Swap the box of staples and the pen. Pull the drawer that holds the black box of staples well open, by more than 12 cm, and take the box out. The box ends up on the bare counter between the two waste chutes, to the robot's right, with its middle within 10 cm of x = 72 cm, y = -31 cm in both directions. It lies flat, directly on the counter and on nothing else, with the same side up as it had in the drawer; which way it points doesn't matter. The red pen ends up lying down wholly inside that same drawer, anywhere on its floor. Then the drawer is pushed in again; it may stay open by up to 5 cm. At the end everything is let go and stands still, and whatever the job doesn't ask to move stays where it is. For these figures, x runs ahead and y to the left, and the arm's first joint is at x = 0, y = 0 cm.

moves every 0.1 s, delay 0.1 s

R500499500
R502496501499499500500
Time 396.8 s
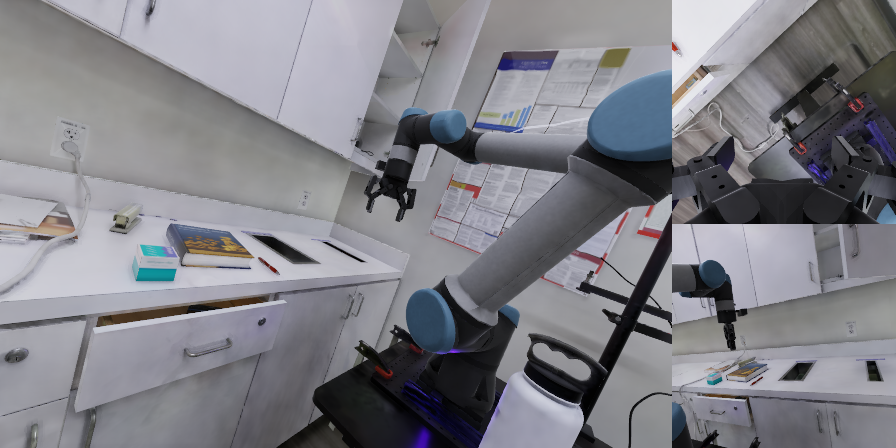C506 R536506444502600494599499517085

R504492502498498500500
R507488503496497500500
R510484504495496500500
R512479505494495500500
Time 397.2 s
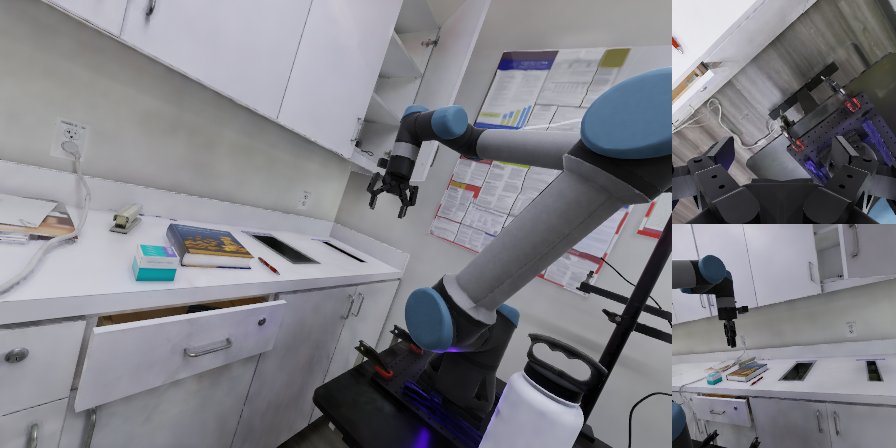C506 R538501445502600491598499520085

R514475505493495500500
R516471504491494501500
R518468503490493502500
R520464502490492504500
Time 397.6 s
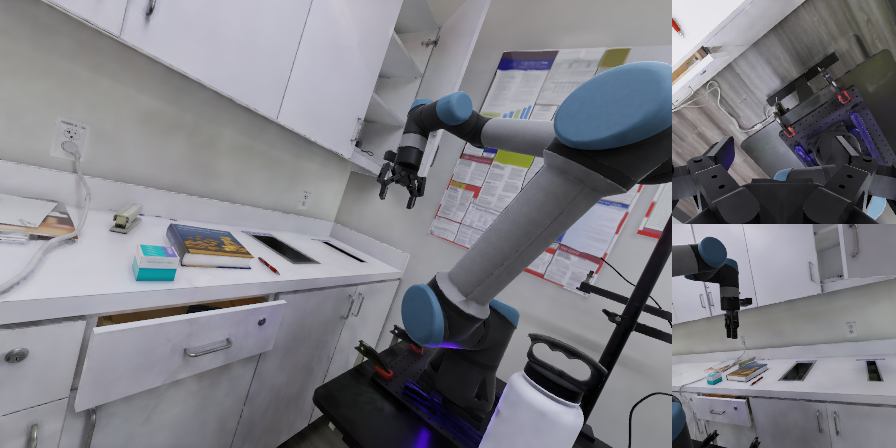C506 R543492447503598483596502526085

R521461500489492505500
R522457498489492506500
R522455495488492507500
R522453492489492509500
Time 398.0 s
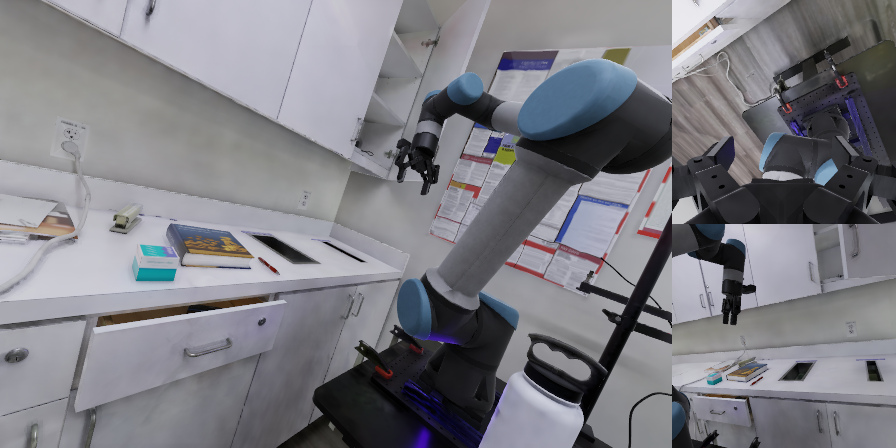C506 R551477447499595470593512535085

R522451489488492511500
R521448486489492513500
R518447483489493515500
R515446481491493517500
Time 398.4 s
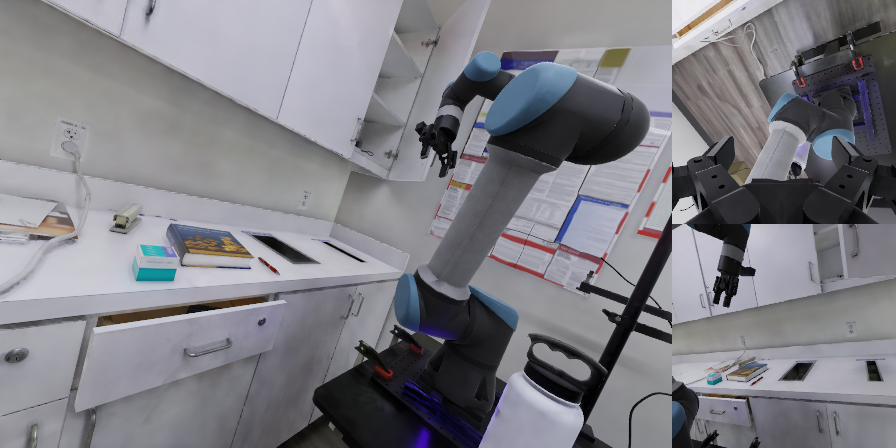C506 R559456442488588455584533542085

R512446479492494519500
R509445477493494520500
R506445475494495521500
R501446474496496522500
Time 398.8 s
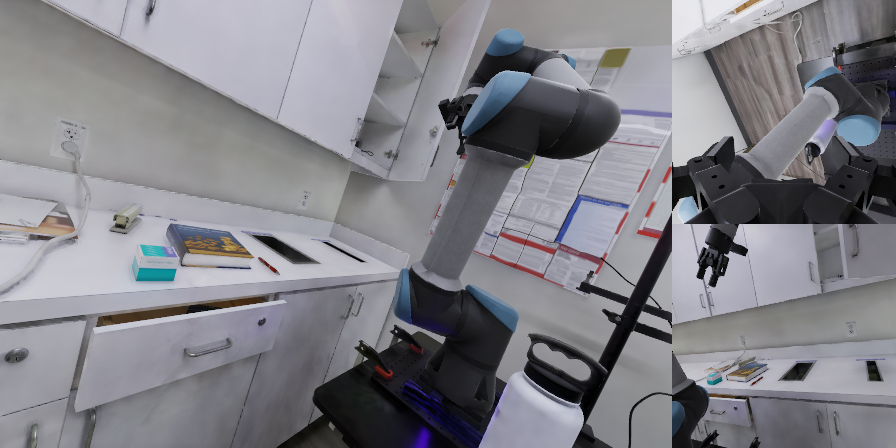C506 R563438434474580446572553544085

R497448474498497523500
R493449475500498524500
R489450477501499524500
R485452478503501524500
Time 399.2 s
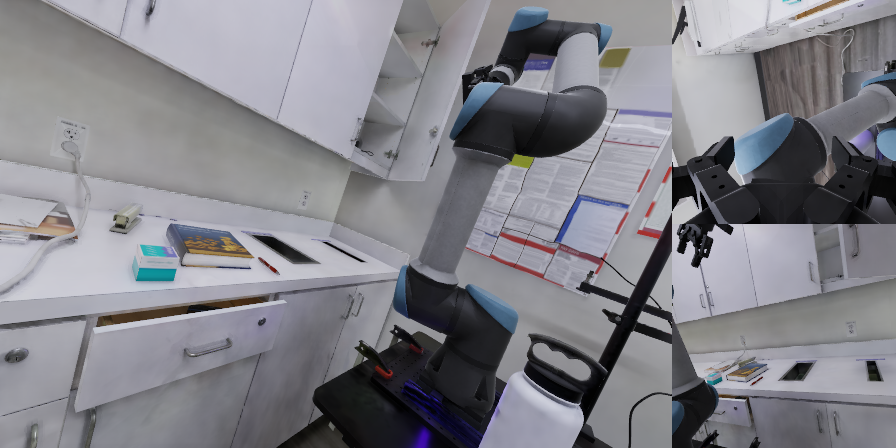C506 R562419425454568443552572546085

R482455480505502524500
R480458483507502524500
R477460486508503523500
R476463489508504521500
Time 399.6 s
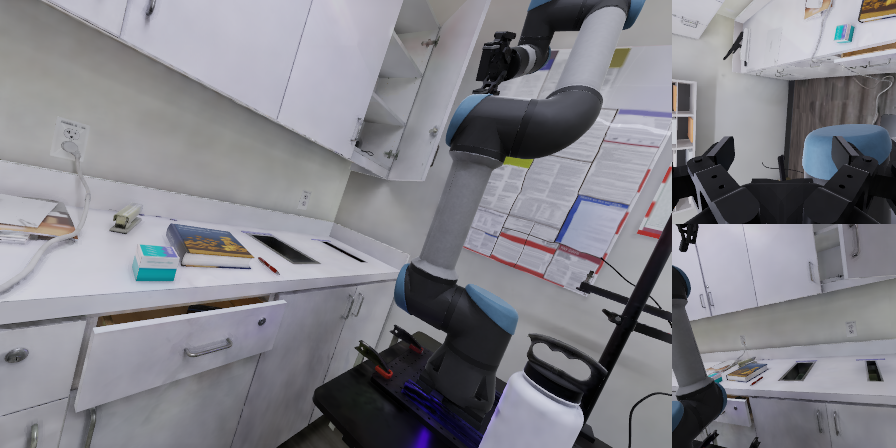C506 R555403417434555449529581550085

R475465492509505520500
R475469496510505519500
R475471499511505518500
R476475501511506516500
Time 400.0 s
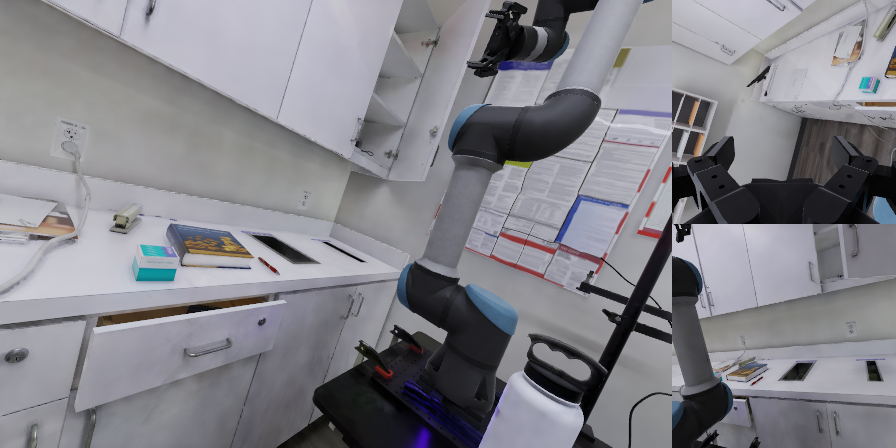C506 R546390414420543459512580559085

R477477502511506514500
R479480504510506513500
R481483505509505511500
R484486506508505509500
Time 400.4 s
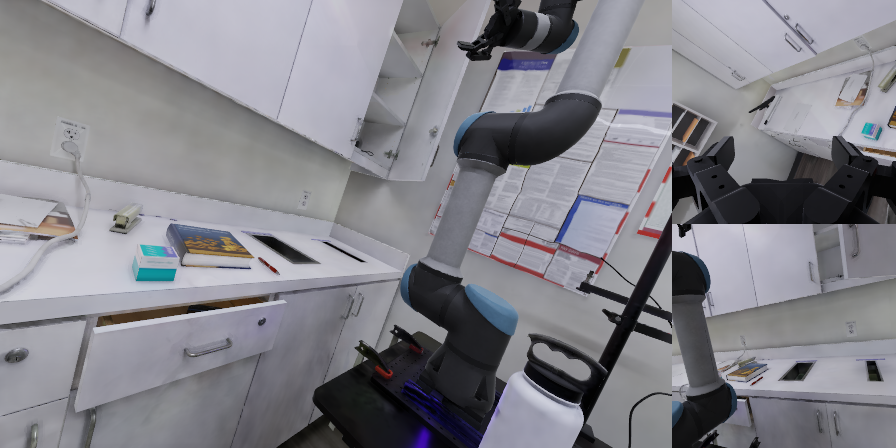C506 R537383415410533470503572569085

R486488505507505507500
R490490505506504506500
R493493504504503505500
R496496503503502503500
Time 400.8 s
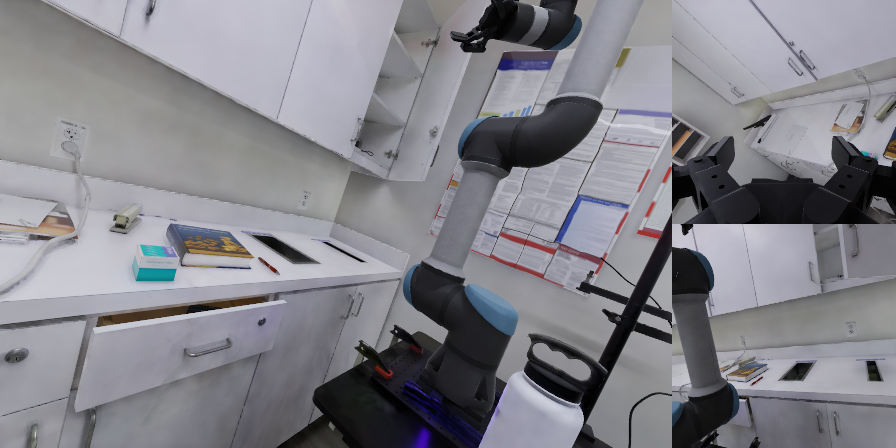C506 R532379416406526478501566575085

R498498502
hold
hold
hold
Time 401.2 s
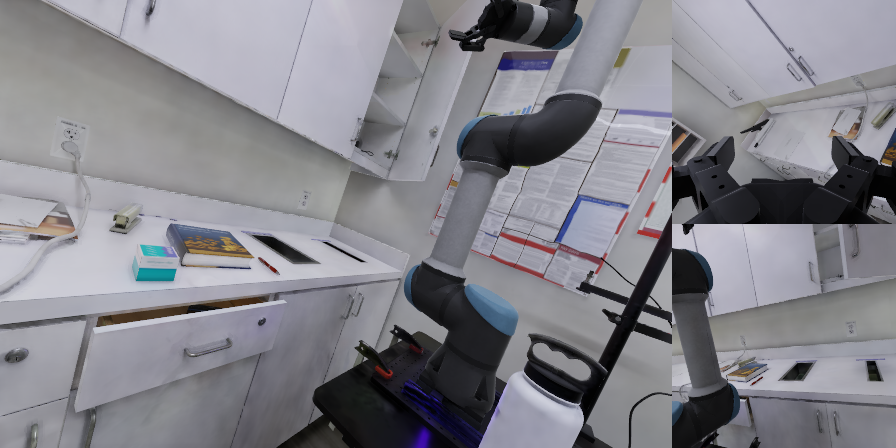C506 R532378417406526479501565576085

hold
hold
R488508492502500496500
R455532472510501485500
R414569449521502469500
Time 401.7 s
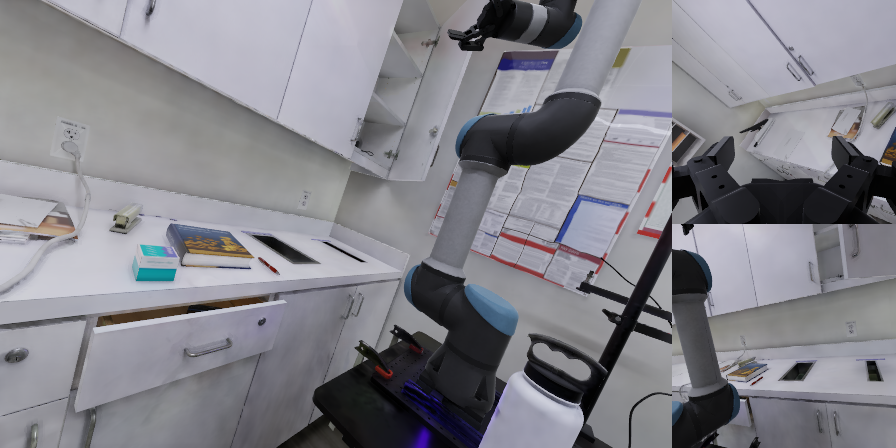C506 R529380415406529480503563577085

R386607433531503456500
R422579455522502469500
R427594459524502466500
R430610462527502461500
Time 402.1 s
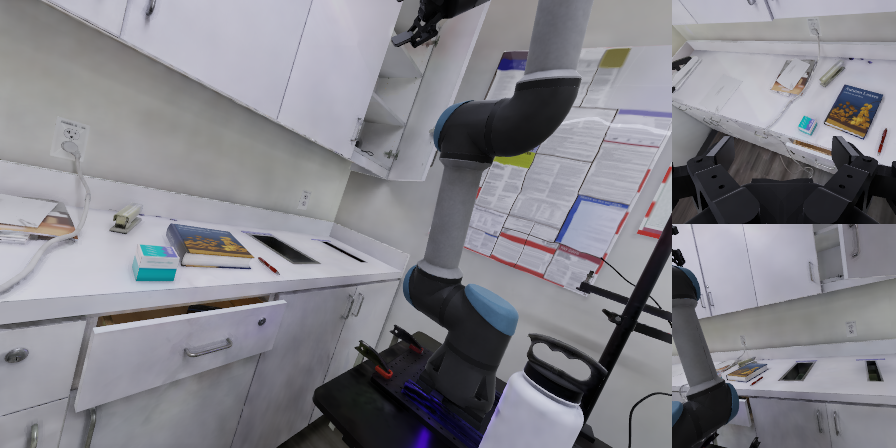C506 R497410396428569497526530592085

R439598467524502466500
R456586478521501470500
R467578484519501473500
R468579485520501472500
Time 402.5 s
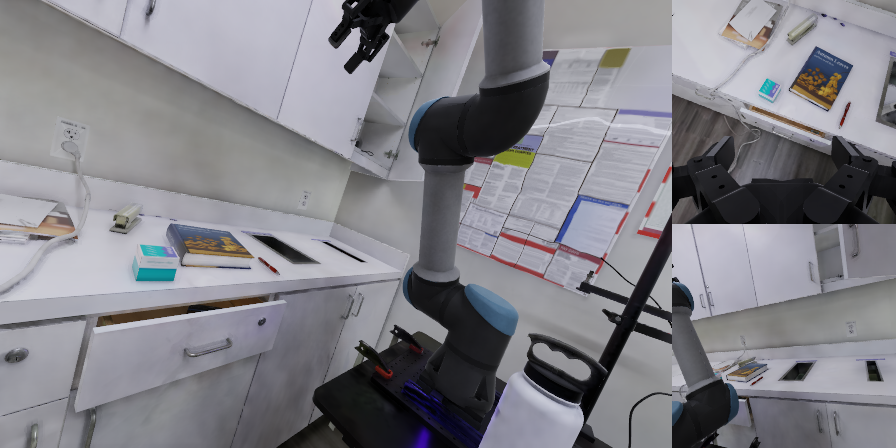C506 R477444385462590522532490594085

R487536494509500488500
R496508499503500497500
hold
hold
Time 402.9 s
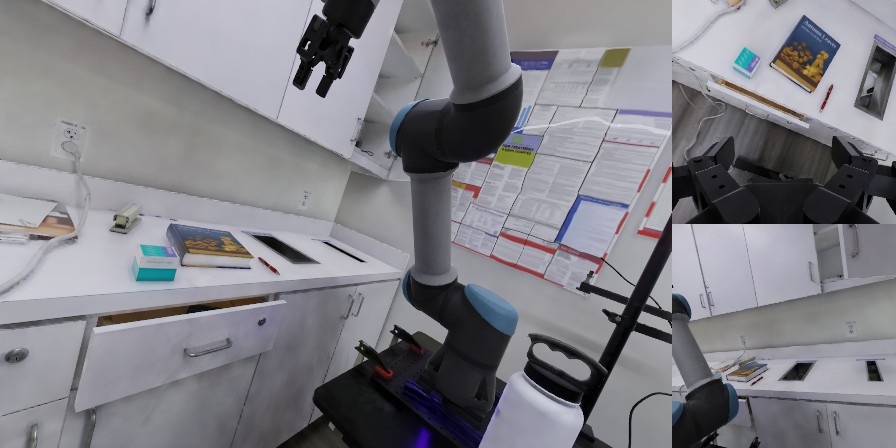C506 R471459383478591534529473592085

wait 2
R498503498
R493510496500498500500
R486521492501495499500
R479533489502492499500
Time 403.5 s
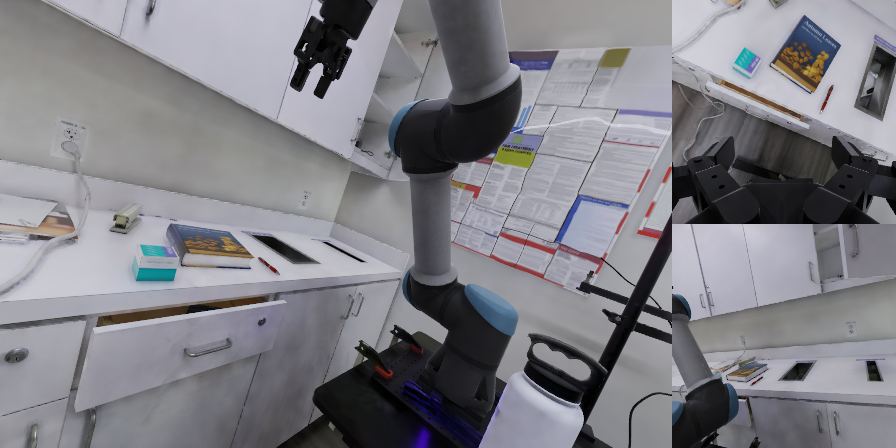C506 R470461382477591534528473592085

R474545487503490498500
R470556485504488498500
R468566485505485498500
R468575486505484498500
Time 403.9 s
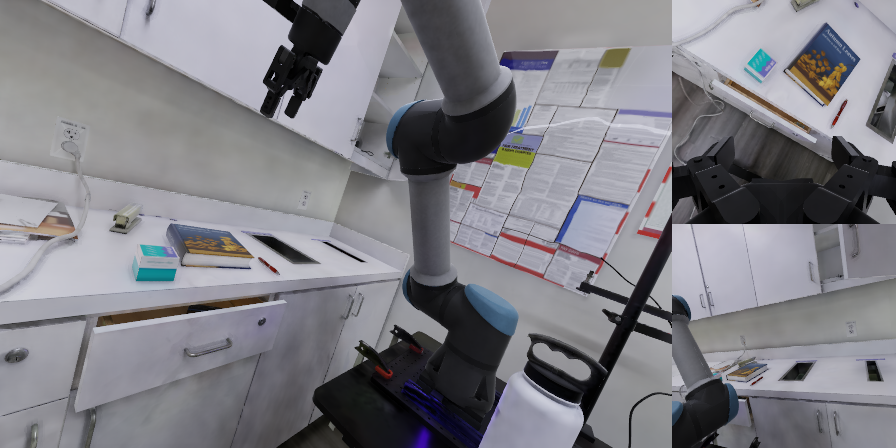C506 R459481377474590535513468594085

R470583487505483498500
R473589489506482497500
R478595494507481497500
R484598498508481497500
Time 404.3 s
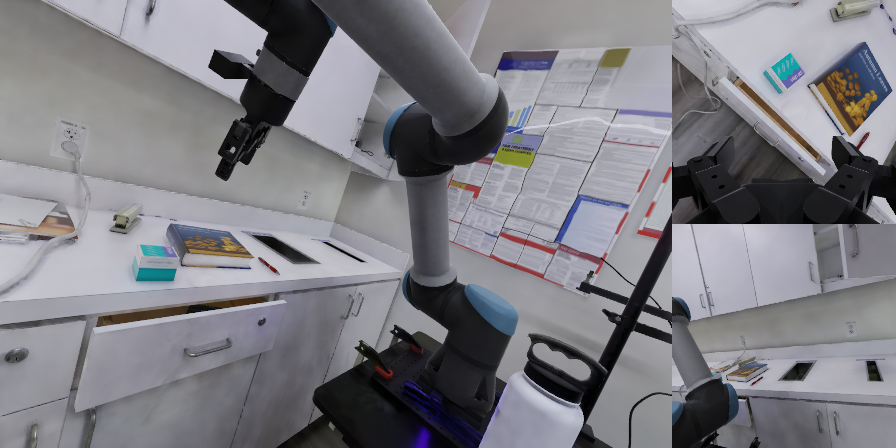C506 R450508373470589535494462592085

R491600503508481497500
R498598507508481496500
R505596511508481496500
R512592515509482496500
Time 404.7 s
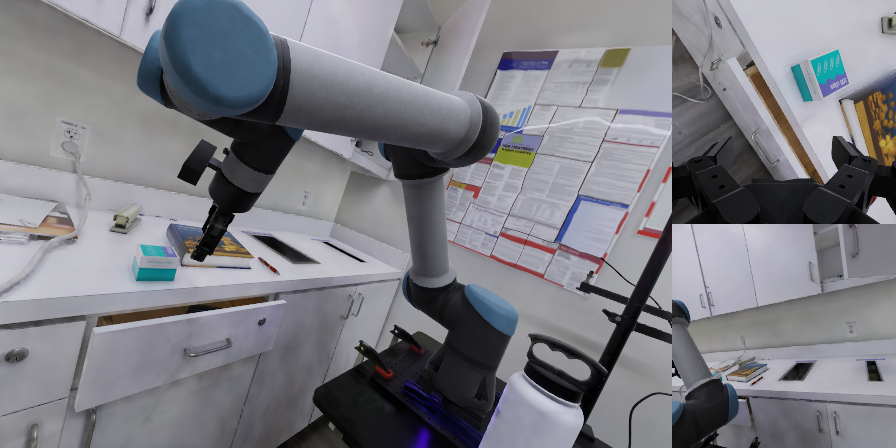C506 R447548374464587535467453582085

R517586519509482497500
R521578521509483497500
R524569522508484497500
R526561522507487497500
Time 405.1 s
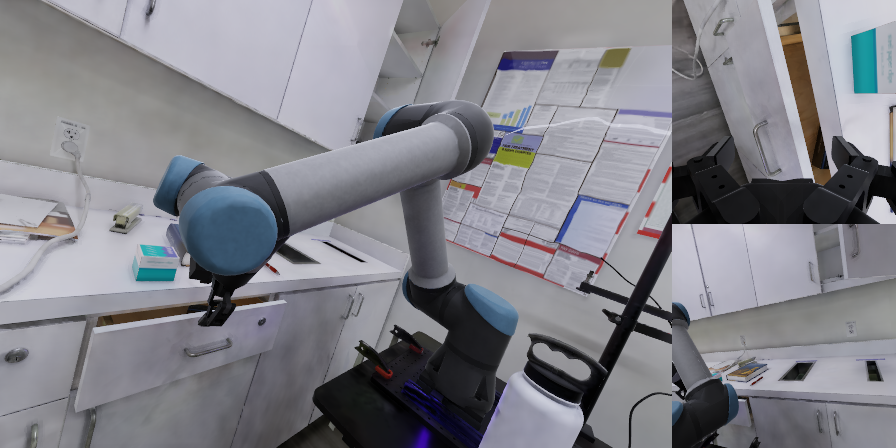C506 R453575380460584536451447569085

R526551521506488498500
R524542520506490498500
R520532517505491498500
R515524513504494498500
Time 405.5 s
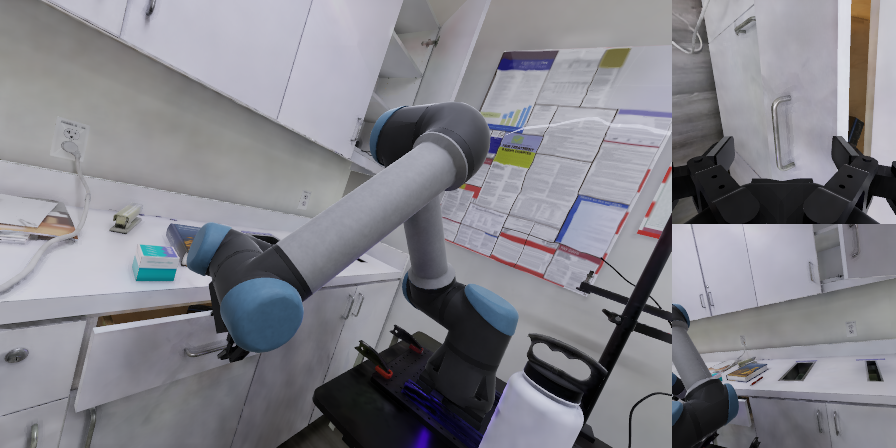C506 R463594388457582537439443556085

R510514508502496499500
R505507504
R501502501
hold
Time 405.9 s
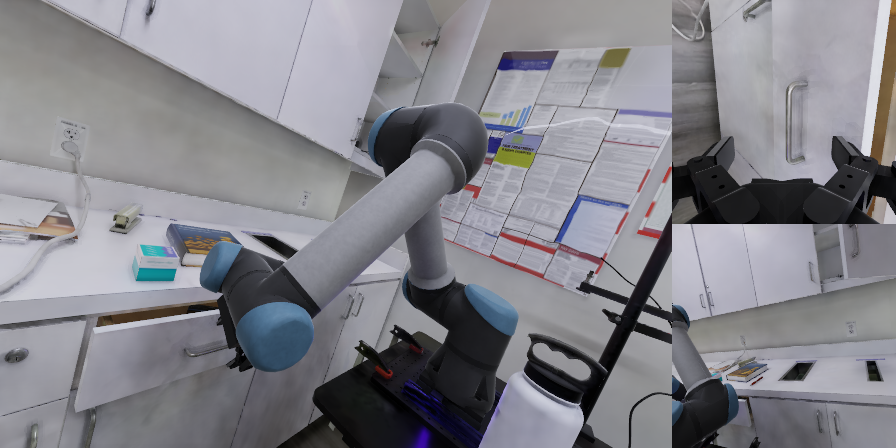C506 R465598390456582537437443552085

hold
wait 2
R497504504500500500460
R495508506500500500460
R494510508500500500460
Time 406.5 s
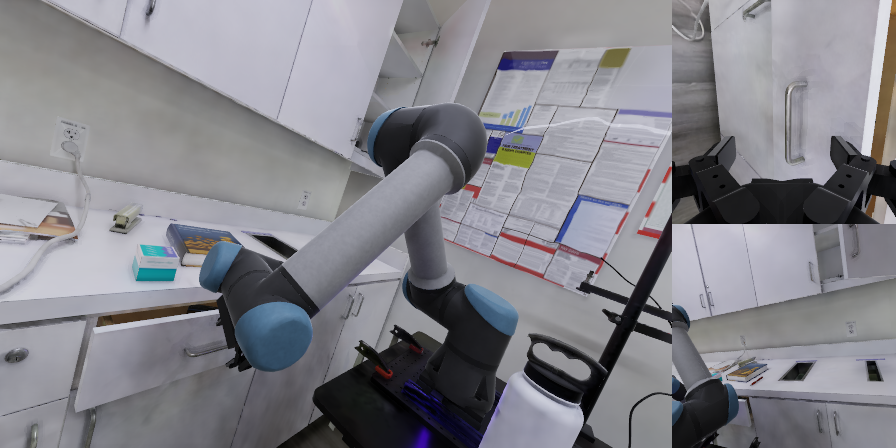C506 R465599392456582537437443552069

R494509506500500500460
R494508506500500500469
R495507505500500500483
R496506505
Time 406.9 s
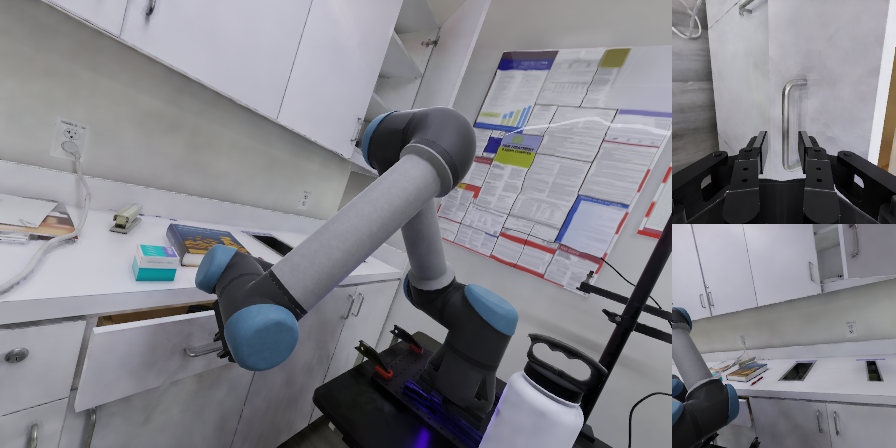C506 R463602394456582537437443552024

R496506504
R496505503
R496505502
R496505502
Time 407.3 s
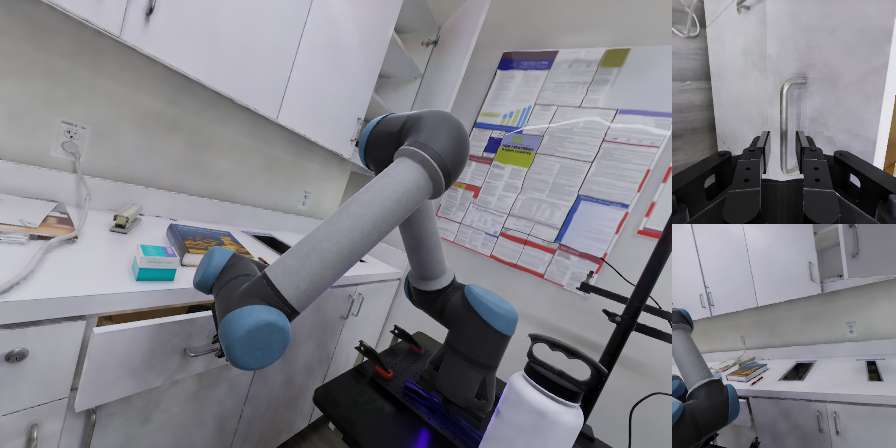C506 R462603395456582537437443552024

R497505502
R497505502
R498504501
R497504501
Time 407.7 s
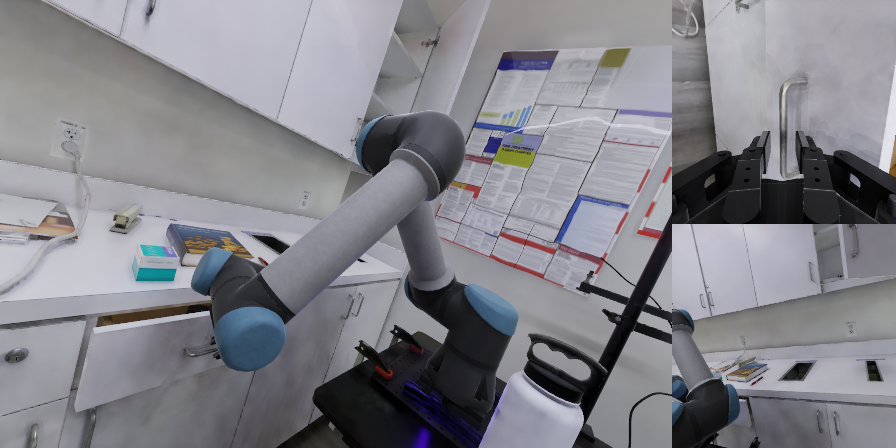C506 R461605396456582537437443552024

R498503501
R498503501
R498503501
R498503501
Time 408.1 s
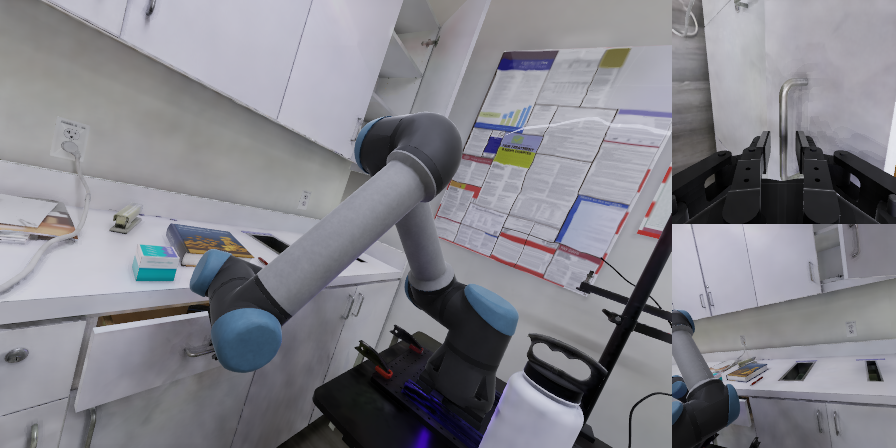C506 R460606396456582537437443552024

R498503501
R498502500
R498502500
R498502500
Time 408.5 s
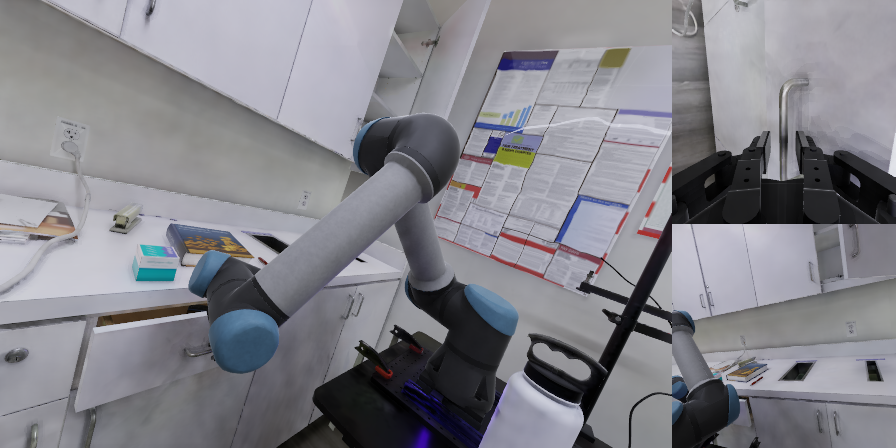C506 R460607397456582537437443552024

R499503501
R498503501
R498503501
R498502501
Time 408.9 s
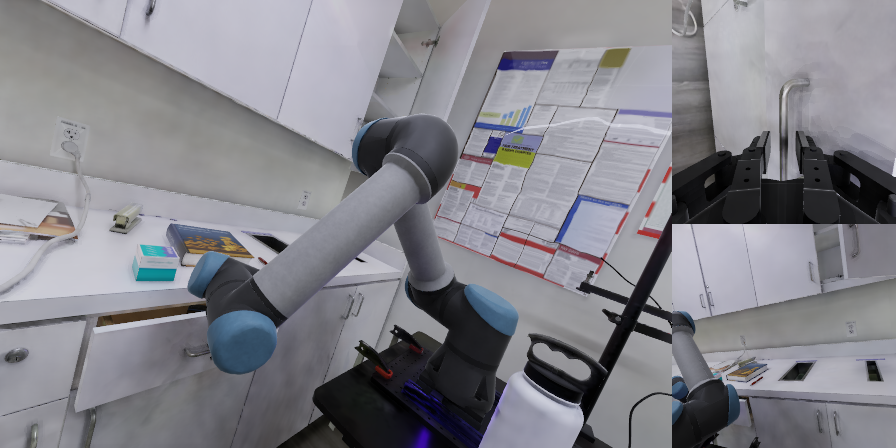C506 R459608397456582537437443552024

hold
hold
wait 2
R500501500500500500487
R500500500500500500487
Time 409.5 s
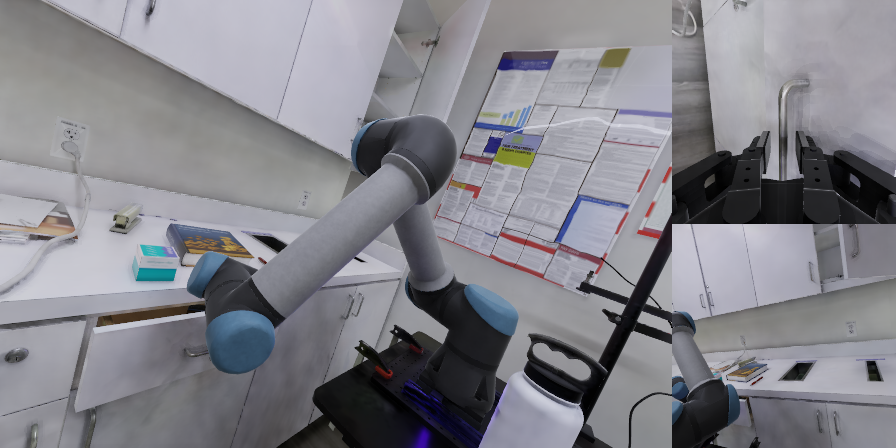C506 R459608397456582537437443552023

R500500500500500500488
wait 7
R501499499
R501499498
R503499497
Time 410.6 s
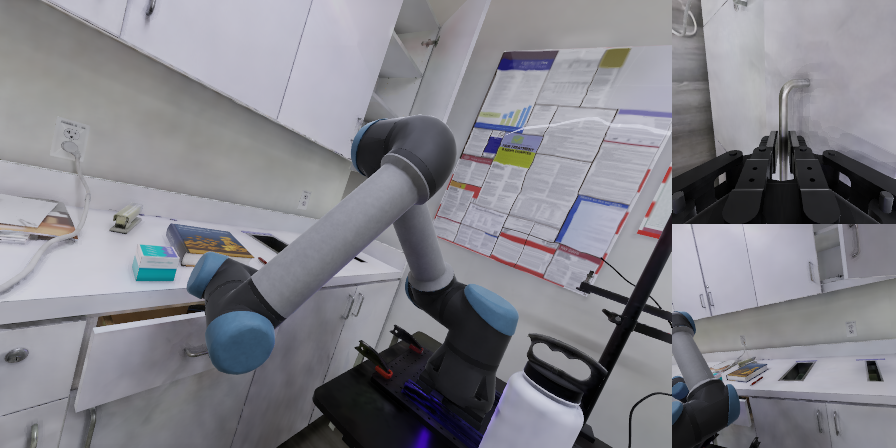C506 R459608397456582537437443552011

R505499496
R508500493
R509500492
R511500490
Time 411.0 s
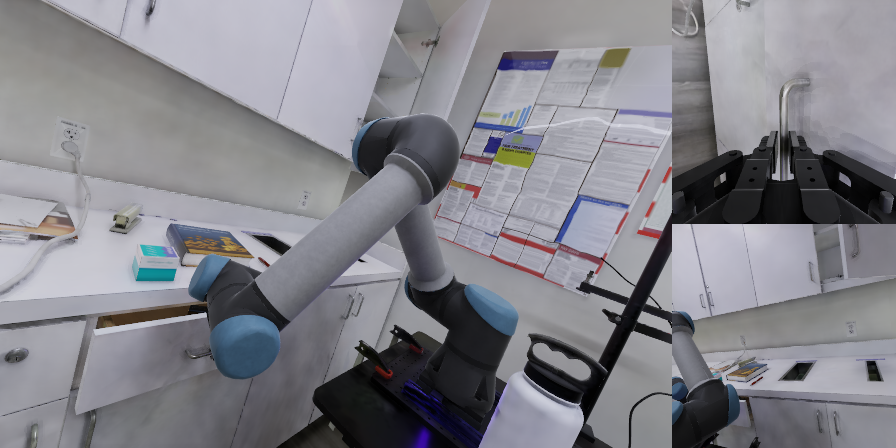C506 R461608396456582537437443552011

R512500488
R514500487
R514500487
R510500491
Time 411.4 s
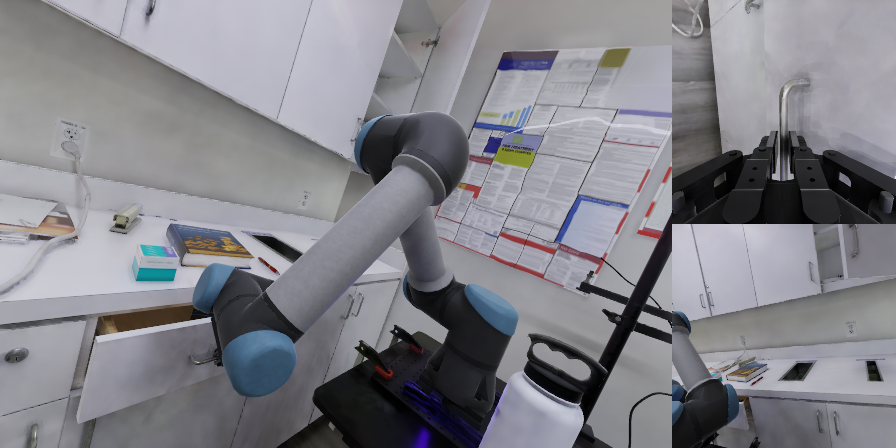C506 R465608392456582537437443552011

R510500491
R511500490
R514499488
R513499488
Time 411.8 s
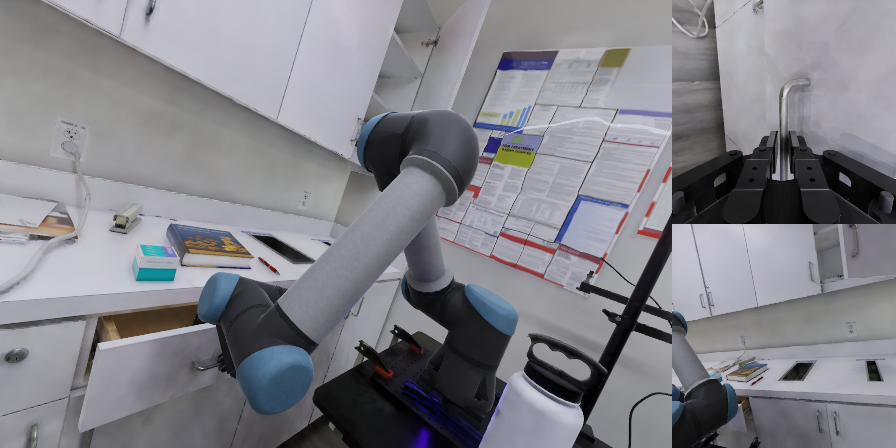C506 R469608389456582537437443552011

R509499491
R510500491
R511500490
R514500488
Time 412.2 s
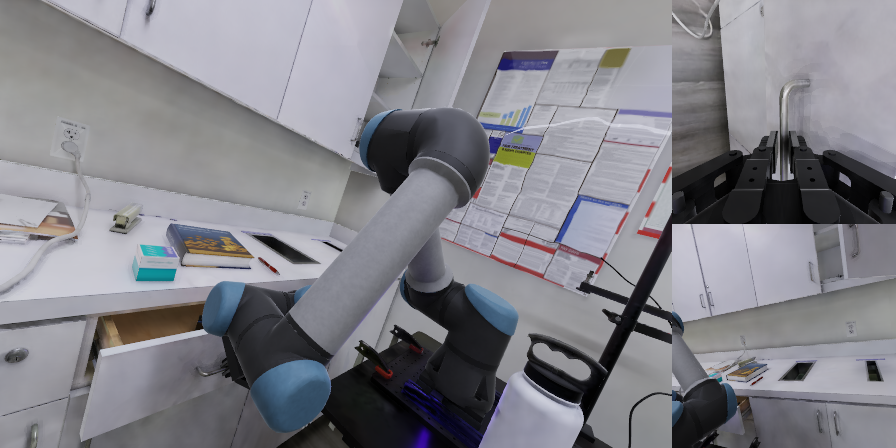C506 R472608386456582537437443552011

R514500488
R510499491
R510499491
R511500491
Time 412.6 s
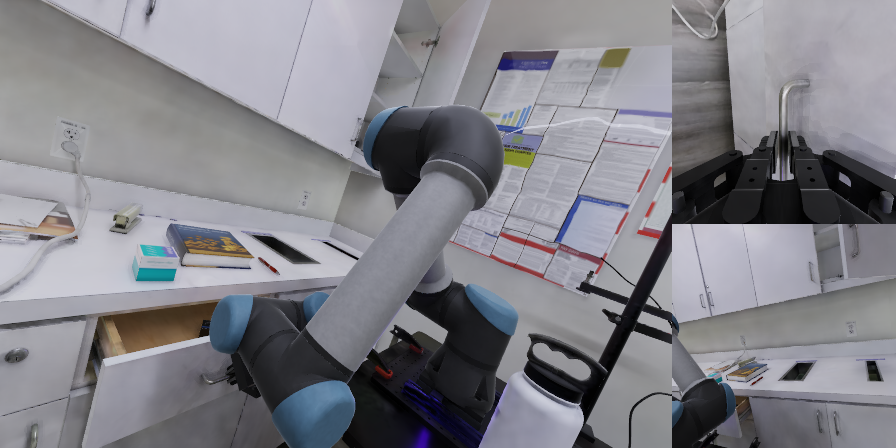C506 R476608383456582537437443552011

R514500488
R514500488
R510500491
R510500491
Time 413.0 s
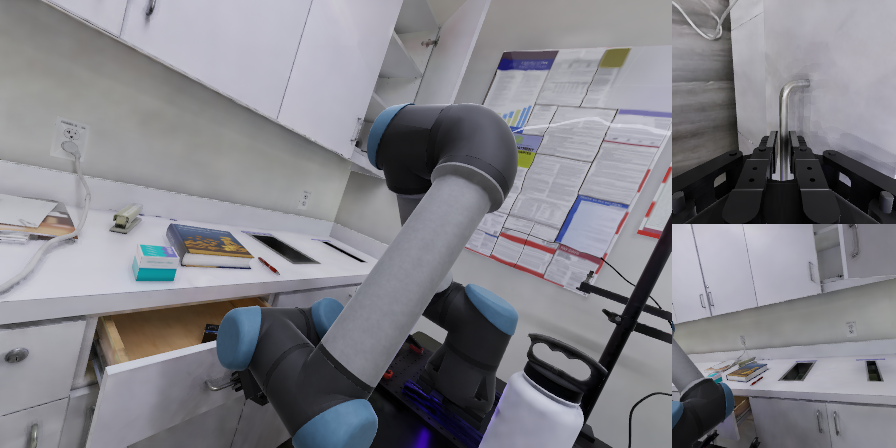C506 R480608379456582537437443552011

R511500491
R514500488
R514500489
R511500492
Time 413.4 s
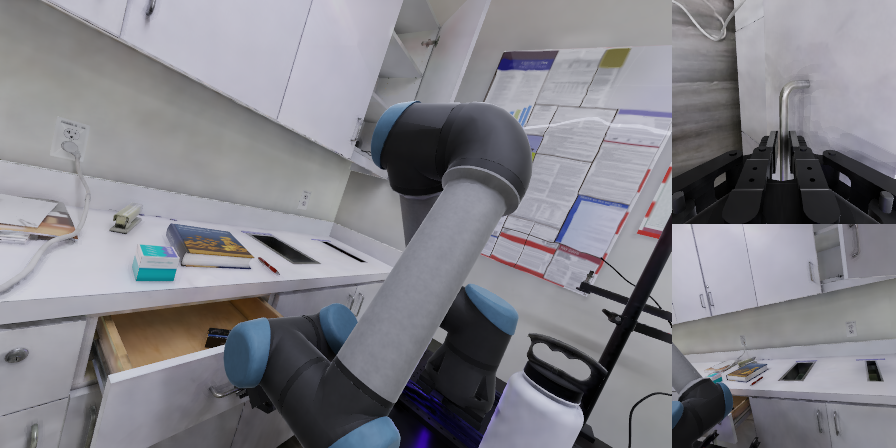C506 R484608376456582537437443552011

R511500492
R511500491
R514500488
R514500489
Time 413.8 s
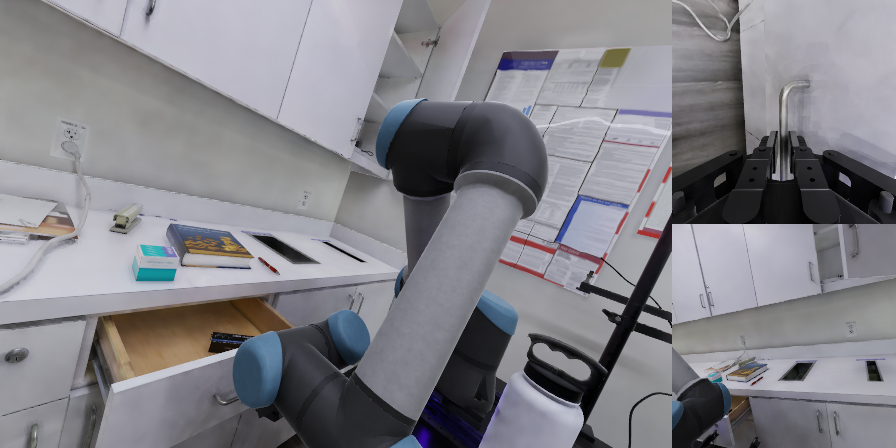C506 R488608373456582537437443552011

R511500492
R510500492
R511500491
R514500489
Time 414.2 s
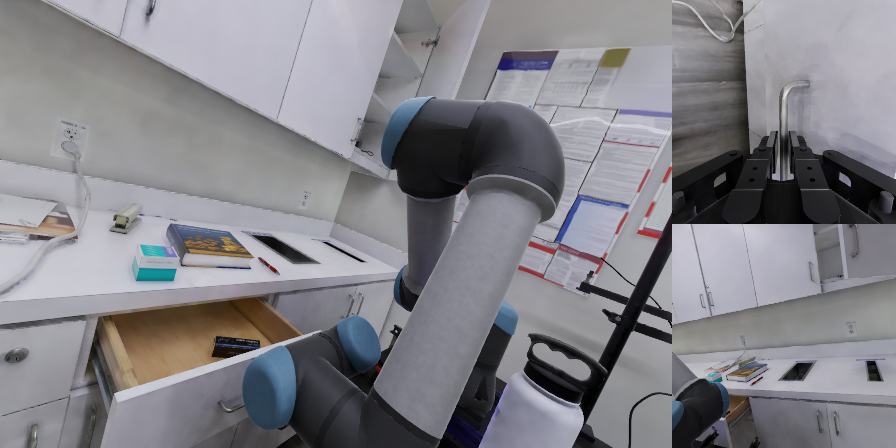C506 R491608370456582537437443552011

R514500489
R511501492
R510501493
R510501494
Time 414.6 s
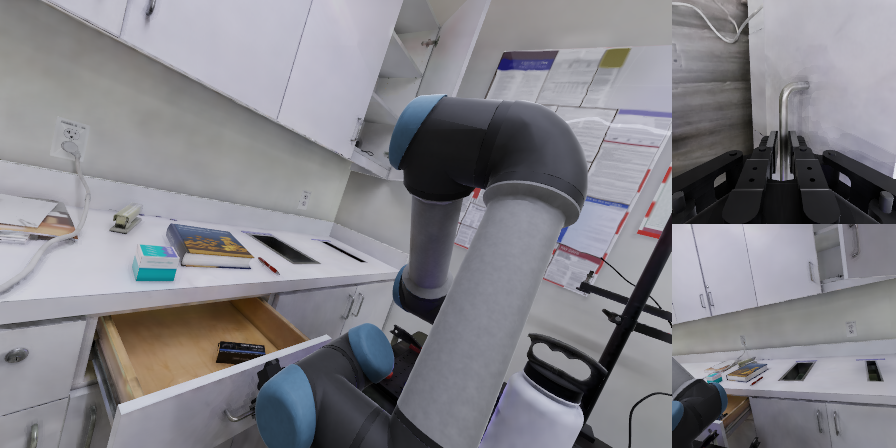C506 R495608367456582537437443552011

R508501495
R506501497
R505501497
R505501497
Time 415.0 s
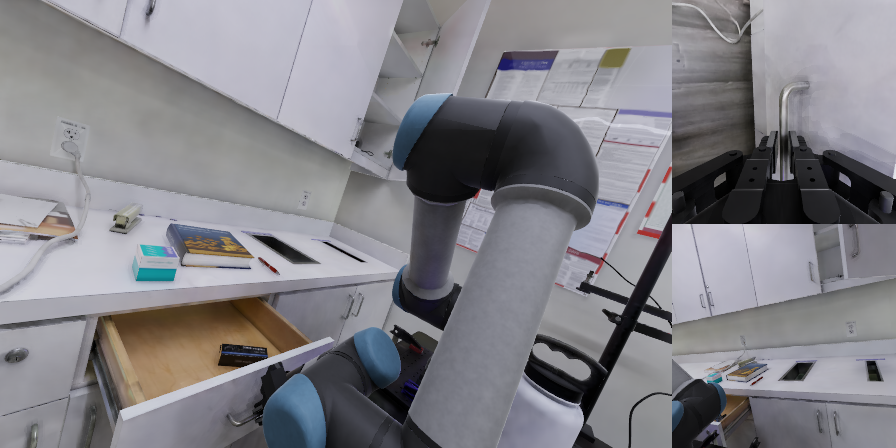C506 R497608365456582537437443552011

R504501498
R504500499
R504499499
R505496498
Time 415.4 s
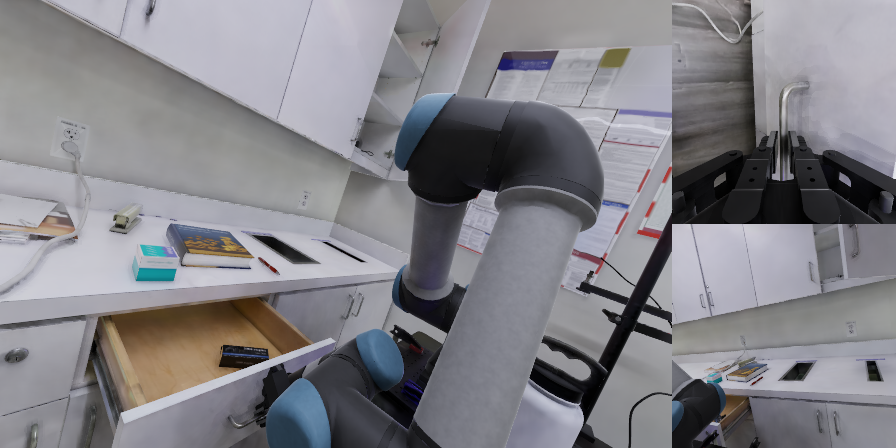C506 R498607364456582537437443552011

R505494497
R506491495
R507489494
R508487494
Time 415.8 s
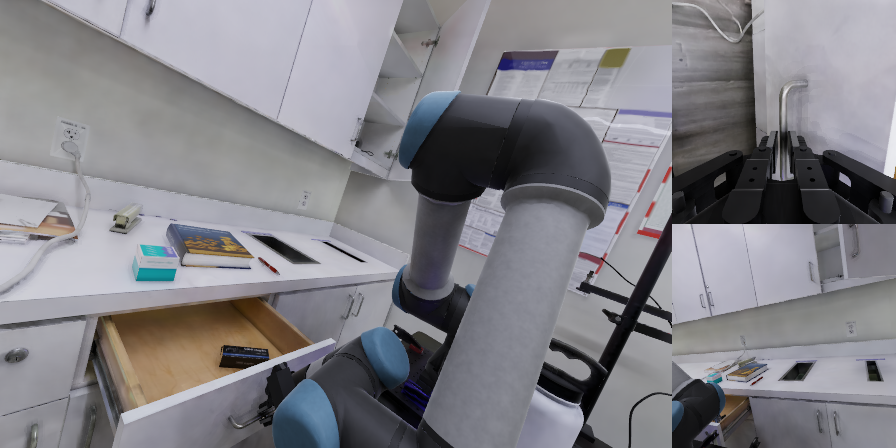C506 R500605363456582537437443552011

R509486494
R507489495
R504494497
R502498499
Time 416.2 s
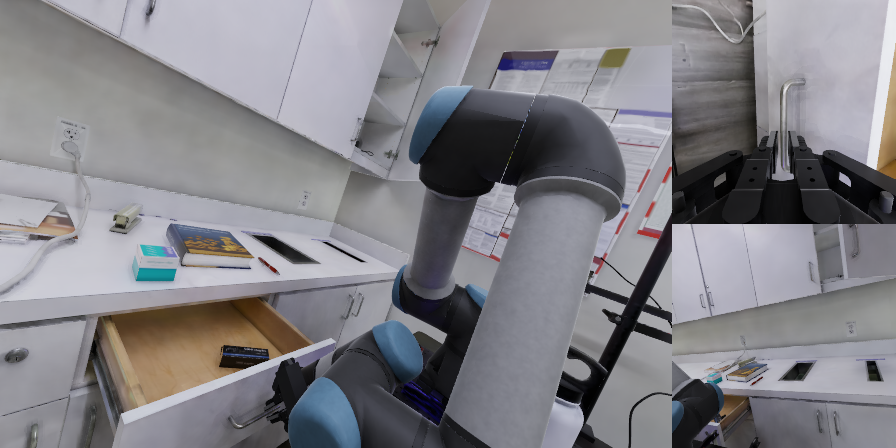C506 R502601361456582537437443552011

hold
hold
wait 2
R503495497500500500540
R506490495500500500540
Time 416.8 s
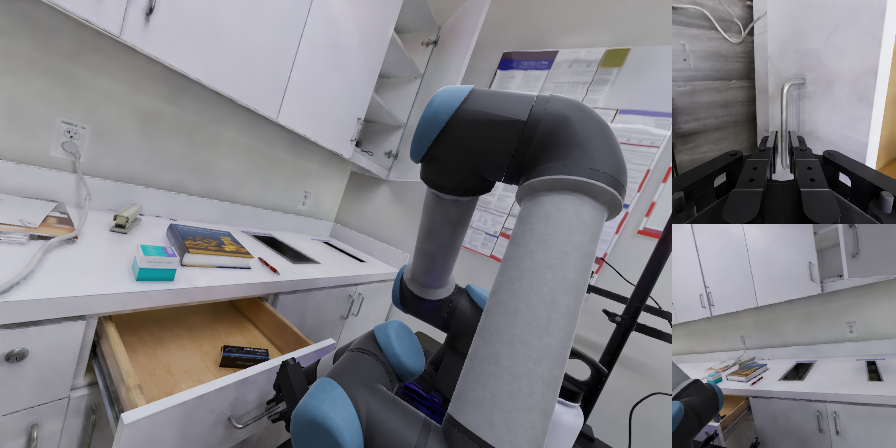C506 R502601361456582537437443552012

R507487494500500500540
R506490495500500500539
R503495497500500500527
R501498499500500500516
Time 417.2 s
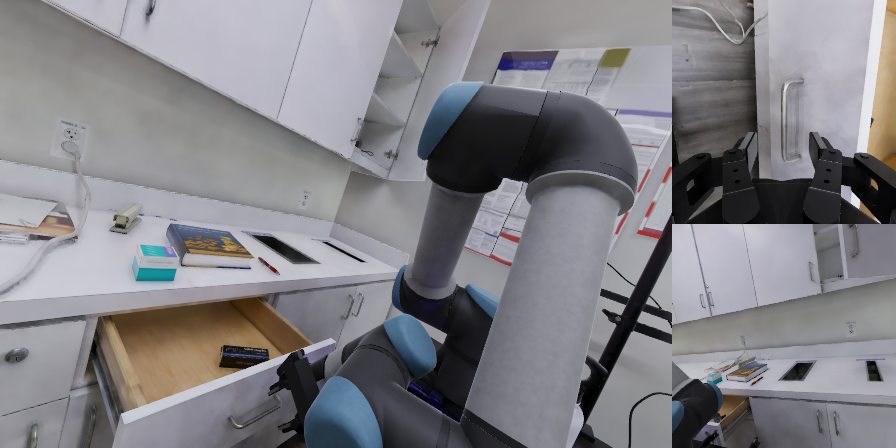C506 R504597359456582537437443552053

R500500500500500500505
hold
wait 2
R499497500497502501500
R498488500490505502500
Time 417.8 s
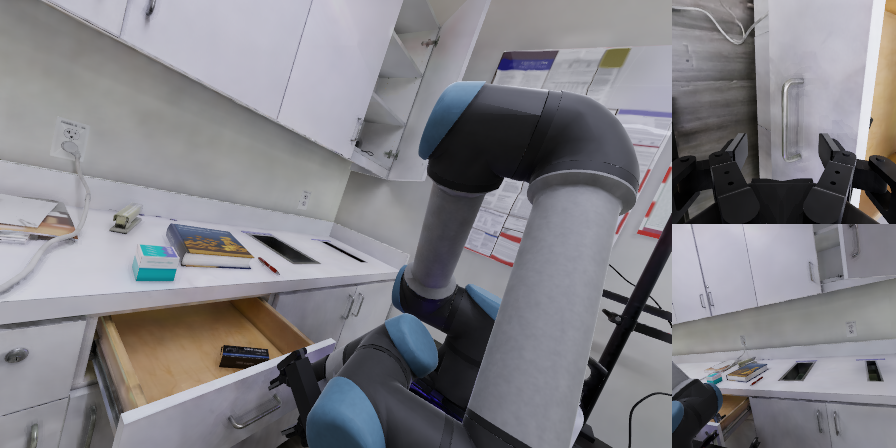C506 R504597359456582537437443553063

R495475500479510504500
R493462500470513506500
R490452501464516508500
R490445503461516510500
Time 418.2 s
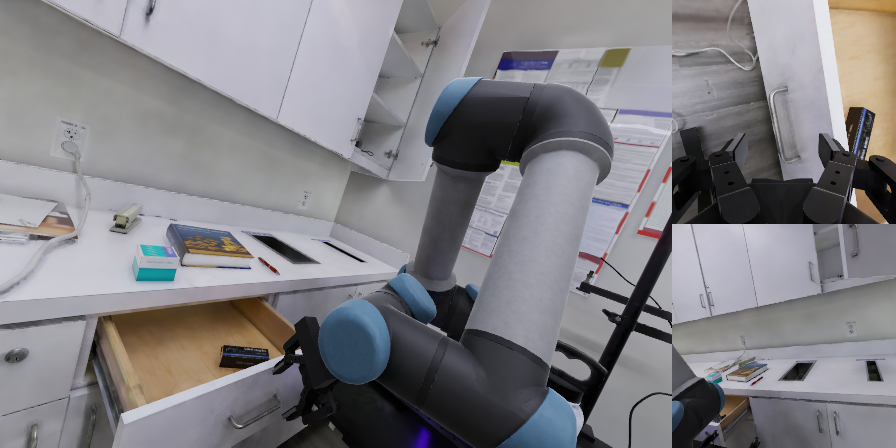C506 R503587359455587519447457573063

R490443505462514510500
R493445506466511510500
R495454506473509509500
R497469505482506506500
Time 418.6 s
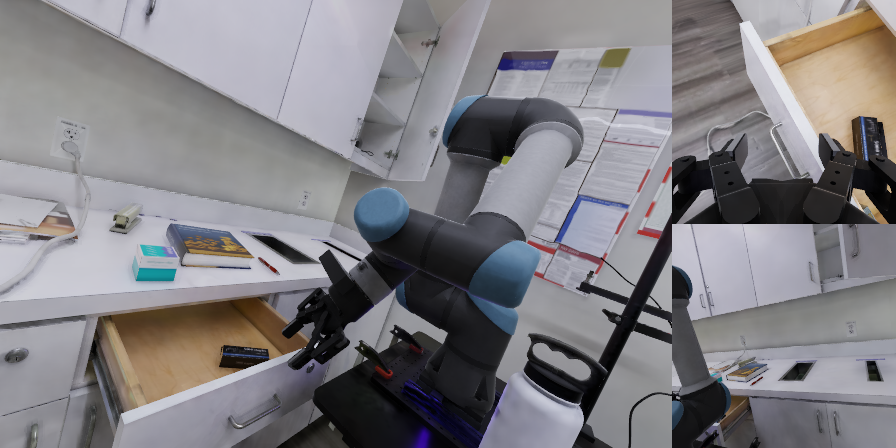C506 R500567360446583487464491593063

R498486503492503503500
R499497502
hold
hold
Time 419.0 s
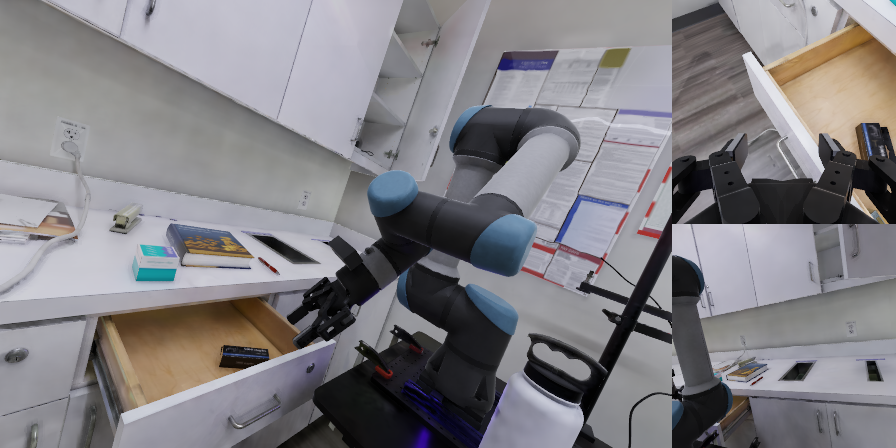C506 R499561361442579480468500595063

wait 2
R496503504
R488513512501500499500
R478526526501500498500
R469538540
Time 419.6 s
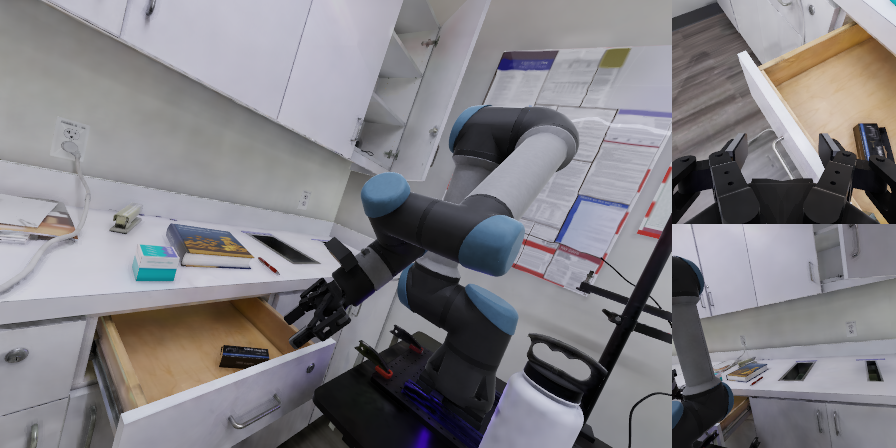C506 R497564364442579481468500595063

R464546553500500498500
R463550563
R468550569500500500500
R476546568499500502500
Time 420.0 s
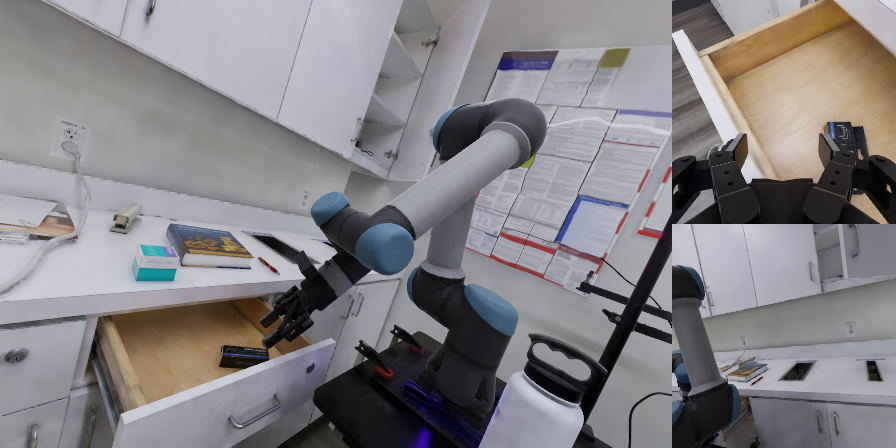C506 R483583387444580481468500595063

R484537558
R491524539500500502500
R495511517
R498503504
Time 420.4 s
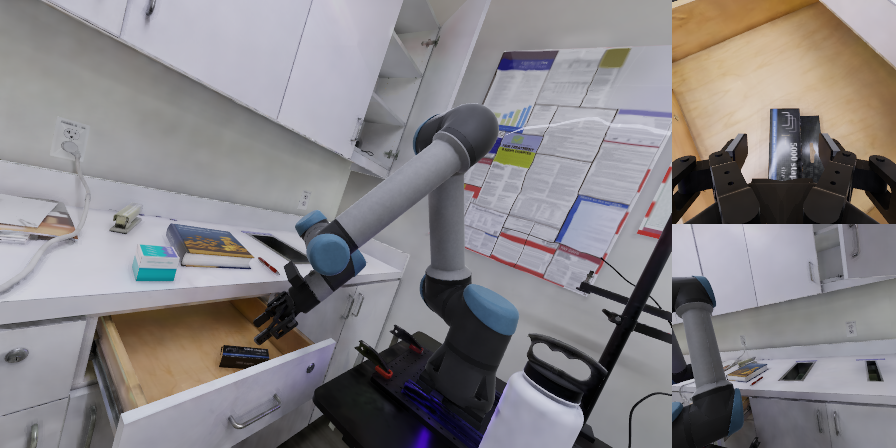C506 R479593402442579481468500595063

hold
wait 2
R490517496500504500500
R475549489500511500500
R471562486500514500500
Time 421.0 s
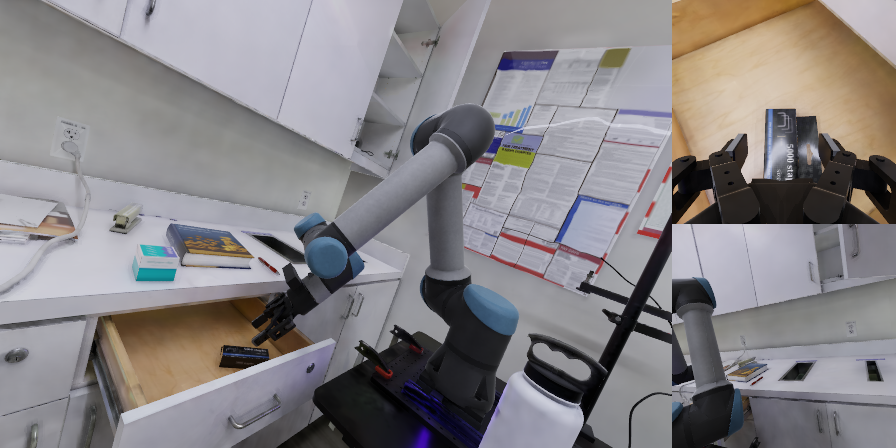C506 R476597402441579482471500596063

R482541490500509500500
R495512497
hold
hold
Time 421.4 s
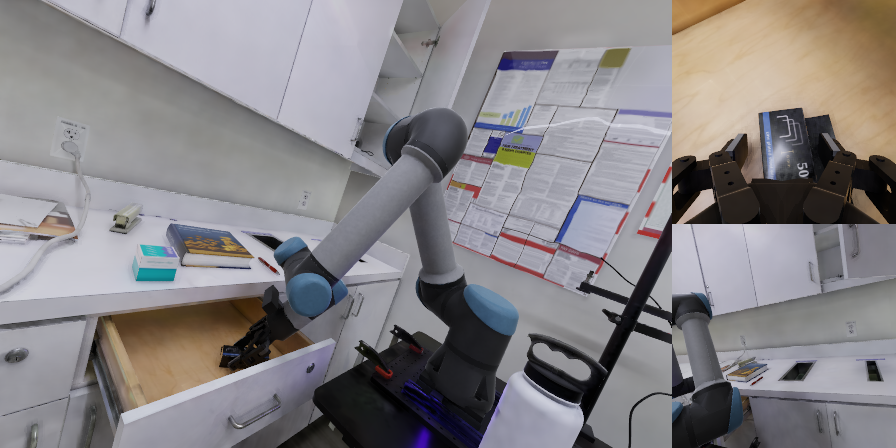C506 R471610399440579488481500598063

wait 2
R499499499500500500460
R499499499500500500460
R499499499500500500460
R500500500500499500460
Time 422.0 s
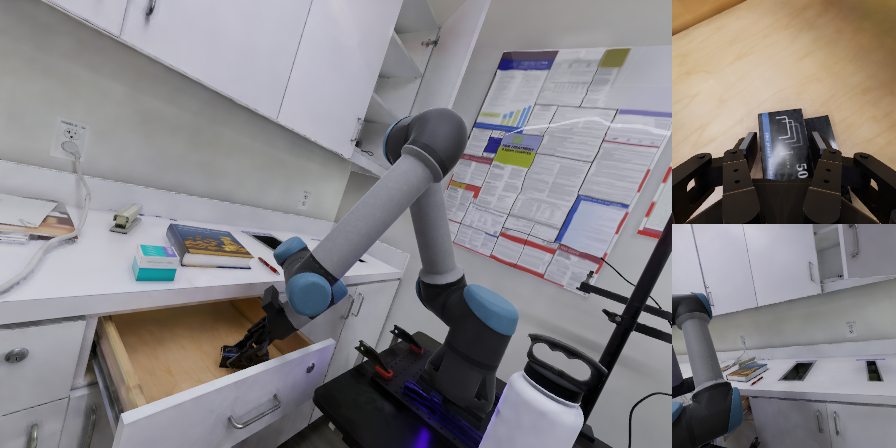C506 R471610399440579488481500598043

R500500500500500500461
R500500500500500500461
R499500500500500500461
hold
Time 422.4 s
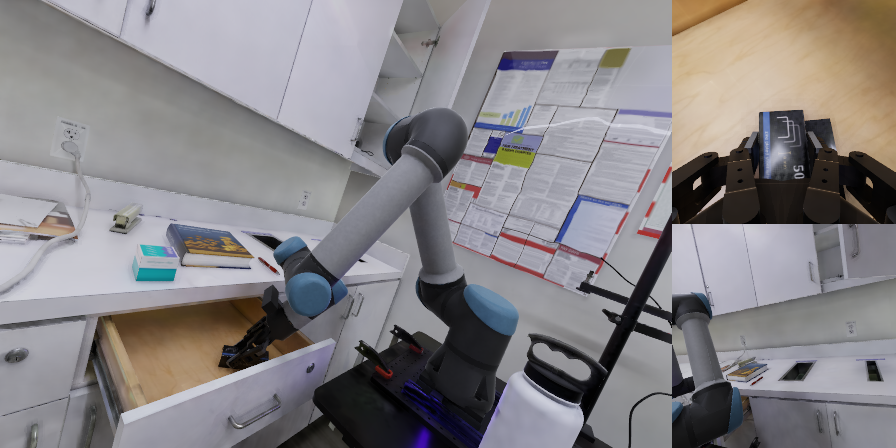C506 R470609399440579488481500598039

hold
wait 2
R502495501
R503489501
R503486501
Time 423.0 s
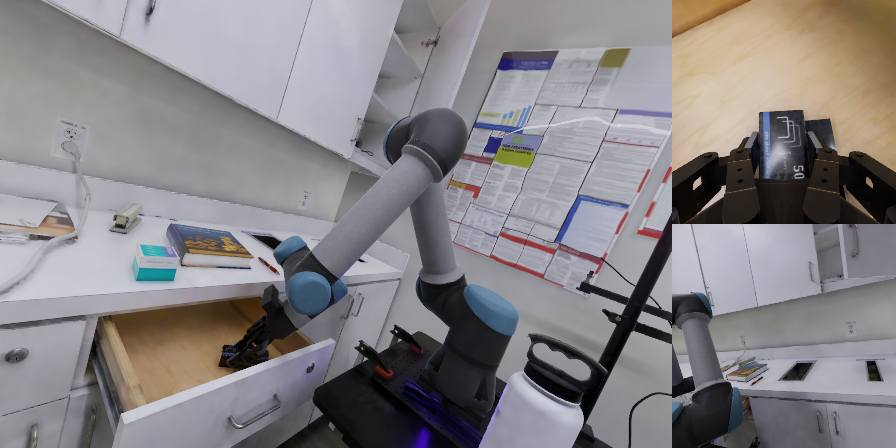C506 R471608399440579488480500598039

R501492500
R501497500
hold
hold
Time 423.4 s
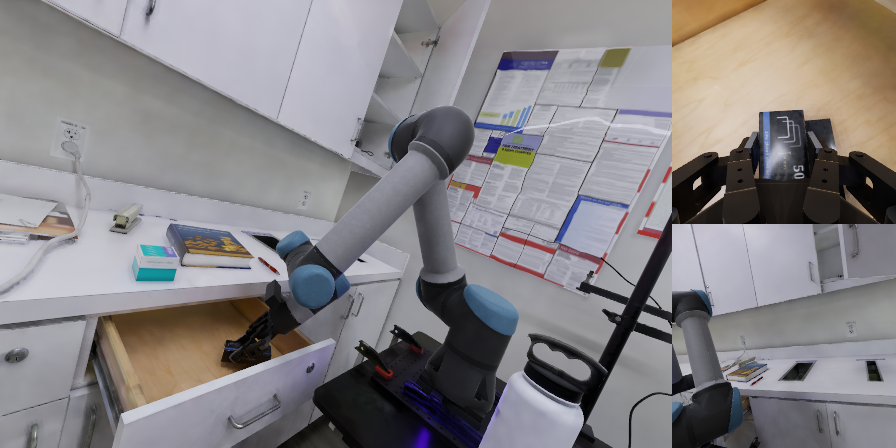C506 R471606399440579488480500598039

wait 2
R499493501500502500490
R499476504500507499490
R499452507500513498490
R502431511500518499490
R506417514500521500490
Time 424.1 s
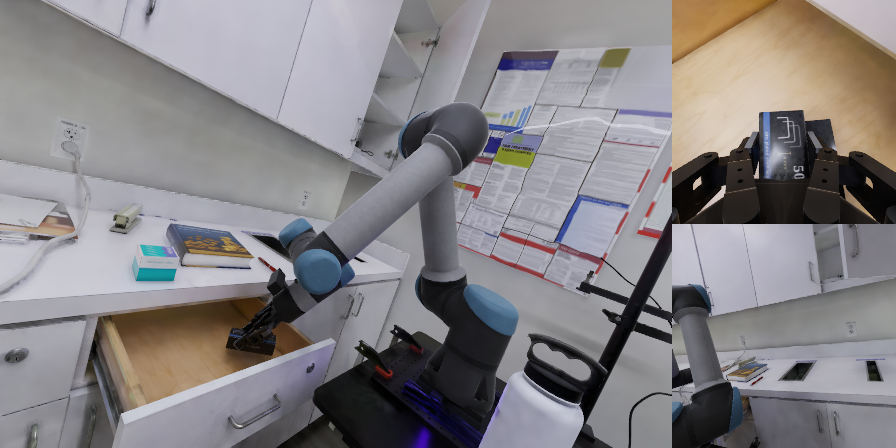C506 R471595401440580495491500600039

R512412517500522501490
R516416517500520501490
R517430515500516502490
R512454510500510502490
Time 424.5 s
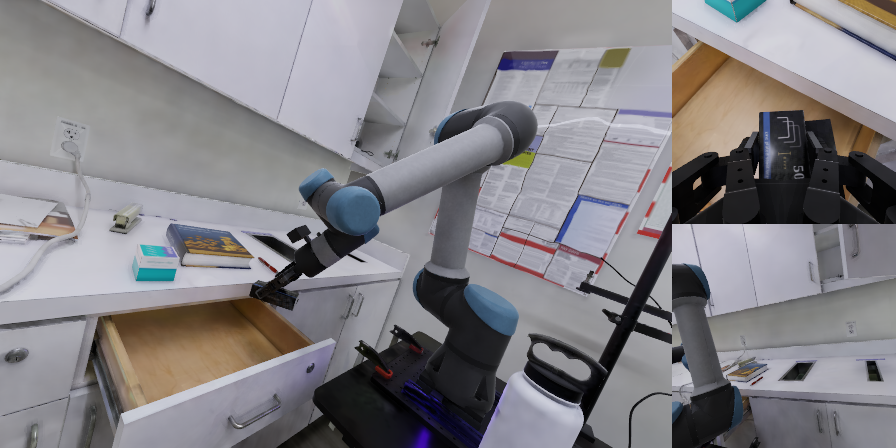C506 R477562408441580512520500598039

R505478504500505502490
R500494500
hold
hold
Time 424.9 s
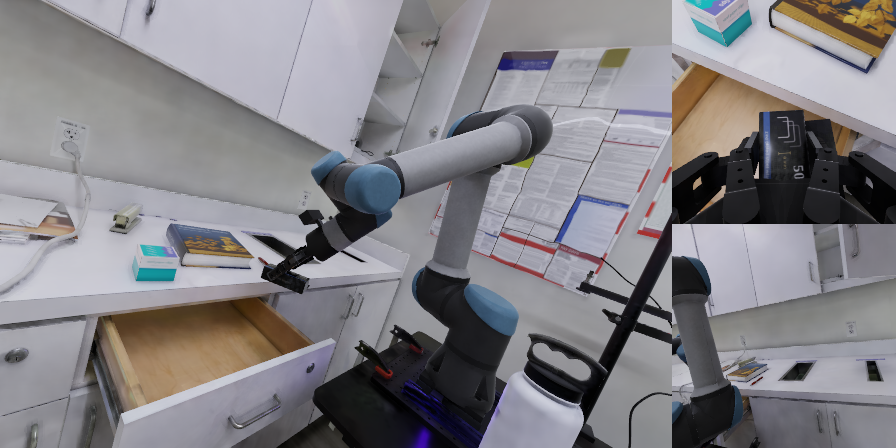C506 R478557410440579515524500597039

hold
R498500502500501500490
R493498511499505499490
R486497523499512498490
R480496538498519497490
R477496552498524497490
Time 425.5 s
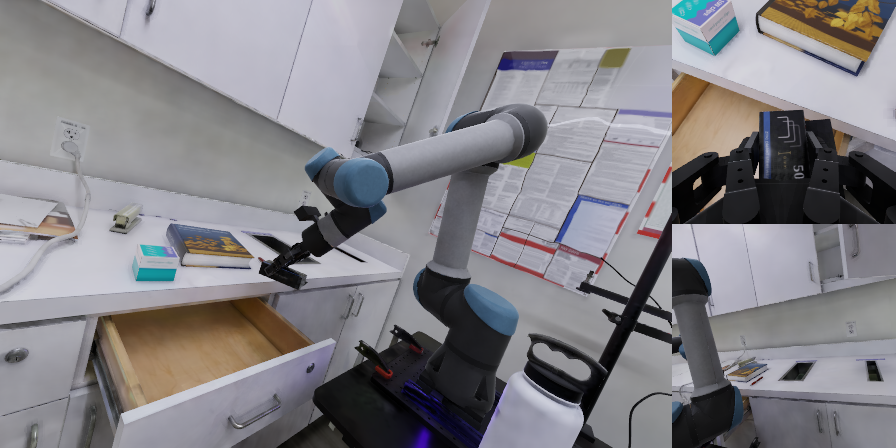C506 R474555416444580521536501593039

R475496566497529497490
R476497579498533497490
R480499591498537497490
R488501603498540497490
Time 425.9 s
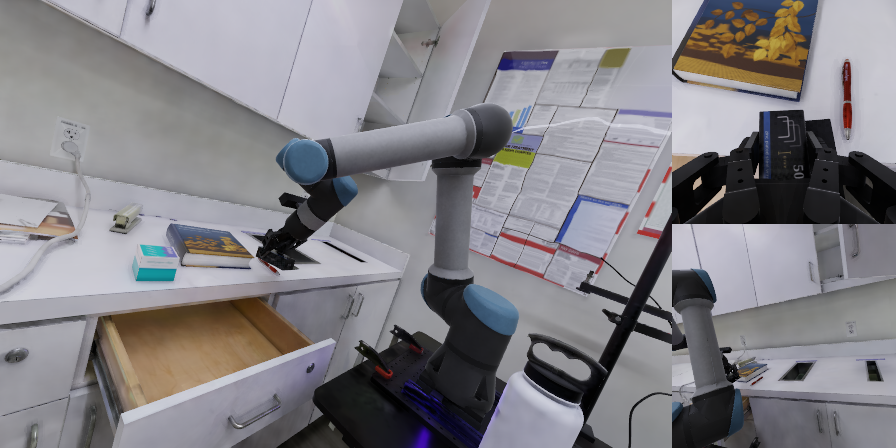C506 R466554439456582536565502576039

R497503612498542498490
R508506619499543498490
R520508621500543498490
R533511621501543498490
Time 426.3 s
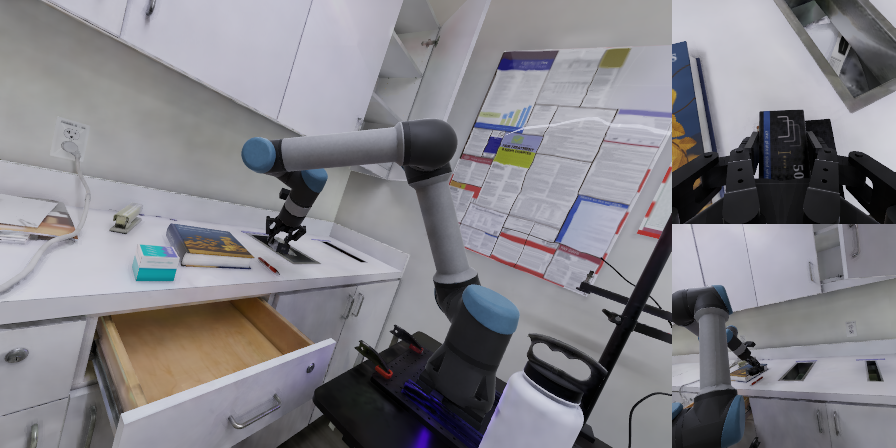C506 R465554479481584551594501533039

R545512618502542499490
R555514612503540499490
R563514603503538499490
R568515591503534498490
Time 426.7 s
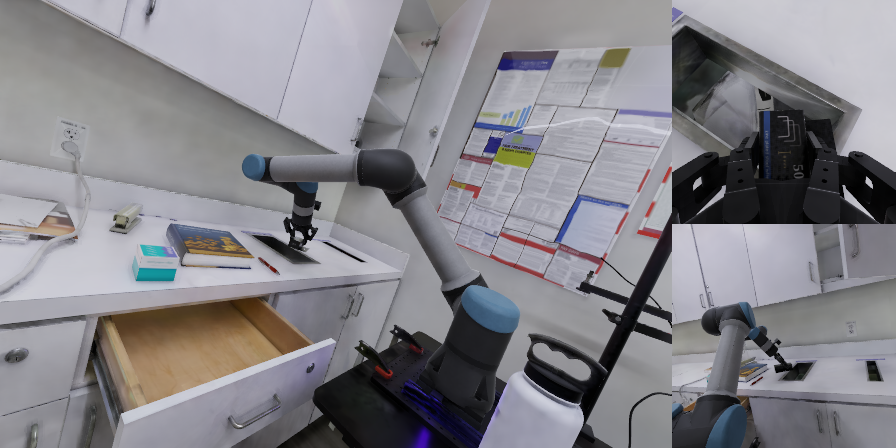C506 R481558521510583555598500482039

R568514578503531498490
R564514564503526498490
R556512550503522498490
R545509535502515499490
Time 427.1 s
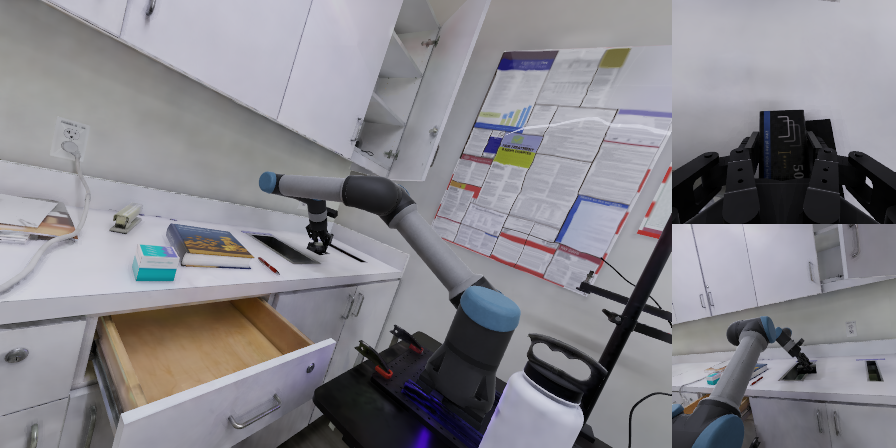C506 R506563551534580550583500444039

R529506521502510499490
R514504509501504499490
R505503503
R503502501
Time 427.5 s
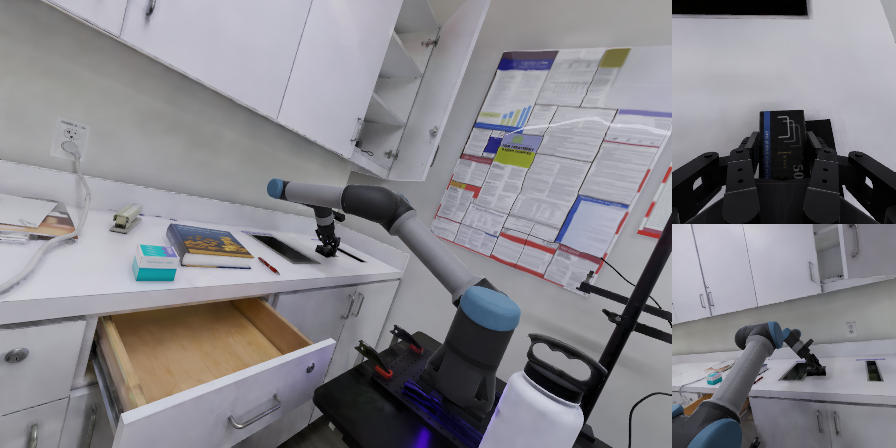C506 R512564556538579549578500438039

R502502501
R502502501
R502502501
R502501500
hold
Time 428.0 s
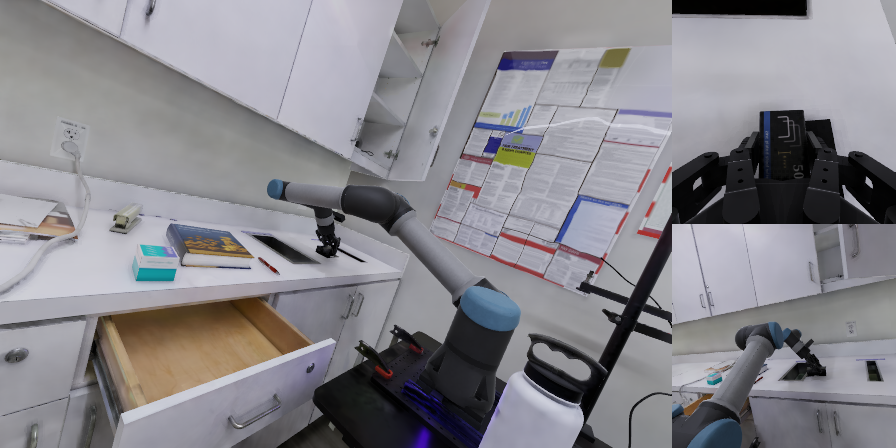C506 R513564556539579548578500438039

hold
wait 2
R499506500
R499518500
R500523500
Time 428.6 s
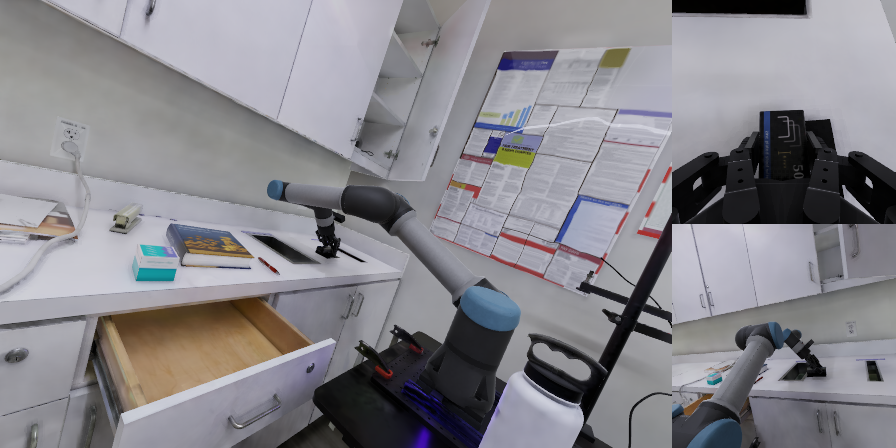C506 R513566556539579548578500437039

R500516500
R500506500
R500503500
R500502499
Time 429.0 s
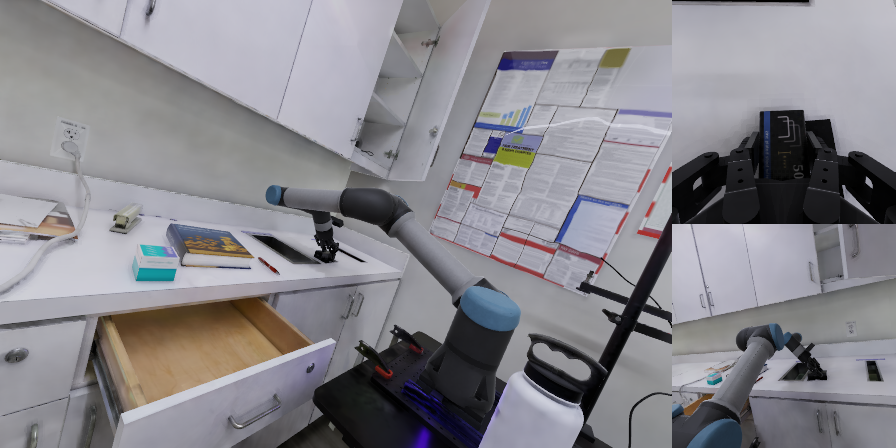C506 R513570556539579548578500437039

R500502499
hold
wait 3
R500500500500500500515
R500500500500500500515
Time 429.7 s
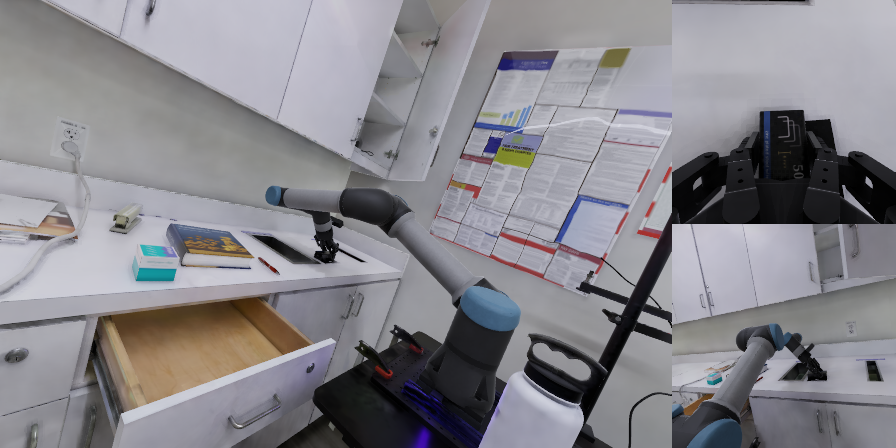C506 R513570556539579548578500437039

R500500500500500500515
R500499500500500500510
R500493500
R500487500
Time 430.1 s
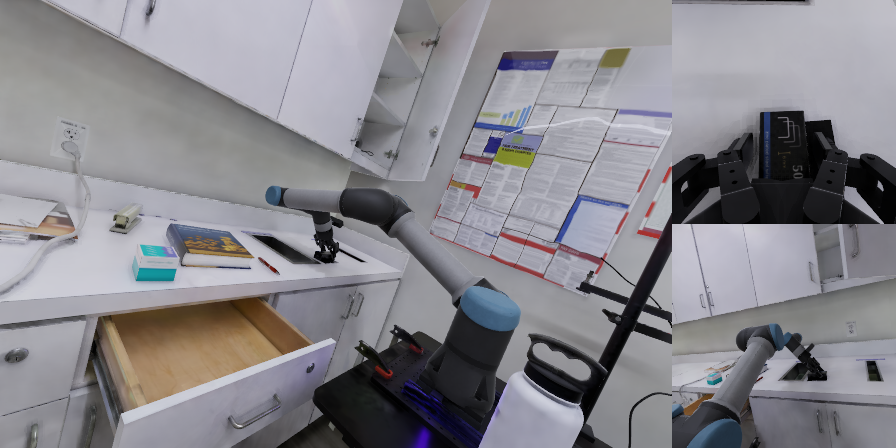C506 R513570556539579548578500437054

R500484500
R499483500
R499481501
R499481501
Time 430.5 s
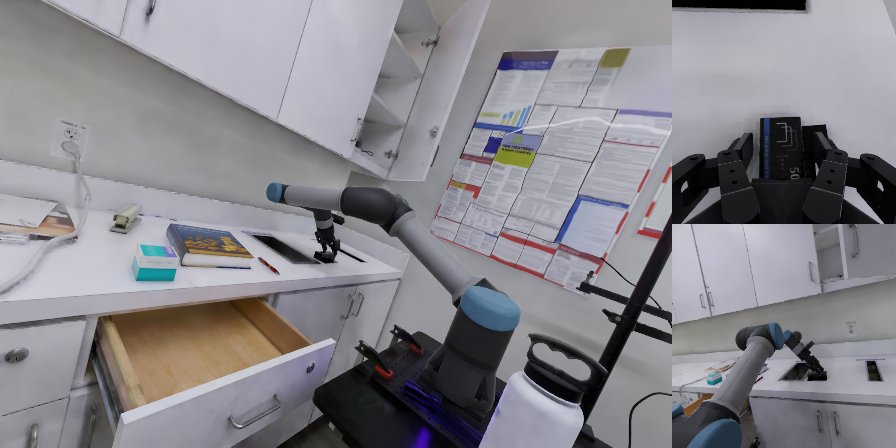C506 R513565556539578548578499437054

R499486501
R499492501
R499495501
R499495501
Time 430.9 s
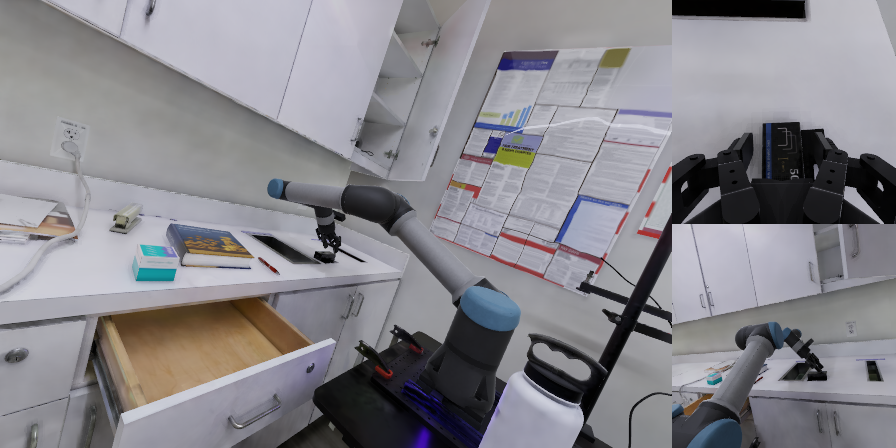C506 R513563556539579548578499437054

R500496500
R499496500
R500498500
hold
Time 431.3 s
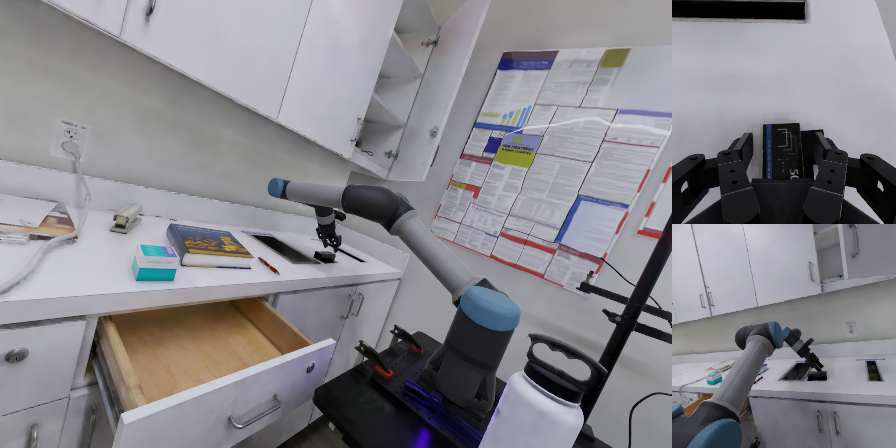C506 R513562556539579548578500437054

hold
hold
R497500497498498500500
R487500488495494500500
R474501474490487500500
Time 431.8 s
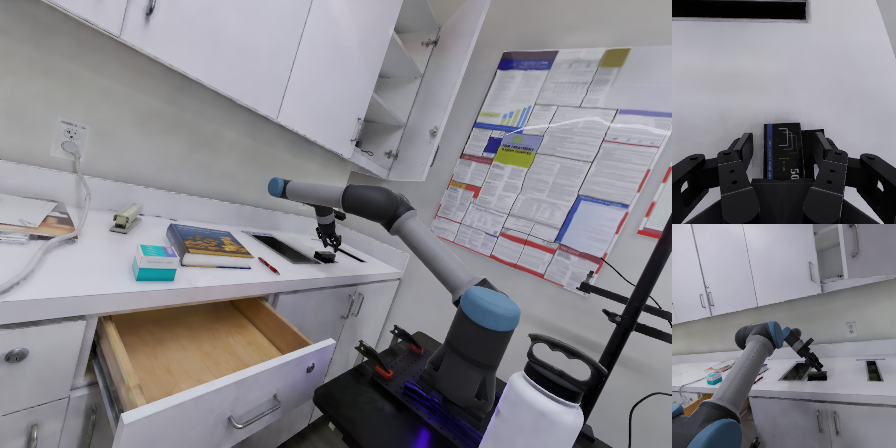C506 R512562555538579548579499439054

R461501459486480499500
R452501445482474498500
R445500432480469498500
R443498422479465499500
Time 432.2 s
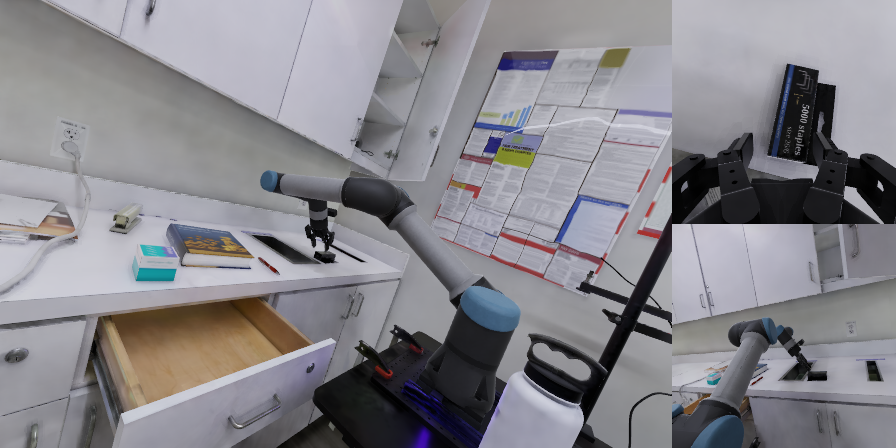C506 R496563537526588540593487467054

R444496413478462500500
R447494408478460500500
R453493405479459501500
R460492406480460501500
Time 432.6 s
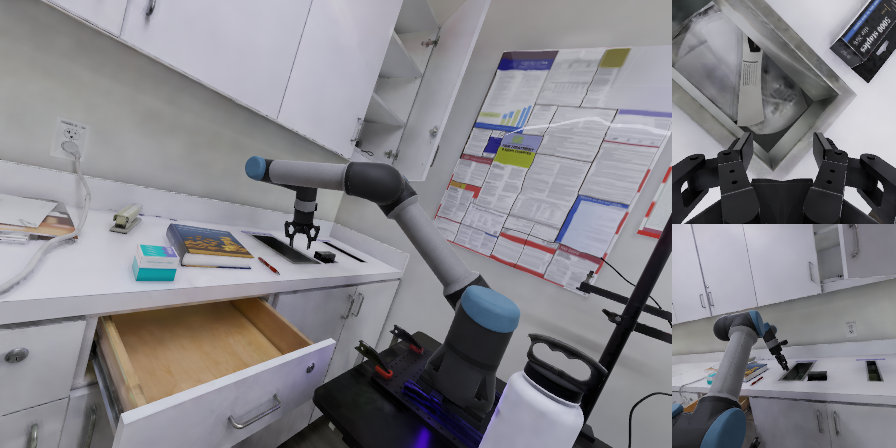C506 R479561508512596525598484513054

R467490411482463502500
R474490420484467502500
R482490432487472503500
R488492447490478503500
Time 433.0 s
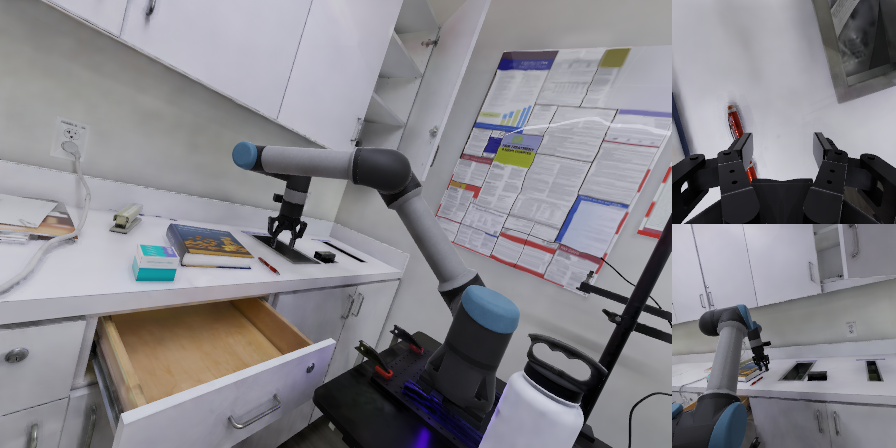C506 R468558477503600507582494557054

R493495467494486502500
R497498485498494501500
R499500496
hold
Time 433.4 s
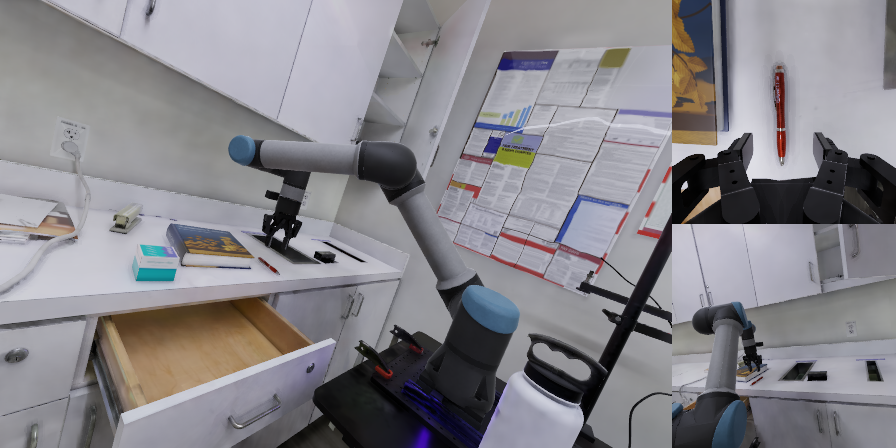C506 R465556466500600500571500570054

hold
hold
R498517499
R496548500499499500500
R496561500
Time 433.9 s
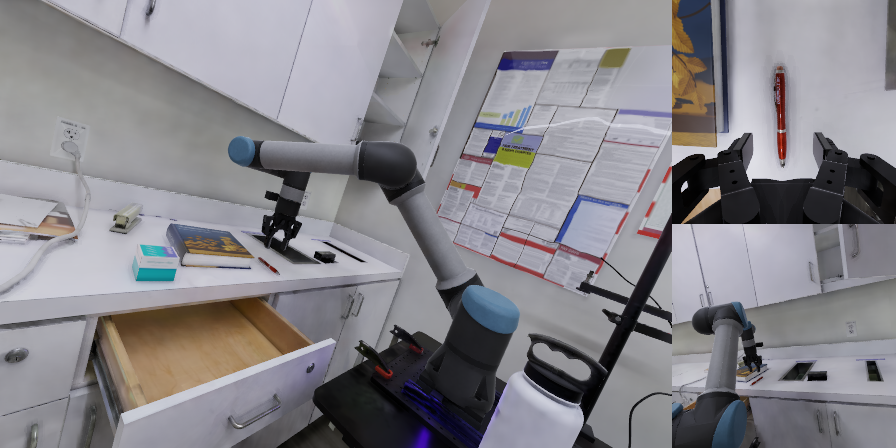C506 R465559466500600500571500570054

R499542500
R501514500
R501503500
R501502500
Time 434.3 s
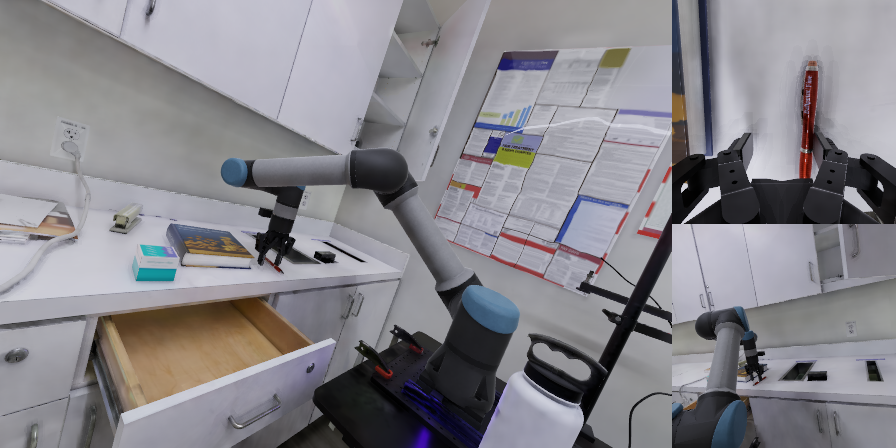C506 R464572466500600500571500571054

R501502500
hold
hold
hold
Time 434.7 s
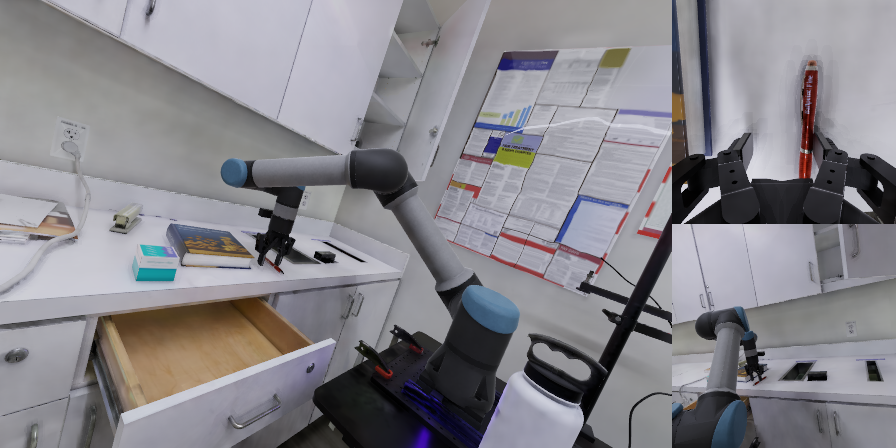C506 R464572466500600500571500571054

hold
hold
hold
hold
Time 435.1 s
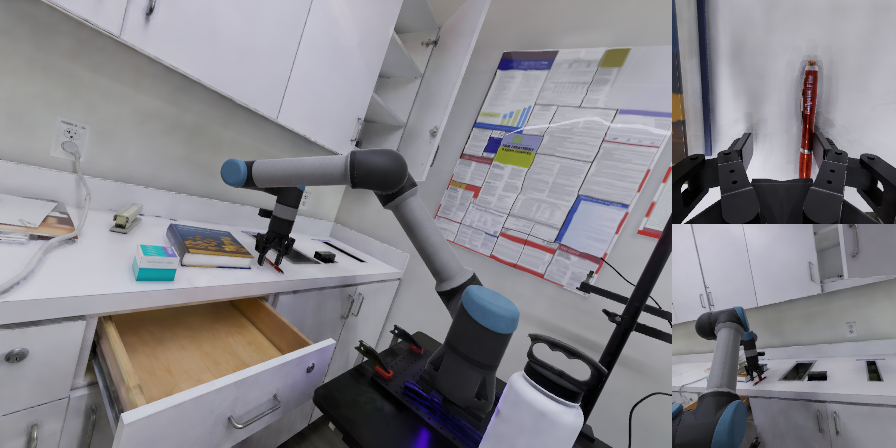C506 R464572466500600500571500571054

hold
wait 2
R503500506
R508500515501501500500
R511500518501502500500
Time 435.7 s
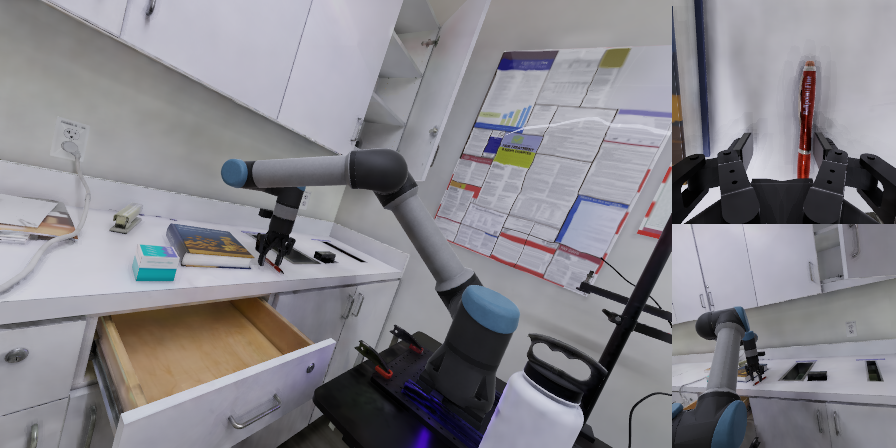C506 R465572468500600500571500570054

R507499512
R502498504
R499497501
R500498500
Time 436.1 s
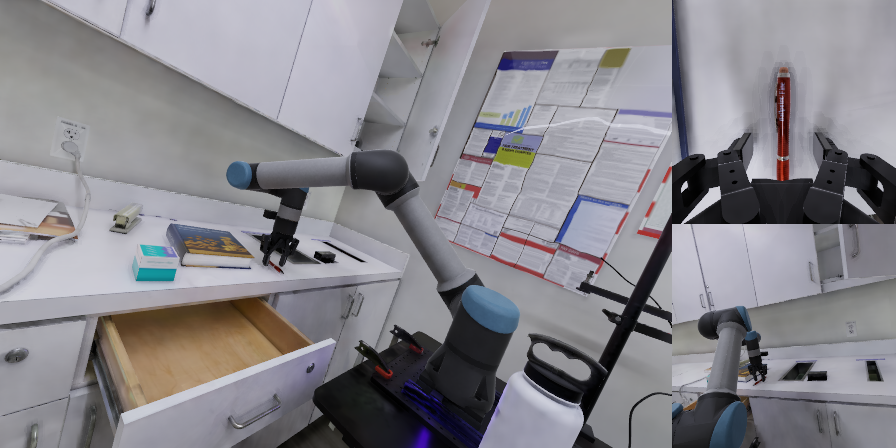C506 R467573471500600500572500569054

R500498500
R500498500
R499497500
R499498500
hold
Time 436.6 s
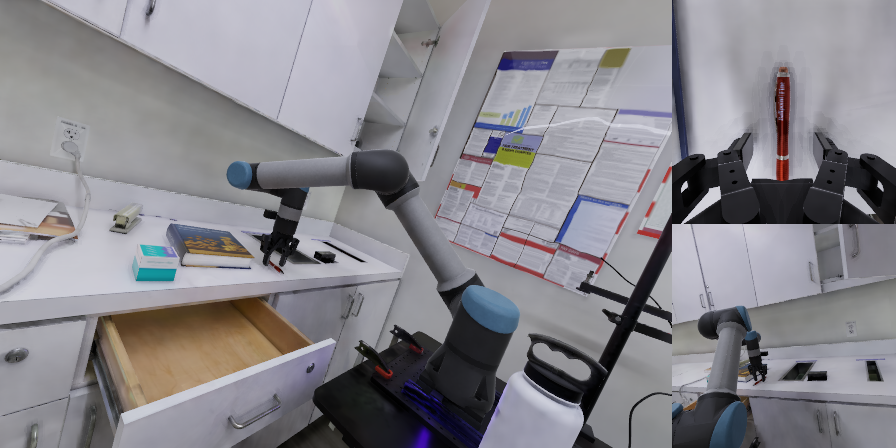C506 R467572471500600500572500569054

hold
hold
R500499500500500500460
R500499500500500500460
R500500500500500500460
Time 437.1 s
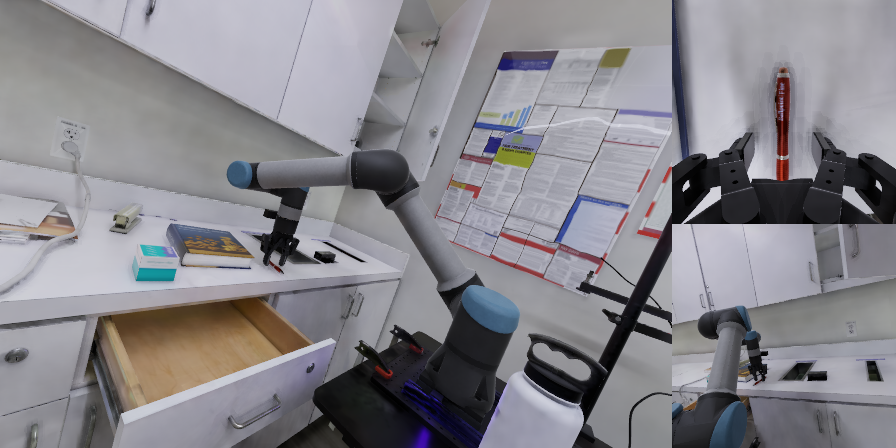C506 R467572471500600500572500569037

R500500500500500500463
R500500500500500500477
R500500500500500500489
R500500500500500500489
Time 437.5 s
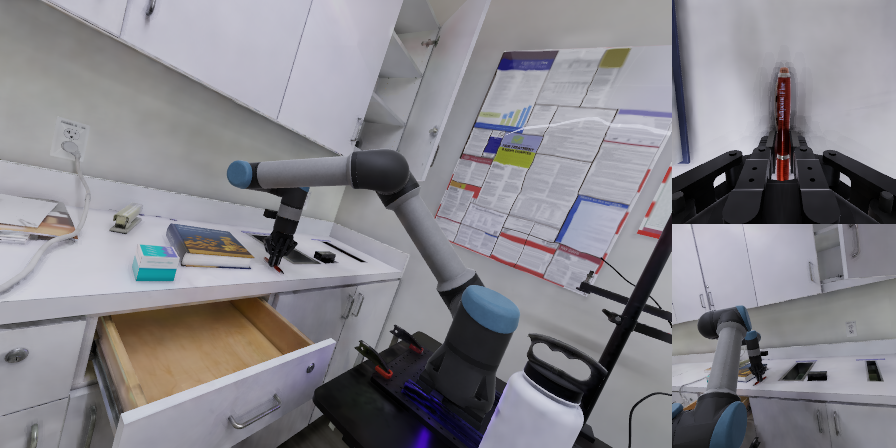C506 R467572471500600500572500569011

R500500500500500500489
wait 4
R500494500
R500488500
R500483500
R500483500
R500488500
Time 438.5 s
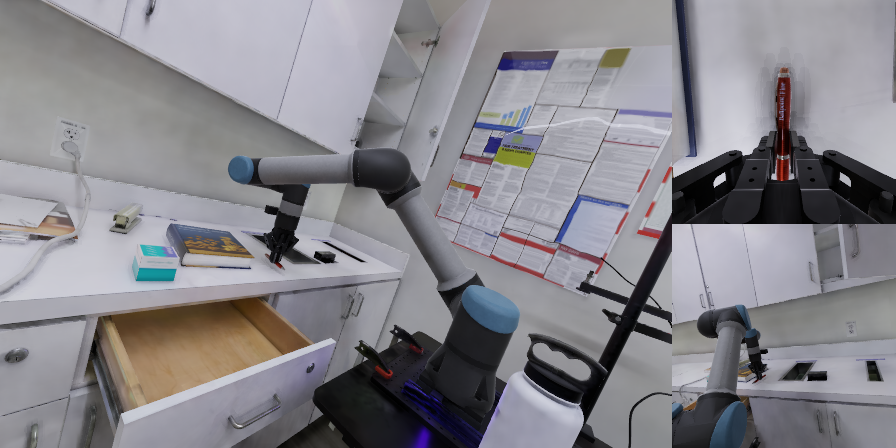C506 R467568471500600500572500569011

R500495500
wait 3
R499499497
R499497490500503500490
R498494479500506500490
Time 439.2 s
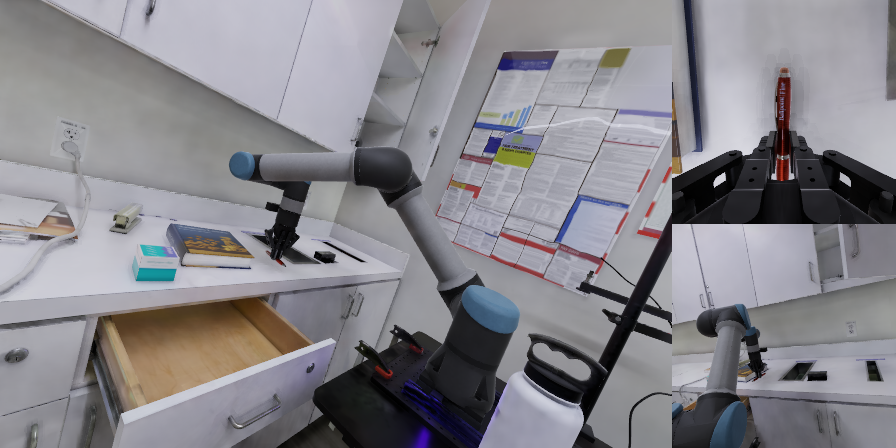C506 R467566470500600500572500569011

R498491467500509500490
R498488458500510500490
R499487450500512500490
R502486445500514500490
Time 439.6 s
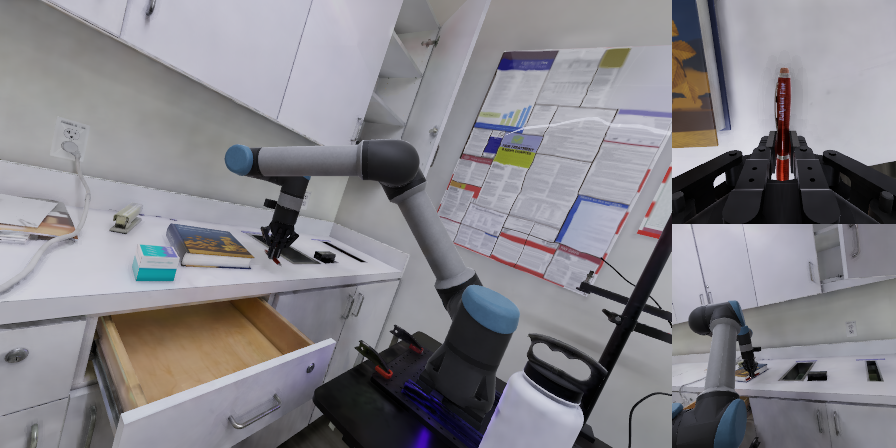C506 R466562459500600500580500560011

R505485441500516500490
R509485439500517500490
R512486439500517500490
R516487441500517500490
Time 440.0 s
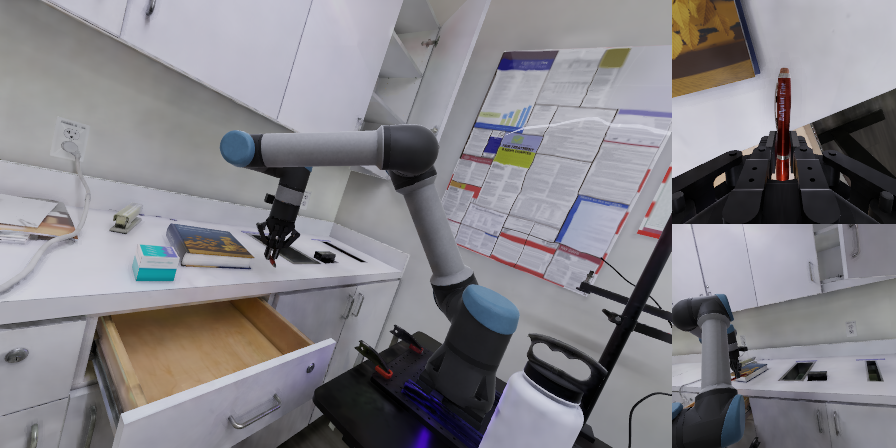C506 R468556437500600500590500543011

R518488445500516500490
R519489450500515500490
R519491456500514500490
R519493462500513500490
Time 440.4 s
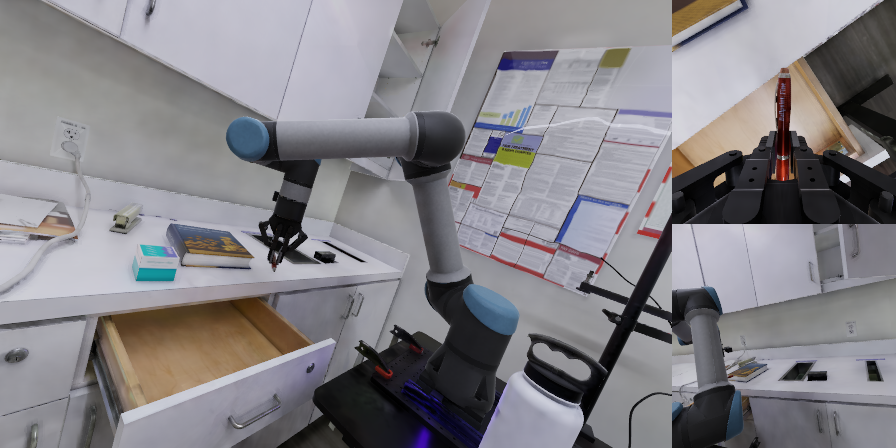C506 R476551416500600500598500522011

R517495470500510500490
R514497478500507500490
R509498487500504500490
R504500494
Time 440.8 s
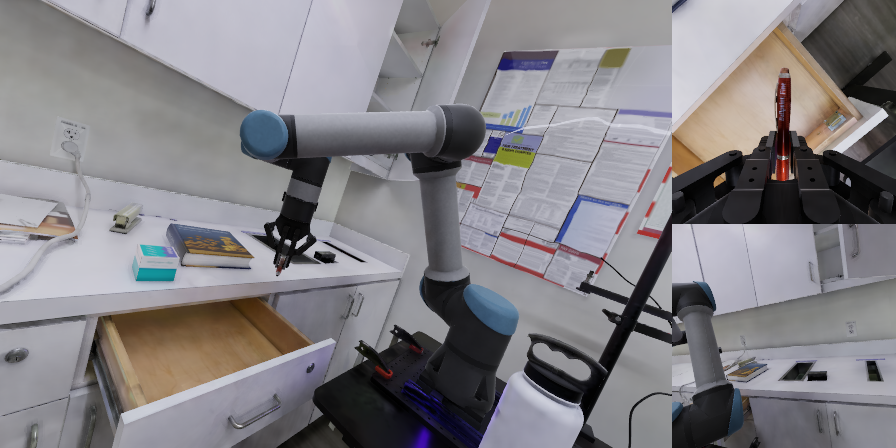C506 R480550408500600500599500512011

R501501498
hold
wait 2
R496515497500503500490
R487550492500510500490
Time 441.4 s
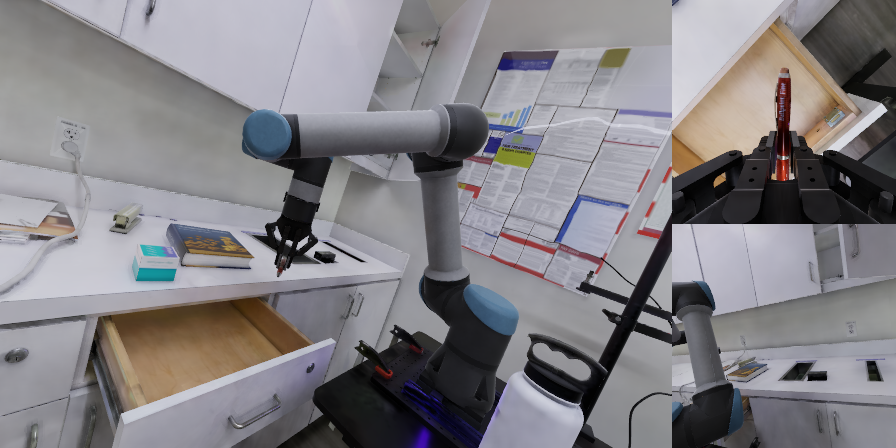C506 R481550406500600500599500511011

R479595486500519500490
R480629482500526499490
R489639483500528499490
R500625486500525499490
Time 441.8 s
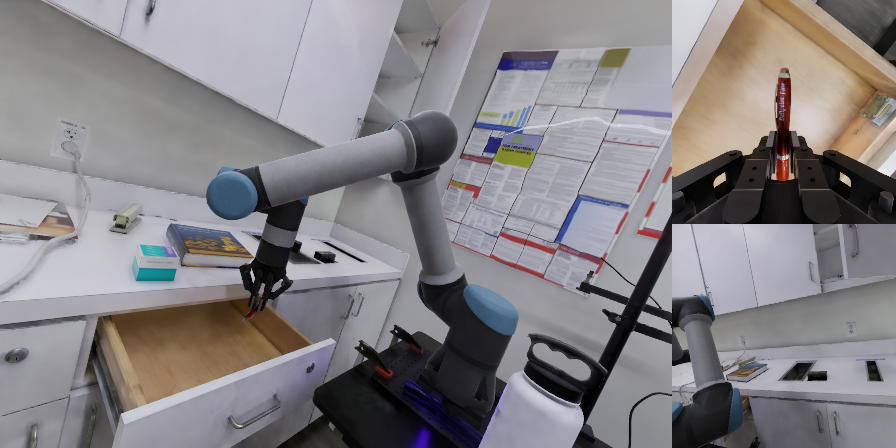C506 R474584402499600500599501487011

R505586492500517500490
R505541496500508499490
R503511499
R502502500
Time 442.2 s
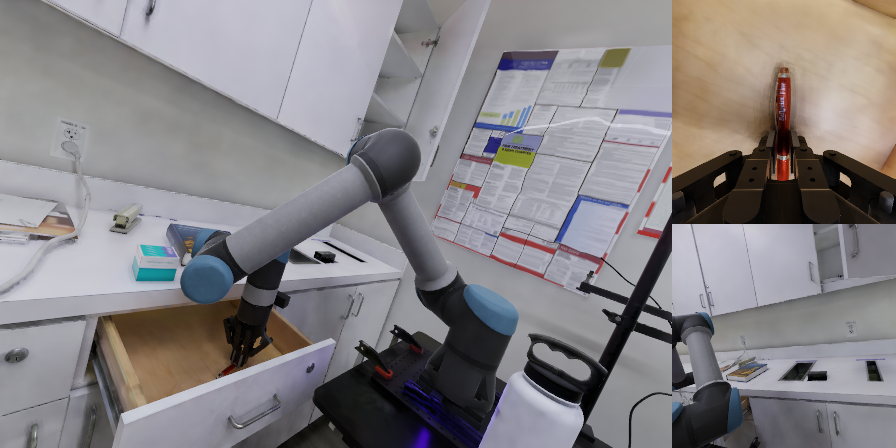C506 R474610399499600500595501468011

R503505500
R501502500
R501502500
R502502500
R502502500
R502502500
R501502500
R501502500
R501502500
R501502500
R501502500
R501502500500500500515
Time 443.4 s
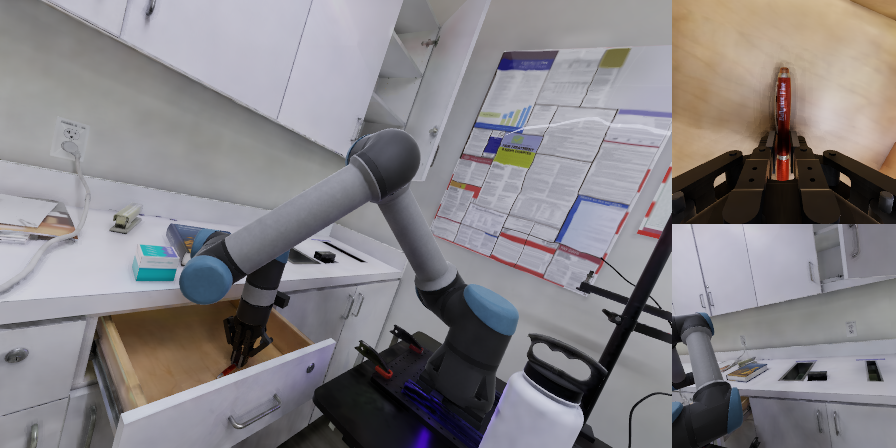C506 R475611399500600500595500468011

R501501500500500500515
R501501500500500500515
R501500500500500500506
R501497500
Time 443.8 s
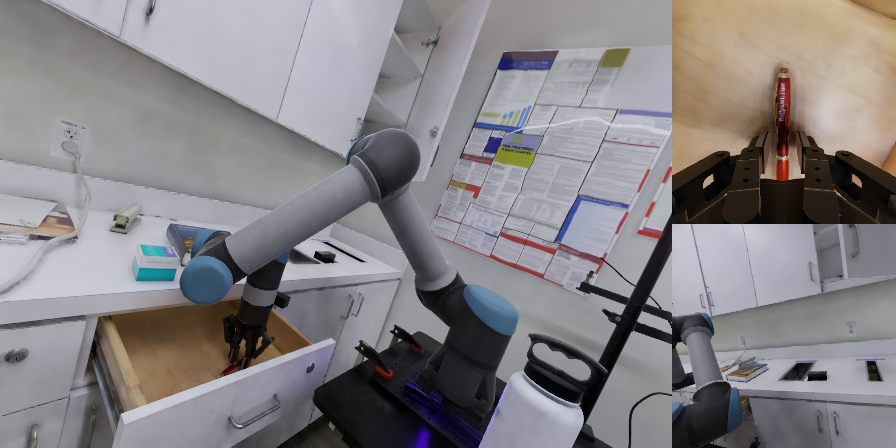C506 R475611399500600500595500468026

R500493500
R500493500
R500495500
R499498500
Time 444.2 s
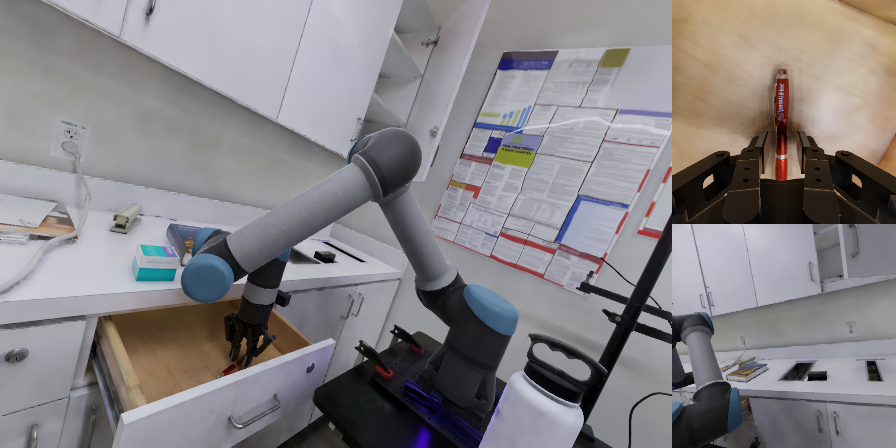C506 R475610399500600500595500468026

R499498500
R499498500
R499498500
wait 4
R501495498
R503482491502503501500
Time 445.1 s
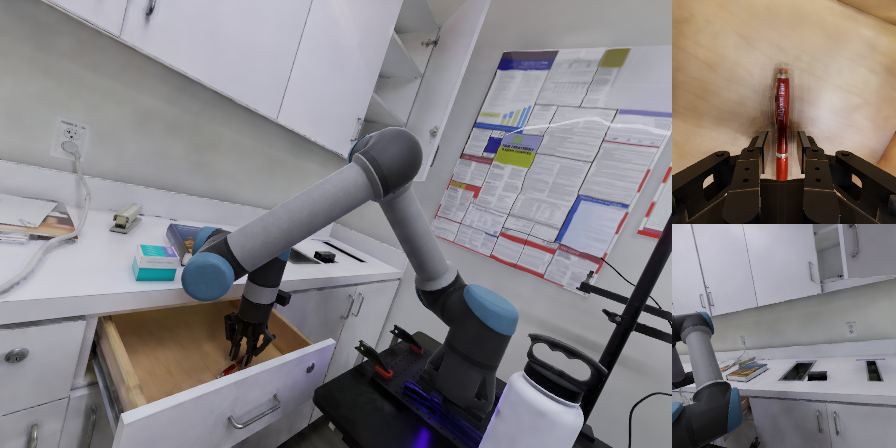C506 R475610399500600500595500468026

R507464482504506502500
R512447473505510504500
R519435469506511506500
R525429468506513508500
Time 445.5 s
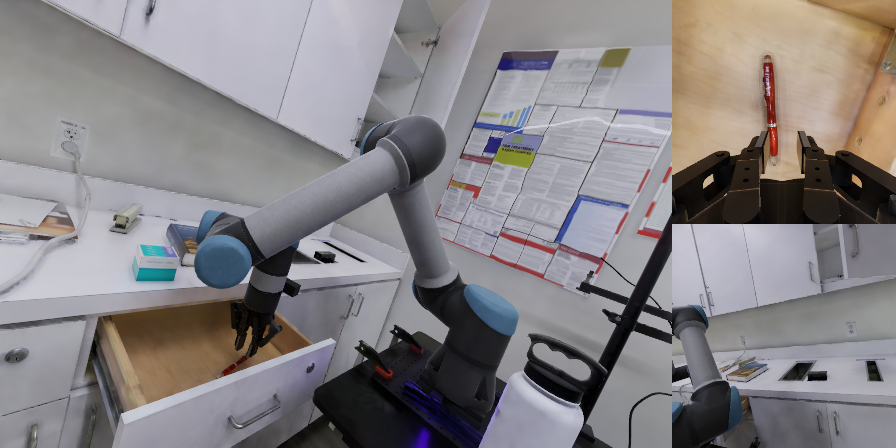C506 R478596392497600505591505460026

R529428471506514509500
R531432475505514510500
R532439481504512510500
R530449486502511509500
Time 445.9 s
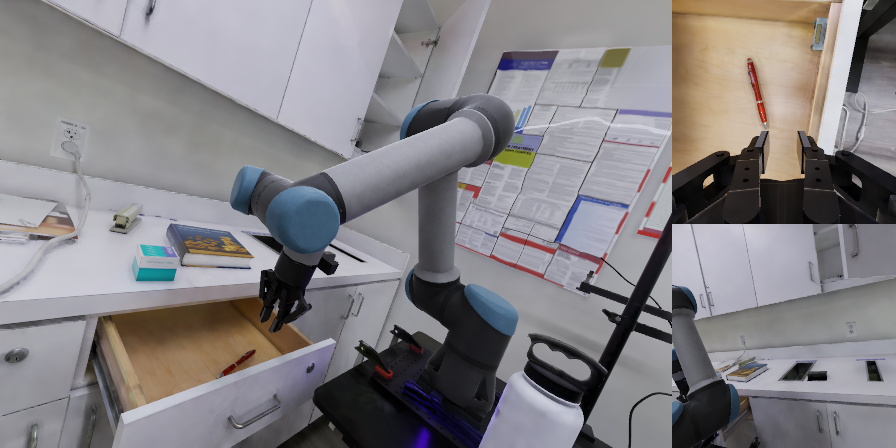C506 R488570382487598513582518446026

R524462491501509507500
R515477495500506504500
R507491499
R502498500
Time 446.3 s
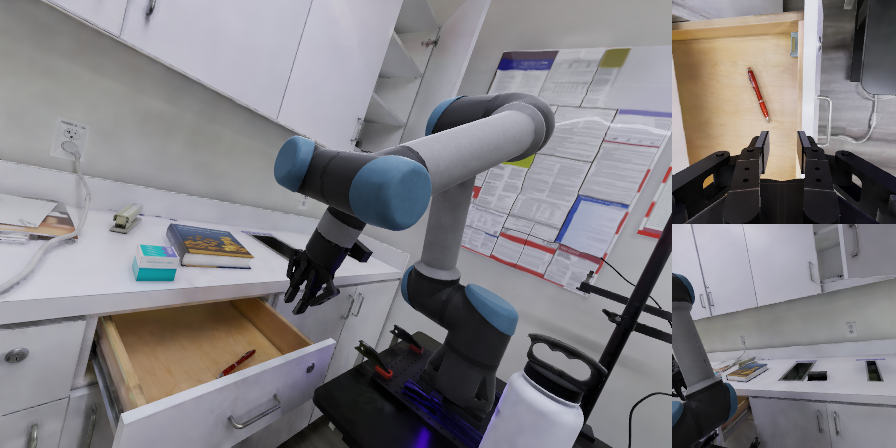C506 R496557378480597516574525438026

hold
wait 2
R502506498502500501500
R504519492505501502500
R509536484509501504500
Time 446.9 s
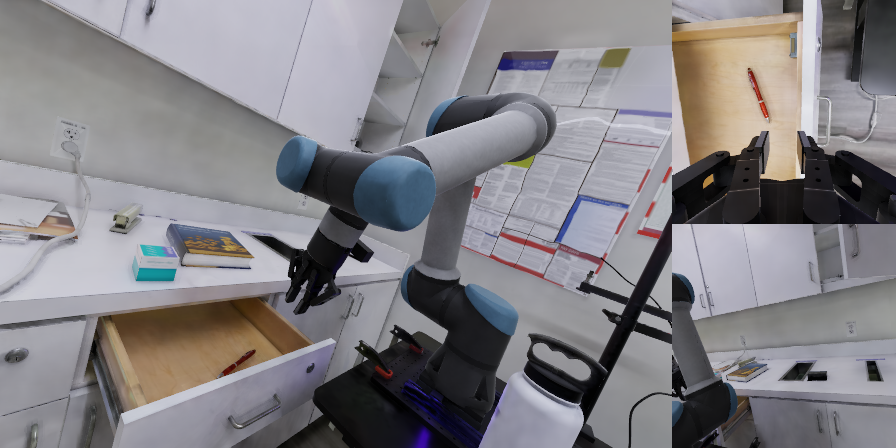C506 R496558378479596517574527438026

R514550478513502507500
R519555477515501511500
R520553479514500515500
R520546483512498517500
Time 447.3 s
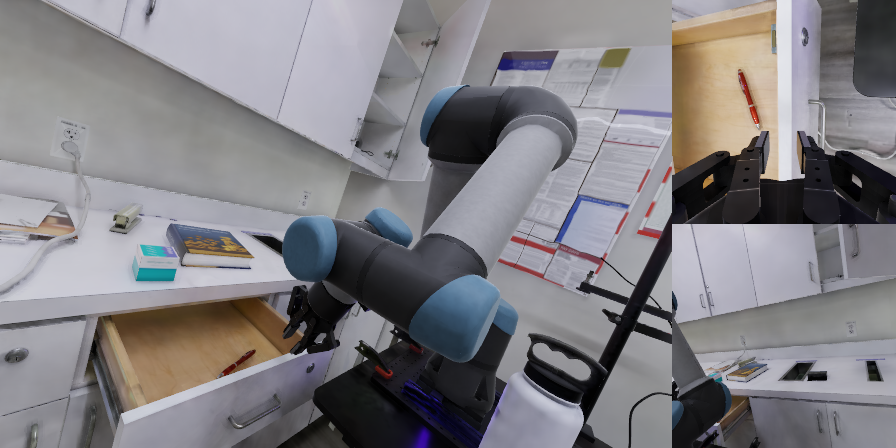C506 R502577370468588534568547443026

R518536487509498517500
R514524491507497514500
R508514495504498510500
R503506498502498505500
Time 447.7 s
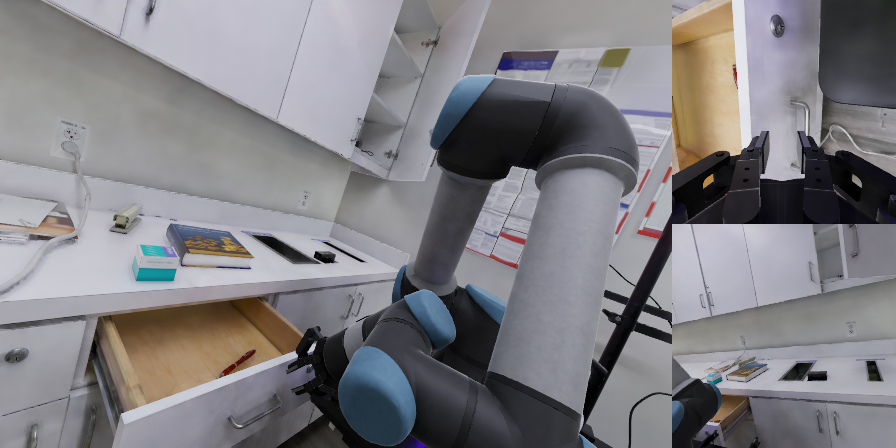C506 R507587366452578540560562450026

R501503500
hold
hold
hold
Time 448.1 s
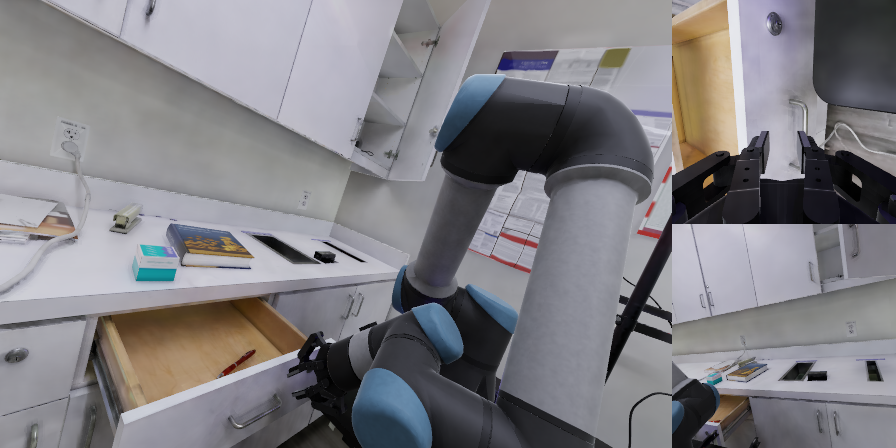C506 R508588366449576540559565451026

hold
R497505503
R494510505
R493512506
R493512506
R493512506
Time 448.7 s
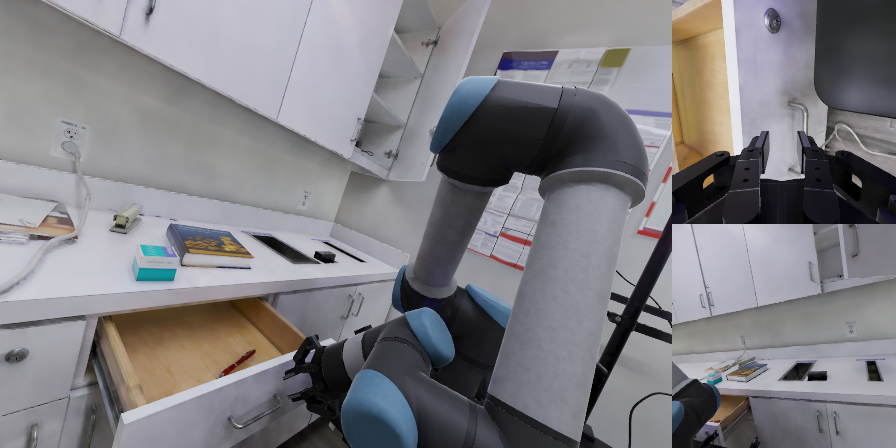C506 R506591367449576540559565451026

R493511506
R493507506
R492503506
R492501506
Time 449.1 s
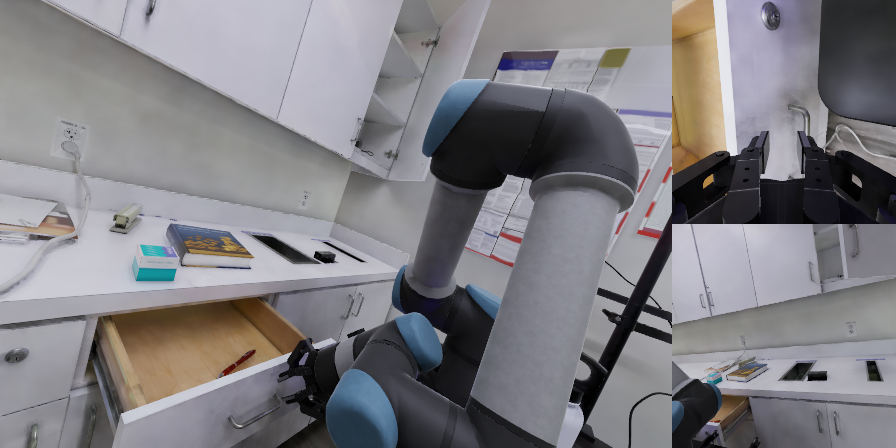C506 R504594369449576540559565451026

R493500505
R494500504
R494499504
R494499504
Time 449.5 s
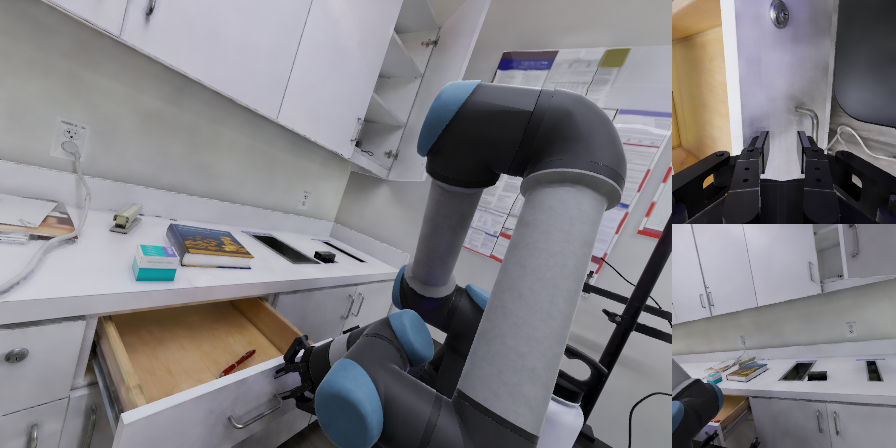C506 R502594371450576540559565451026

R494499504
R492500505
R491499506
R488499509
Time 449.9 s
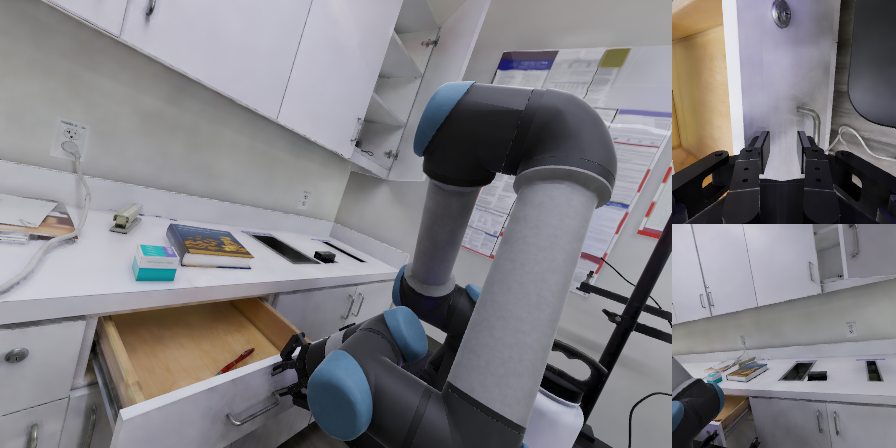C506 R500594373450576540559565452026

R487499510
R486499511
R487499510
R486499510
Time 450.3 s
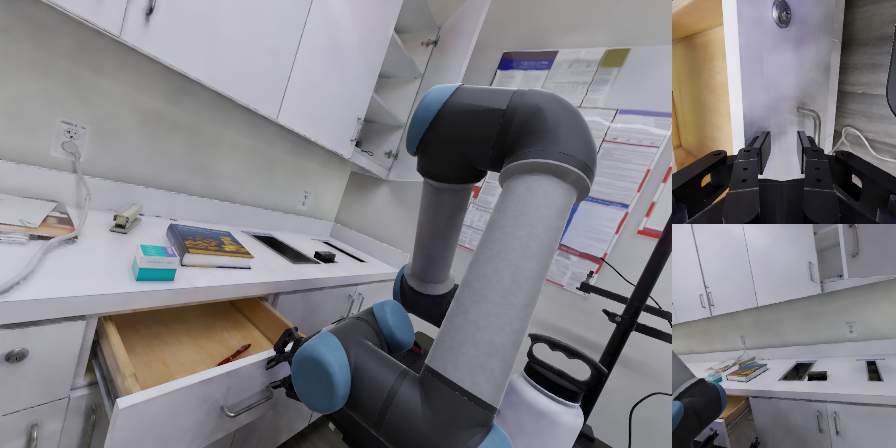C506 R496594376450576540559565452026

R486499511
R485499511
R486498511
R486498511
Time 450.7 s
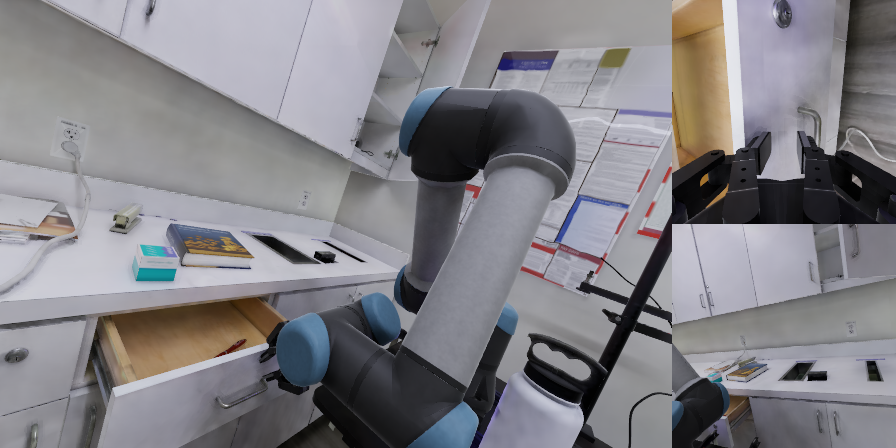C506 R491595380450576540559565452026

R486498511
R486499511
R486499510
R486499510
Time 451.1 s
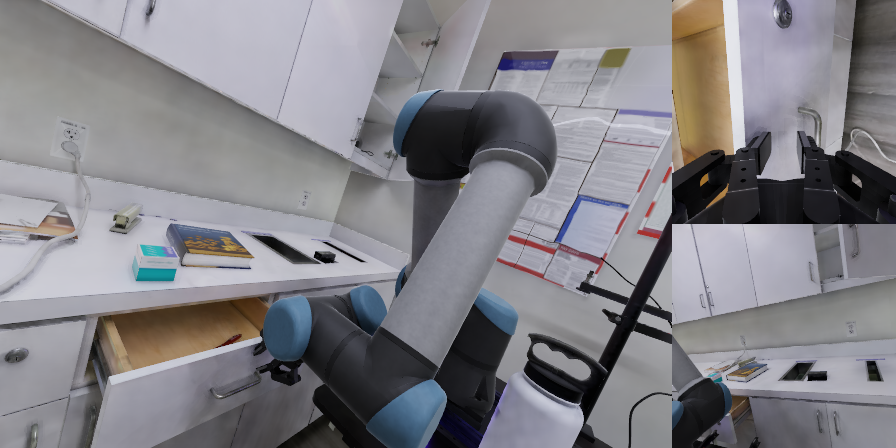C506 R487594383450576540559565452026

R486499511
R486499511
R486499511
R486499510
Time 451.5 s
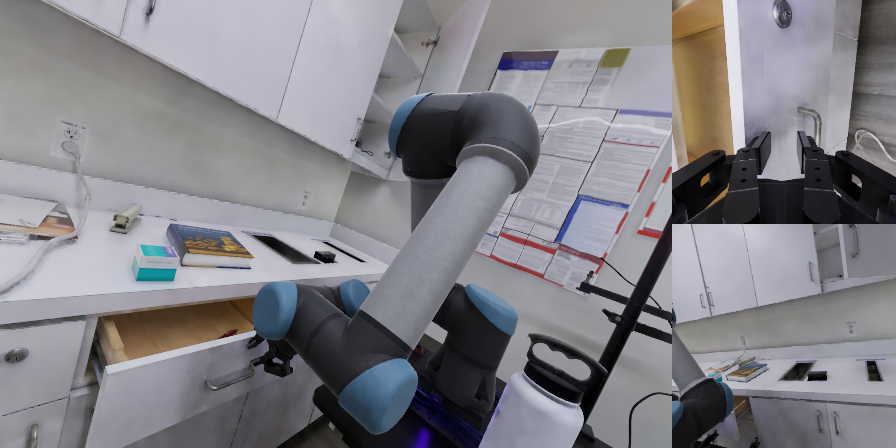C506 R482594388450576540559565452026

R486499511
R486499511
R487500511
R487500511
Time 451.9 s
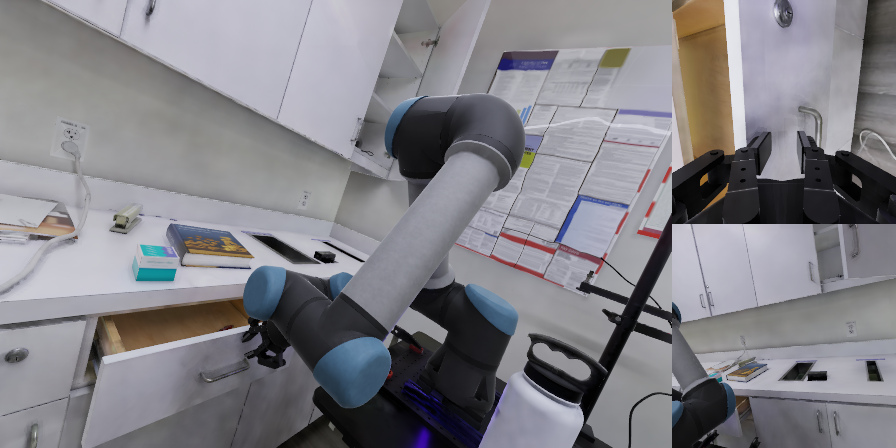C506 R478594391449576540559565451026

R486500511
R486500511
R486500511
R487500511
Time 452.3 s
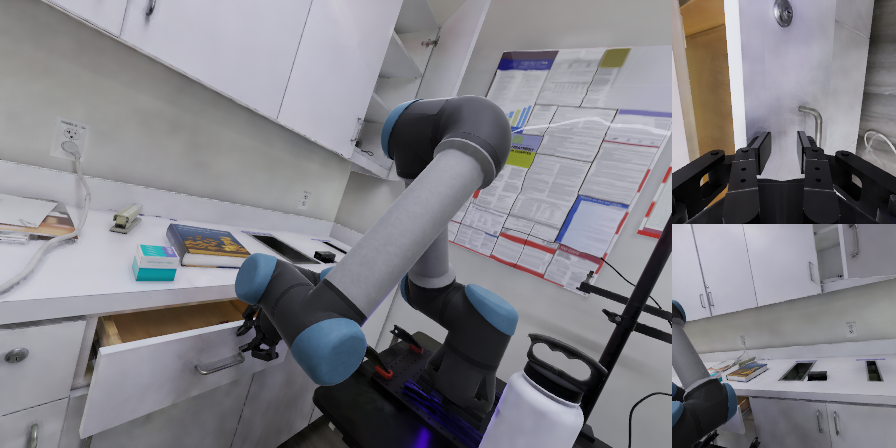C506 R473594394449576540559565451026

R486500511
R486500511
R486500511
R487500511
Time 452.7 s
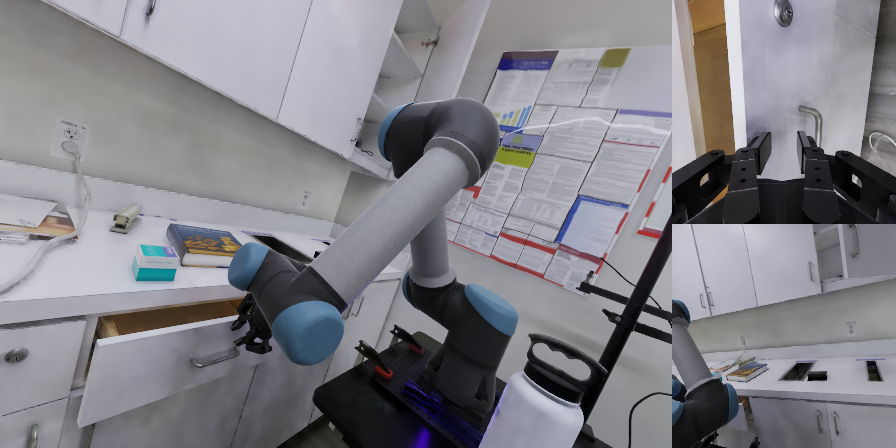C506 R469594398449576540559565451026

R487500512
R486500512
R486500512
R486500512
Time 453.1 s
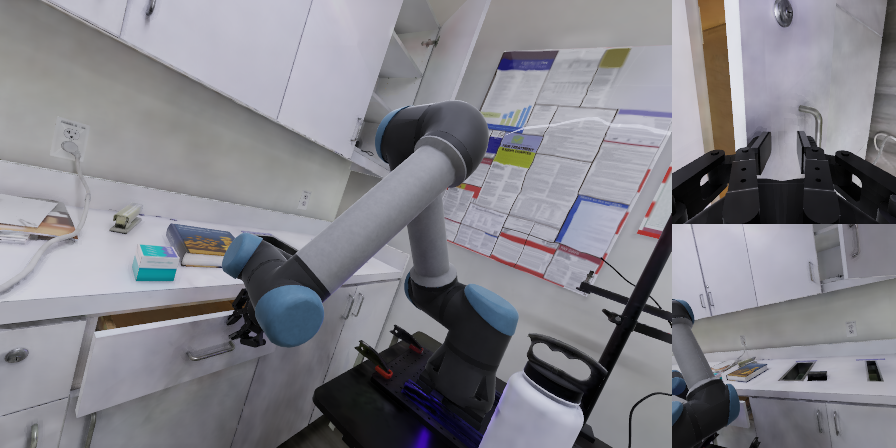C506 R464594402449576540559565451026

R487500512
R487500512
R487500511
R488501510
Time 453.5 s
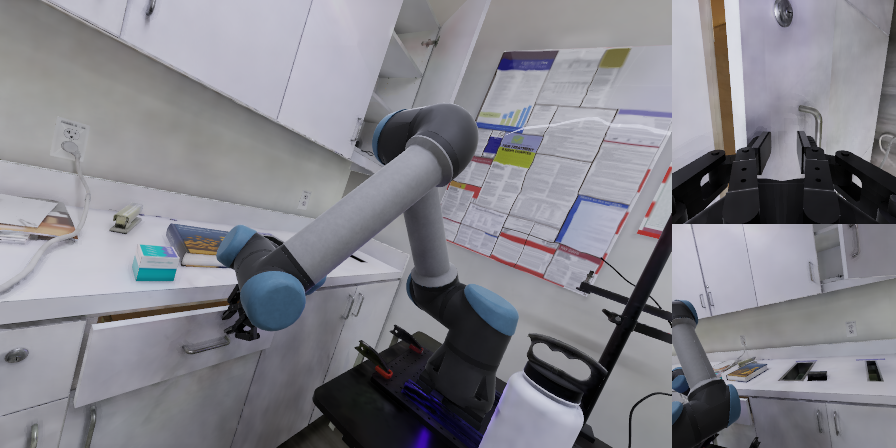C506 R460594406449576540559565451026

R489500509
R492500508
R494500506
R496501504
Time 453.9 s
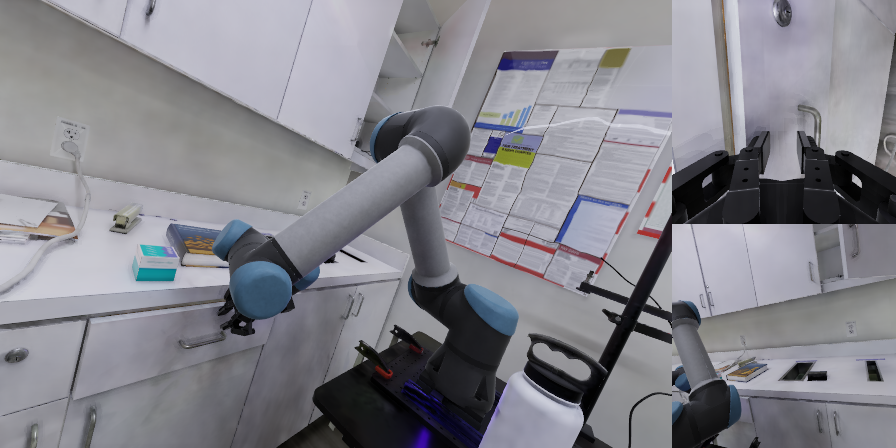C506 R457594408449576540559565451026

R496500504
R500499501
R504498498
R505497497
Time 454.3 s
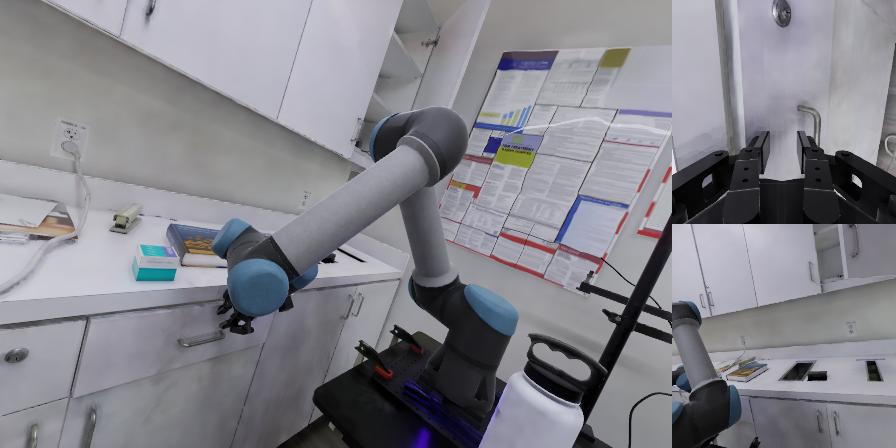C506 R456594409449576540559565451026

R505493496
R506489495
R506489495
R507488495
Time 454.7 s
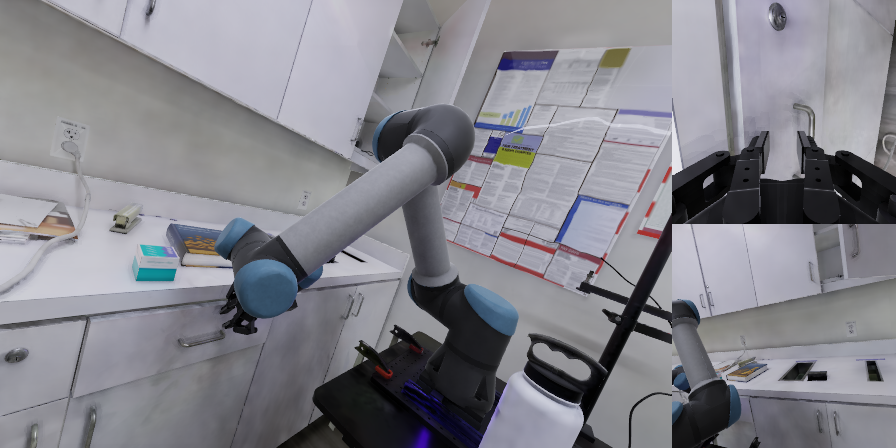C506 R458592407450576540559565451026

R507488495
R507488495
R503493497
R501497499
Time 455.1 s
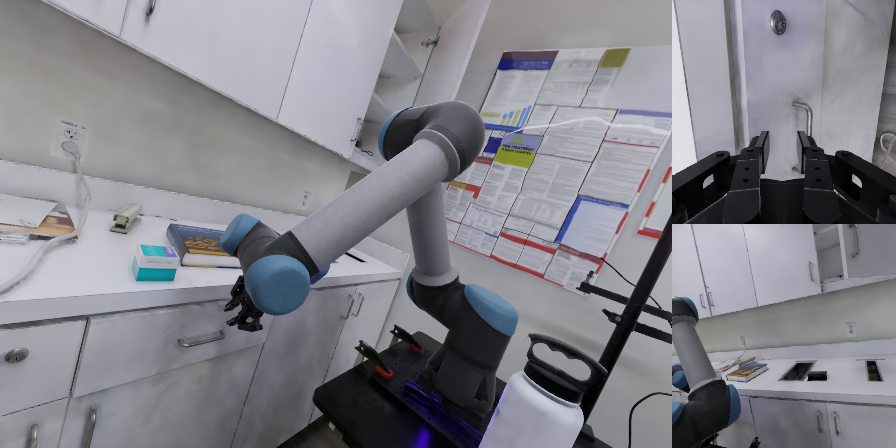C506 R461589405450576540559565451026

hold
hold
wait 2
R503494498500500500540
R505489496500500500540
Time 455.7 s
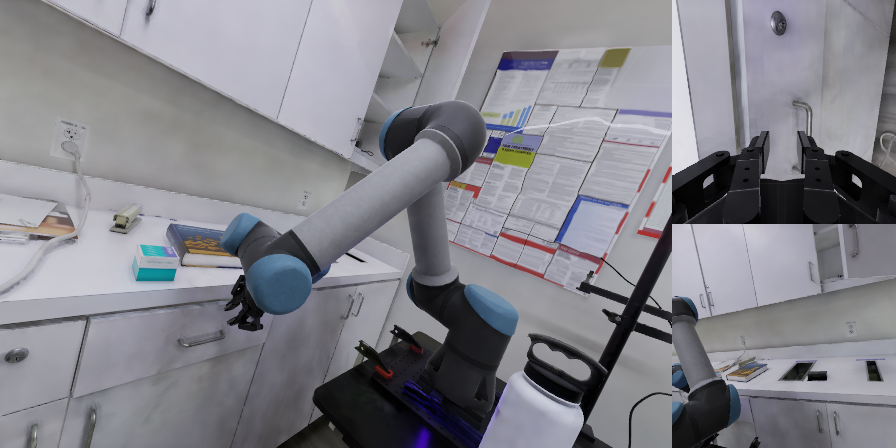C506 R461588405450576540559565451027

R507485494500500500540
R506486495500500500540
R507486495500500500534
R507486495500500500523
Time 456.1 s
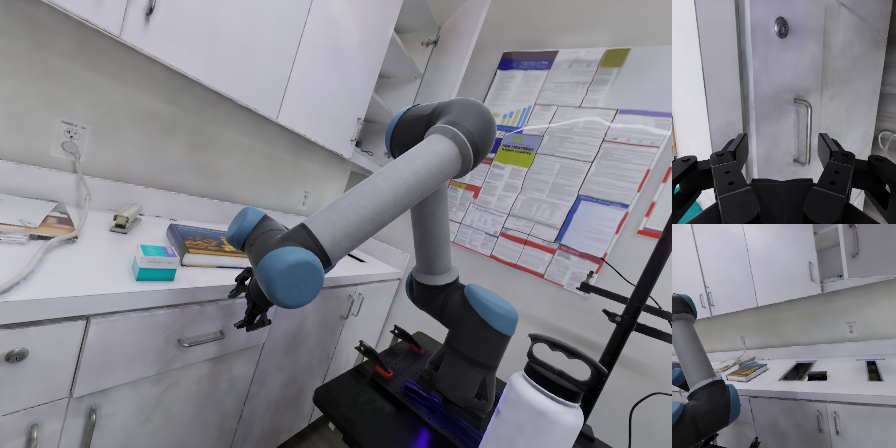C506 R463583403450576540559565451073

R507485494500500500512
R507486494
R504491497
R502496499
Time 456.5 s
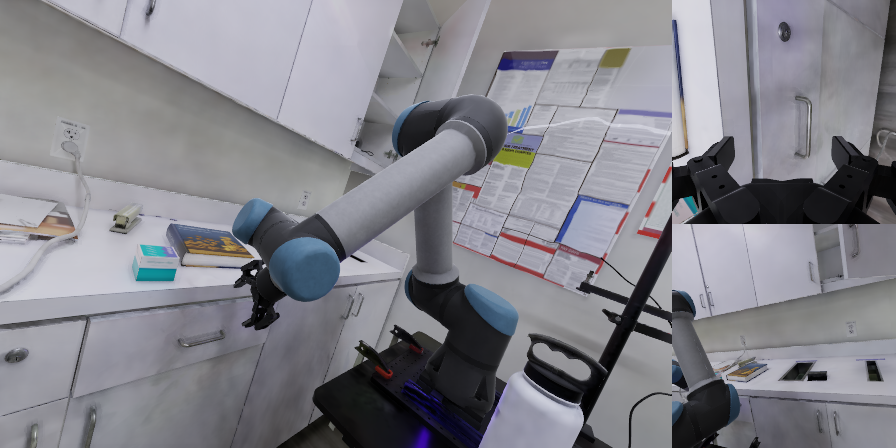C506 R466578401450576540559565451085

hold
hold
hold
hold
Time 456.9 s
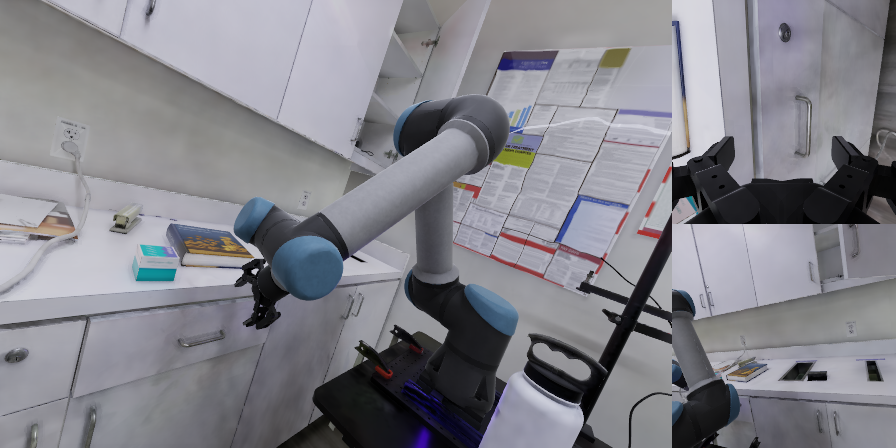C506 R466578401450576540559565451085

hold
hold
hold
hold
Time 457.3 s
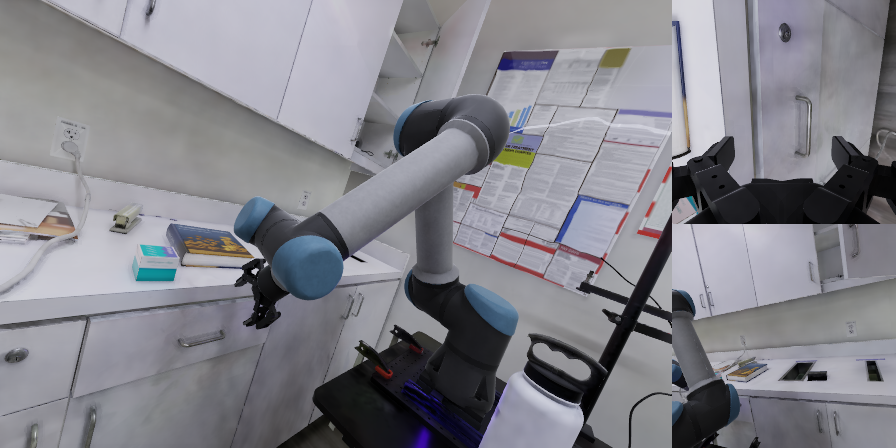C506 R466578401450576540559565451085

hold
hold
hold
hold
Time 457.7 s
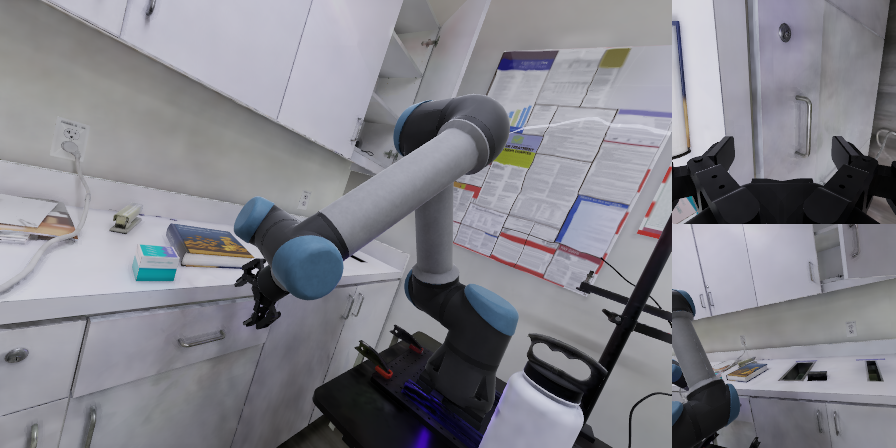C506 R466578401450576540559565451085

done
